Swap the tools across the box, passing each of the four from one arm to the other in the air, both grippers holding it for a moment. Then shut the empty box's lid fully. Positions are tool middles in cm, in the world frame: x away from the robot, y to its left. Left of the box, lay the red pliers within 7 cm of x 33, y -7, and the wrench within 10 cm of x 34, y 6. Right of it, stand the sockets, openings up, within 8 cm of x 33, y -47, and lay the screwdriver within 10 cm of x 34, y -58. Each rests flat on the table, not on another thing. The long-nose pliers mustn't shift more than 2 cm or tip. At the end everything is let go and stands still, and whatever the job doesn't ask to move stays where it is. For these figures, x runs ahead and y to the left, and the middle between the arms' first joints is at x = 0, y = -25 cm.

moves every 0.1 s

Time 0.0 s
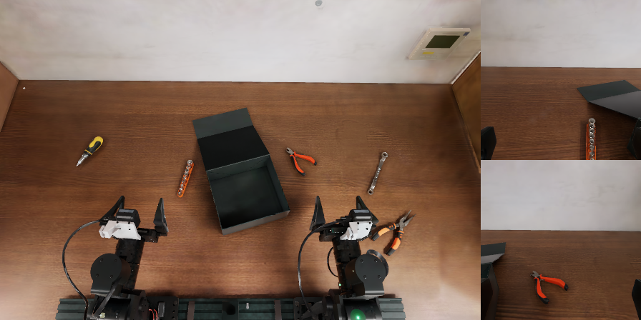C565 R560670307498506600600500502095 L440673306506507600600498494095

R509507506495503501460
R519514512491506502460
R527521517486508503469
R528521518485508504486
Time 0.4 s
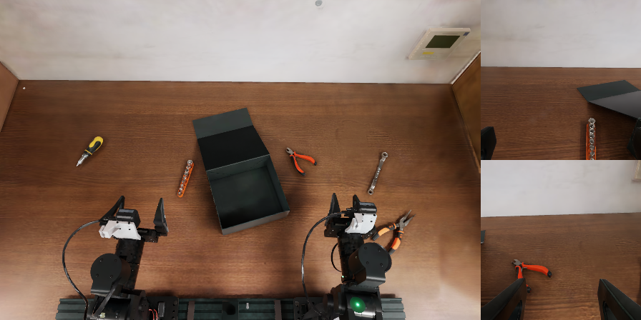C565 R567678310507519598600501492045 L440673306506507600600498494095

R522513516489506504494
R522505517491506504500
R525502520491507504500
R524501520492507503500
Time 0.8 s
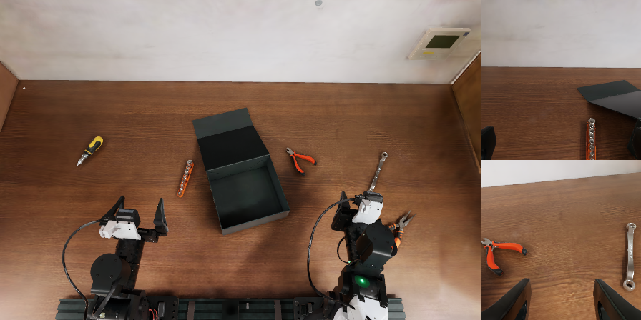C565 R576687314515536592598503483042 L440673306506507600600498494095

R526502521492507503500
R529503523492508503500
R527501522493508502500
R528503522492508501500
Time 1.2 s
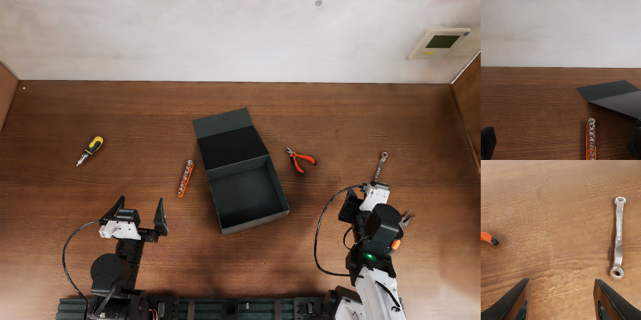C565 R583694319519551584597505475042 L440673306506507600600498494095

R533504523491510501500
R532502523492510501500
R533505521492511500500
R532505520492510500500
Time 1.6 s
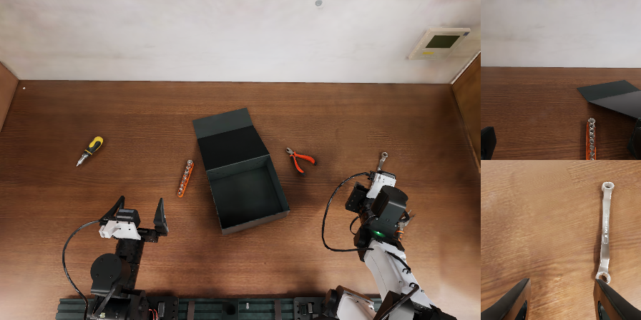C565 R591699324523563574594504467042 L440673306506507600600498494095

R531505518492511500500
R527501516495509500500
R523501513497508499500
R519502511498507500500
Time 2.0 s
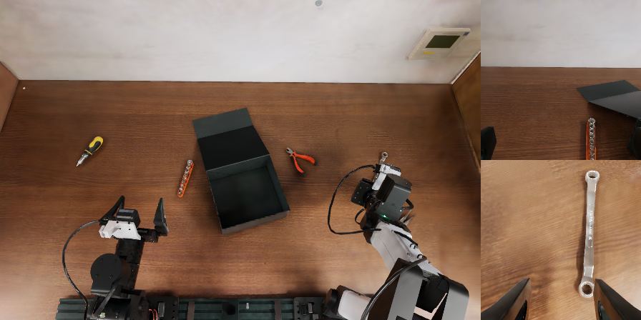C565 R597703327527569567592501462042 L440673306506507600600498494095

R516502510499506500500
R515500509500506500500
R514499509500506499500
R514498510501506499500
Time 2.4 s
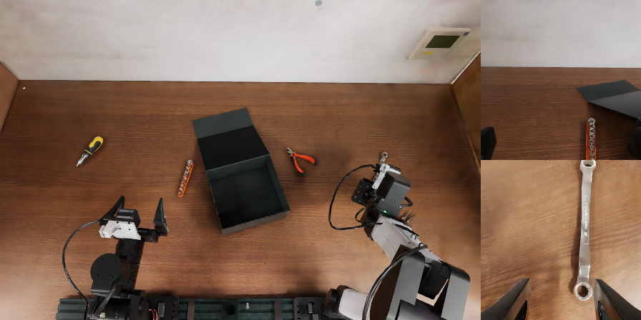C565 R598707327528572563591500459042 L440673306506507600600498494095

R515498510501505499500
R514498510501505499500
R513494510502505499500
R512492510503504499500
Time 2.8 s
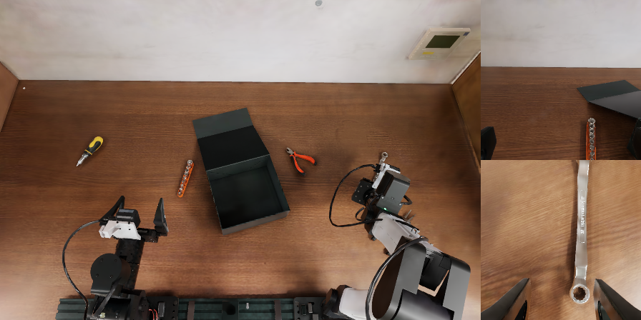C565 R599709328529574561591500458042 L440673306506507600600498494095

R511490510503504499500
R510491509503504499500
R509491509503503499500
R509492508503503499500
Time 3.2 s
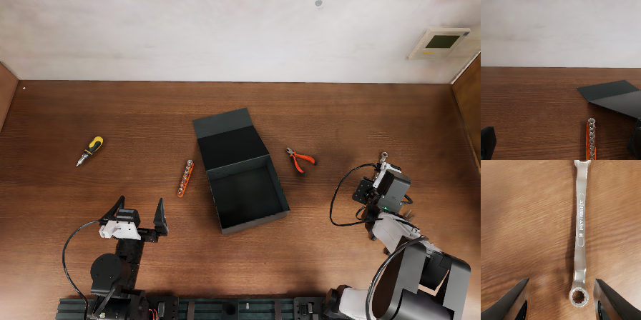C565 R600708328529574561591500458042 L440673306506507600600498494095

R509492508503503499500
R509492507503503499500
R509492507503503499500
R509492508503503499500
R509492508503503499500
R509492508503503499500
R509492508503503499500
R508492508503503499500
R507493506502503499500
R505496504
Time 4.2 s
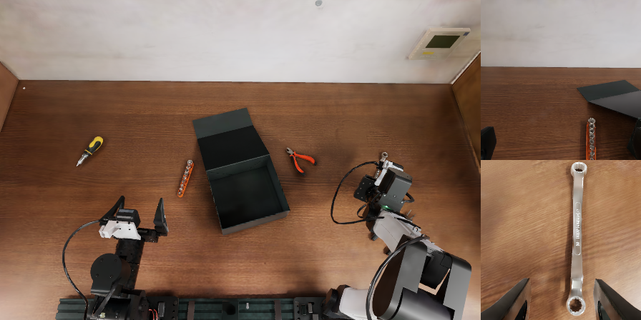C565 R601707329530572562590500456042 L440673306506507600600498494095

R504497503
R504498502
R503497502
R503497502
R503497502
R503497502
R503497502
R503498502
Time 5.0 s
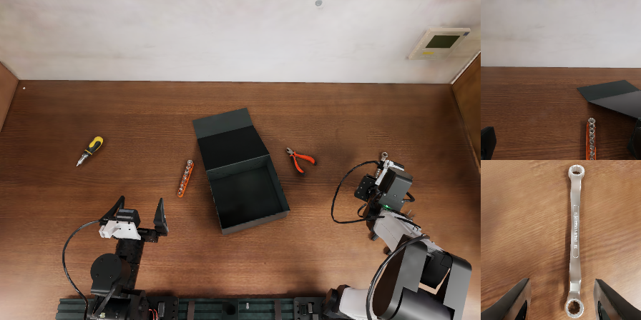C565 R602707330531572562590500456042 L440673306506507600600498494095

R502499501
hold
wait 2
R508504506500501500500
R514508511500503500500
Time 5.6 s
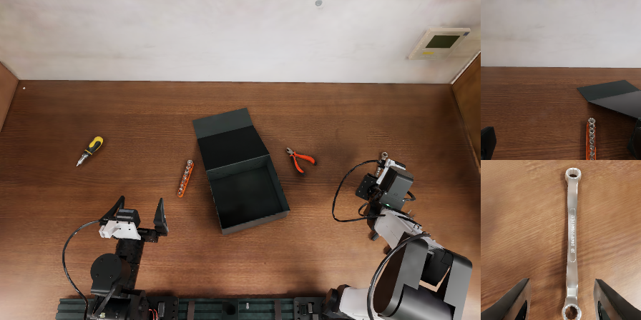C565 R604707331532572562589500454042 L440673306506507600600498494095

R512507509
R508509506
R506511505
R504510504
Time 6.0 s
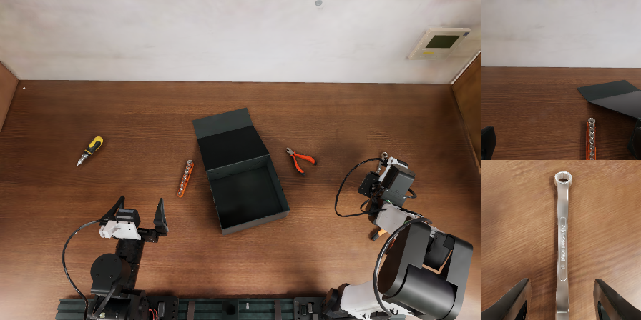C565 R607711333533572561588500452042 L440673306506507600600498494095

R501511501
R500509501
R499511500
R498510498
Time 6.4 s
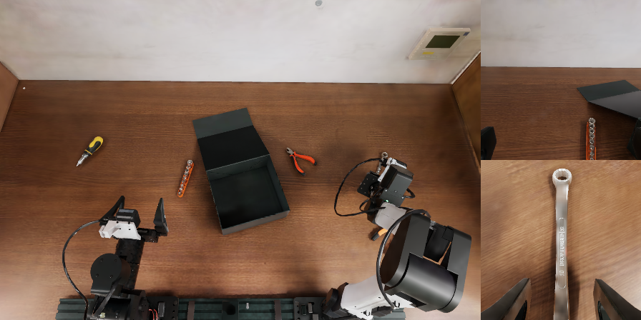C565 R608713334534571562588500452042 L440673306506507600600498494095

R497511497
R497512496
R497514495
R496516494
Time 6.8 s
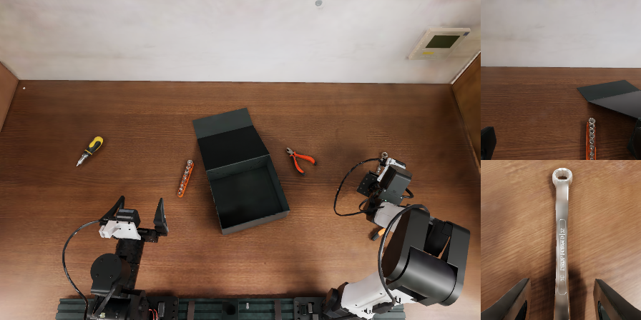C565 R608714336534570563588500452042 L440673306506507600600498494095

R496514493
R495512492
R495509492
R495508492
R495508492
R495508492
R495508492
R495508492
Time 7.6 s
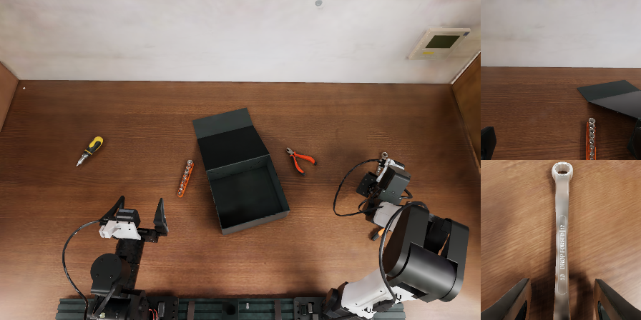C565 R608716335534571562588500452042 L440673306506507600600498494095

R496508493
R497505495
R497505495
R497505496
R497505496
R497505496
R497505496
R497505496
R497505496
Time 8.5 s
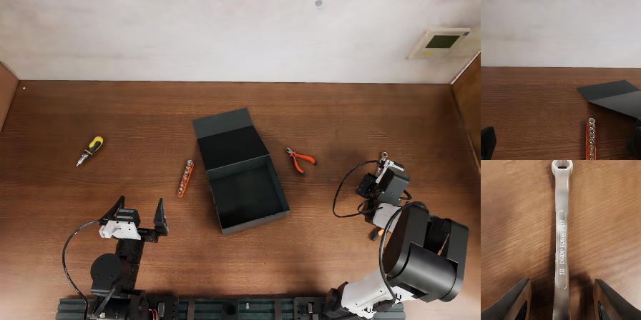C565 R608716335534570562588500452042 L440673306506507600600498494095

R497504496
R497504496499500501460 L500500500500500500460
R497504496499500501460 L500500500500500500460
R498505496498500501484 L500500500500500500473
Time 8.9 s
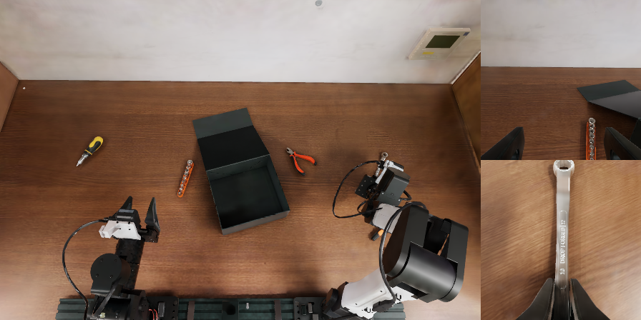C565 R607716335534570563588500453010 L440673306506507600600498494053

R498505496498500501491 L500500500500500500490
R498504496498500501490 L500500500500500500495
R498505496498500501490
R499504496
R498505496
R498489496498499501490
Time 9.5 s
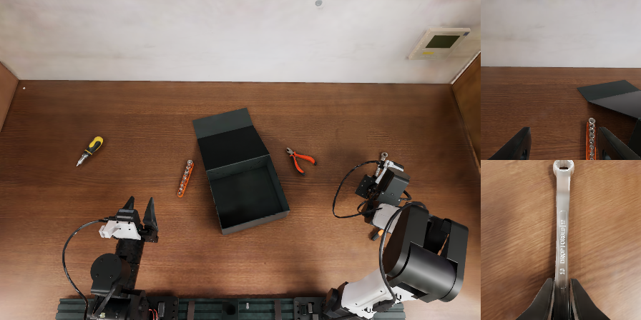C565 R607716335534570563588500453010 L440673306506507600600498494046

R498474496498497501490
R500471499
R502461507503496498490
R503448513505495497490
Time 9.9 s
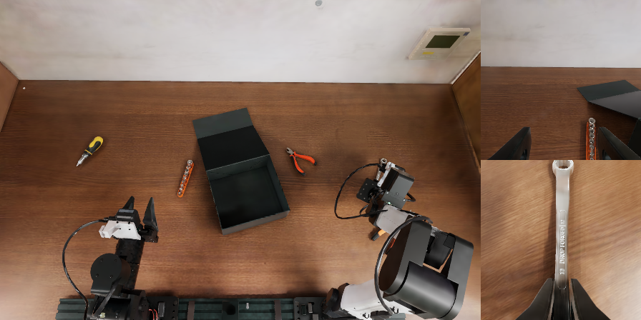C565 R606714329530577556588499453010 L440673306506507600600498494046

R504435517507493497490
R506439521510494496490
R496442519511489496490
R484447513508483498490
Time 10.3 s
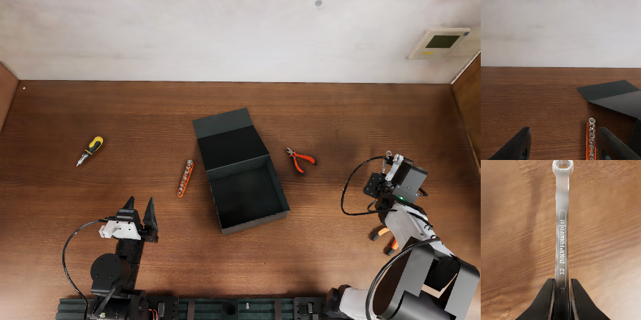C565 R605703329527577558591500458010 L440673306506507600600498494046

R483451512507483498490
R478452516510479497490
R471459514510475497490
R462465510508471498490
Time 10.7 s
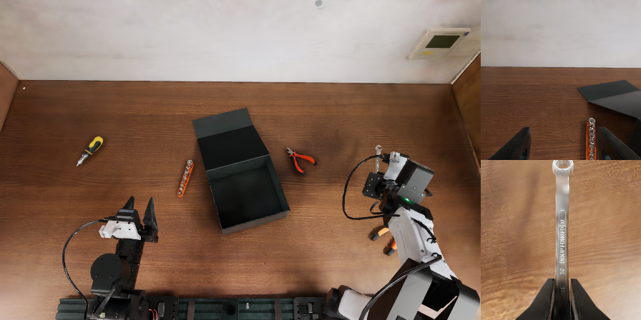C565 R598695329515576563597501475010 L440673306506507600600498494046

R457468509508469498490
R454469508508468499490 L505500502498505502500
R451470507508467499490 L509499505497510504500
R451470506508467499490 L516497507495516507500
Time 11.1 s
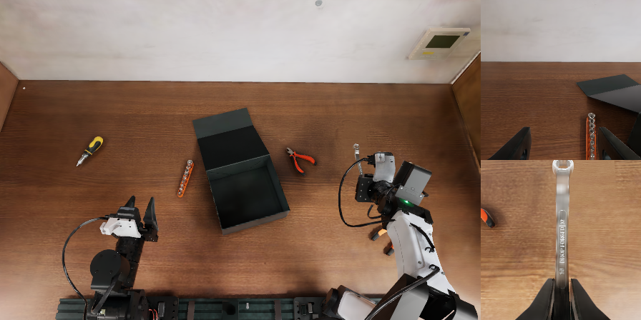C565 R586693328496577564600503502010 L441676307509512599600499491046

R451468507509467499490 L523492507495522509500
R452466508510468499490 L528484508497526510500
R453463509512468499490 L529480508498528510500
R453463508512468499490 L530481508498529511500
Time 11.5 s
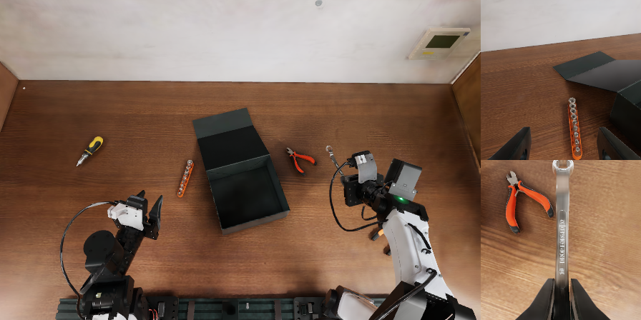C565 R572691326476577560595505530010 L446677310528525593596503471046

R453464507511468500490 L530481507499529511500
R453464507511468500490 L529481507500529511500
R453466506511468501490 L527482507500528511500
R453469505510468501490 L526481508500528510500
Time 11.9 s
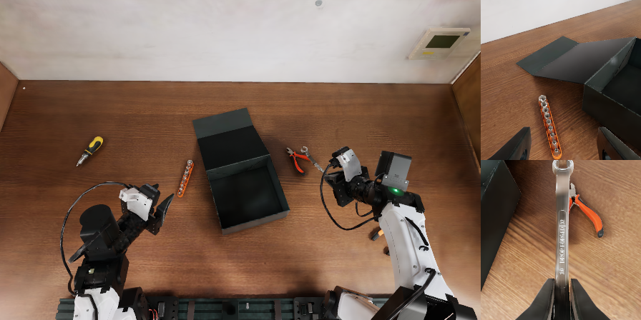C565 R559687325459575552582505557010 L454677312548537579584506446046

R452472504509468502490 L525480509501528510500
R453472504509468502490 L525480509502528510500
R453472503510469503490 L525481509503529510500
R453472502510469503490 L527479510504529510500
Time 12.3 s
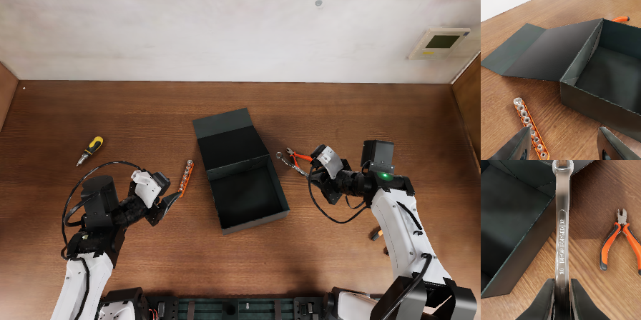C565 R546684324445575538562506578010 L460677315562549561568504427046

R452473501509469504490 L527480510504529509500
R452473502509469504490 L526481511504529509500
R453473501509469505490 L525482511504529508500
R453473501509470505490 L525482512504529508500
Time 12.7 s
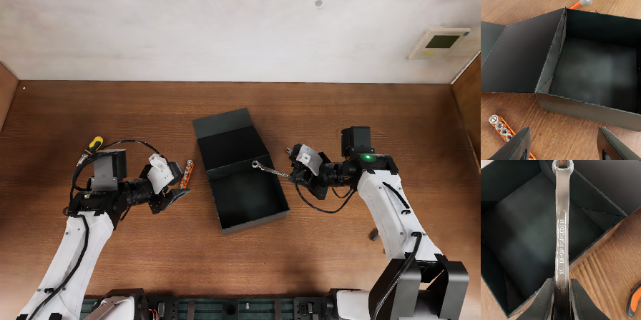C565 R533681323436574519537507593010 L466676316571560537546500411046

R453474500509470506490 L525483513504529507500
R450476500509471506490 L525484514504528506500
R449478499508472506490 L524486514504528506500
R461480501507480506490 L519487511507521503500
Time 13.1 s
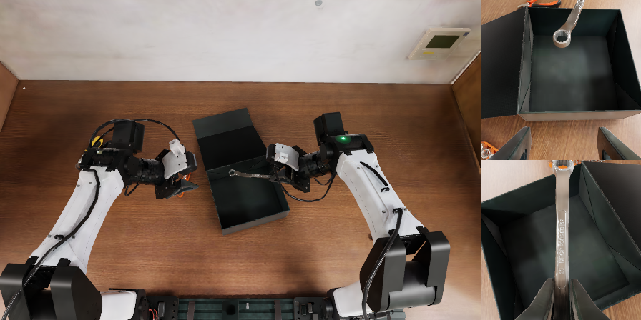C565 R519679322432573502509506599010 L473674319573567514522496402046

R463486502507486506490 L521493512507519503500
R462490502506491506490 L524498510503519504500
R466490501504493506490 L522499509503516503500
R470492500501496505490 L520505508504510501500
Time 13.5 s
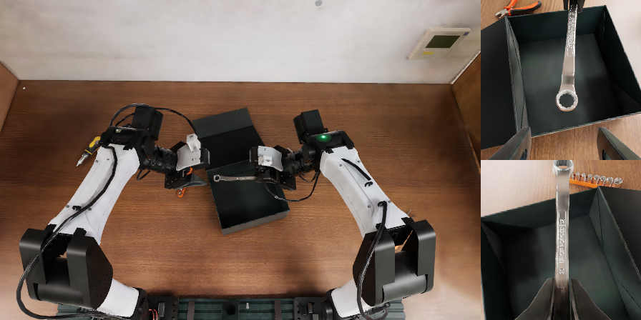C565 R510680321431572498499502600010 L479675321571570502506496400046

R474494502501499505490 L519506505505506500500
R473495501500499504490 L520507504503504499500
R479496498499500504490 L515509500
R486496497498500503490 L512512497
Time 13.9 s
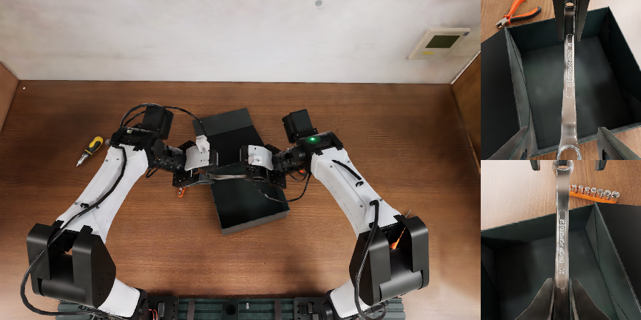C565 R505680323430571499498500600010 L483677323571570503502502400046

R492495497498500502490 L512511497
R493495497 L512510497
R493495497 L512510497
R493495497 L511510497
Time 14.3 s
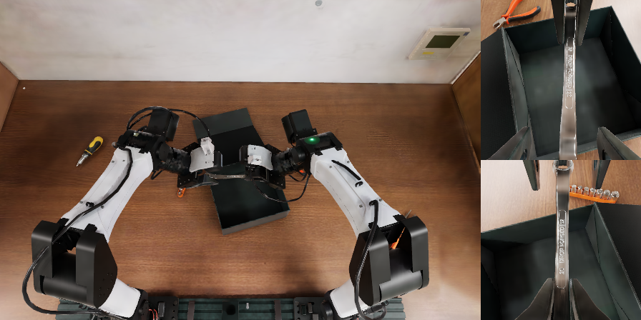C565 R504680323430571499499500600010 L486679323571570503502502400046

R493495497 L511510497
R493495497 L510510497
R494495498 L508508497
R496495499 L507506497
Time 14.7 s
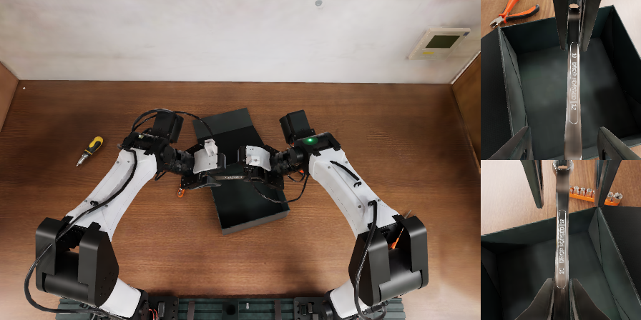C565 R503680322430571498499501600010 L487681323571570502503501400046

R497495500 L506504497
R497495501 L505503497
R497495501 L505503497
R497495501 L505503497
R498495501 L505503497
R497495501 L505503497
R497495501 L505503497
R498495501 L505503497
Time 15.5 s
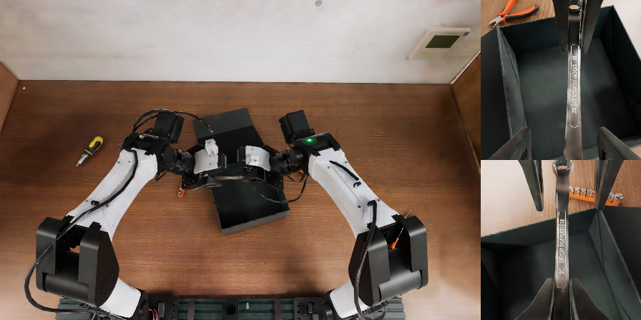C565 R503680322430571498499502600010 L488681323571570502502500400046

R498495501 L504503498
R498495501 L503502499
R498495501 L502500499
R498495501 L502499499
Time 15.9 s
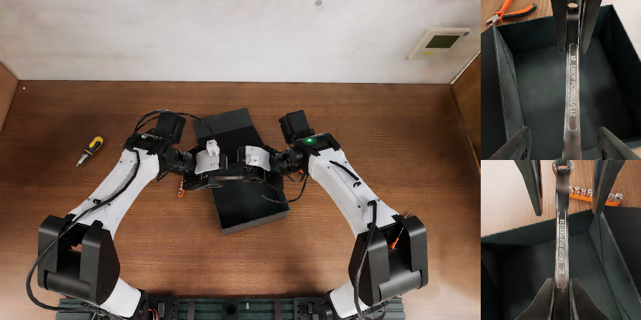C565 R503680322429571498499502600010 L488682322571570501502499400046

R498495501 L502499499
R498495502 L502499499
R499496502 L502499499
R499497501 L502499499
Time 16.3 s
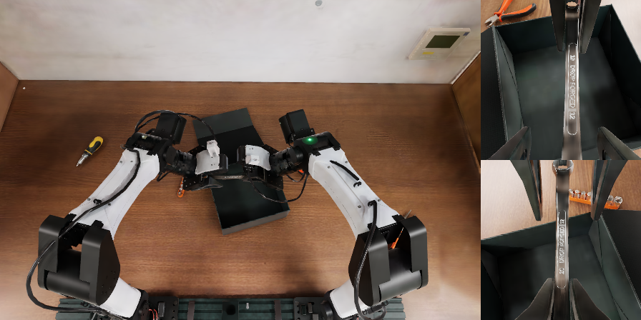C565 R503680322429570498498502600010 L488682322571570501502499400046

R500498501
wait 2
R500499501
R500498501
hold
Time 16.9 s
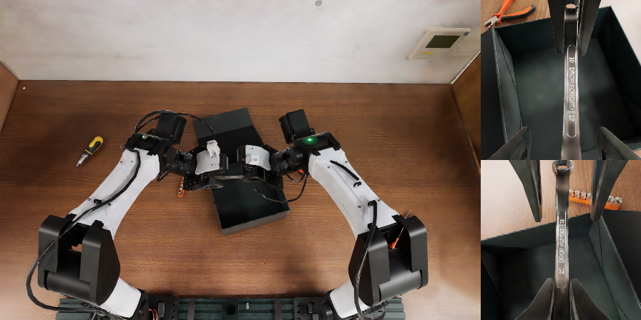C565 R503679322429570498498502600010 L489682322572570501502499400046

hold
L500499500500500500460
R500499501 L500500500500500500460
R500499501 L500500500501500500478
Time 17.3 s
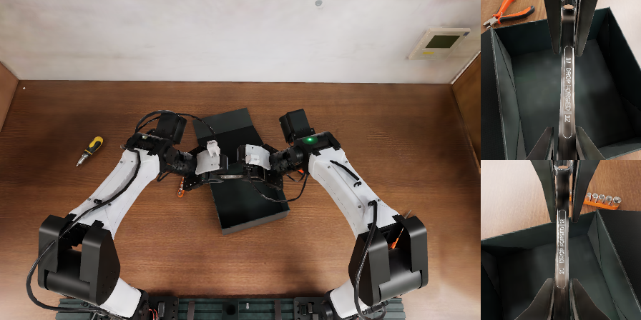C565 R503679322429570498499501600010 L489682322572569500502499400015

L499500501501500501485
L499499501501500501485
L499499501501500501485
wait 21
R499499500500500501540
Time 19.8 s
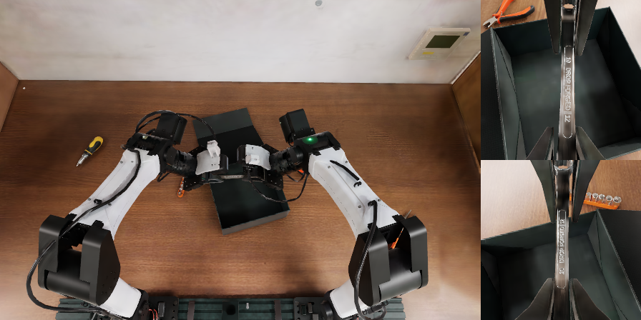C565 R503679322428570498498501600018 L489682322571570500502499400015

R499500500500500501540
R501501500500500499528 L501498500
R503505501500501497505 L503496499500501497490
R504506502501502496500 L503495499499501496490
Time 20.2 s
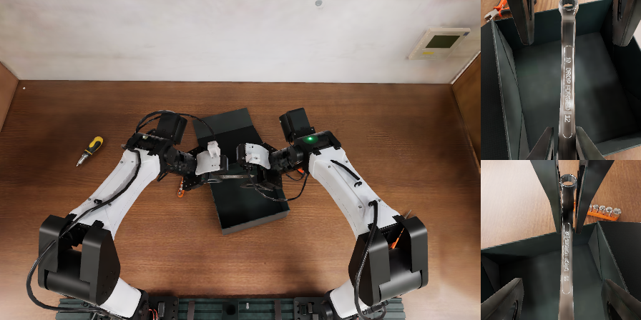C565 R501677322426567497497501600053 L488683322569572501502500400015

R505508502500502496500 L503495499499501496490
R506509501500502495500 L504495499499501496490
R506509502500502495500 L504495499499500496490
R517501502500502495500 L489496499499497496490
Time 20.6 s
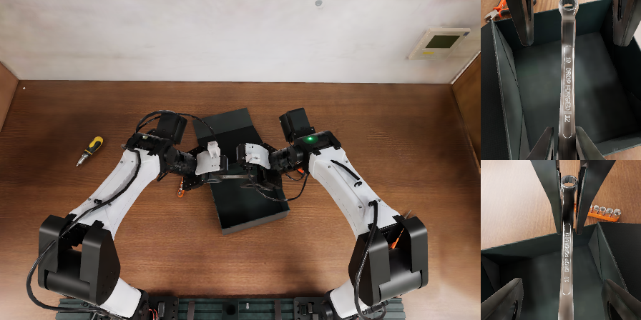C565 R501677321425567496496502600053 L488683322569572501502500400015

R527493502500502494500 L473496498499493496490
R526493505502502495500 L473496497499493496490
R526491508504502495500 L468500495499489496490
R527490504503501495500 L466504493498486496490
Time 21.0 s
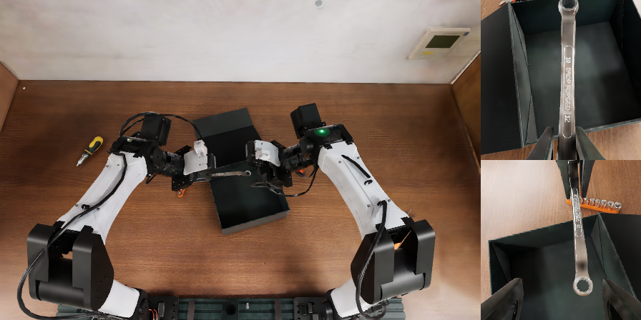C565 R507673321426567495497504600053 L479683323569572509510502401015

R526490505504501495500 L466506493498485496490
R519496506505501496500 L464509494497481496490
R512501504504501495500 L463512493497478496490
R509504501502501495500 L472510492496482496490
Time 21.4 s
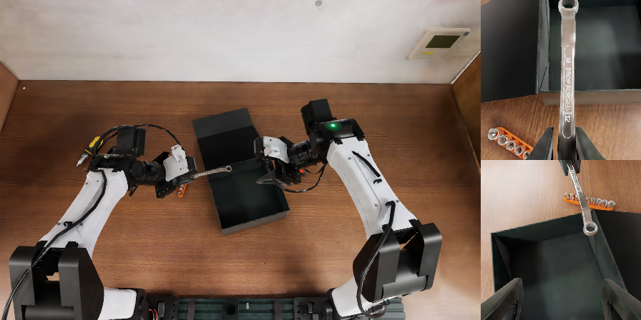C565 R511670322426567496496502600053 L467686323566572523528504404015

R508504501501502495500 L471511492495480495490
R508505501501502495500 L468513493496478495490
R508505501501503495500 L473512492495482495490
R508505501501503495500 L472512492495481495490
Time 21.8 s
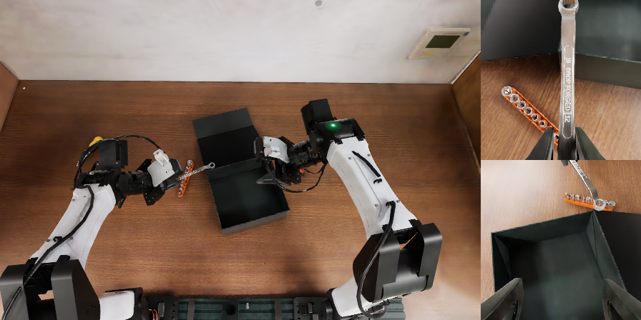C565 R511670322426567496496501600053 L457690323561571535546504411015

R509505501500503495500 L469514493497479495490
R509505500500502495500 L474512492497482495490
R509505501501502495500 L472513491496480495490
R508505502501503495500 L468514493497478495490
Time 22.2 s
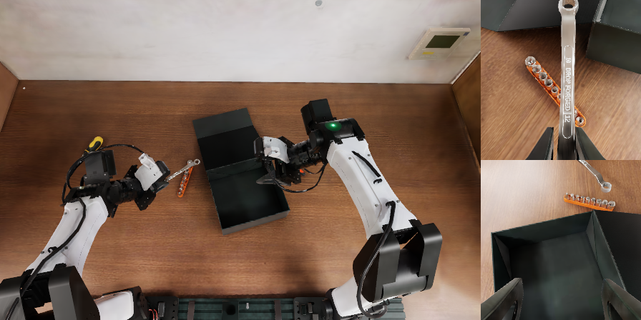C565 R511670322426567496495501600053 L447693323553571547562505421015

R508505502501503495500 L474513492496482495490
R509505501500503495500 L473514491496481495490
R509505500500503495500 L469516492497479495490
R509505501500503495500 L474513492497482495490
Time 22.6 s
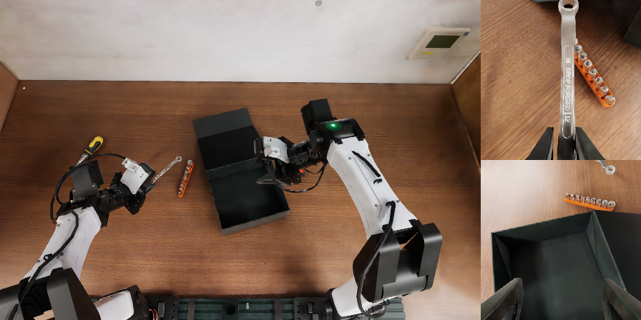C565 R511670322426567496495501600053 L437697323543571556576505435015

R508505501501503495500 L473515491497480494490
R508505501501503495500 L469516492498478494490
R509505501500503495500 L475514491497482494490
R509505500500503495500 L475518490497481494490
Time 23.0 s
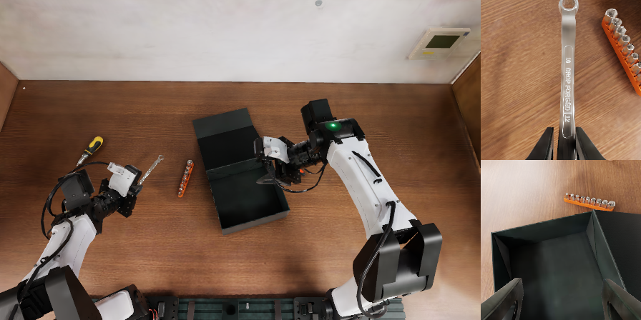C565 R511670322426567496495501600053 L427700323532570564587505450015

R509505501500503495500 L474520491498480495490
R509505501500503495500 L477521489496482494490
R509505501501503495500 L485527489495485493490
R508505501501503495500 L490530491496488493490
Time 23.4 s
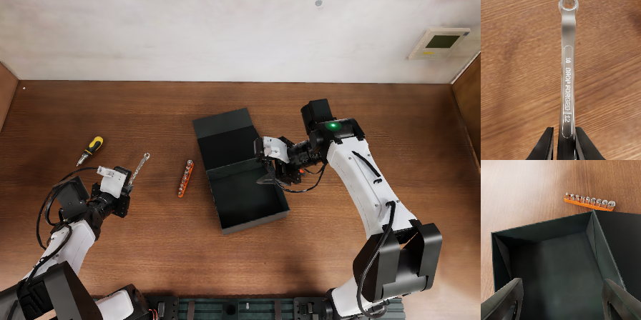C565 R511670322426567496495501600053 L420703324521568570593508464015

R509505501500503495500 L494533488495489493490
R509505500500503495500 L496529487495491493490
R509505501500503495500 L498525489495493493490
R509505501501503495500 L500522490496494493490
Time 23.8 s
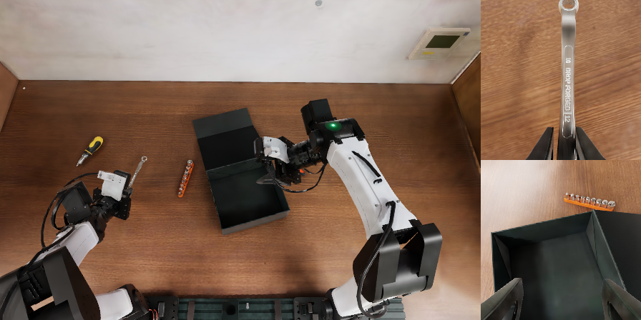C565 R511670322426567496495501600053 L418709323518569570595506470015

R508505501501503495500 L501521490496495494490
R509505501500503495500 L502521489496495494490
R509505500500503495500 L503521489496496494490
R509505501500503495500 L504521489496496494490
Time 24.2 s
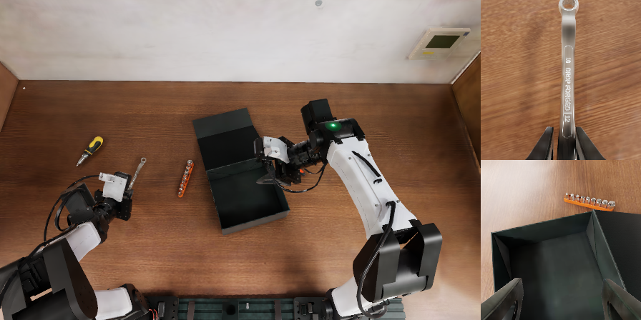C565 R511670322426567496495501600053 L417712323516569570596506472015

R508505501501503495500 L504517489497497494490
R508505501501503495500 L504514490497497494490
R509505501500503495500 L505512490497498494490
R509505500500503495500 L505511490497498494490
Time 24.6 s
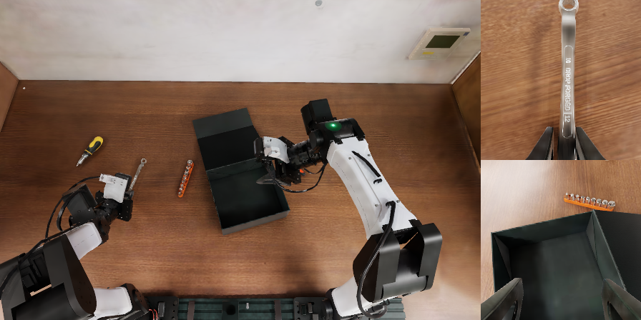C565 R511670322426567496495501600053 L417714323516569571596506473015

R509505501500503495500 L505511490497498494490
R508505501500503495500 L505511490497498494490
R508505501501503495500 L505511490497498494490
R509505501501503495500 L505511490497498494490
R509505500500503495500 L505511490497498494490
R509505500500503495500 L504508492497498495490
R509505501500503495500 L502503496499499497490
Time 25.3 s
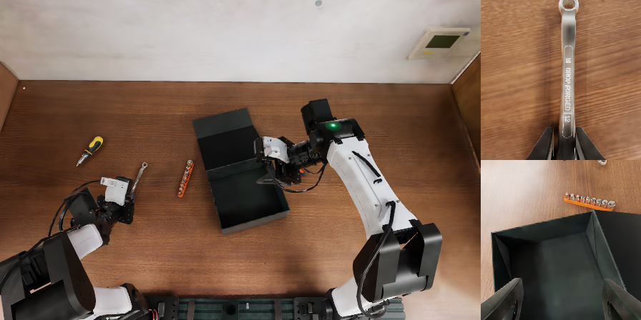C565 R511670322426567496495501600053 L418716321516571569597502475015

R509505501500503495500
R508505501501503495500
R508505502501503495500
R509505501500503495500
R509505500500503495500
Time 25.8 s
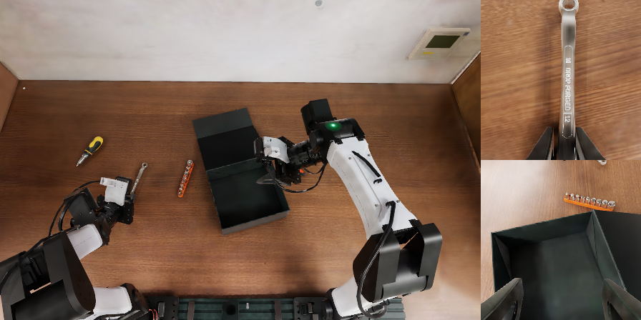C565 R511670322426567496495501600053 L418716321517571569597501475015

R509505501500503495500
R508505501501503495500
R508505501501503495500
R509505500500503495500
R509505500500503495500
R509505501500503495500
R509505501500503495500
R508505501501503495500
R508505501501503495500
R509505501500503495500
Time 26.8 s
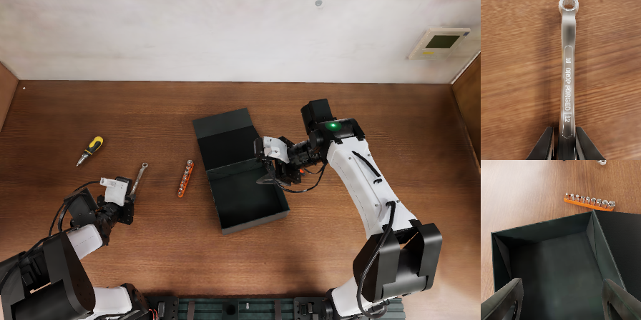C565 R511670322426567496495501600053 L418716320517570569597500475015

R509505500500503495500 L500500500500500500537
R509505501500503495500 L500500500500500500537
R509505501501503495500 L499500500500500500525
R508505501501503495500
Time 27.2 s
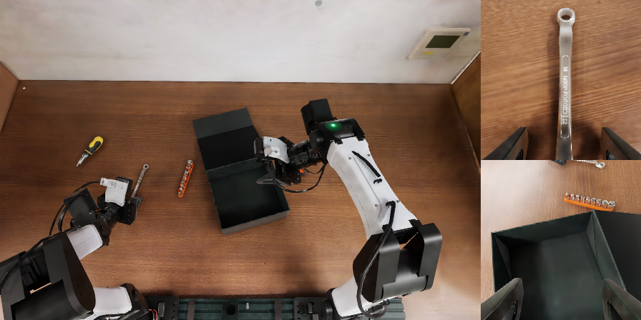C565 R511670322426567496495501600053 L418716320518570569597500475051

R509505501500503495500
R509505500500503495500
R509505501500503495500 L499486499
R509505501501503495500 L499471498
R509505501501503495500 L497453500
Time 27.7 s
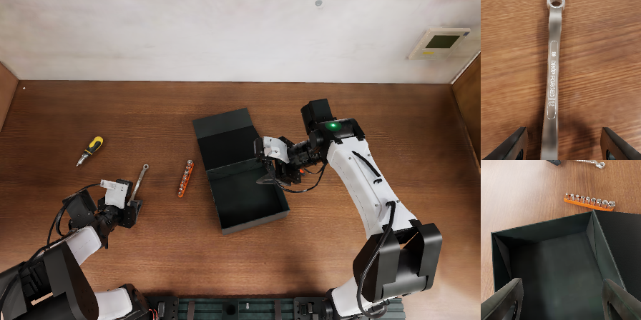C565 R511670322426567496495501600053 L420715316521574564597494475051

R509505501500503495500 L491437509506500504500
R509505500500503495500 L495430515509500506500
R509505501500503495500 L504432515509500506500
R508505501501503495500 L519455515507500504500
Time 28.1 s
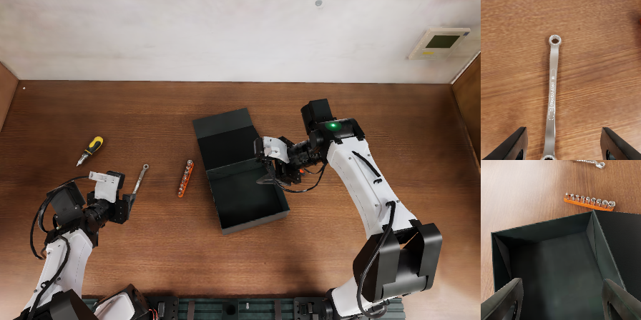C565 R511670322426567496495501600053 L421698317519572566597497475051

R508505501501503495500 L530476518506499504500
R509505501500503495500 L535492516503497503500
R509505500500503495500 L536502511501495502500
R509505501500503495500 L535507507499494501500
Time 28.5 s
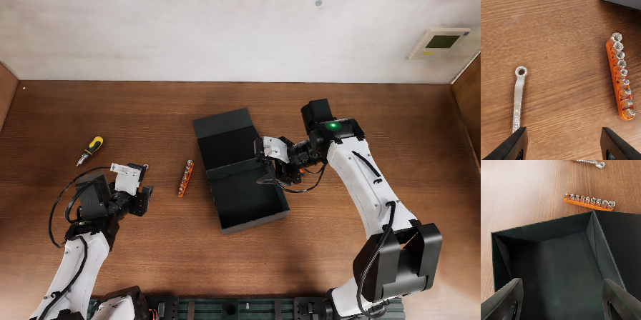C565 R511670322426567496495501600053 L435696322521570568596499472051

R509505501500503495500 L533507508500493501500
R508505501501503495500 L532507509500493501500
R508505502501503495500 L528509507499492501500
R509505501500503495500 L523511505498492502500
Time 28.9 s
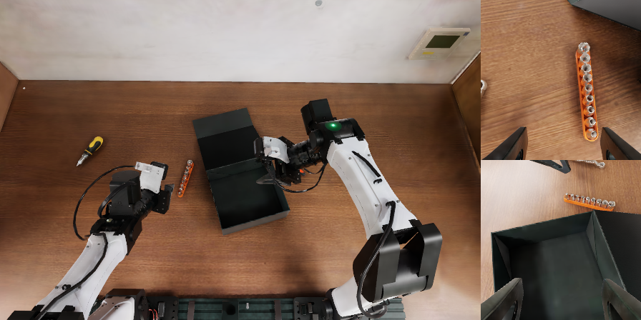C565 R511670322426567496495501600053 L448698324520570568596499472051

R509505500500503495500 L517508505499493502500
R509505501500503495500 L510505505500494502500
R508505501500503495500 L505507504501495502500
R508505501501503495500 L503509503501496502500
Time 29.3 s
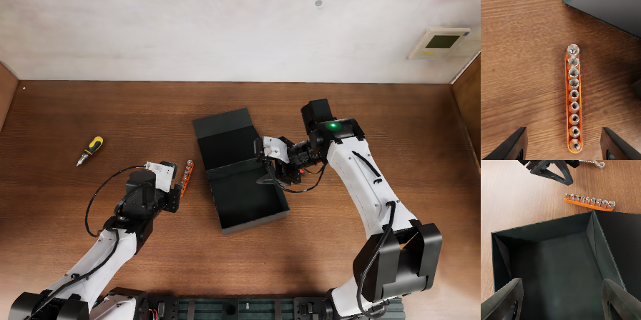C565 R511670322426567496495501600053 L452701325518570569597499476051

R508505501501503495500 L503511501500497502500
R509505501500503495500 L503510500500498502500
R509505500500503495500 L503508501
R509505501500503495500 L503507501
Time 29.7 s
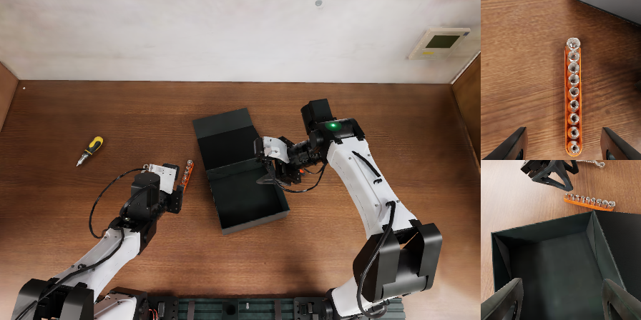C565 R511670322426567496495501600053 L453704325517571569597499477051

R509505501500503495500 L503508501
R508505501501503495500 L503506501
R508505502501503495500 L502503500
R509505501500503495500
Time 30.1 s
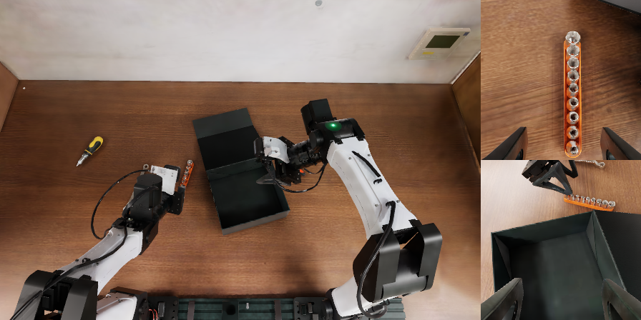C565 R511670322426567496495501600053 L453706325516571568597499478051

R509505500500503495500 L502499501
R508505501500503495500 L502499501
R509505501501503495500 L502499501
R509505501500503495500 L502499501
R509505501500503495500 L502498501
R508505501500503495500 L500499501
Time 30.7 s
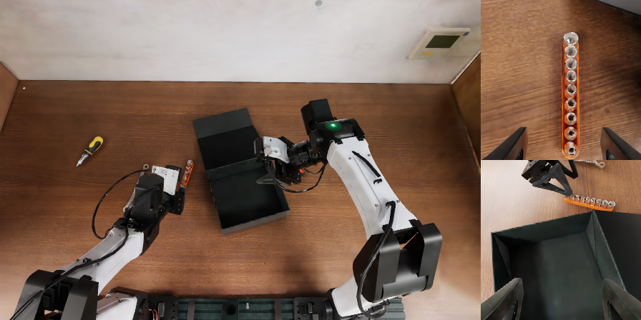C565 R511670322426567496495501600053 L454706325516571569597500477051

R508505501501503495500
R509505501501503495500
R509505501500503495500
R509505500500503495500
R509505501500503495500
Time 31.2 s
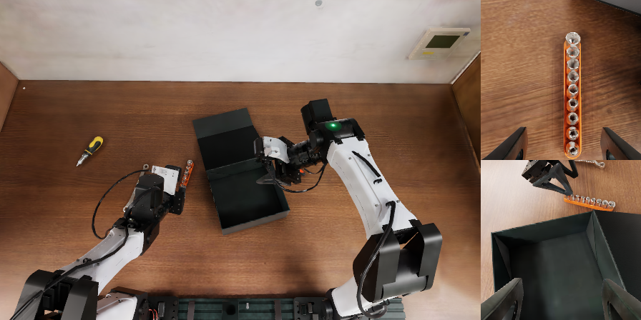C565 R511670322426567496495501600053 L453706325515571569598501478051

R508505501501503495500
R508505501501503495500
R509505500500503495500
R509505500500503495500
R509505501500503495500
R509505501500503495500
R508505501501503495500
R508505501501503495500
R509505501500503495500
R509505500500503495500
R509505501500503495500
R509505501500503495500
R508505501501503495500 L504508500500501500500
R508505501501503495500 L506514499500503500500
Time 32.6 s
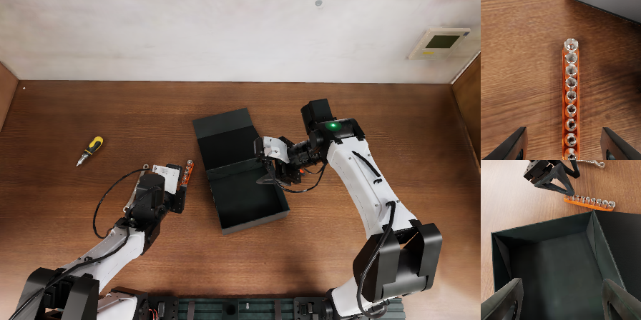C565 R511670322426567496495501600053 L454706326516569571597501477051

R509505501500503495500 L505517495498502500500
R509505500500503495500 L502520492497502501500
R508505501500503495500 L501517495
R508505501500503495500 L500517495
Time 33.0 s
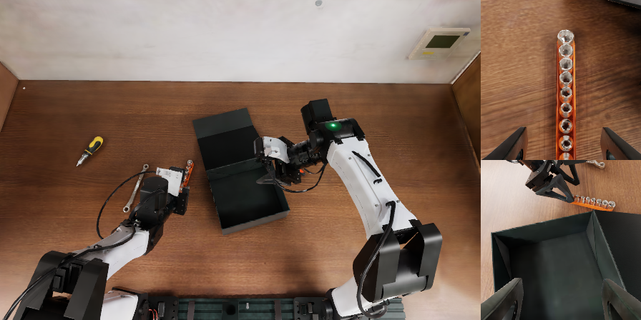C565 R511670322426567496495501600053 L455711326517569570597501476051

R509505501500503495500 L500514494497501501500
R509505501501503495500 L500511495
R508505501501503495500 L500511496
R509505501500503495500 L499513495
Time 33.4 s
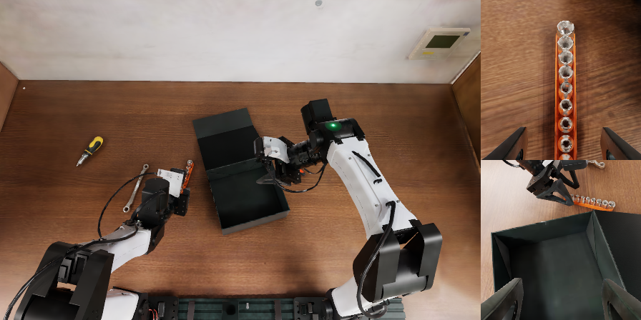C565 R511670322426567496495501600053 L455713326517569570597501476051

R509505500500503495500 L499515494
R509505501500503495500 L499512495
R508505501501503495500 L499509495
R508505501501503495500 L499506496
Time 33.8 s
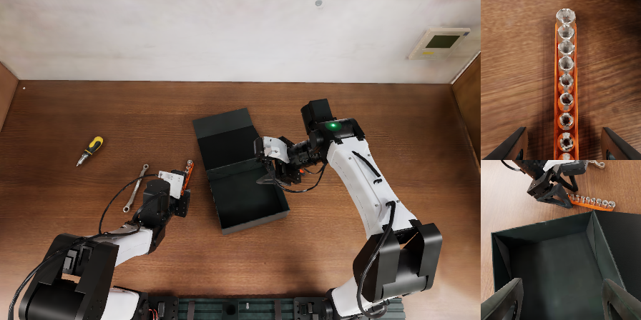C565 R511670322426567496495501600053 L455716326517570570597501476051

R509505501500503495500 L499505496
R509505500500503495500 L499505495
R509505501500503495500 L499504496
R509505501500503495500 L499504496
R508505501501503495500 L499504496
R508505502501503495500 L499504496
R509505501500503495500 L499504496
R509505500500503495500 L499504496
R509505501500503495500 L500503497
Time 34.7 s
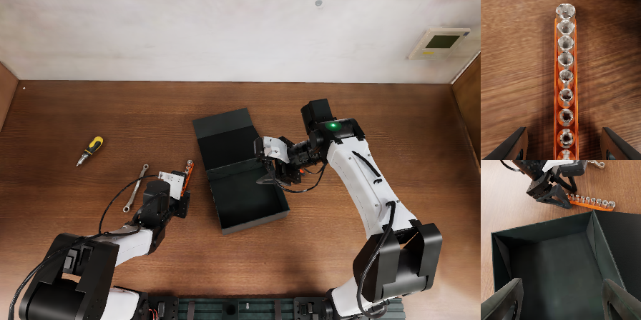C565 R511670322426567496495501600053 L455716325516570569597501476051

R509505501501503495500 L500502498
R508505501501503495500 L499502498
R509505501500503495500 L499502498
R509505500500503495500 L500502498
R509505501500503495500 L499502498
R509505501500503495500 L499502498
R508505501501503495500 L499502498
R508505502501503495500 L499502498
R509505501500503495500 L499502498
R509505500500503495500 L499502498
R509505501500503495500 L499502498
R508505501501503495500 L499502498
R508505501501503495500 L499502499
R509505501500503495500 L499502499
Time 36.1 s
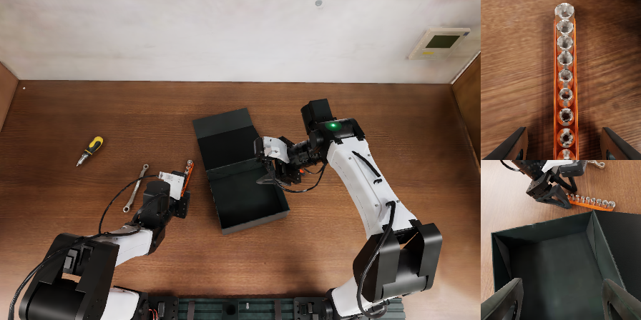C565 R511670322426567496495501600053 L455716325516570569597502475051

R509505500500503495500 L500502499499500500460
R509505501500503495500 L500502498499500500460
R508505501500503495500 L500502498499500500470
R509505501501503495500 L500502498499500499485
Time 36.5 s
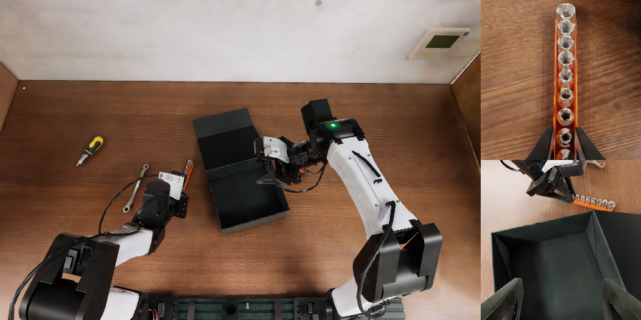C565 R511670322426567496495501600053 L455716325516570570597502476016

R509505501501503495500 L500502498499500499485
R509505501500503495500 L501502498499500499485
R509505500500503495500 L501487498
R509505501500503495500 L501472498
R508505501501503495500 L501470501
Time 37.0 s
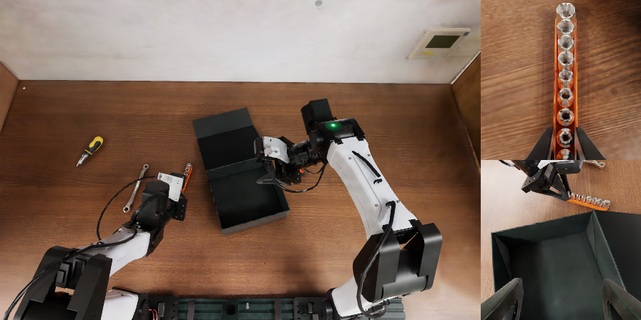C565 R511670322426567496495501600053 L454715322515574565597502476016

R508505501501503495500 L503460509504500498490
R509505501500503495500 L504447515507501498490
R509505500500503495500 L505435519509501497490
R509505501500503495500 L506441523512501496490
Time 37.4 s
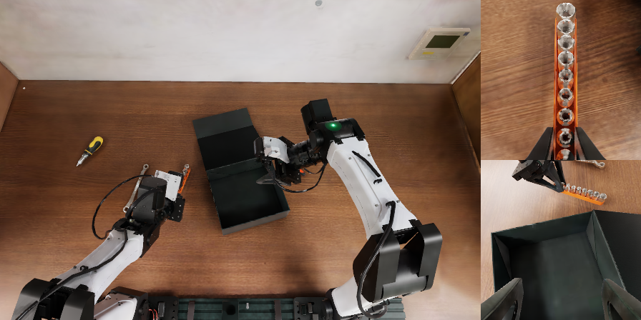C565 R511670322426567496495501600053 L454707320514577562597502475016

R508505501500503495500 L507439523512501496490
R508505501501503495500 L505440516509501497490
R509505501501503495500 L505431517510501497490
R509505500500503495500 L506438520512501497490
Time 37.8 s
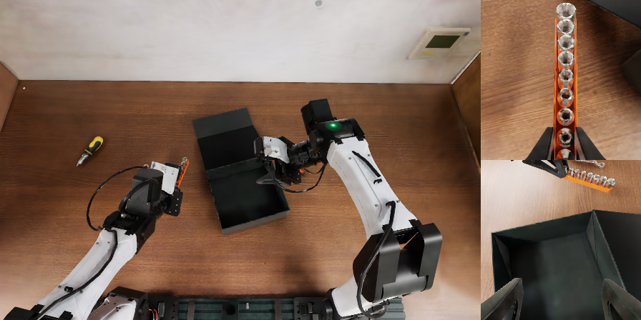C565 R511670322426567496495501600053 L454696321515577562597502475016

R509505500500503495500 L510440518511508496490
R509505501500503495500 L513444512508516497490
R509505501500503495500 L516446511509522496490
R508505501501503495500 L518448513512526495490
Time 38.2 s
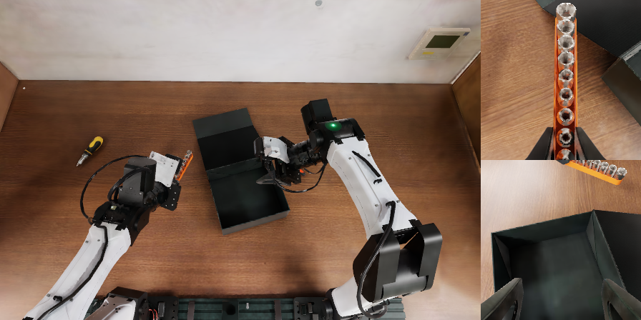C565 R511670322426567496495501600053 L456688322524577559593500463016

R508505502501503495500 L520456510511528496490
R509505501500503495500 L521462508509530496490
R509505500500503495500 L521466508509531496490
R509505501500503495500 L521470508509531496490
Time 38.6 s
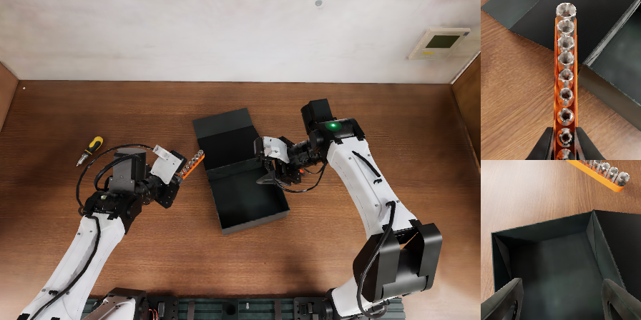C565 R511670322426567496495501600053 L460683322541576551580498440016

R509505501500503495500 L521471507509531496490
R508505501501503495500 L521471507509531496490
R508505502501503495500 L520471508510530495490
R509505501500503495500 L520471508511530495490
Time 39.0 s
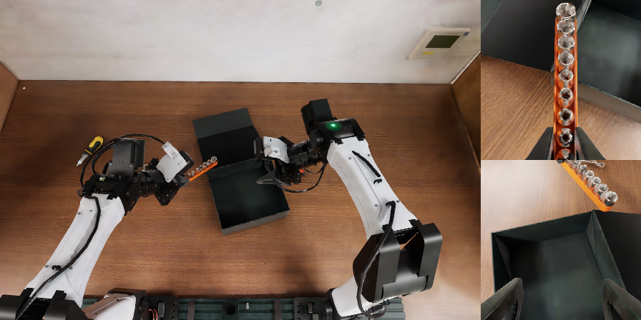C565 R511670322426567496495501600053 L465682321555576535560495420016

R509505500500503495500 L519472508510530494490
R509505501500503495500 L519472508510530494490
R508505501501503495500 L519473509511530494490
R508505501501503495500 L520473508512530494490
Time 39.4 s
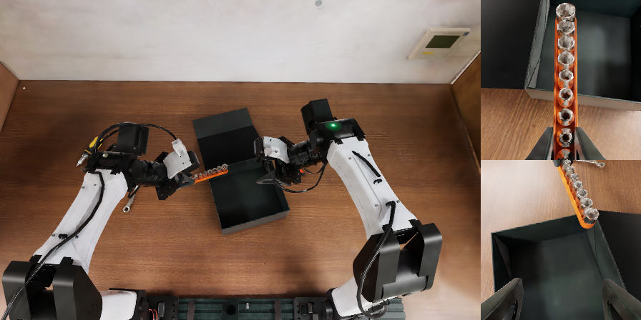C565 R511670322426567496495501600053 L469681320564575517535491407016

R509505501500503495500 L524475508512529493490
R509505500500503495500 L527478508511529493490
R502513500500503495500 L535483508510525493490
R496519501500503495500 L539487508510520493490
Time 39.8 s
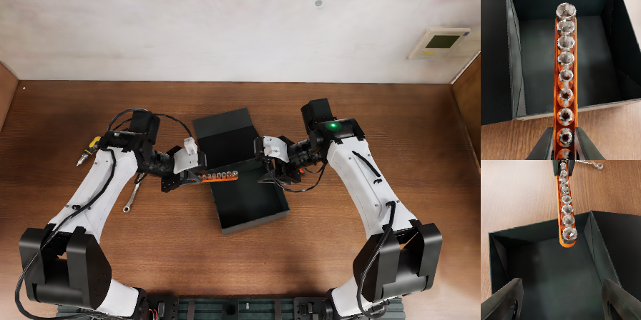C565 R511670323426567498496499600053 L476680320567574502510493401016

R497520498499503495500 L531487506508512493490
R495525493496503494500 L528487507507507493490
R496527494496503494500 L525487508506503493490
R496527493495504493500 L526489505503502494490
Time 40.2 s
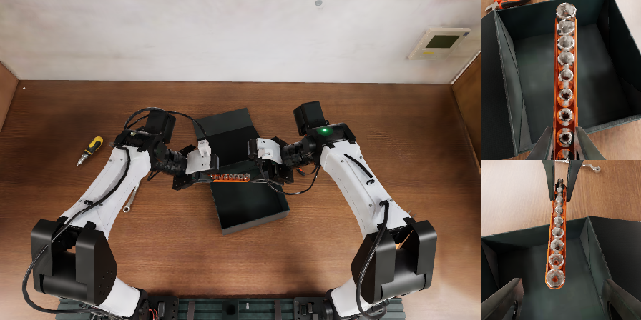C565 R507673324425566498495497600053 L483681322569573501501500400016

R499525494495504493500 L521491502500501494490
R500524495495504493500 L515492501499500495490
R501525496496504493500 L510492501499499495490
R501526495496504492500 L509491500499500495490
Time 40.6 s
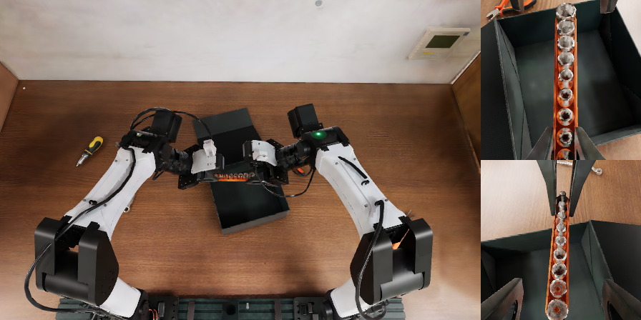C565 R504674323425566498495497600053 L485681322569572501502500400016

R502527495495504492500 L508491500499500495490
R502527496495504492500 L508491500500501495490
R503528497496505492500 L508491500500501495490
R504527496495505491500 L508491500500501495490
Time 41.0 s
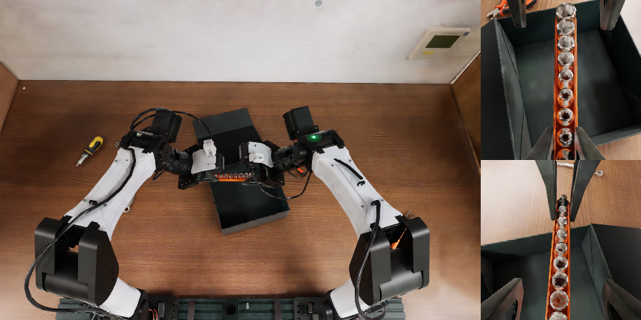C565 R502676323424565498495496600053 L485681322569572501502500400016

R506526495495504491500 L508491500500501495490
R508523497495504491500 L508491500500501495490
R508523498496504491500 L508492500500500496490
R508523498496504491500 L506493500500500497490
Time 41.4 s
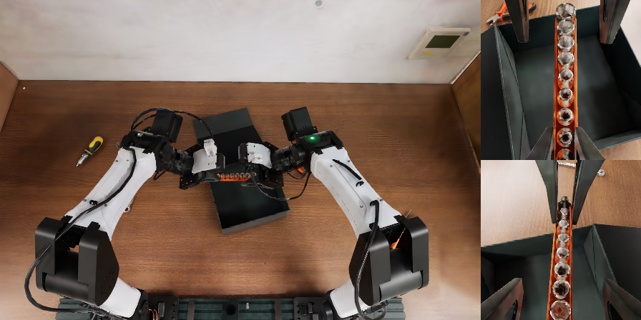C565 R502676323424565498495497600053 L487680322571571501501500400016

R508523498496504491500 L503494500
R508523498496504491500 L502495501
R508523498496504491500 L501495501
R508523498496504491500 L501495501
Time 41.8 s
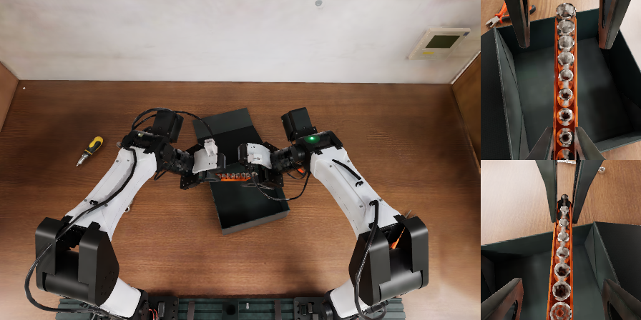C565 R502678322425567498495498600053 L487680322571570500501499400016

R508521498496504492500 L501495501
R506515500498503494500 L501496501
R504508501500502497500 L501496501
R503504501 L501496501
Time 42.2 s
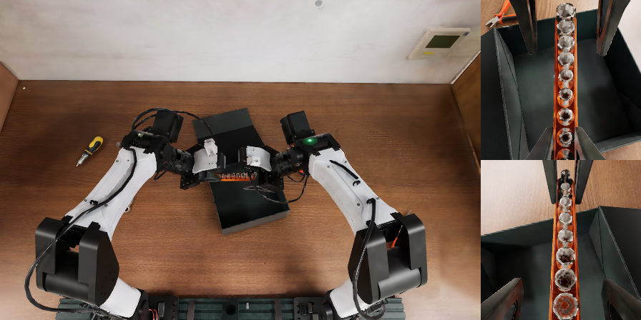C565 R503681322428570497498501600053 L487680322571570500501499400016

R502503500 L501496501
R502502500 L501496501
R502502500 L501496501
R502502500 L501496501
R502502500 L501496501
R502502501 L501496501
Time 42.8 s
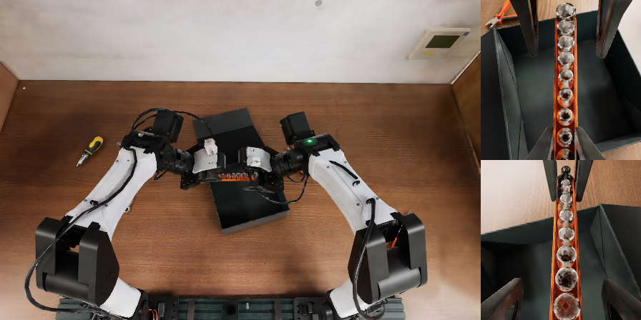C565 R503682322429570497498502600053 L487680322572570500502499400016

L500497501
L500497502
L500497501
L500497501
L500497501
L500497501
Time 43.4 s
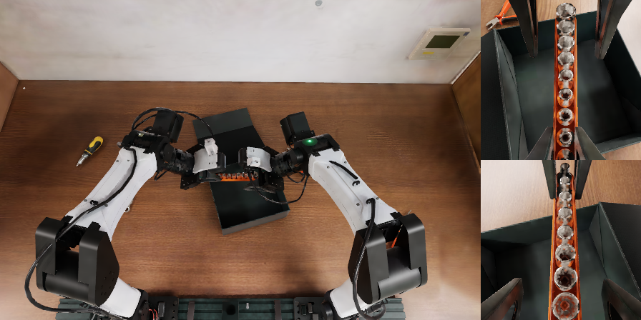C565 R504682322429570498498501600053 L487680322572570500502499400016

L500497501
R500499500500500500460 L500497501
R500499500500500500460 L500497501
R500499500500500500469 L500498501
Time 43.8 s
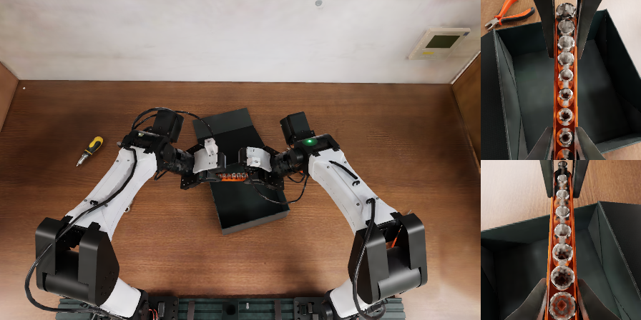C565 R504682322429571498498501600018 L488680322572570500502498400016

R500499499500500500482 L499498502
R500499499499500500483 L499498502
R500499499499500500483 L499498502
L499498502
L500498502
L500498502
L499498502
L500498502
L500498502
L500498502
L499498502
L500498502
L500498502
L500498502
L499498502
L499498502
L499499501
L500499501
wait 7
L499499501501500500540
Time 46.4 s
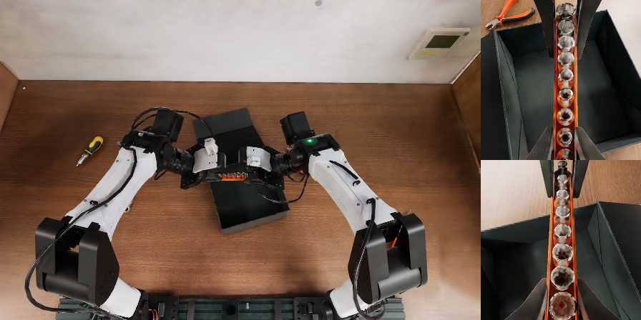C565 R504682322429571498498501600018 L488679322572570500501499400022

L499499501501500500540
L499500499500500500531
L498502497498500501505
L498503497
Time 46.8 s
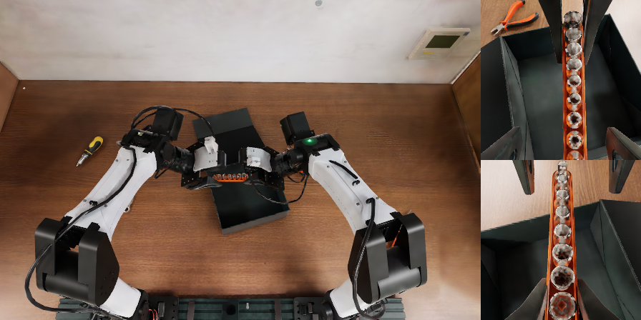C565 R504682322430571497499502600018 L488678323573569502501501400058

L498503497
L497505495
L497505495
R515499501501502500490 L486498495498500500500
R530499501501505500490 L476491494498500498500
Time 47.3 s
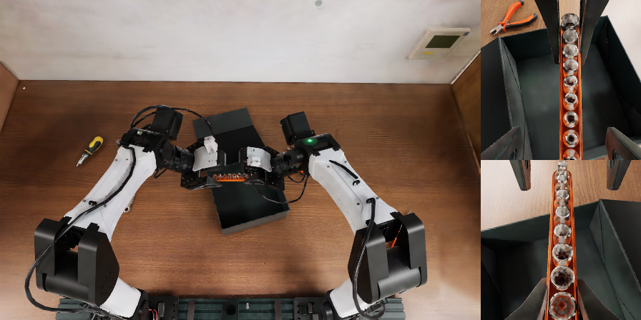C565 R505683323430571498500502600018 L487677322573568500501499400058

R528499500501504501490 L477491496
R533502495502509501490 L476488499502500497500
R536503491502512501490 L477487497501501496500
R535502491501513501490 L477489497501501497500
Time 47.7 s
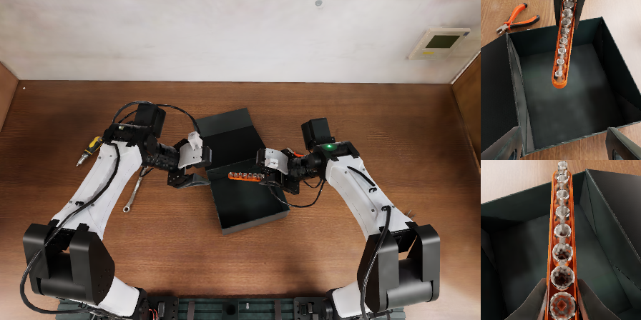C565 R516684322430571506510501599018 L480673323575566501502499400058

R535504493500517501490 L485493499502502498500
R534509491500520500490 L492499498
R538512488498524500490 L495503497
R540513488497526500490 L495505496
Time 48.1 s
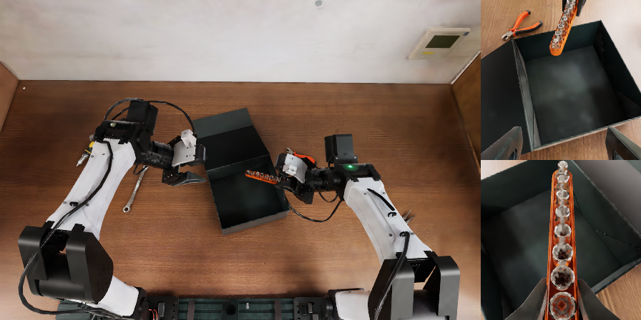C565 R527686321432569523530499595018 L479670323577564502500502400058

R541514489496527499490 L494506496
R541516490496528499490 L494506496497499501500
R541517490497528499490 L494506496497499501500
R542518490496528499490 L494506496497499501500
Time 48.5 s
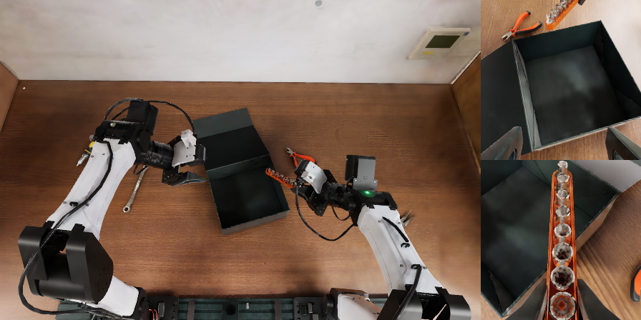C565 R539689319440569540555499584018 L479670323577564502500502400058

R540524490496527499490 L494506496496499501500
R538529491497526499490 L494506495496499501500
R528535490496519499490 L494506496497499501500
R519538491495513499490 L494506496497499501500
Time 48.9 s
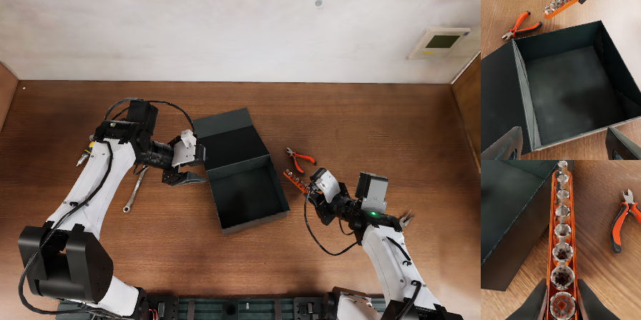C565 R548697317450568553572499570018 L479670323577564502500502400058

R511537493496508499490 L494506496496499501500
R508539492495506499490 L494506495496499501500
R506529491495505499490 L494506496497499501500
R506526491496504498490 L494506497497499501500
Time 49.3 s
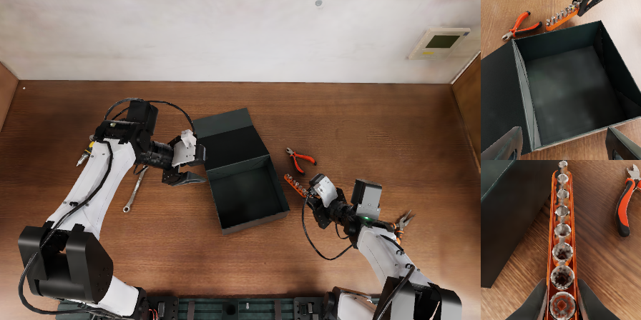C565 R549705317451569554574500567018 L479670323577564502500502400058

R506524493497504498490 L494506496497499501500
R506526492497503498490 L494506496497499501500
R505522491496503498490 L494506495496499501500
R505519492497503498490 L494506495496499501500
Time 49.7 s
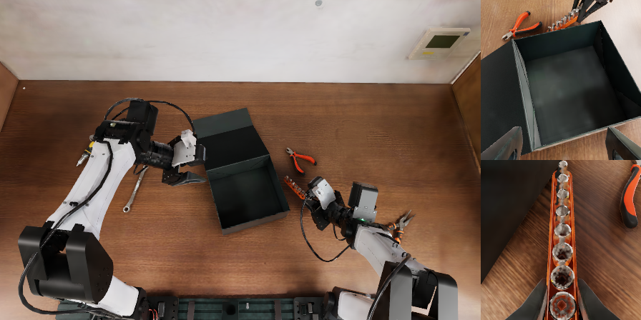C565 R549710317452569554574500567018 L479670323577564502500502400058

R505517493498503498490 L494506496497499501500
R505518492497503499490 L494506496497499501500
R505518491496503499490 L494506496496499501500
R505517492497503499490 L494506495496499501500
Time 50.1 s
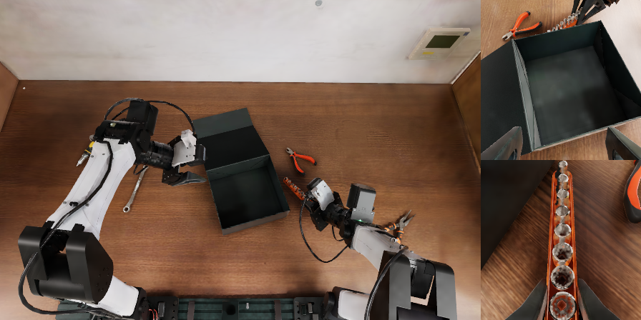C565 R549713317452569554575500567018 L479670323577564502500502400058

R505516492497503498490 L494506496497499501500
R505514491497503498490 L494506497497499501500
R505511492497503498490 L494506496497499501500
R505509492497503499490 L494506496496499501500
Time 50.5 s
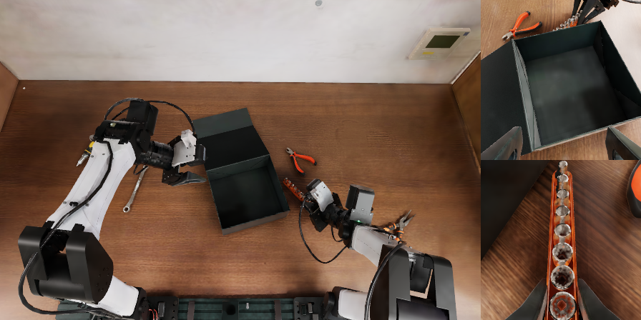C565 R550715317452569554575500566018 L479670323577564502500502400058

R505509493497503499490 L494506496496499501500
R505508493498503498490 L494506496497499501500
R505507493498503498490 L494506496497499501500
R505507493498503498490 L494506496497499501500
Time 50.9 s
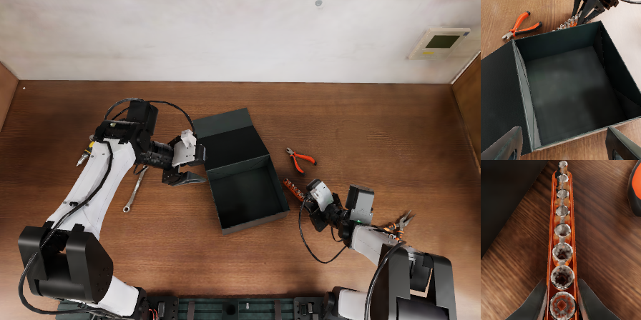C565 R550715317452570554575501566018 L479670323577564502500502400058

R505507493498502498490 L494506496496499501500
R505507493498502498490 L494506495496499501500
R504507493498502498490 L494506496497499501500
R505507493498502498490 L494506496497499501500
R505507493498502498490 L494506496497499501500
R504507493498502498490 L494506496496499501500
R504507493498502498490 L494506495496499501500
R505507493498502498490 L494506496497499501500
R505507493498502498490 L494506496497499501500
R504507493498502498490 L494506496497499501500
R504507493498502498490 L494506495496499501500
R504507493498502498490 L494506495496499501500
R504507493498502498490 L494506496497499501500
R505507493498502498490 L494506496497499501500
R504506494 L494506496496499501500
R504503497 L494506496496499501500
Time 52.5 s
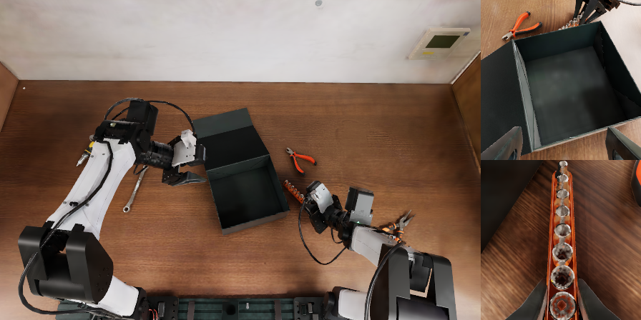C565 R550716316453571553575501566018 L479670323577564502500502400058

R503503498 L494506496497499501500
R503502498 L494506497497499501500
R503502498500501499540 L494506496497499501500
R503502498500501499540 L494506496496499501500
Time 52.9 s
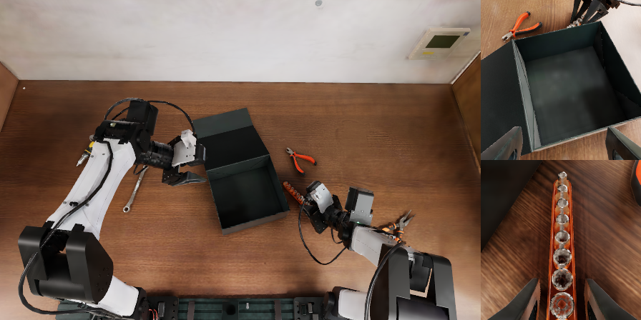C565 R550716316453571553576501566043 L479670323577564502500502400058

R503502497500501499540 L494506495496499501500
R503502497500501499538 L494506496497499501500
R503503497500501499530 L494506497497499501500
R503502497500501499511 L494506496497499501500
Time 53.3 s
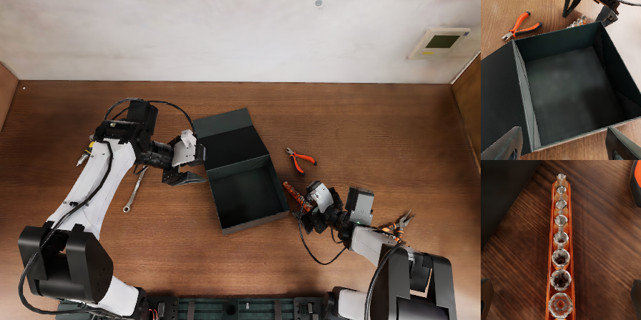C565 R550716316453571553576501565093 L479670323577564502500502400058

R502503497 L494506496496499501500
R502503497 L494507495496499501500
R502503496 L494506496497499501500
R503489495 L494506496497499501500
R504476495 L494506496496499501500
R506458499 L494507496496499501500
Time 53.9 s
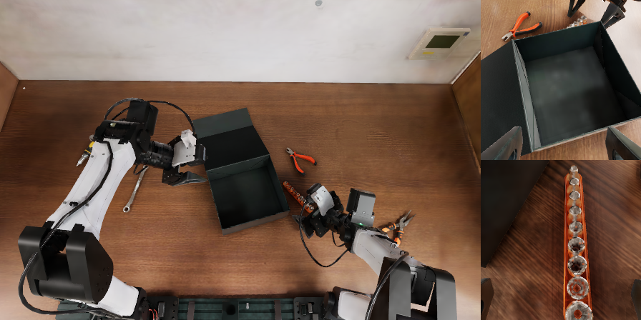C565 R550713312453573549576505565094 L479670323577564502500502400058

R507445507505501498500 L494506496497499501500
R508443519507500498500 L494506496497499501500
R508447529507499498500 L494506496496499501500
R508467538505498498500 L494507495496499501500
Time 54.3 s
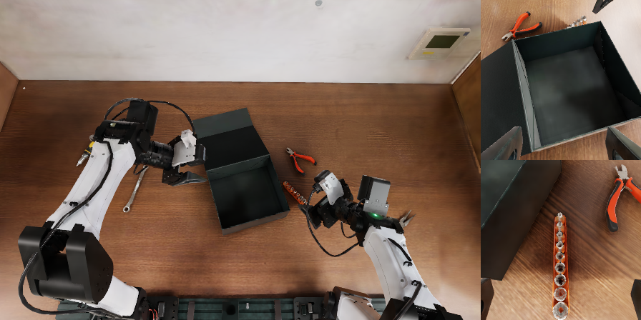C565 R552697317454572552577503564094 L479670323577564502500502400058

R507483543504498499500 L494506496497499501500
R505497540 L494506496497499501500
R503497542502497499500 L494507496496499501500
R503495545502497499500 L494507496496499501500
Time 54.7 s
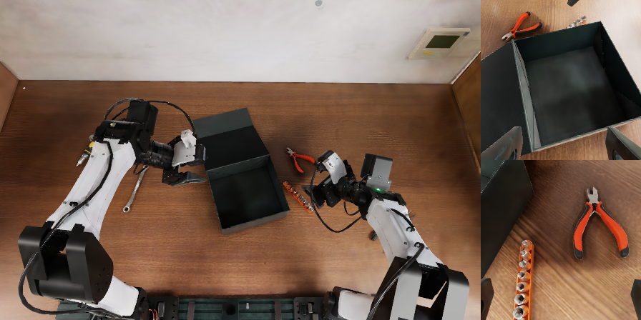C565 R555696331454572552576503564094 L479670323577564502500502400058

R502495545503497499500 L494506496497499501500
R501503537503497499500 L494507496497499501500
R499509528502497499500 L494507495496499501500
R498513521501497500500 L494507495496499501500
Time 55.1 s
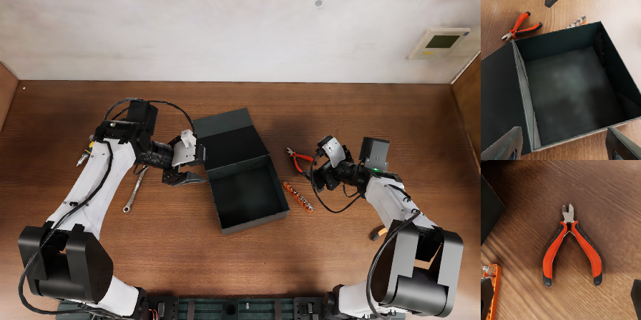C565 R556699341453572551576503565094 L479670323577564502500502400058

R498510518502497499500 L494507496496499501500
R498507513503498499500 L494507496496499501500
R497506509503498499500 L494506496497499501500
R497507505 L494507496497499501500
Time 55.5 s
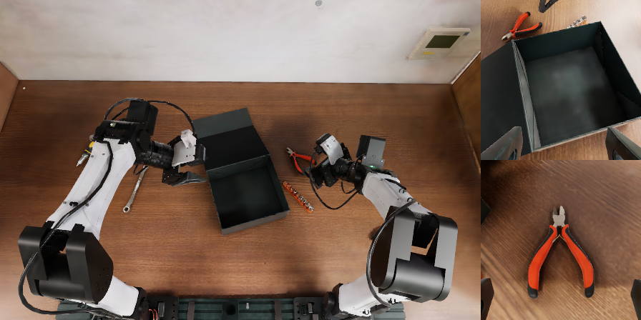C565 R556702345453571553575501566094 L479670323577564502500502400058

R497510501 L494507496496499501500
R497511499 L494507495496499501500
R496513498 L494507496496499501500
R496515496 L494507496496499501500
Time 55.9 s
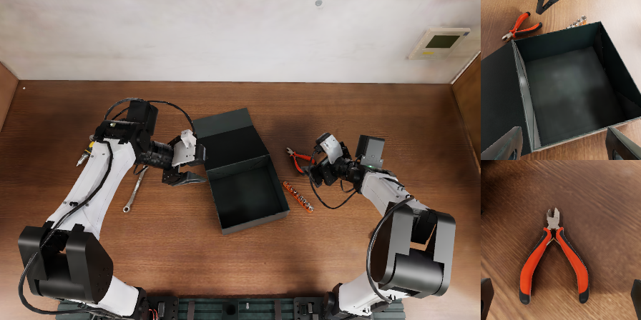C565 R557703347453570554575499566094 L479670323577564502500502400058

R496514495497498500500 L493507496497499501500
R496511494497498500500 L493507496497499501500
R496508495 L494507496496499501500
R496506495 L494507496496499501500
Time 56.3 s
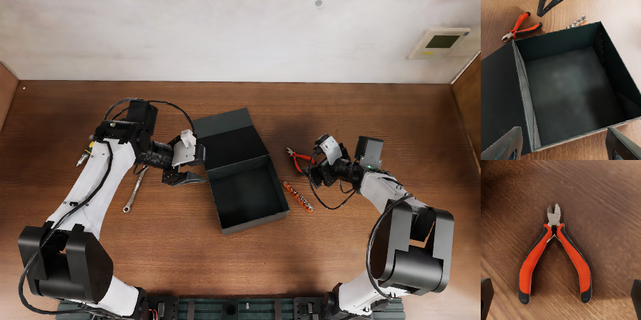C565 R557705346453571553575500566094 L479670323577564502500502400058

R496506496 L494507496496499501500
R496506496 L494507496497499501500
R496506495 L494507496497499501500
R496506495 L495506496497499501500
R496506495 L495507495497500501500
R496506496 L495506496497500501500
R496506495 L495506496497500501500
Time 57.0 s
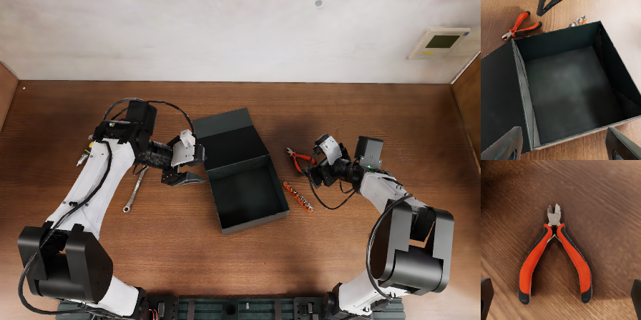C565 R557705346453571553575500566094 L479670323577564501500502400058

R496506496 L495506497
R497506496 L496506498
R496506496 L496506498
R496506496 L496506498
R497505496 L496506498
R497505496 L496506498
R497505496 L496506498
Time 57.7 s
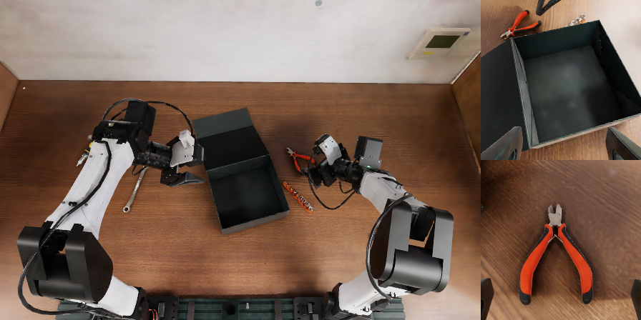C565 R556705346453571553575500566094 L478670322577564501500501400058

R497505496 L497506499
R497505496 L498506499
R498505496 L499505499
R498504497 L499505499
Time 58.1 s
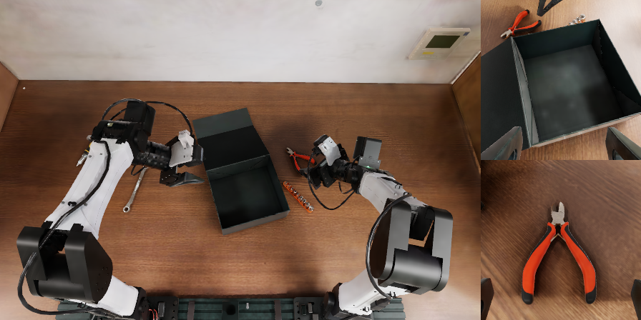C565 R556706346453571552575501567094 L478670322577564501500502400058

R499503498 L499505499
R499502498 L499506499
R499502498 L499505499
R499502499 L499505499
L499505499
L499505499
L499505499
L499505499
R497508502500498500500 L499505499
R495514504 L499505499
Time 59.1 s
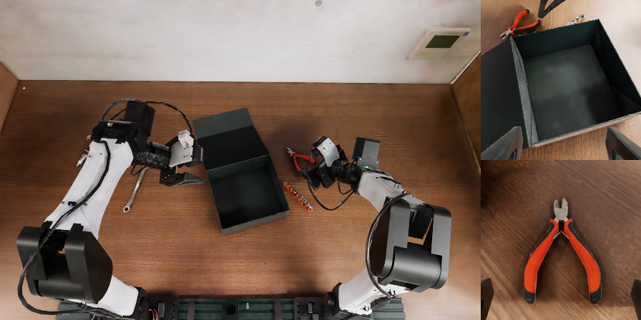C565 R555708346452572551574502567094 L478670322577564501500501400058

R495514504501497500500 L500505499
R496511503 L500504499
R498509503 L500504499
R498509502 L500503499
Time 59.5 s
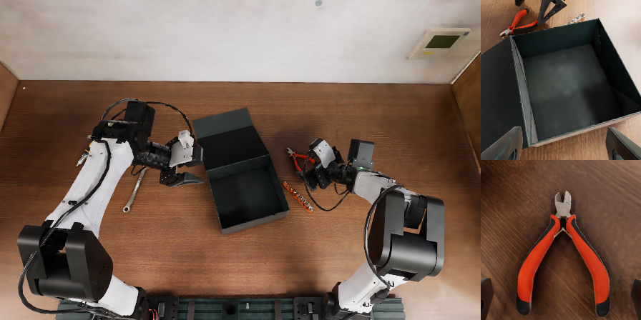C565 R554713346452572550573501569094 L478671322577564501500501400058

R499506501 L500503499
R499505501 L500503499
R500505502 L500503499
R500507501 L500503499
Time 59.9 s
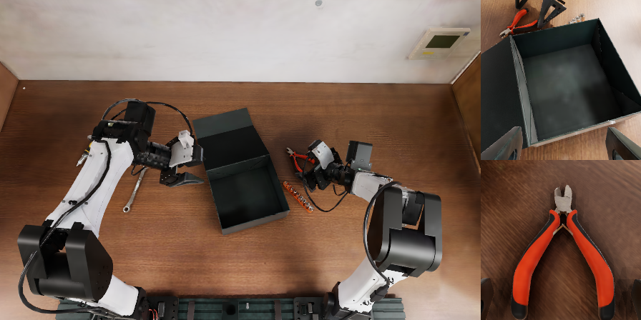C565 R554715347452572550573501569094 L478671322577564501500501400058

R499508500 L500503499
R499505500 L500502499
R500501501
hold
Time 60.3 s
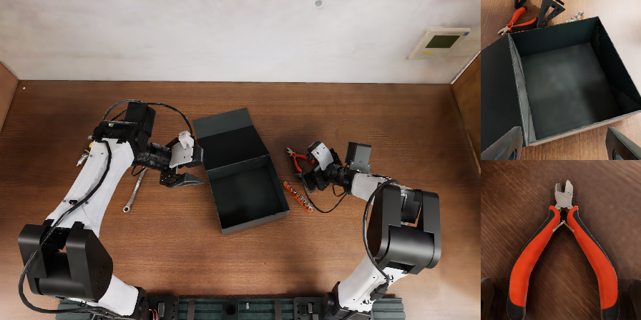C565 R554716347451571550572500569094 L477671322577564500500500400058

hold
hold
R500501500500500501460
R500501500500500501460
R500501500500500501460
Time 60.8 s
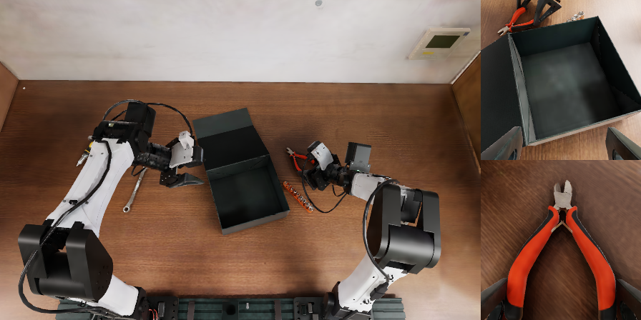C565 R554716347451571551572500569068 L477672322577564500500500400058

R500501500499500501460
R500501499499500501460
R500501500500500501460
R500486500
R500471500
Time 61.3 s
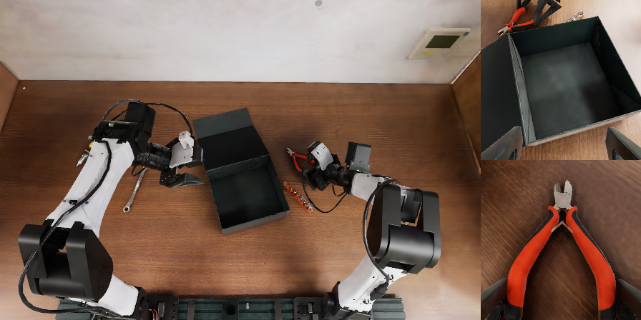C565 R554716346451572549572502569068 L477672322577564500500500400058

R500469501
R502456508504500500490
R502444513507500499490
R503432517510500499490
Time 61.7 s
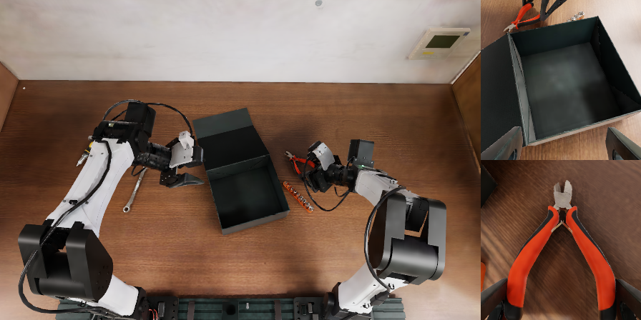C565 R553710342450575543572509569068 L477672322577564500500500400058

R503441519511500498490
R503444517510500499490
R502444512507500499490
R502436512508500499490
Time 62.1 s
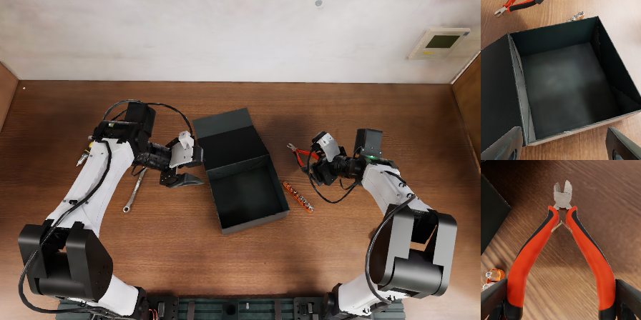C565 R553699343450575543572509569068 L477672322577564500500500400058

R503442515511500499490
R495444509511495499490
R487447499508490499490
R483446498509488499490
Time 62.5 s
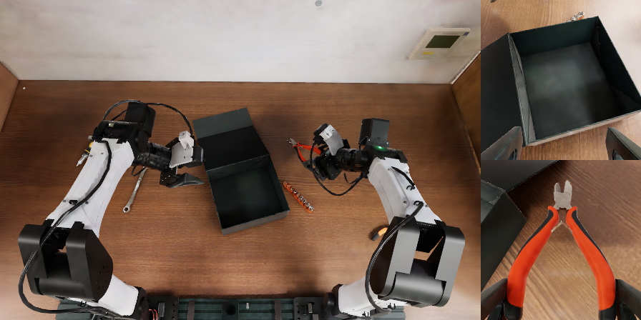C565 R551689342448575540569509572068 L477672322577564500500500400058

R476450496512483500490
R469458490511479500490
R475468493510483500490
R473470492511482501490
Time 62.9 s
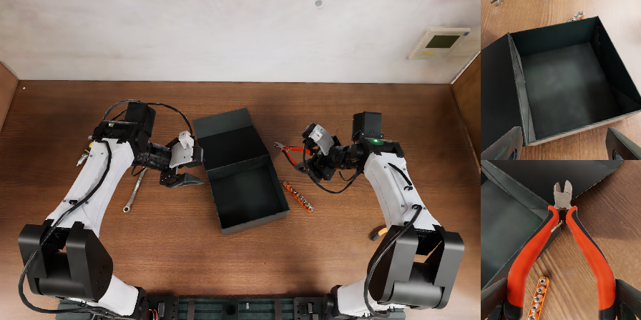C565 R543683338441574531554508584068 L477672322577564500501500400058

R471471488510480501490
R476472491510483501490
R473471492511482502490
R471472488510480502490
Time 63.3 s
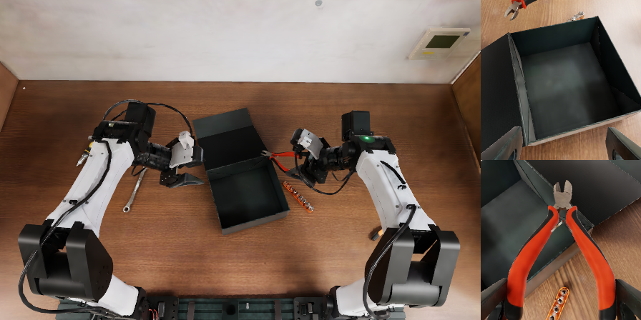C565 R534681332435574520538508592068 L477672322577564500501500400058

R475474492509484502490
R473476491510482503490
R471478488508480502490
R475480491507483502490
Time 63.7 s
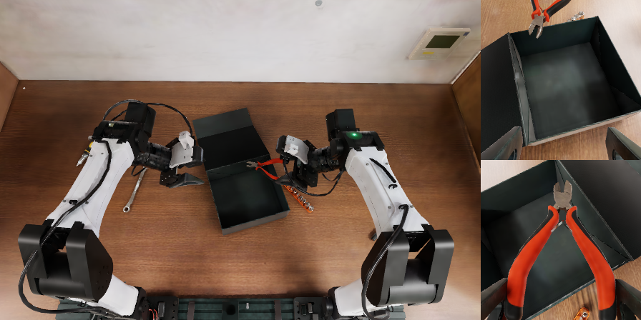C565 R525678326432573508519506598068 L477672322577564500501500400058

R472483493508484503490
R469486491506484503490
R471486491505486503490
R469491496505490503490 L507507500500500502500
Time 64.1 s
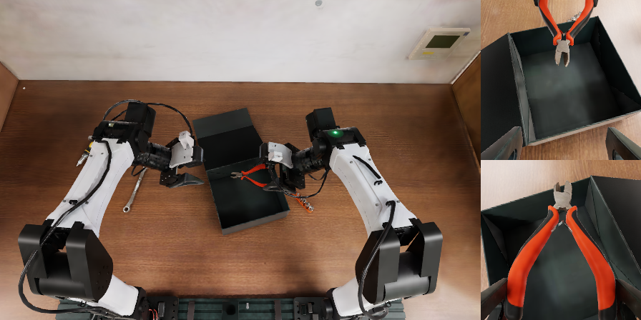C565 R515678322431572498502505600068 L477672322577564500501500400058

R470494500505494503490 L514512500
R475494501504497502490 L513512500500499503500
R479498501 L514511498499499503500
R483500502 L513510500499499503500
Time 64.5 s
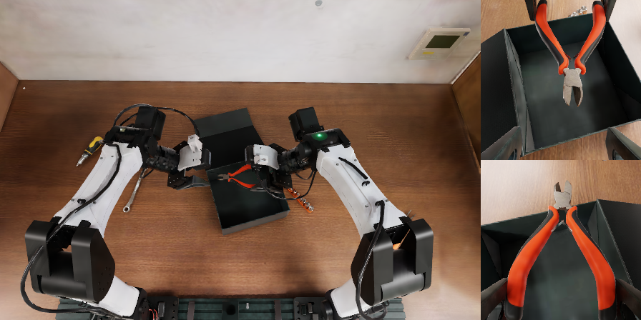C565 R507678322430571498496499600068 L481677322575566500501499400058

R484503500498503500490 L514509499500500503500
R489504499497503500490 L511507500
R495502500497503499490 L509507499500499503500
R499500501498503499490 L508506500
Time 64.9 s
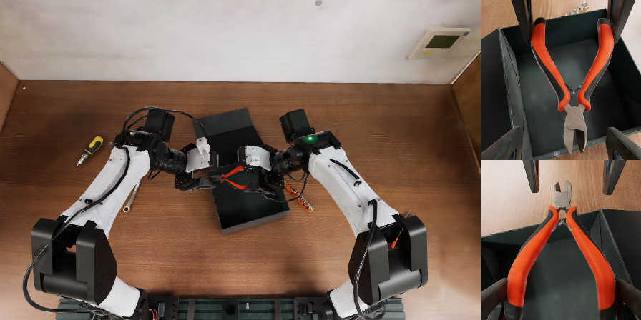C565 R503679322429571497496501600068 L485679322574568500501499400058

R500499502 L508506500
R501498502 L508505500
R501498502 L508505500500500502500
R501498502 L508505500
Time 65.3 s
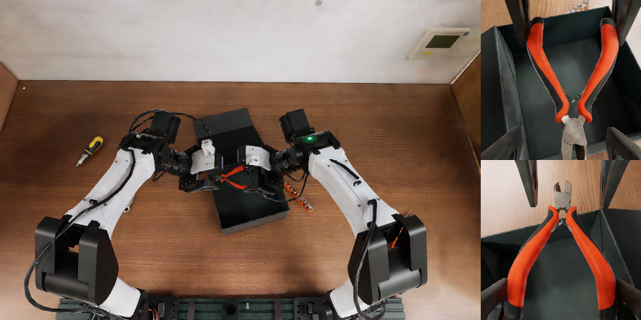C565 R503680322429571497497502600068 L487681322573569501502499400058

R501498502 L507504501
R501498502 L505504501
R500498502 L503504500
R500498502 L503503501
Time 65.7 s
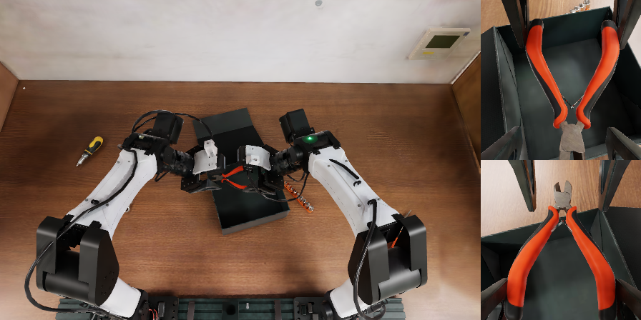C565 R503680322430571497498502600068 L487681322572569501502499400058

R500497502 L503503501
R500497501 L503502501
R500497501 L503502501
R500497501 L503502501
R500497501 L503502501
R500497501 L503502501
R500497501 L503502501
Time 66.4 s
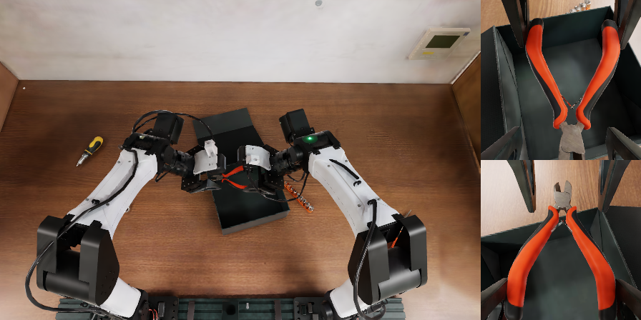C565 R503680322430571497498503600068 L488682322572569501502499400058

R500497501 L502502500
R500497501
R500497501
R499497501
R499497501
R500497501
R500497501
R500497501
R500497501
R500497501
R500497501
R500497501
R500497501
R499497501
R499497501
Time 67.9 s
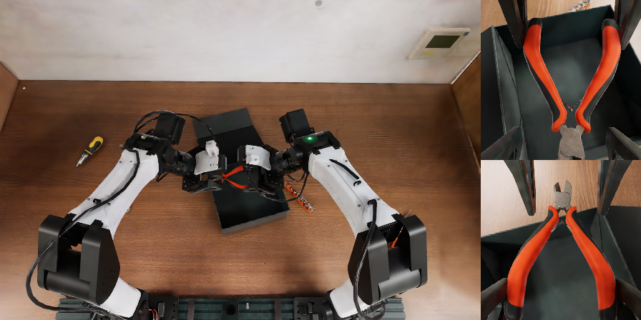C565 R503680322430571497498502600068 L488682322572570501502499400058

R500498501 L500499500500500500460
R500497501 L500499500500500500460
R499497501 L500499500500500500463
R499497499 L499499502501500500478
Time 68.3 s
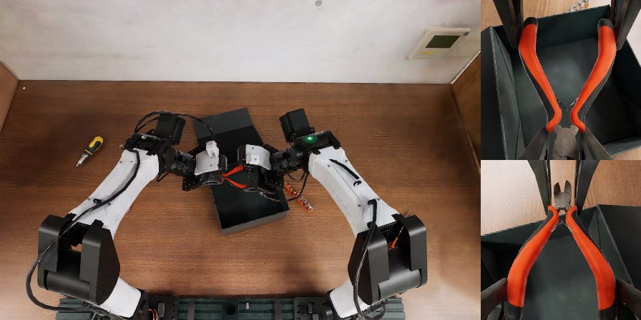C565 R503680322430572498499502600068 L488682322572570500501499400022

R499497499 L499499501501500500478
R499497499 L499499501501500500478
R499497499
R499497499
R499497499
R499497499
R499497499
R499497499
R499497500
R499497500
R499497500
R499498500
R499497500
R499498500
R499498500
R499498500
R499498499
R499498499
R499498499
R499498499
R499498499
R499498499
R499498500
R499498500
R499498500
R499498500
R499498500
R499498500
R499498500501499501522
R499498500501499501522
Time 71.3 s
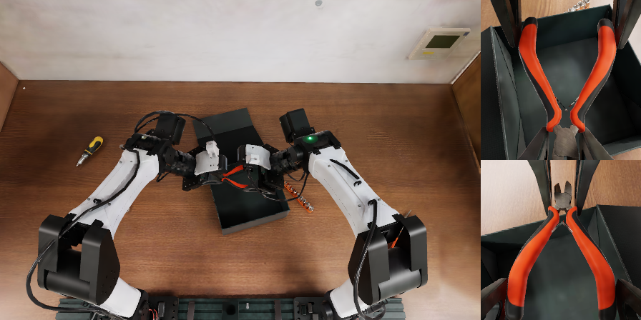C565 R503679322430571498499501600080 L488683322571570500501500400022

R499498500501499501518
R500503500 L502498500
R501506500 L502497500
R501507500 L502497500
R512499500 L487498499499495499490
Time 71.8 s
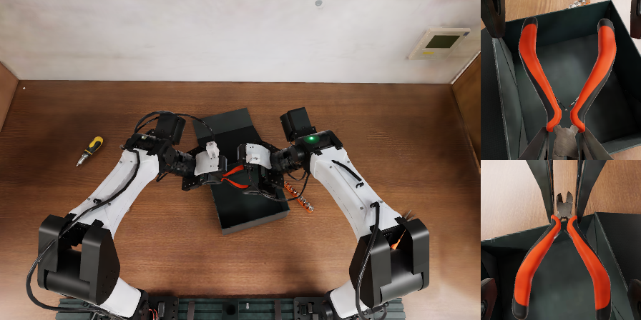C565 R503677322429570498498501600089 L488683322571571501501500400022

R523491500 L472498499499491499490
R521490503 L473496499499491499490
R526487508503501500500 L472495501501486498490
R528485506 L473498498500481498490
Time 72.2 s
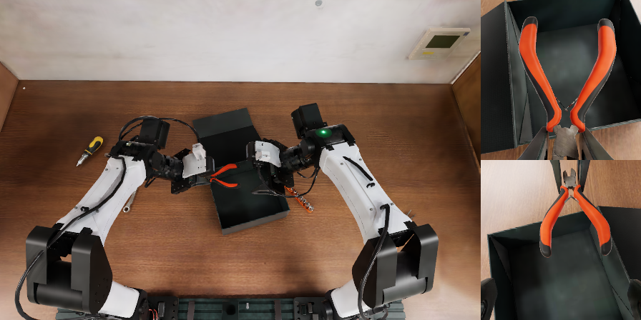C565 R509673321429570496498503600089 L479684322570571509511502401022

R522491506 L472502496498475498490
R513497507503500500500 L474503496496472498490
R506503503 L477504495494471498490
R506505503 L478506495494470498490
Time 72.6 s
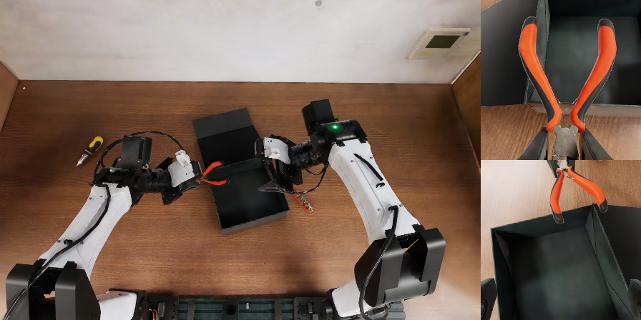C565 R512670322429570498497500600089 L471686321566570529535505407022

R506505504 L478507496494469497490
R506505504 L477507497493468497490
R506506503 L475508497493467497490
R506506503 L475508498494467497490
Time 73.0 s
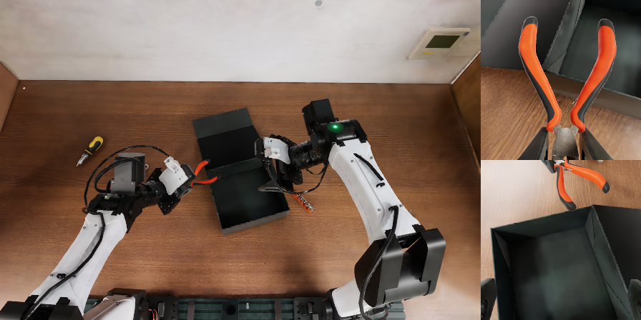C565 R512669322428570498497500600089 L465688319556569546560505420022

R506506503 L474509498495467497490
R506506503 L473509499495467497490
R506506503 L473510499496467497490
R506506503 L473510499496467497490
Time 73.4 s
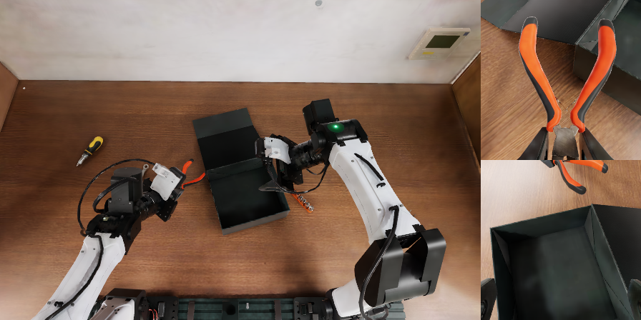C565 R513669322428570498497500600089 L458691318541569559580503440022

R505506503 L474514499497467498490
R503506502 L474518499497467498490
R502506501 L480525498497473498490
R501506501 L483530499497477498490
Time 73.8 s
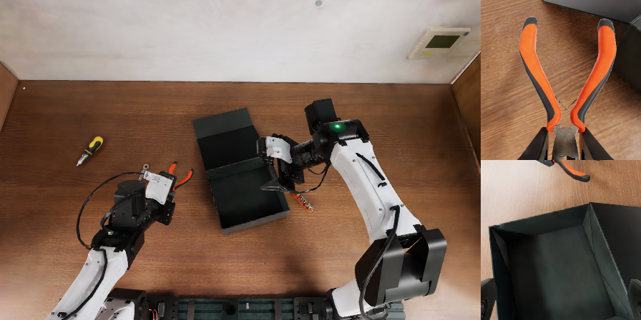C565 R513669322428570499498500600089 L452697317524569568593503464022

R501506501 L489532499498484498490
R501506501 L493535498496489499490
R501506501 L495526497495493499490
R502506501 L497523498496495499490
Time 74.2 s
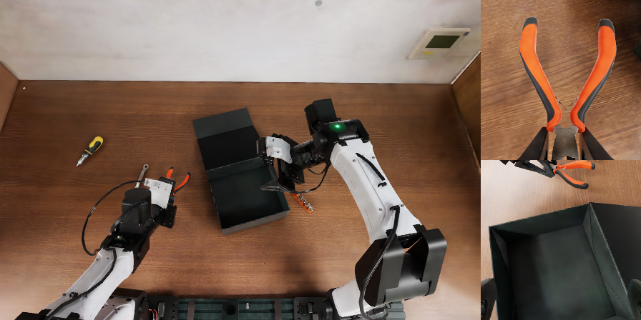C565 R513669322428570499498500600089 L450706317519569570596502472022

R501506501 L499519500498496499490
R501506501 L499522498497497499490
R501506500 L499518497496497499490
R501506500 L499515498497497499490
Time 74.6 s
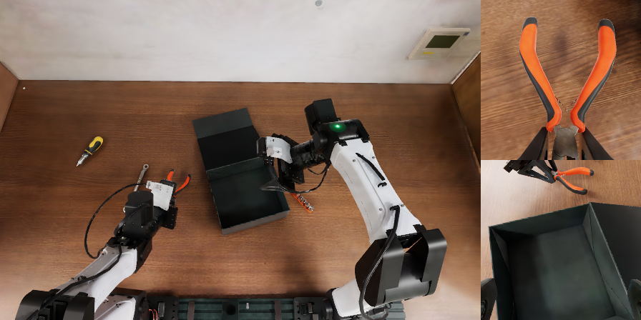C565 R513669322428570499498500600089 L450711317518569570596502473022

R501506500 L499513499498497499490
R501506500 L499514498497497499490
R501506500 L499515498497497499490
R501506500 L499514499497497499490
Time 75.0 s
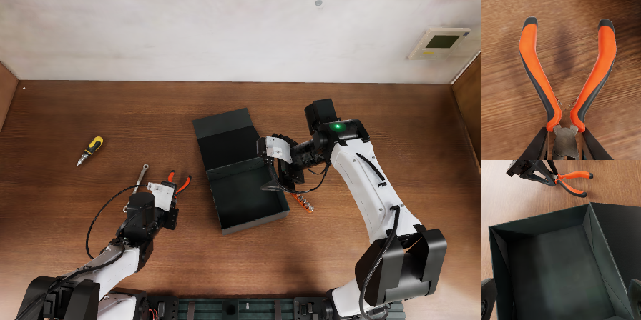C565 R513669322428570499498500600089 L450713317518569570596502473022

R501506500 L499514498497497499490
R501506500 L499512498497497499490
R501505500 L499508498497497499490
R501505500 L500506499497497499490
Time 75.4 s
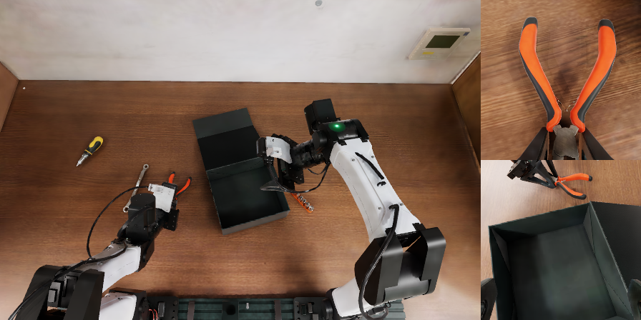C565 R513670322428570498498500600089 L450715317518569570596502473022

R501504500 L500505499498497499490
R501503500 L500504499498497499490
R501503499 L500505499498498499490
R501503500 L500505499498498499490
R502503500 L500505499498498499490
R501503499 L499505499498498499490
R501503500 L499504499498498499490
R501503500 L499505499498498499490
R501503499 L499504500498497499490
R501503499 L499505499498497499490
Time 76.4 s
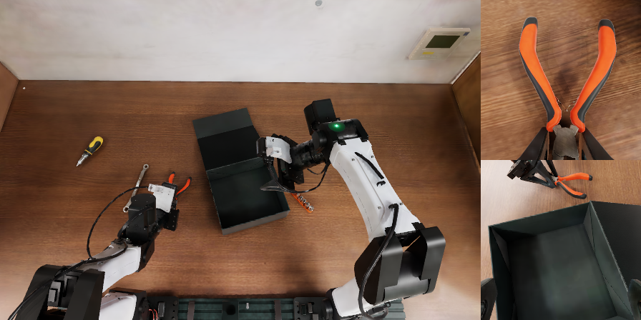C565 R513670322429570498498501600089 L450715317518569570596502473022

R501503499 L499504499498497499490
R502503499 L499504499498498499490
R502503499 L499504499498498499490
R501503499 L499505499498498499490
R501502500 L499505499498497499490
R501502499 L499505499498497499490
R501502500 L499504499498497499490
R501502500 L499504500498498499490
R501502500 L499504499497498499490
R501502500 L499504500497498499490
R501502500 L499504500498497499490
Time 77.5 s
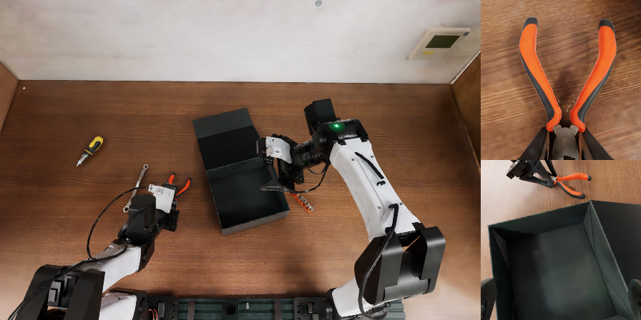C565 R513670322429570498498501600089 L450716316518570569596502473022

R501502500 L499502502499497499490
L499503501499497499490
L499503501499498499490
L499503501498498499490
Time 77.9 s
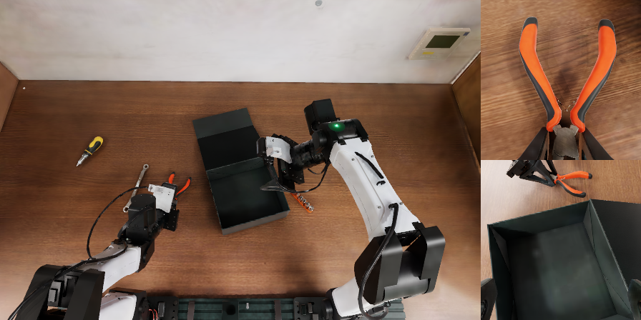C565 R514670323429570498498501600089 L450716317518569570596502473022

L499504500498498499490
L499504500498497499490
L499504500498497499540
L499504500498497499540
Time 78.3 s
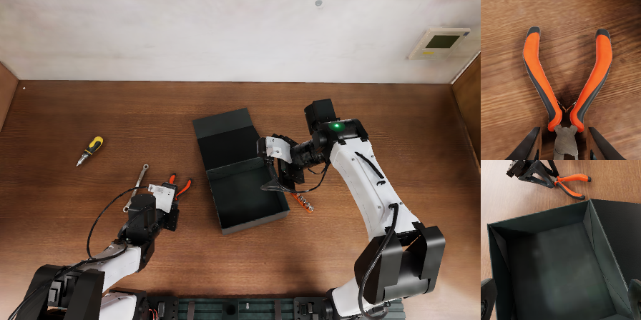C565 R514670323429570498498501600089 L450716317518569570596502473046

L499504500498498499532
L499504500498498499505
L500503500
L500503500
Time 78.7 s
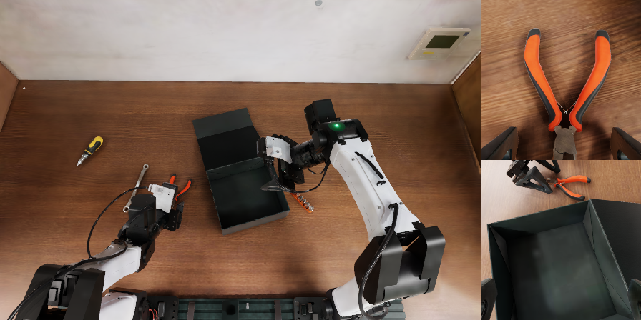C565 R514671323429570498498501600089 L450716317518570570596502473064

L499503500
L500503500
L500487499
L499472498
L499451502
L500434511506498498500
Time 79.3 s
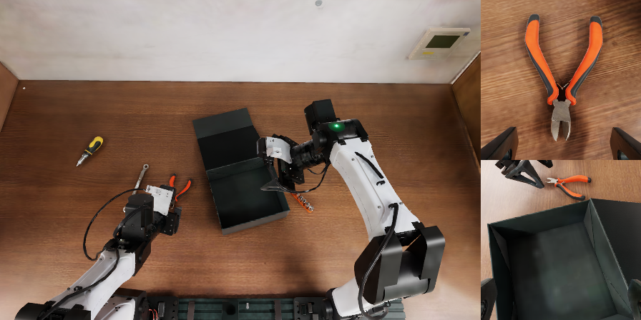C565 R514671322429570498498501600089 L449710312517575564596501473064

L493430517508499498500
L485435517507500498500
L473457520505502499500
L467475522505505499500
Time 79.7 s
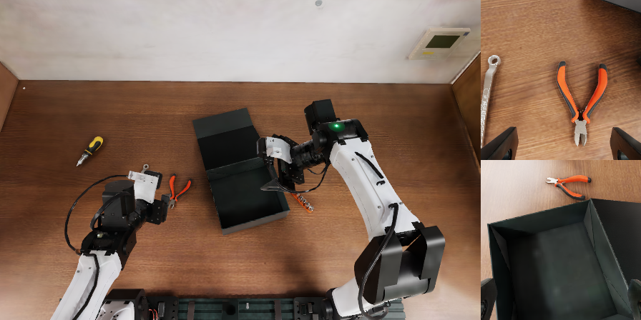C565 R514671322429570498498501600089 L442694316515572568597501477064

L465490521503508499500
L480495514502509499500
L481492516503510499500
L474491520504510500500
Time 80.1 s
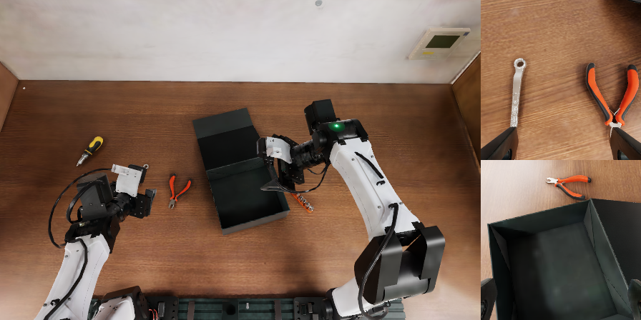C565 R514671322429570498498501600089 L432695320519573566596500473064

L464493523504508500500
L477494517504508500500
L477493517504509500500
L471493519504508499500
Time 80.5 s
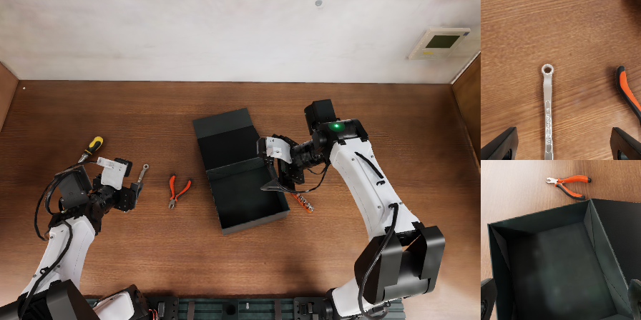C565 R514671322429570498498501600089 L422696325522572565595500469064

L462495522503507499500
L474495516503507500500
L474494516504508500500
L470495517504507500500
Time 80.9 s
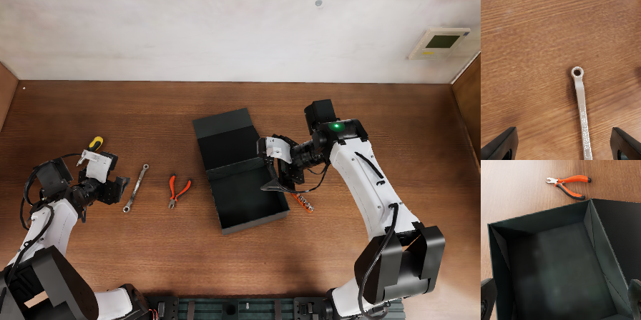C565 R514671322429570498498501600089 L412697330525572564593499464064

L460497521504507499500
L472497516503506499500
L471496516504506500500
L468496517504507500500
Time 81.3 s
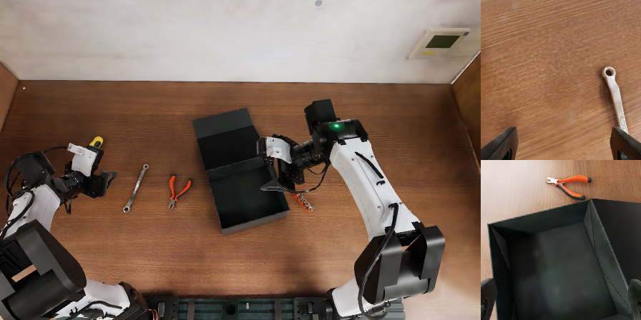C565 R514671322429570498498501600089 L402697334528572563592499460064

L459498520504506500500
L470499515503505500500
L471498515504506499500
L467498516503506499500
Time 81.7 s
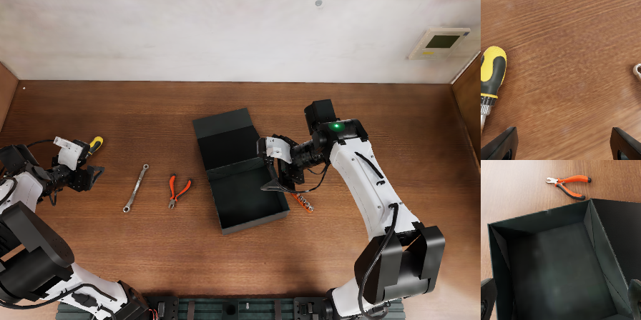C565 R514671322429570498498501600089 L392698339531572562590499456064

L458500520504506499500
L469500514504504500500
L470500514504505500500
L470500514503505499500
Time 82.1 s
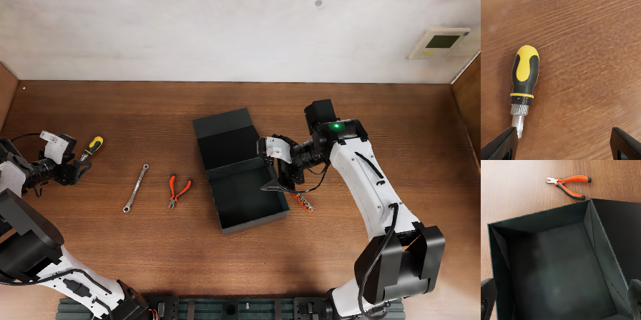C565 R514671322429570498498501600089 L381699343533572561588499453064

L466501516504504499500
L470503512504504499500
L478501509503503499500
L485504507503502499500
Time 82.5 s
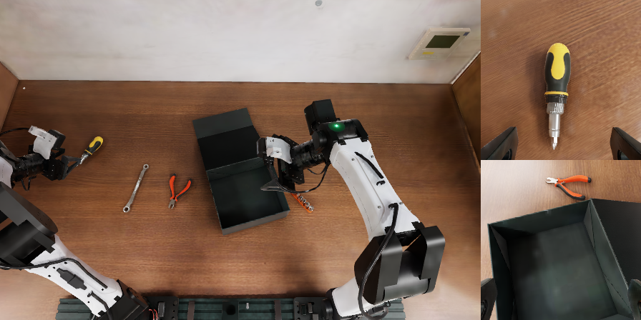C565 R514671322429570498498501600089 L373700347535572560587500450064

L489507505503502499500
L491510503502501498500
L491511503502501497500
L491509503502500498500
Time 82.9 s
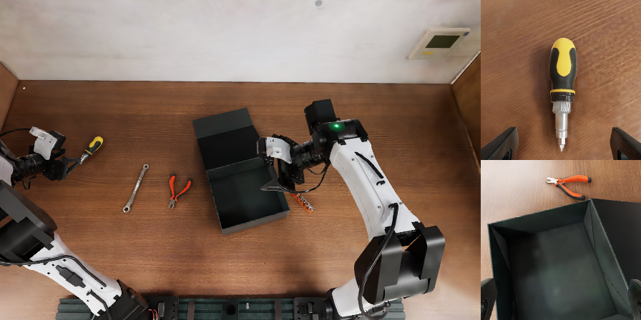C565 R514671322429570498498501600089 L372703348536572559586500449064

L491508503503500498500
L491508503503500498500
L492508502502500498500
L493506502502500498500
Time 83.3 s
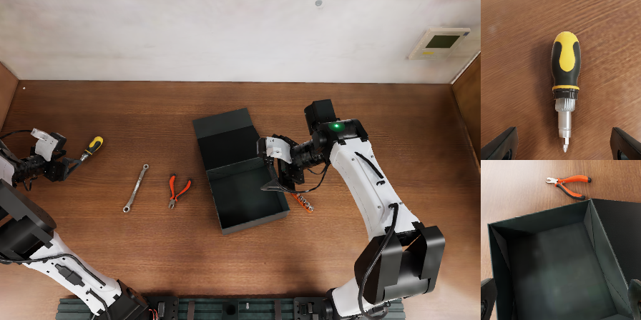C565 R514671322429570498498501600089 L371706348536572559586500448064

L493502503503500498500
L493500503503499498500
L493500503502499498500
L494501502502499498500
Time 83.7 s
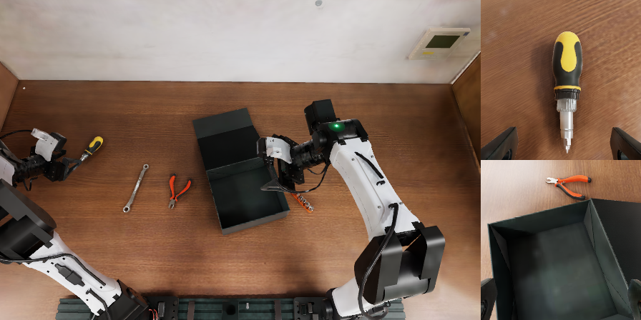C565 R514671322429570498498501600089 L371706348536571560585500448064

L494501502502499498500
L494502501502499497500
L495502501502499497500
L494502501502499497500
L495501501502499497500
L495502501502499497500
L495502501501499497500
L495502501501499497500
L495502501502499497500
L495502501502499497500
L495502501501499497500
L495502501501499497500
L495502501
L495502501
L495502501501499497500
L495502501501499497500
L495502501
L495502501
L495502501
L495502501501499497500
L499509505501501497479
L504514507501502498479
L506514507501503498490
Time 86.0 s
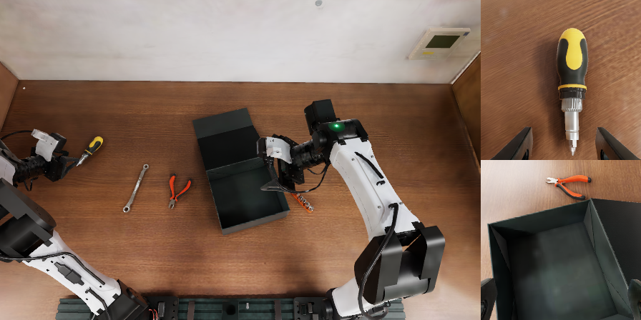C565 R514671322429570498498501600089 L370708349536571560586500448044

L506514506501502498500
L507515505501502498500
L508515505501502498500
L510515502500502497500
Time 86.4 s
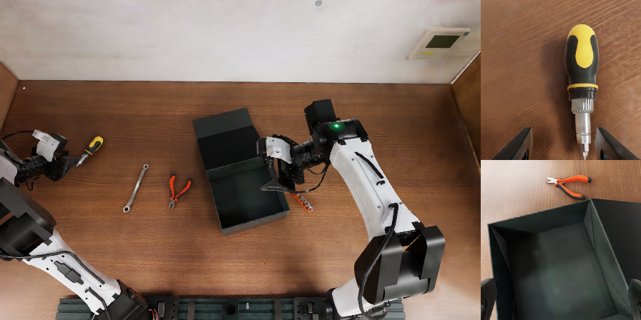C565 R514671322429570498498501600089 L369710350535571562585503448044

L512517501499502496500
L512518500499502496500
L512519500499502496500
L512519500499502495500
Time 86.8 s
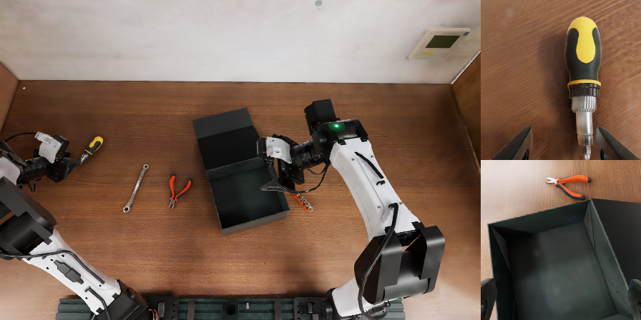C565 R514671322429570498498501600089 L369713350535571562585503448044

L512516500499502495500
L511513500499502496500
L511510501499502497500
L511509501499502497500
L511509501499502497500
L510509500499502497500
L510509500499502497500
L510509500499502497500
L510509500499502497500
L510509500499502497500
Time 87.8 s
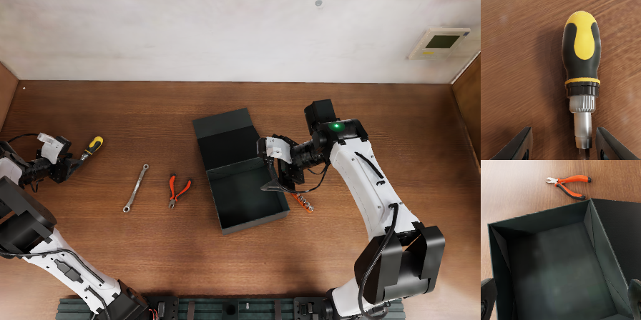C565 R514671322429570498498501600089 L370714350536571561585502447044

L509508500499502497500
L507506500500501497500
L504502500
L502500500
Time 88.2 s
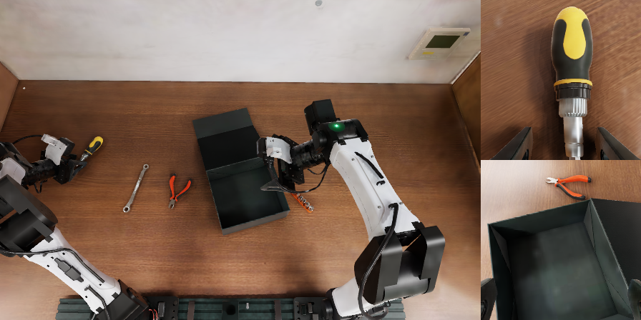C565 R514671322429570498498501600089 L372716350538570560584500446044

hold
hold
L500500500500500500460
L501500500500500500460
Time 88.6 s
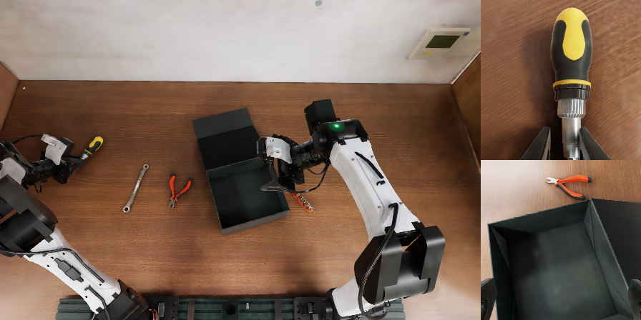C565 R514671322429570498498501600089 L372716350539570560584500446016

L500500500500500500480
L500500500500500500489
L500500500500500500489
L500500500500500500489
L500485500
L500470500500501500490
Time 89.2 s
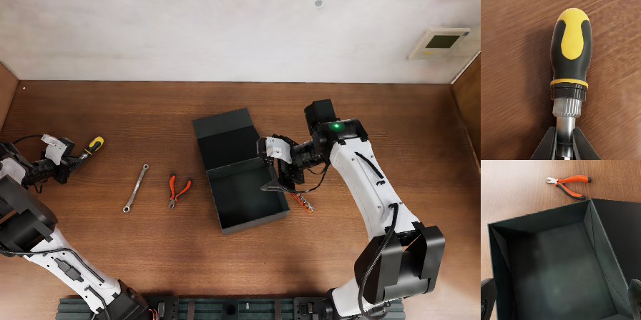C565 R514671322429570498498501600089 L373716350540570559584497446012

L499467501
L497454506504503504490
L498441508506505506490
L500430508508506507490
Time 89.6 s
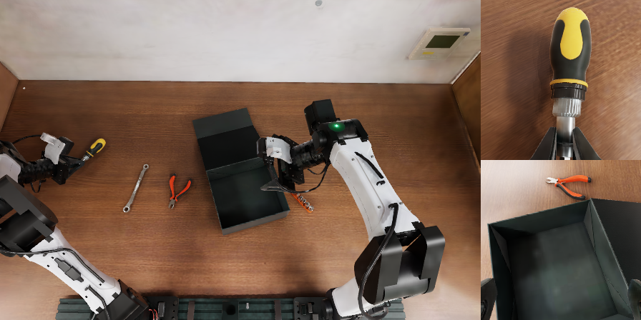C565 R514671322429570498498501600089 L376712347546571553582488444012

L497437511509505508490
L508442508511507509490
L521448503510509508490
L535451497508511506490
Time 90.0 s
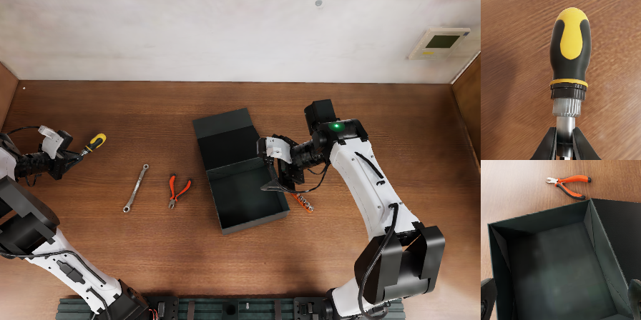C565 R514671322429570498498501600089 L380703347547571552578493438012

L528458498507509505490
L528463497507509504490
L532466494507510503490
L539466491506512503490
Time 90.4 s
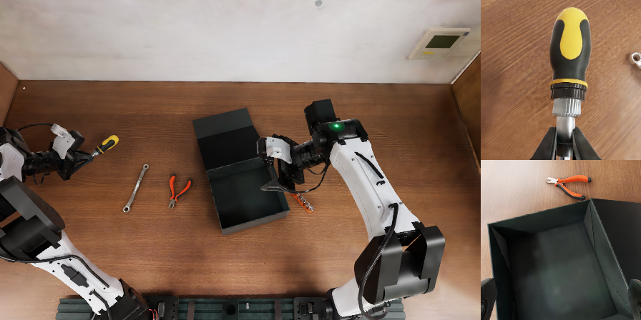C565 R514671322429570498498501600089 L391699344552572546572493430012

L531466496508510503490
L530465496508509503490
L533467494508509503490
L540466492507511502490
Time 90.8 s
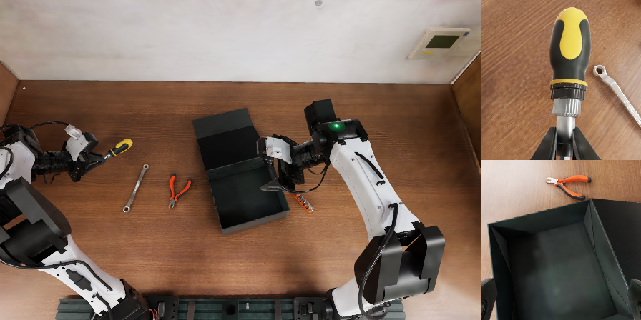C565 R514671322429570498498501600089 L402696342557571541564494423012

L532467495507509502490
L531468495507509502490
L533470493507509502490
L541469490506511501490
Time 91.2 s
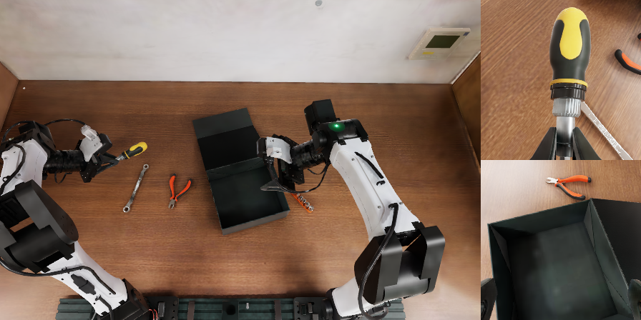C565 R514671322429570498498501600089 L413693339561571535555494417012

L532470494507509501490
L531471494507508501490
L533472492507509501490
L541471490506510501490
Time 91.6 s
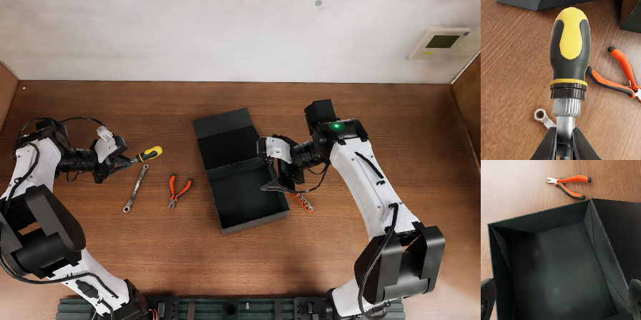C565 R514671322429570498498501600089 L425690336564571529546495411012

L532472493506508501490
L531473492506508501490
L533474491506508500490
L541473488505510500490
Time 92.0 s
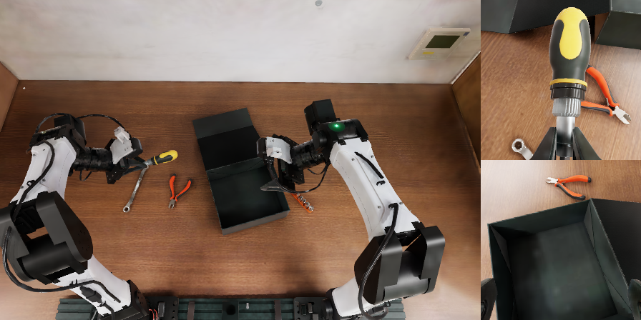C565 R514671322429570498498501600089 L436687333567571522536496407012

L532474491505508500490
L531474491505508500490
L533475490505508499490
L541474488505509499490
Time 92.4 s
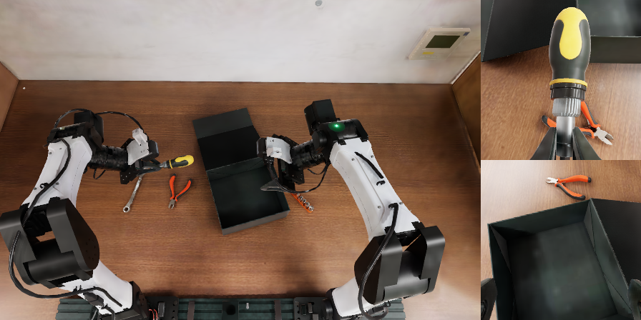C565 R514671322429570498498501600089 L447684330569571515525496403012

L532475490505507499490
L531475490504506499490
L533476490503506499490
L541475487503508498490
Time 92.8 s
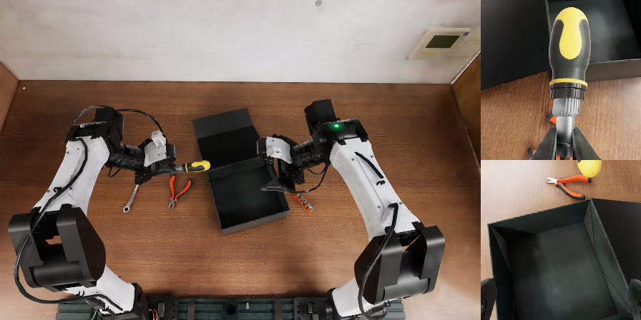C565 R514671322429570498498501600089 L459681327570571508514497401012

L531476489503506498490
L530477490503505498490
L534478491503505498490
L540477490503506498490
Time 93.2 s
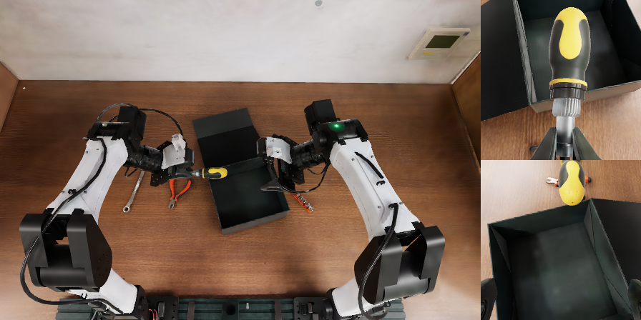C565 R514671322429570498498501600089 L470680323570571500504496400012

R493507499 L540481493504504498490
R487513499 L536486497504501498490
R488514498 L525487497503498499490
R485513496 L520490496501497499490
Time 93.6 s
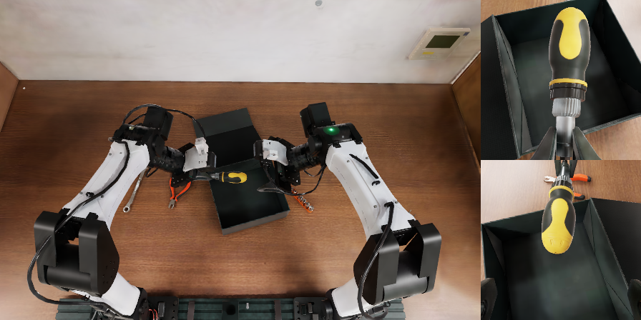C565 R512674323429570499498499600089 L482681322571570497498498400012

R485514497 L517490499502496499490
R485515496 L516490499502497499490
R488512496497501499500 L512489498501497499490
R490511497 L506487499502497499490
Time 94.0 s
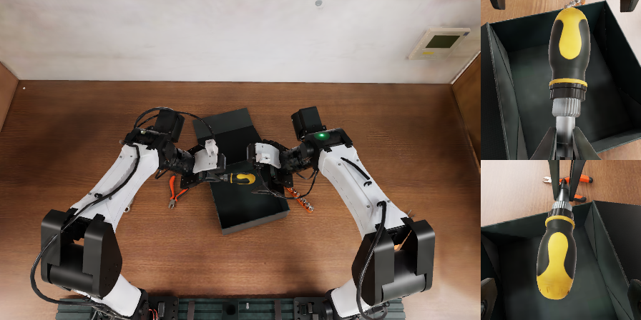C565 R508677323429570499498499600089 L487682322571570497499497400012

R490510497 L501486500502497499490
R490510497 L500486500503497499490
R491510497 L500485500503498499490
R491510497 L500485500504498499490
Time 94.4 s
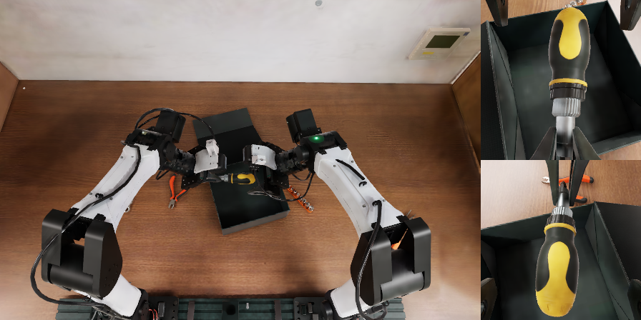C565 R506680323429570499498499600089 L487683322571571497500496400012

R491510497 L500484500504498499490
R492508497 L500484500504498499490
R494506498 L500484500504499499490
R496504498 L500484500504499499490
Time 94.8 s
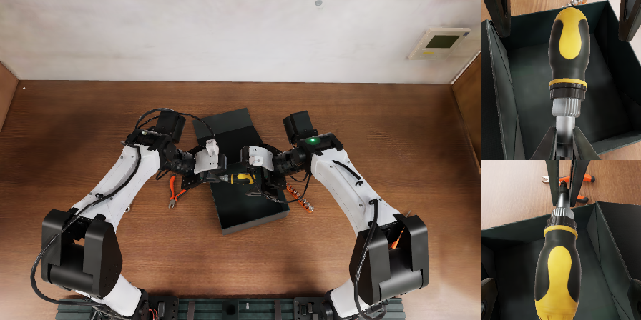C565 R505681323429570499498500600089 L487683322571571497500496400012

R496504498 L500484500504499499490
R496503498 L500483500504499499490
R496503498 L500483500504499499490
R496503498 L500483500504499499490
R496503498 L500483500504499499490
R496503498 L500483500504499499490
R497503498 L501484501504499499490
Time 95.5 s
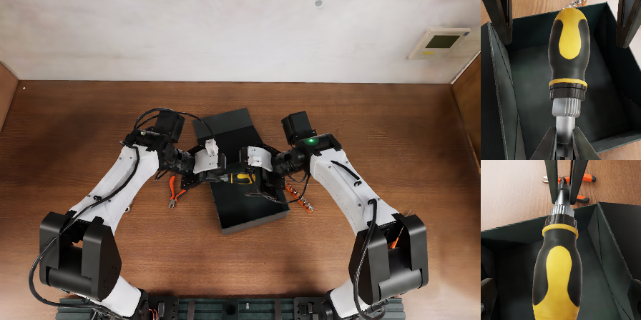C565 R504682322429570498498501600089 L487681322571571498501497400012

R498502499 L501488501503499499490
L501493502
L501496502
L501496502
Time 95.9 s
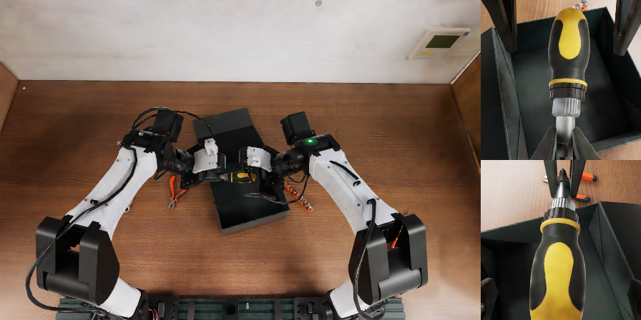C565 R504682322429571498499501600089 L487680322571570499501498400012

L501496502
L500496502
L500496502
L501496502
L501496502
L500496502
L500496502
L500496502
L500496502
L501496502
L500496502
L500496502
R500500500500500500460 L500497502
R500500500500500500460 L500497502
R500500500500500500460 L500497502
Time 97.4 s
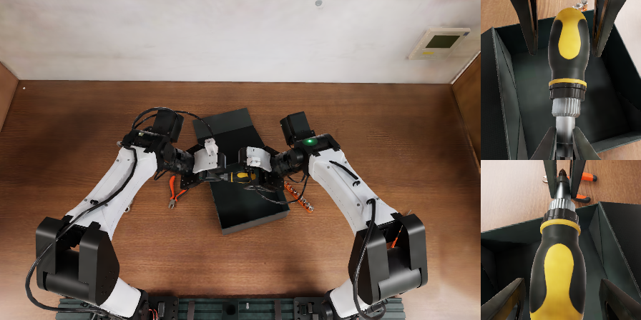C565 R504682322429571498499501600044 L487680322571570499501498400012

R500500500500500500460 L500497502
R500500500500500500463 L500497502
R501499501500500500471 L501497501
R500500500500500500471 L501497501
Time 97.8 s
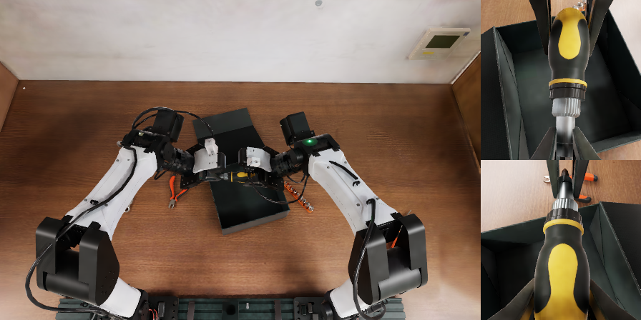C565 R504682322429571498498502600030 L487680322571571500502498400012

R500500501500500500471 L501497501
R501499501 L501497501
R500499501 L501497501
R500499501 L501497501
L501497501
L501497501
L501497501
L501497501
L501497501
L501497501
L501497501
L501498501
L501498501
L501498500
L501498500
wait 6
L501499500500500499540
L501499500500500499540
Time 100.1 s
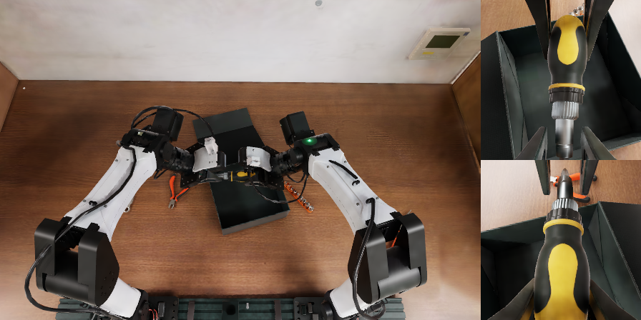C565 R504683322430571498499502600030 L488677322572569501501500400037

L500502499500500500531
R499494499 L497512499498499503506
R498493498 L495518499496499505500
R498493498 L494520498495499506500
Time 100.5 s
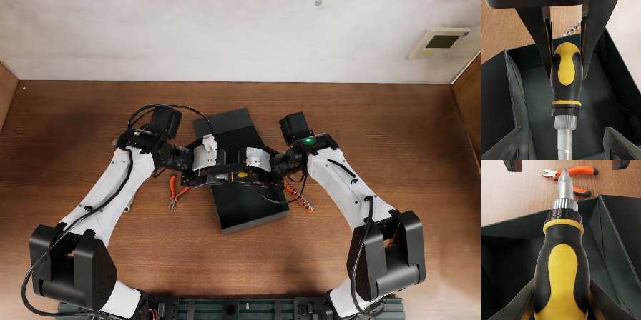C565 R504684322431572497499502600030 L489674323575566502500503400055

R498493498 L493520498495499506500
R498493498 L493521499495499506500
R514494499501503502490 L482511499493497506500
R528494500501507502490 L471502498491495505500
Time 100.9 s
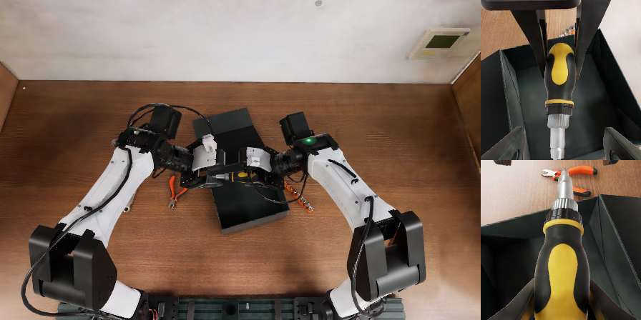C565 R506684323431572499500502600030 L488672321575566500501499400055

R528494498501506502490 L472503502494495504500
R532498498502509502490 L472508507492493503500
R535503496502512502490 L474513506488492502500
R537505497502514502490 L474515507486491501500
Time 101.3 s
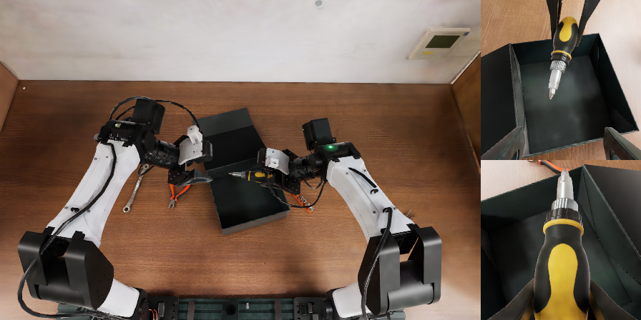C565 R517685323431572508513502599030 L482667322577564502507494400055

R538506498501517502490 L477524509482489500500
R539509498500519502490 L479532510478487499500
R532509497499516502490 L483535508478489501500
R532510497499517501490 L483536508477488500500
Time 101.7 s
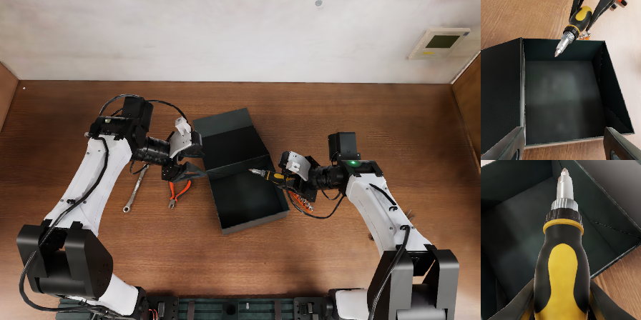C565 R529687323433571521531501595030 L478667325580560502516482403055

R535512497500519501490 L484536509476487499500
R532510497499517500490 L484536508478488500500
R534511497499518500490 L484537508476487500500
R536513498500519500490 L484538509475486499500
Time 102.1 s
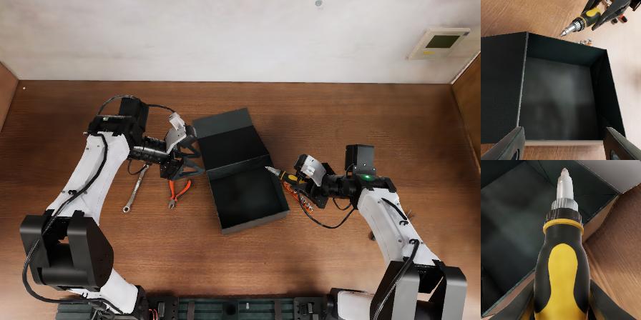C565 R539691323438570534548500588030 L476669327583556503525467409055

R532512497499517500490 L484537508477488500500
R533513496498518500490 L484539507475487499500
R537513498499519500490 L484539507475487499500
R533512497499517500490 L484538506477488500500
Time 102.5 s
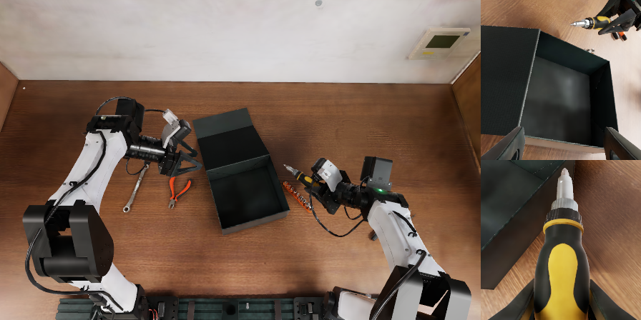C565 R551695322445571545564501577030 L474671330586552504532453418055

R534513497499518500490 L484540506475487499500
R536514497500519500490 L483541506474486498500
R532512496499517500490 L484541504475488499500
R533513495499518500490 L484543502473488499500
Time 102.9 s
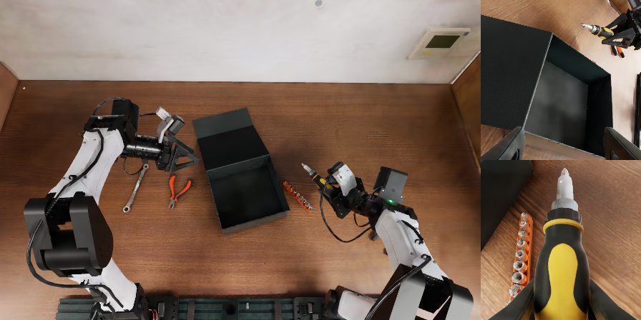C565 R561699322454571554577501564030 L472673333588548507538441428055

R537514496500520500490 L485544503472487498500
R533512496499518500490 L485543502474488499500
R533516495498518500490 L484545501473487498500
R535519496498519500490 L484546501471486497500
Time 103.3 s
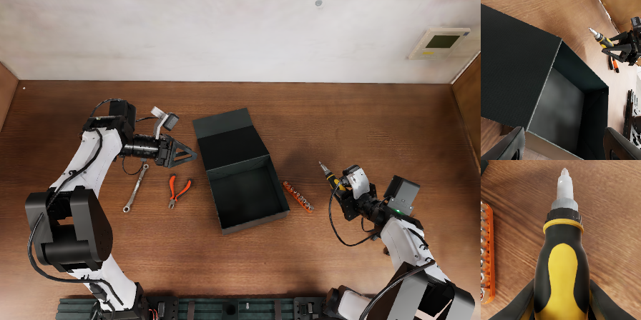C565 R572701323466569563588499548030 L470675337589544510541431441055

R530520495497517501490 L485546499472488498500
R522530493496515502490 L485548499470487497500
R517536493497514501490 L484549501469486496500
R511541491496512502490 L483551501466484495500
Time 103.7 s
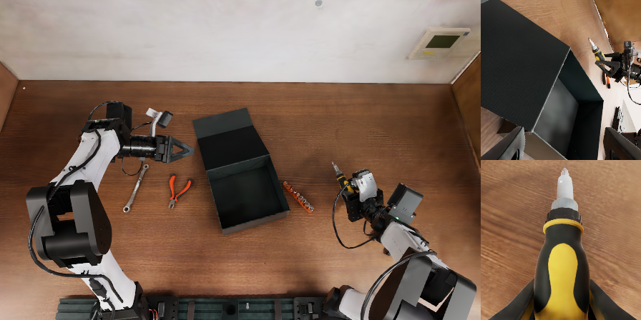C565 R580708323476569569594498535030 L467678340591540514542420457055

R506540490495510502490 L482552501464482495500
R504527491495507502490 L484553501463482494500
R502516492496505502490 L485555501461482494500
R502508494498503500490 L490560499462483494500
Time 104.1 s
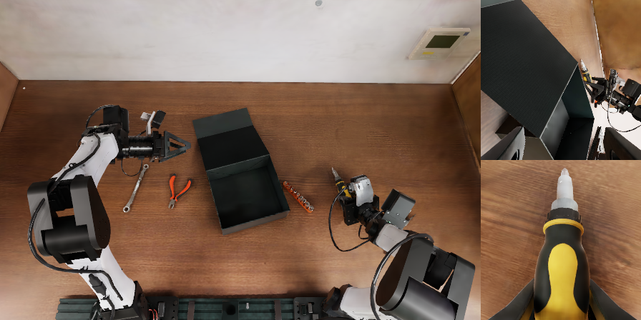C565 R581715322478570568595500530030 L464682345591536520539411479055

R502506494498503500490 L494561497466485495500
R502507494498502500490 L496559495468487496500
R501506494 L496553491471491498500
R501506494 L499552490476493500500
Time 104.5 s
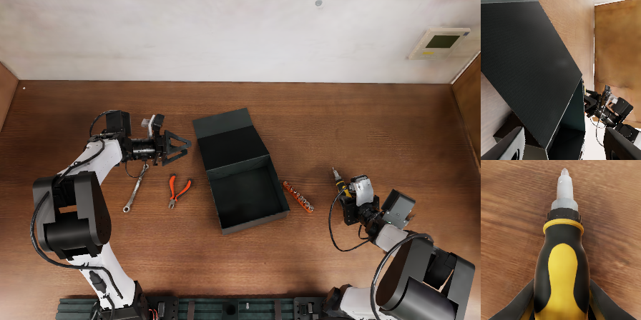C565 R581715322479570568595500530030 L464687347591533524535406496055

R501506494 L501551490481495501500
R501506494 L501551489482496502500
R501506494 L502552488482497502500
R501506494 L504552488484498503500
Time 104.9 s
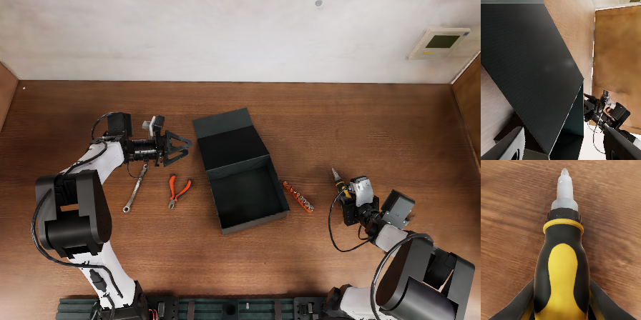C565 R580716321478571568596501530030 L465689348591533525534406501055

R502505496 L505552488485498503500
R502503498 L504551488485498503500
R502502499 L501549487485498504500
R501501499 L500547486485498504500
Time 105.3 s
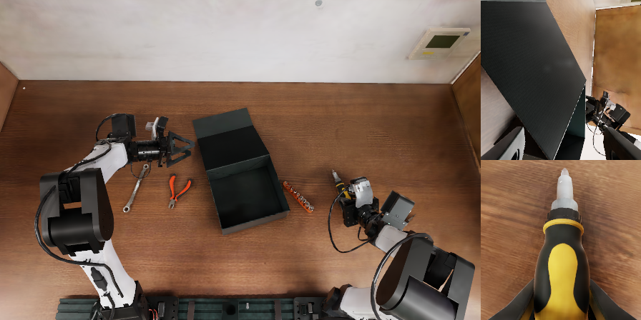C565 R581716321479571567596501529030 L466691348591532524533406501055

L499545487486498504500
R501501499 L499545487486498504500
R501501499 L499545487486498504500
L499545487486498504500
R501501499 L499545487486498504500
L498539489488498504500
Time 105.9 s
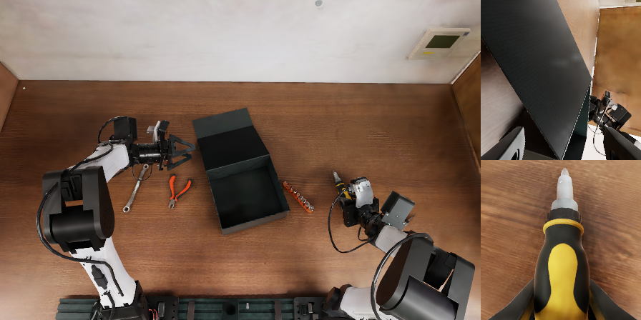C565 R581716321479571567596501529030 L466694347592533523533406505055

L498532491491498505500
L498531491491498505500
L498531491491498504500
L498530492492498504500
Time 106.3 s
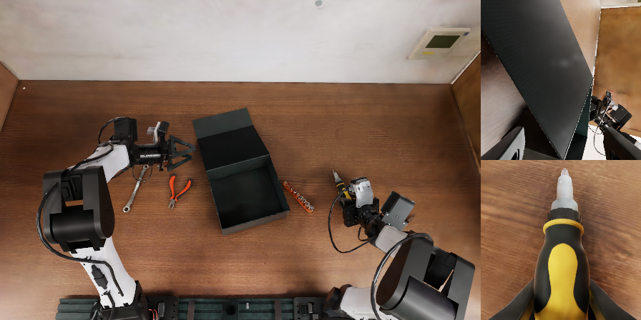C565 R581716321479571567596501529030 L466695347591533523533406506055

L498530492492498504500
L498529492492498504500
L498529492492499504500
L498529492492499504500
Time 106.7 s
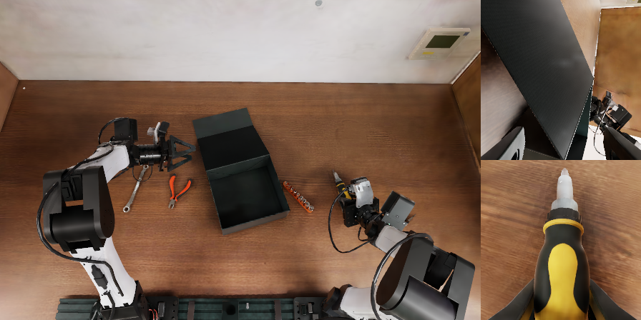C565 R581716321479571567596501529030 L466695347591533523533406507055

L498528492492499504500
L498528493493499505500
L498528493493499505500
L498528494493499505500
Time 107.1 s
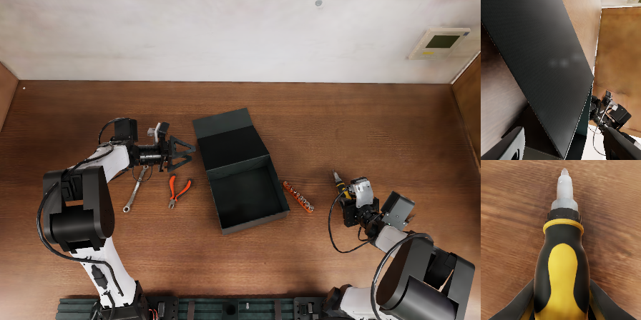C565 R581716321479571567596501529030 L466695346591534523533406508055

L498528494494499505500
L498528494494499505500
L498528494494499505500
L498528494494499505500
L498528494494499505500
L498521496494499505500
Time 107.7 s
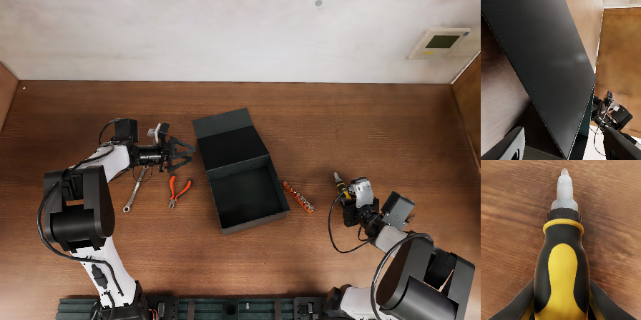C565 R581716321479571567596501529030 L466697346591535522534406509055

L499511497494499504500
L500505498496499503500
L499502501
L499501502
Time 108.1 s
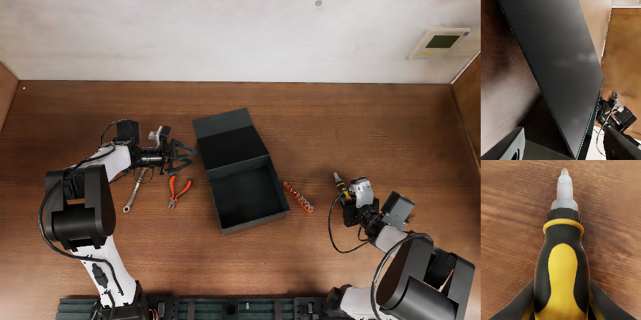C565 R581716321479571567596501529030 L466698345590537521535407513055

L499501502
L499501502
L499500501
L498500501
L498500502
L499500501
L498500502
L498500502
L499500502
L498500502
L498500502
L498500502
L499500502
L498500502
L499500502
L499500502
L499499502
L499499502
L499499502
L499499502
L499499502
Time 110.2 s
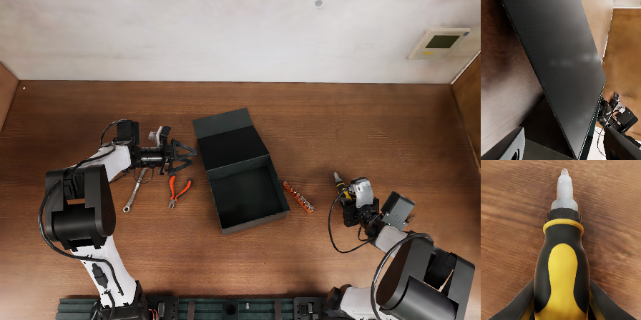C565 R581716321479571567596501529030 L466699345590538521536408513055

hold
L499499501
L499498501
L499498501
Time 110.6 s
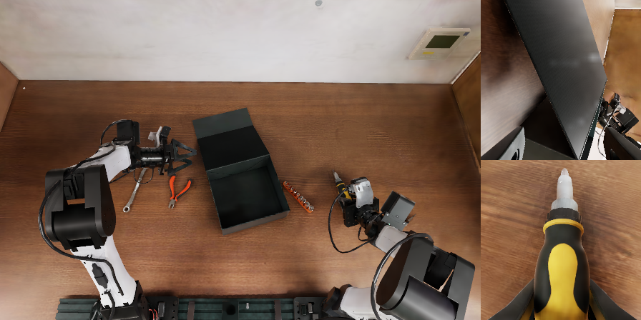C565 R581716321479571567596501529030 L466699345590539521537408514055

R500501500500500500540 L500498501
R500501500500500500540 L499498502
R500501500500500500533 L500498502
R501501500499501499505 L500498502
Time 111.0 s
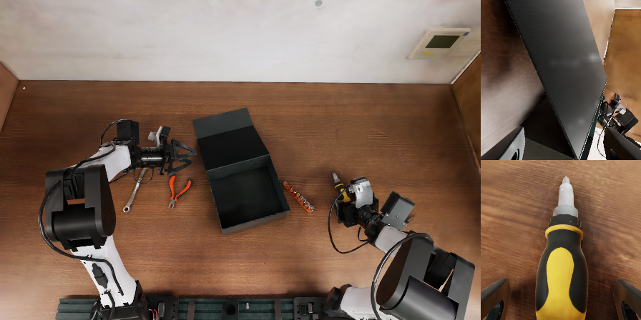C565 R580716321478570568596501529071 L466699345590539521537408514055

L500498501
L500498501
L500498501
L500498501
R502486499 L500498501
R502471498 L500498501
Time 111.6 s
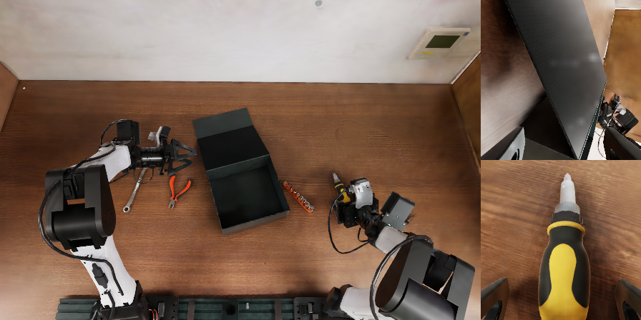C565 R580716319478573565596503528072 L466699345590539521537408515055

R503470502 L500498501
R507458511506499497500
R508447514508499497500 L500498501
R509436516510498496500 L500498501
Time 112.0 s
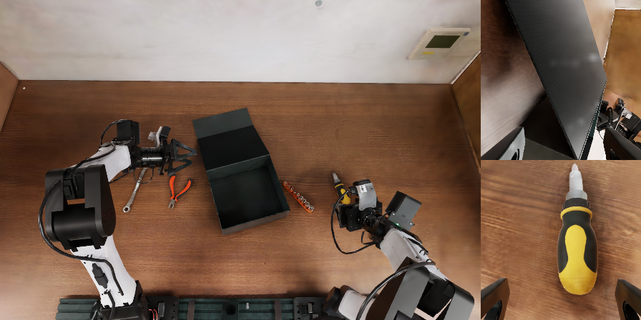C565 R579709315478576561596507525072 L466699345590539521537408515055

R508432517511497495500
R505433516510497496500
R503434514510496496500
R491440514509496495500
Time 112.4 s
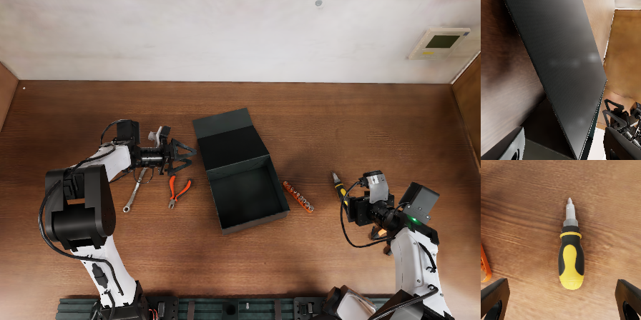C565 R580695315479576561597507525072 L466699345590539521537408514055

R478446514508496495500
R470454512507496496500
R465463512505498497500
R463471512504499497500
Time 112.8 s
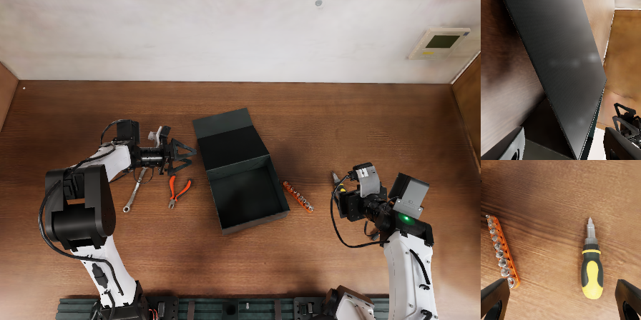C565 R570687316479577560596503529072 L466699345590539521537408514055

R460475511503500498500
R460476510503502498500
R459477509503503499500
R459477510503503499500
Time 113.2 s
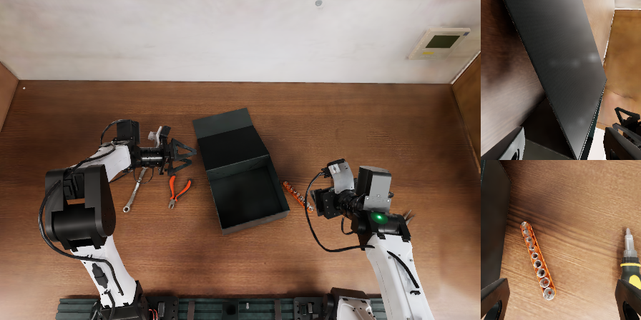C565 R555687317479580556595502532072 L466699345590539521537408514055

R460476510504503499500
R459474512504503500500
R459477511503504500500
R459483512503504500500 L497504500
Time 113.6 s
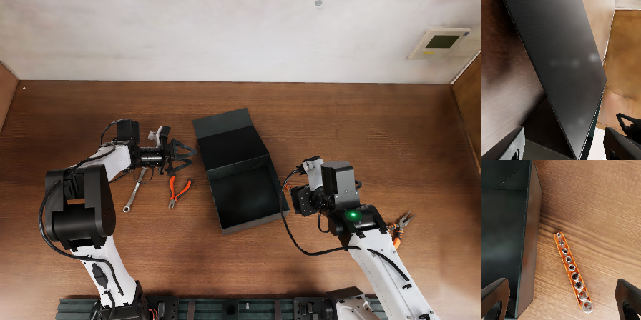C565 R541686317481582554594500533072 L466699345590539521537408514055

R459489512503504501500 L495508500501499500500
R468488512504503501500 L494510500
R478493514506503502500 L499513499
R486498515507502503500 L505516498497498499500
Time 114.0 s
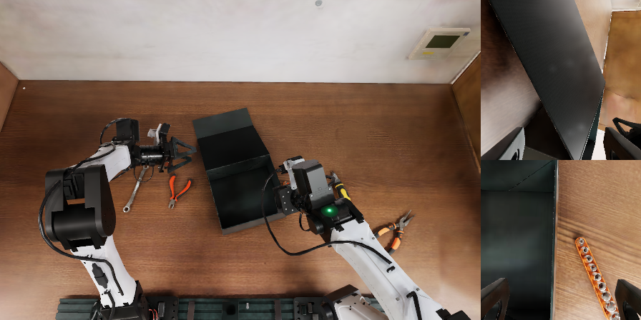C565 R533689319484583554595499530072 L466698348589538524537408508055

R490508512506500503500 L509518497495498499500
R492520505 L515521492491499499500
R493513501 L512520491490499499500
R493510502 L510521491490499499500
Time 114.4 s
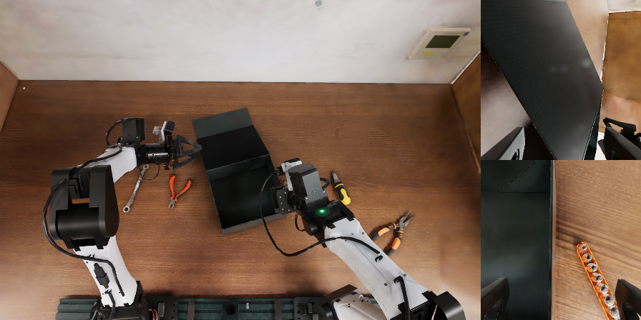C565 R533696321484582555596499528072 L470698350589537525537407506055

R491506505503498502500 L508522492490498499500
R492509504502498501500 L509522492491498499500
R493505502 L507523490490499500500
R492502503502498502500 L503523489490499500500
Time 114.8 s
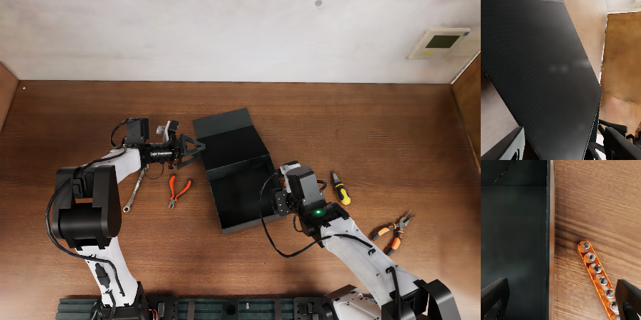C565 R533701321485582555596499528072 L473699350589537525536407506055

R491500505503497502500 L500522490491499500500
R491501504503497502500 L500521490491499500500
R491501503503497502500 L500522490492499500500
R492501503503497502500 L500521490492499500500
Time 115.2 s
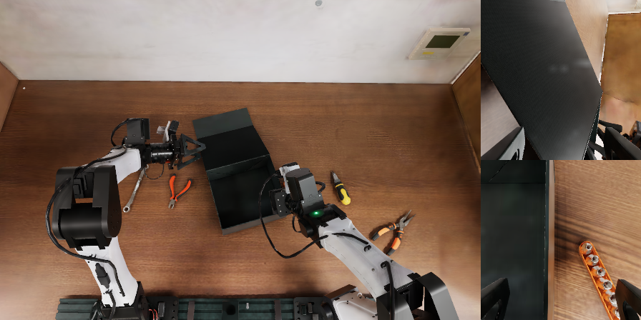C565 R533704321485582555596499528072 L473699350589537525536407508055

R492501504502497501500 L500521490492499500500
R492499504502497501500 L500521490492499500500
R491495504503497502500 L500521490492500500500
R491492504503497502500 L500521490493500500500
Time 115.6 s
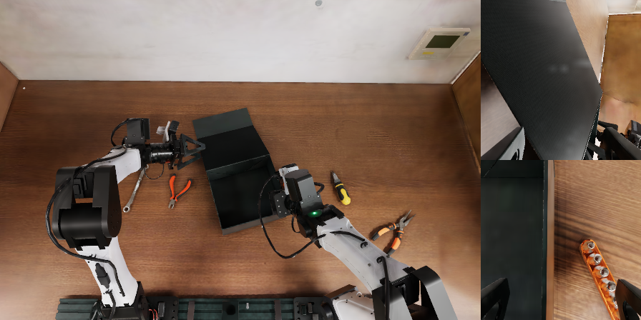C565 R533706321485582555596499528072 L473699350589537525536407508055

R492492504503497502500 L500521490493500500500
R492491504503497502500 L500521490493500500500
R491492504503497502500 L500521490493500500500
R491491504503497502500 L500521490493500500500
R492492504503497502500 L500521490493500500500
R492492504503497502500 L500521490493500500500
R492492504503497502500 L500520491494500500500
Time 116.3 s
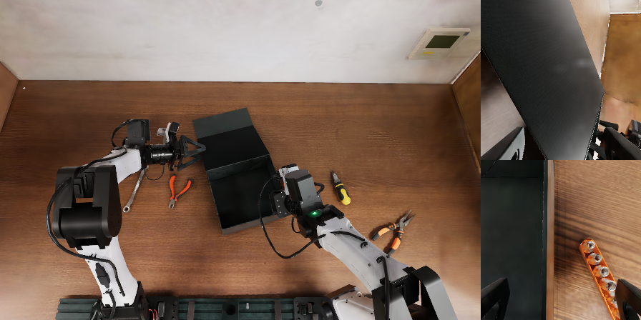C565 R533706321485582555596499528072 L473700349589538524536407511055

R491491504503497502500 L500517493495500500500
R491491504503497502500 L499510496
R492492503503497502500 L499505498
R492492503503497502500 L499505498
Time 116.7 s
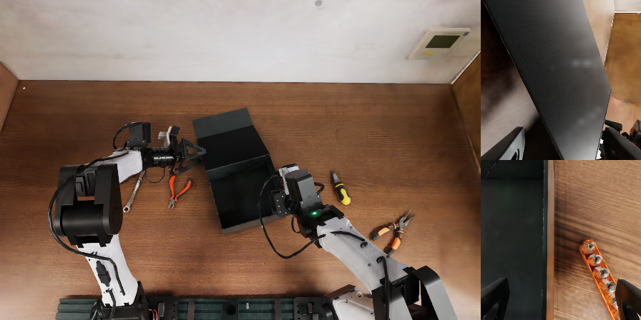C565 R533706321485582555596499528072 L473703348589538523536408513055

R492492503502497501500 L499505498
R492493503502497501500 L499504498
R492492503502497501500 L499504498
R492492503502497501500 L499504499
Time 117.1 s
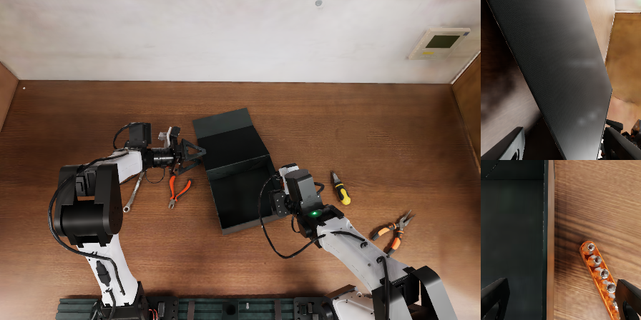C565 R533706322485582555596499528072 L473703348589538523536408514055

R492492503502497501500 L499503500
R492492503502497501500 L499503500
R492492503502497501500 L499502500
R493492503502498501500
R495492504502498501500
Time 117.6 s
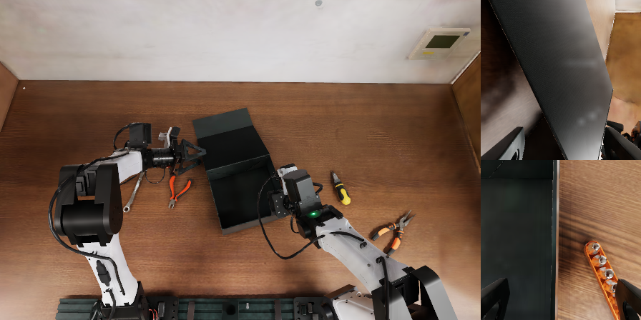C565 R532706321484582555596499529072 L473703348589538523536408514055

R496492504502499501500
R496492505502499502500
R496492505502499502500
R496492505502499502500
R497492505503499501500
R497492505503499501460 L500500500500499500491
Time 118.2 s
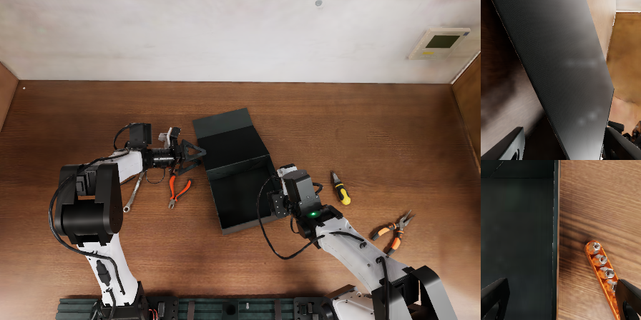C565 R532706321484582555596499529061 L473704348589539523536408514053

R497493505502499501460 L500500500500499500491
R497493505502499502460 L499500500500499500495
R497493505502499502467
R497493505502499501480 L500498501
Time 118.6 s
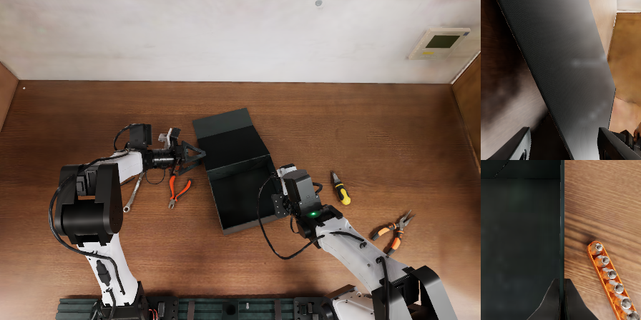C565 R531706321483582555595500530002 L473704347589539523536408514047

R498493505 L500498501
R498493505 L500498501
R498493505 L500498501
R498493505 L507498503
R498493505 L514497505
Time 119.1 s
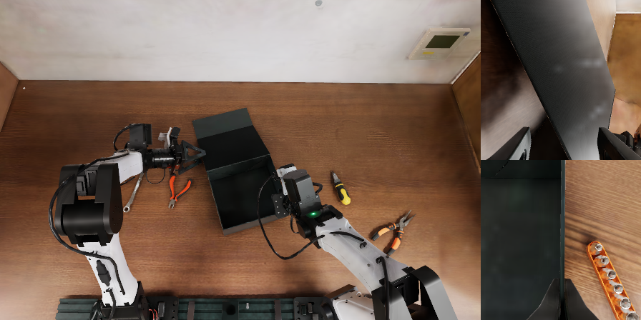C565 R531706321483582555595499530002 L473704348589539524537408512047

R498493505 L520496506499500499500
R498493505 L522496506498500498500
R498493505 L513492510502500496500
R498494504 L503488514505500495500
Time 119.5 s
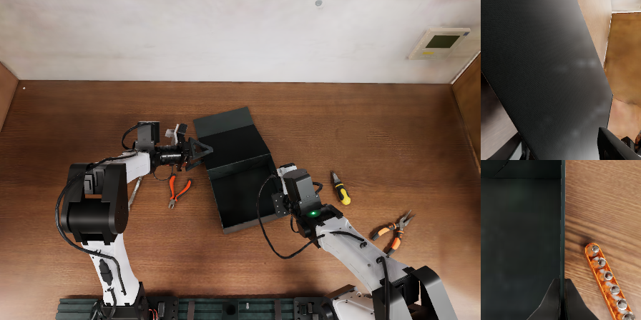C565 R532705322484582555596498530002 L478703351590537525536407508047

R498495503 L499481513511502492500
R498496502 L497474514516504490500
R498498501 L496469511520505489500
R497500498 L493468508520505489500
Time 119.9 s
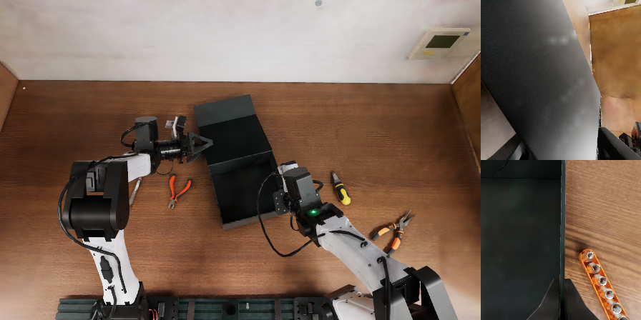C565 R532704323485581557596498527002 L479697356593524529528405486047

R497501497 L493469503519505491500
R497501497500497501499 L493471500517504493500
R497501497500497501499 L494472498517504496500
R497501497 L495471498518504498500
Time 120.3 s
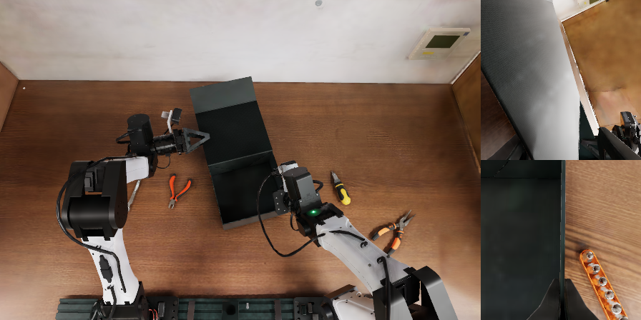C565 R532704323485581557596498527002 L478689357595511529522410463047

R497501497 L496469496520503501500
R497501497 L496465495523503503500
R497501497 L498460491526503505500
R498501497 L499450488531503506500
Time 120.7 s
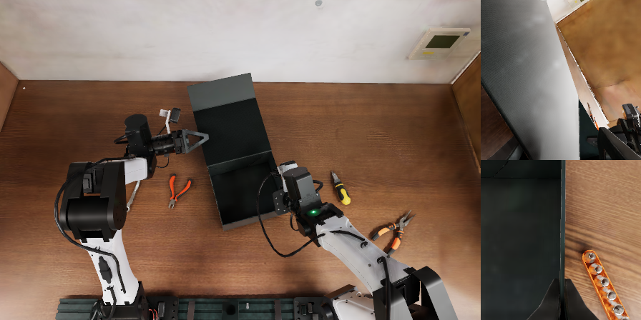C565 R531704323484581557596499528002 L477686356595509529523417449047

R498502497 L502444483534504507500
R499502497 L503446481533504507500
R501503497 L503456484527504505500
R501504497 L503463484524504505500
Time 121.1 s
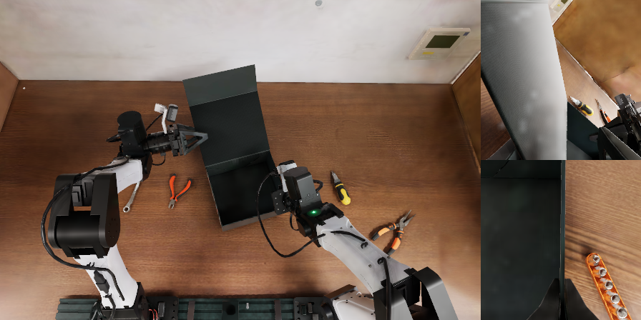C565 R530703323482580557595500530002 L477676353595508529526433430047

R502504497 L504469483521503504500
R503504497 L504469482520503504500
R503504497 L504470483519503503500
R503504497 L504472487516503503500
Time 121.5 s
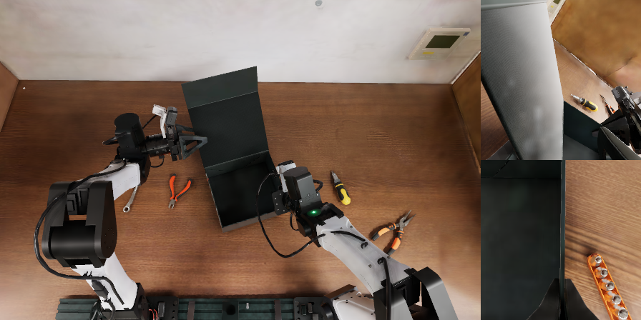C565 R530703323481580557595499532002 L477673349596508529528443422047

R504504497 L505474488514503502500
R504504497 L505474487514503502500
R504504498 L506474486513503502500
R504504498499503500499 L507474486514504502500
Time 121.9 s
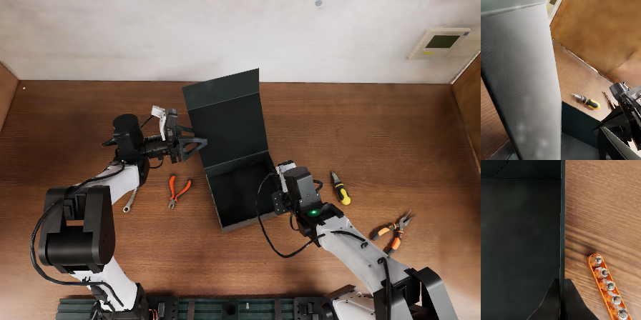C565 R530703323481580557595499532002 L478671347596508528528450418047

R504504497499503500499 L506475487513504502500
R504504497499503500499 L506478489510503501500
R504504497499503500499 L505479490509503500500
R504504498499503500499 L505480491507503500500
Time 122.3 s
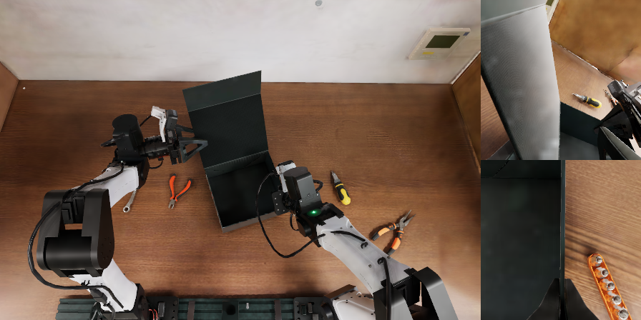C565 R530703323481580557595499532002 L478670346596507528528454416047

R504504498499503500499 L505480492506503500500
R503503498 L505480492506503500500
R503502499 L505480492507503500500
R503502499 L505479492507503500500
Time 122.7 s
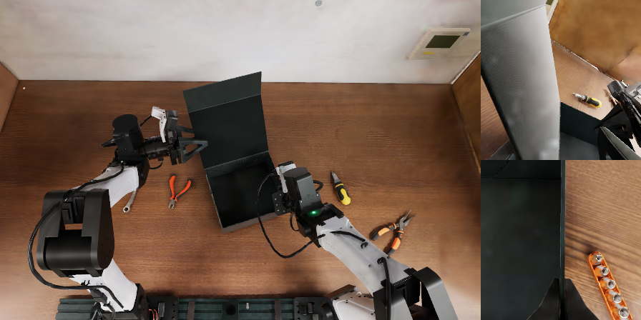C565 R530703323481580556595499532002 L478670346596508528528454416047

R503502499 L505479492506503500500
R503502499 L505479492506503500500
R503502499 L505479493506502500500
R503502499 L505479493507502500500
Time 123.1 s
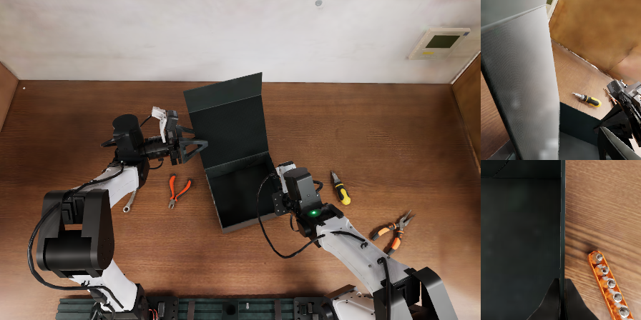C565 R530704322482581556595500532002 L478670346596508528528454416047

R503501499 L504479493507502500500
L504480493506502499500
L504480493506502499500
L504481493505502500500
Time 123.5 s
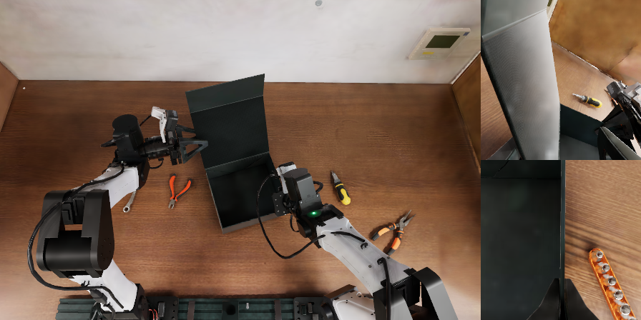C565 R530704322482581556595500531002 L478670346596507528528455415047

L504482493504502500500
L504481494505502500500
L504480494506502500500
L504480494506502500500
L504480494506502500500
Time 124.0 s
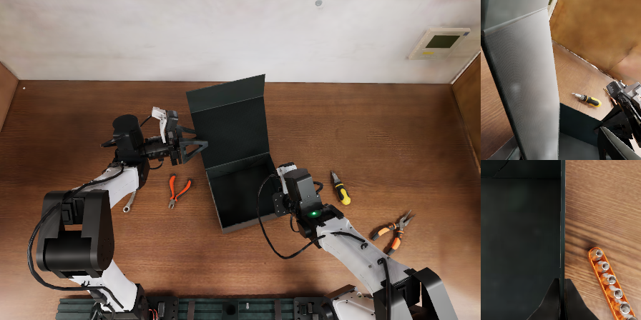C565 R531704322482581556595500531002 L478670346596508528528454416047

L504480494506502499500
L504480494506502499500
L503483495504502499500
L503488495
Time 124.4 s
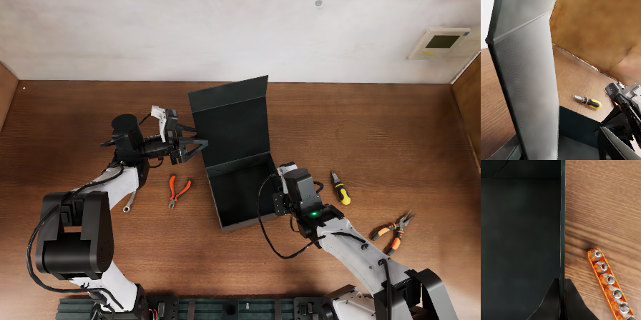C565 R531704322482581556595501530002 L478668346596507528528457414047

L502488495
L503488495
R500501501500499499540 L503488495
R500501501500499499540 L503488495
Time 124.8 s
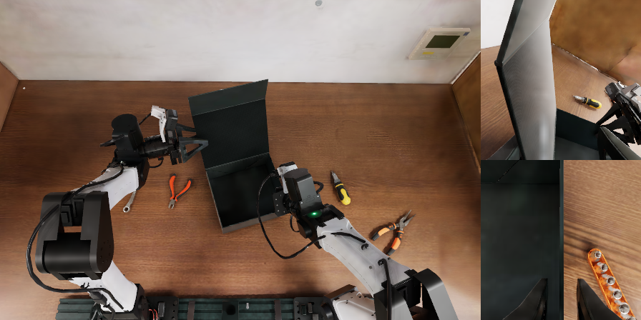C565 R531704322482580557595501530030 L479668345596506528528457414047

R500501500500499499540 L503488495
R500501500500499499519 L502488495
R500502500499499499508 L502490496
R500502499 L502494497
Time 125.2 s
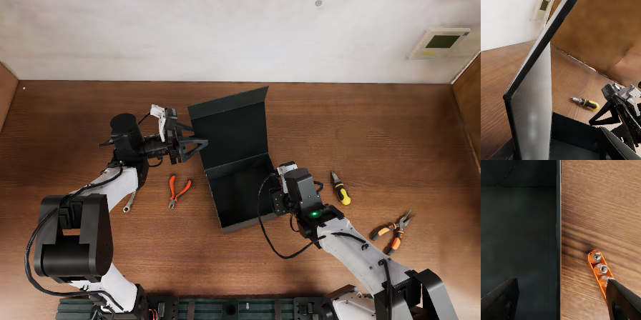C565 R530703322482580557595501530059 L479666345596506527527458413047

R500502499 L501496498
R500502499 L501497498
R502488495 L501497498
R503474491 L501497498
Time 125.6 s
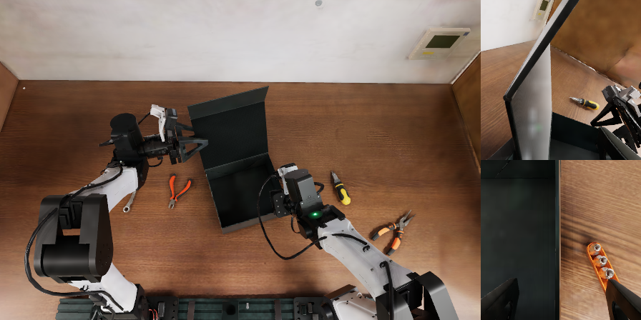C565 R532703320483582554596500530059 L479666345596506527527458413047

R500469496 L501497498
R500462500505499501500 L502497495504501501500
R504463494 L503497492507501502500
R507459490 L503498491510501503500
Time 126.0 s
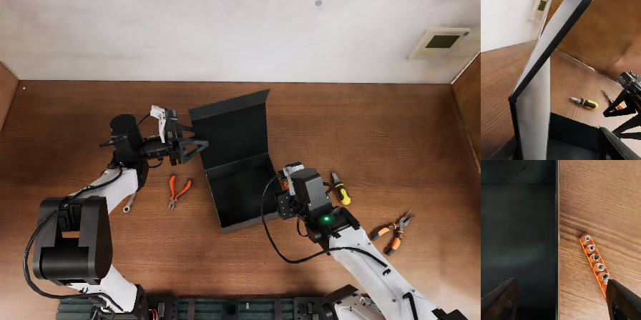C565 R533692316482582555596501530059 L479665343596506526526460412047

R504466497503499500500 L502499493509501503500
R513476496506499501500 L502501493511500504500
R526486490506499501500 L503501491514500505500
R535490484506498501500 L504502489516500505500
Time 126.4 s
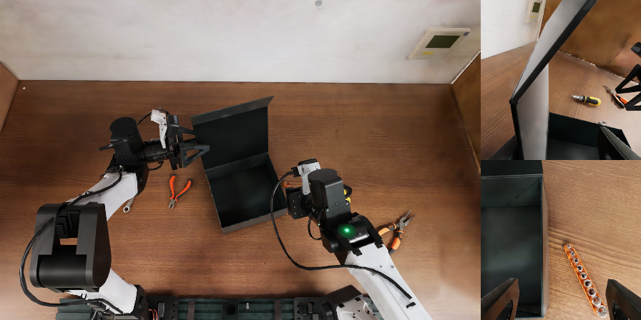C565 R540680315483575564597500525059 L480664340597506525526471408047

R524501483502495499500 L503503493513500504500
R521506483501493499500 L502504494513499505500
R525508481501493500500 L502504494515499505500
R531506478503493501500 L502504492517499506500
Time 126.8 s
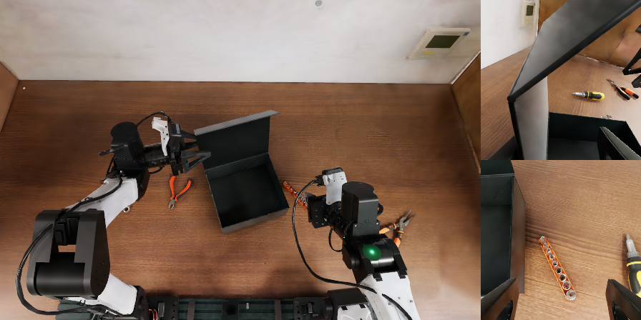C565 R552678311485570570598500522059 L481665337597506525525484405047

R518505483502491500500 L501504496514499505500
R514505484502489501500 L502505493517499506500
R517505483503489502500 L504508489520499508500
R510507486501490502500 L506510483523499510500
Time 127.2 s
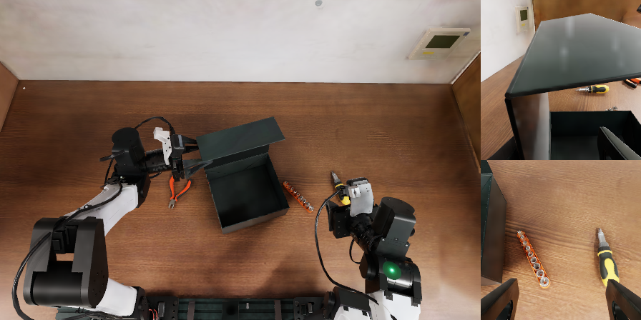C565 R563676306486566574598498520059 L483665332597507524524501403047

R495506492501488501500 L506510482526499510500
R488507495499489501500 L506513481528499511500
R491509496498492501500 L506516480528499511500
R494510496497495501500 L507519479528499512500
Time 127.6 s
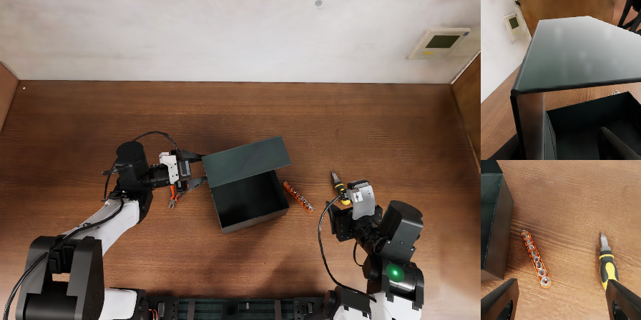C565 R562675305481564575596497526059 L485668323597509523520528406047

R495510496497496502500 L507522479527499512500
R495510496497496502500 L507525481528499513500
R495510496497496502500 L506528482528499513500
R495510496497496501500 L505530485527500513500
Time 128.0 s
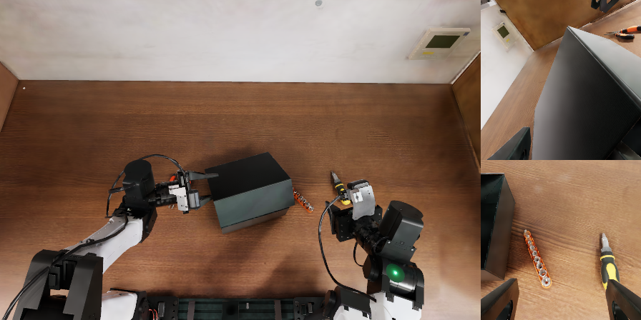C565 R561675305481564575596498527059 L488675314596513523513552416047

R496510496497496501500 L504530486526500513500
R496510496497497501500 L503529490525500513500
R496510496497497501500 L503528492523500512500
R496511496497497502500 L502525495520500511500
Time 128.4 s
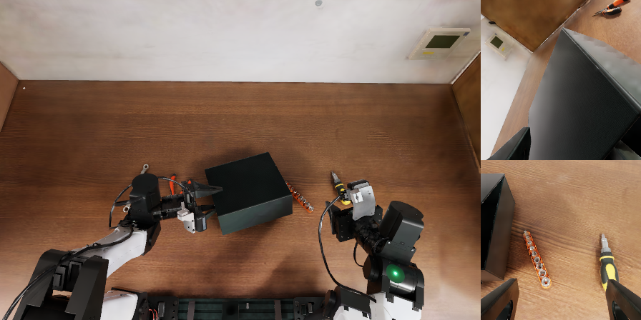C565 R562675305481563575596497527059 L490682309596517524504572431047

R495511497496497502500 L502526496516500510500
R495511497496497502500 L493522499506498506500
R496510497497497501500 L484518501497497503500
R496510497496497501500 L478513503491496501500
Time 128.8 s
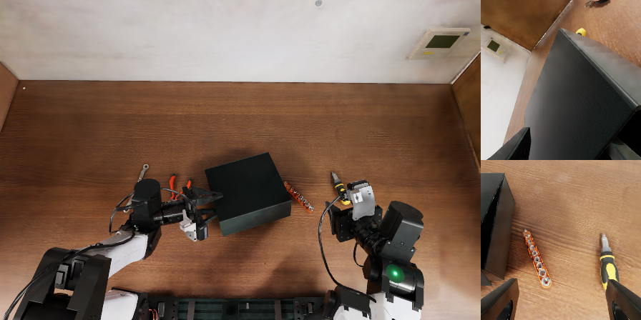C565 R562675305481563575596497527059 L489687307595520525501576435047

R496510497496497501500 L474509503489496499500
R496510497497497501500 L474497505488495496500
R496510497497497501500 L474487507487494495500
R496510497496497501500 L476479511485492495500
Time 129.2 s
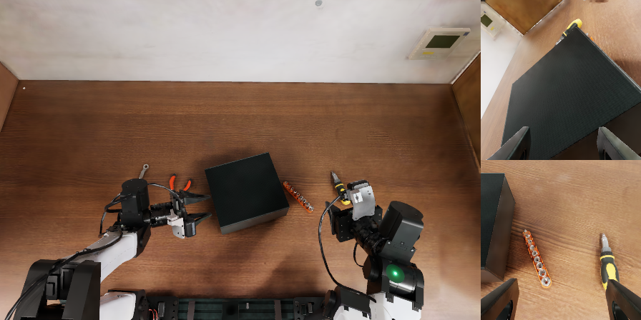C565 R562675305481563575596497527059 L481689306593524527507562422047

R496510497496497501500 L478475514486491495500
R496510497497497501500 L484479513490493496500
R496510497497497501500 L486483512490493496500
R496510497496497501500 L487485511490493496500
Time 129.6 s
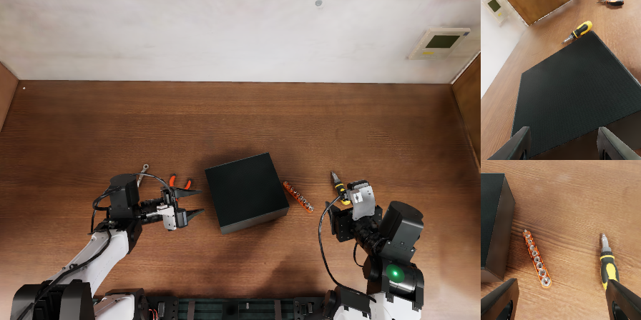C565 R562675305481563575596497527059 L476683308592524530514551415047

R495510497496497501500 L486485512490493497500
R496510497497497501500 L487486511492494497500
R496510497497497501500 L489488511495495498500
R496510497496497501500 L490489510495495498500
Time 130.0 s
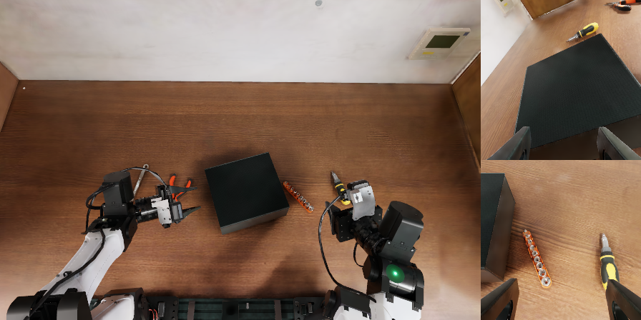C565 R562675305481563575596497527059 L474681309591525532519543412047

R496510497496497501500 L490489510494495498500
R496510497497497501500 L489488510494494498500
R496510497497497501500 L489489510495495498500
R496510497496497501500 L490491510496496499500
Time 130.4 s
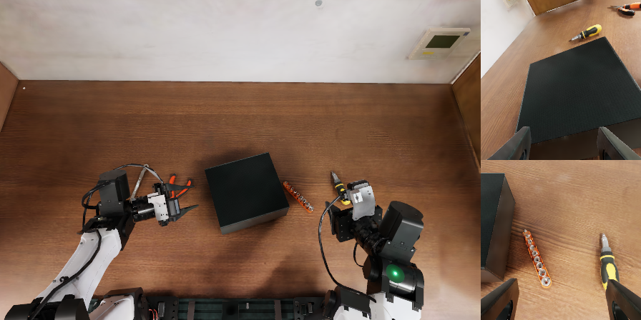C565 R562675305481563575596497527059 L473679309591526533522537410047

R496510497496497501500 L492493509498497499500
R496510497497497501500 L493494509
R496510497497497501500 L494495508
R496510497496497501500 L494495508
R496510497496497501500 L494495508
R496510497497497501500 L494495508
R496510497497497501500 L494495508
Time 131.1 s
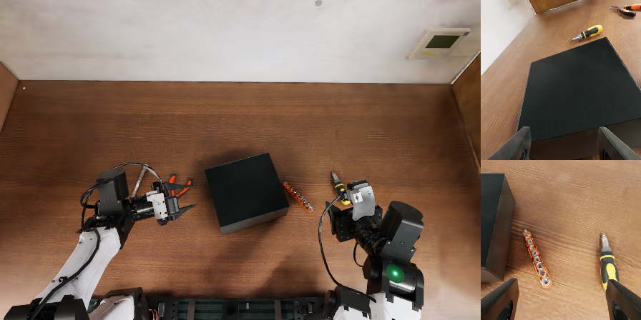C565 R562675305481563575596497527059 L472678310590526534523536410047

R496510497496497501500 L494495508
R496510497496497501500 L496497506
R496510497497497501500 L498500503
R496510497497497501500 L499502502
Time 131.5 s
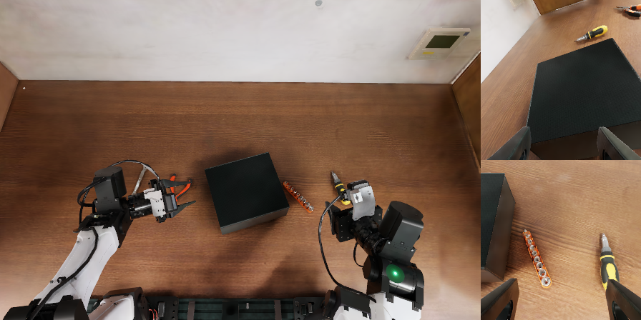C565 R562675305481563575596497527059 L471677311590526535525537410047

R495510497496497501500 L499502502
R496510497496497501500 L499502502
R496510497497497501500 L499502502
R496510497497497501500 L499502502
R496510497496497501500 L499502501
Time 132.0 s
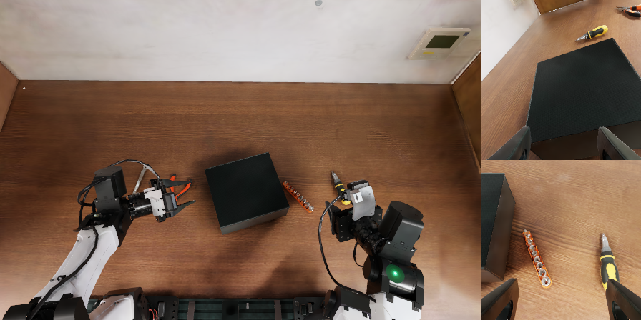C565 R562675305481563575596497527059 L471677311590526535525536410047

R496510497496497501500
R496510497497497501500
R496510497497497501500
R496510497496497501500
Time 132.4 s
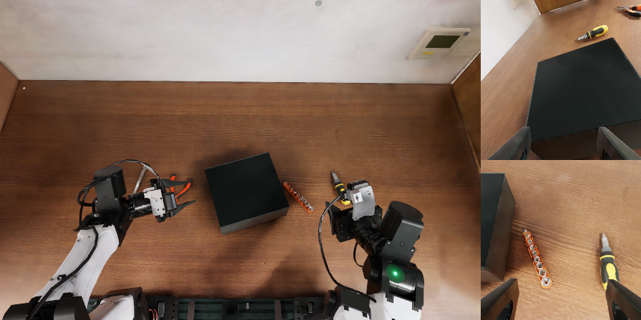C565 R562675305481563575596497527059 L471677311590526535525536410047

R496510497496497501500
R496510497497497501500
R496510497497497501500
R496510497496497501500
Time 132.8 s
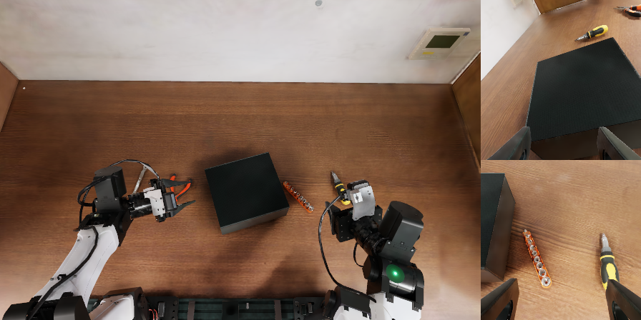C565 R562675305481563575596497527059 L471677311590526535525536410047

R496510497496497501500
R496510497497497501500
R496510497497497501500
R496510497496497501500
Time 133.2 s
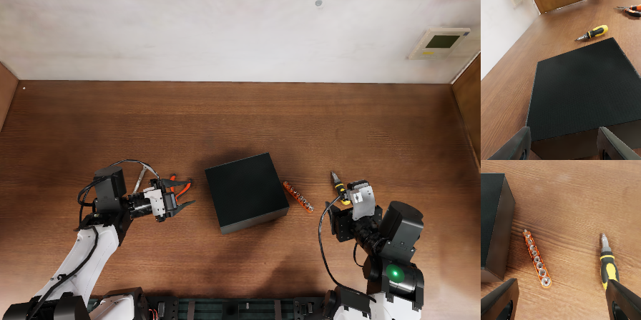C565 R562675305481563575596497527059 L471677311590526535525536410047

R495510497496497501500
R496510497497497501500
R497510497497497501500
R496510497496497501500
R495510497496497501500
R496510497497497501500
done
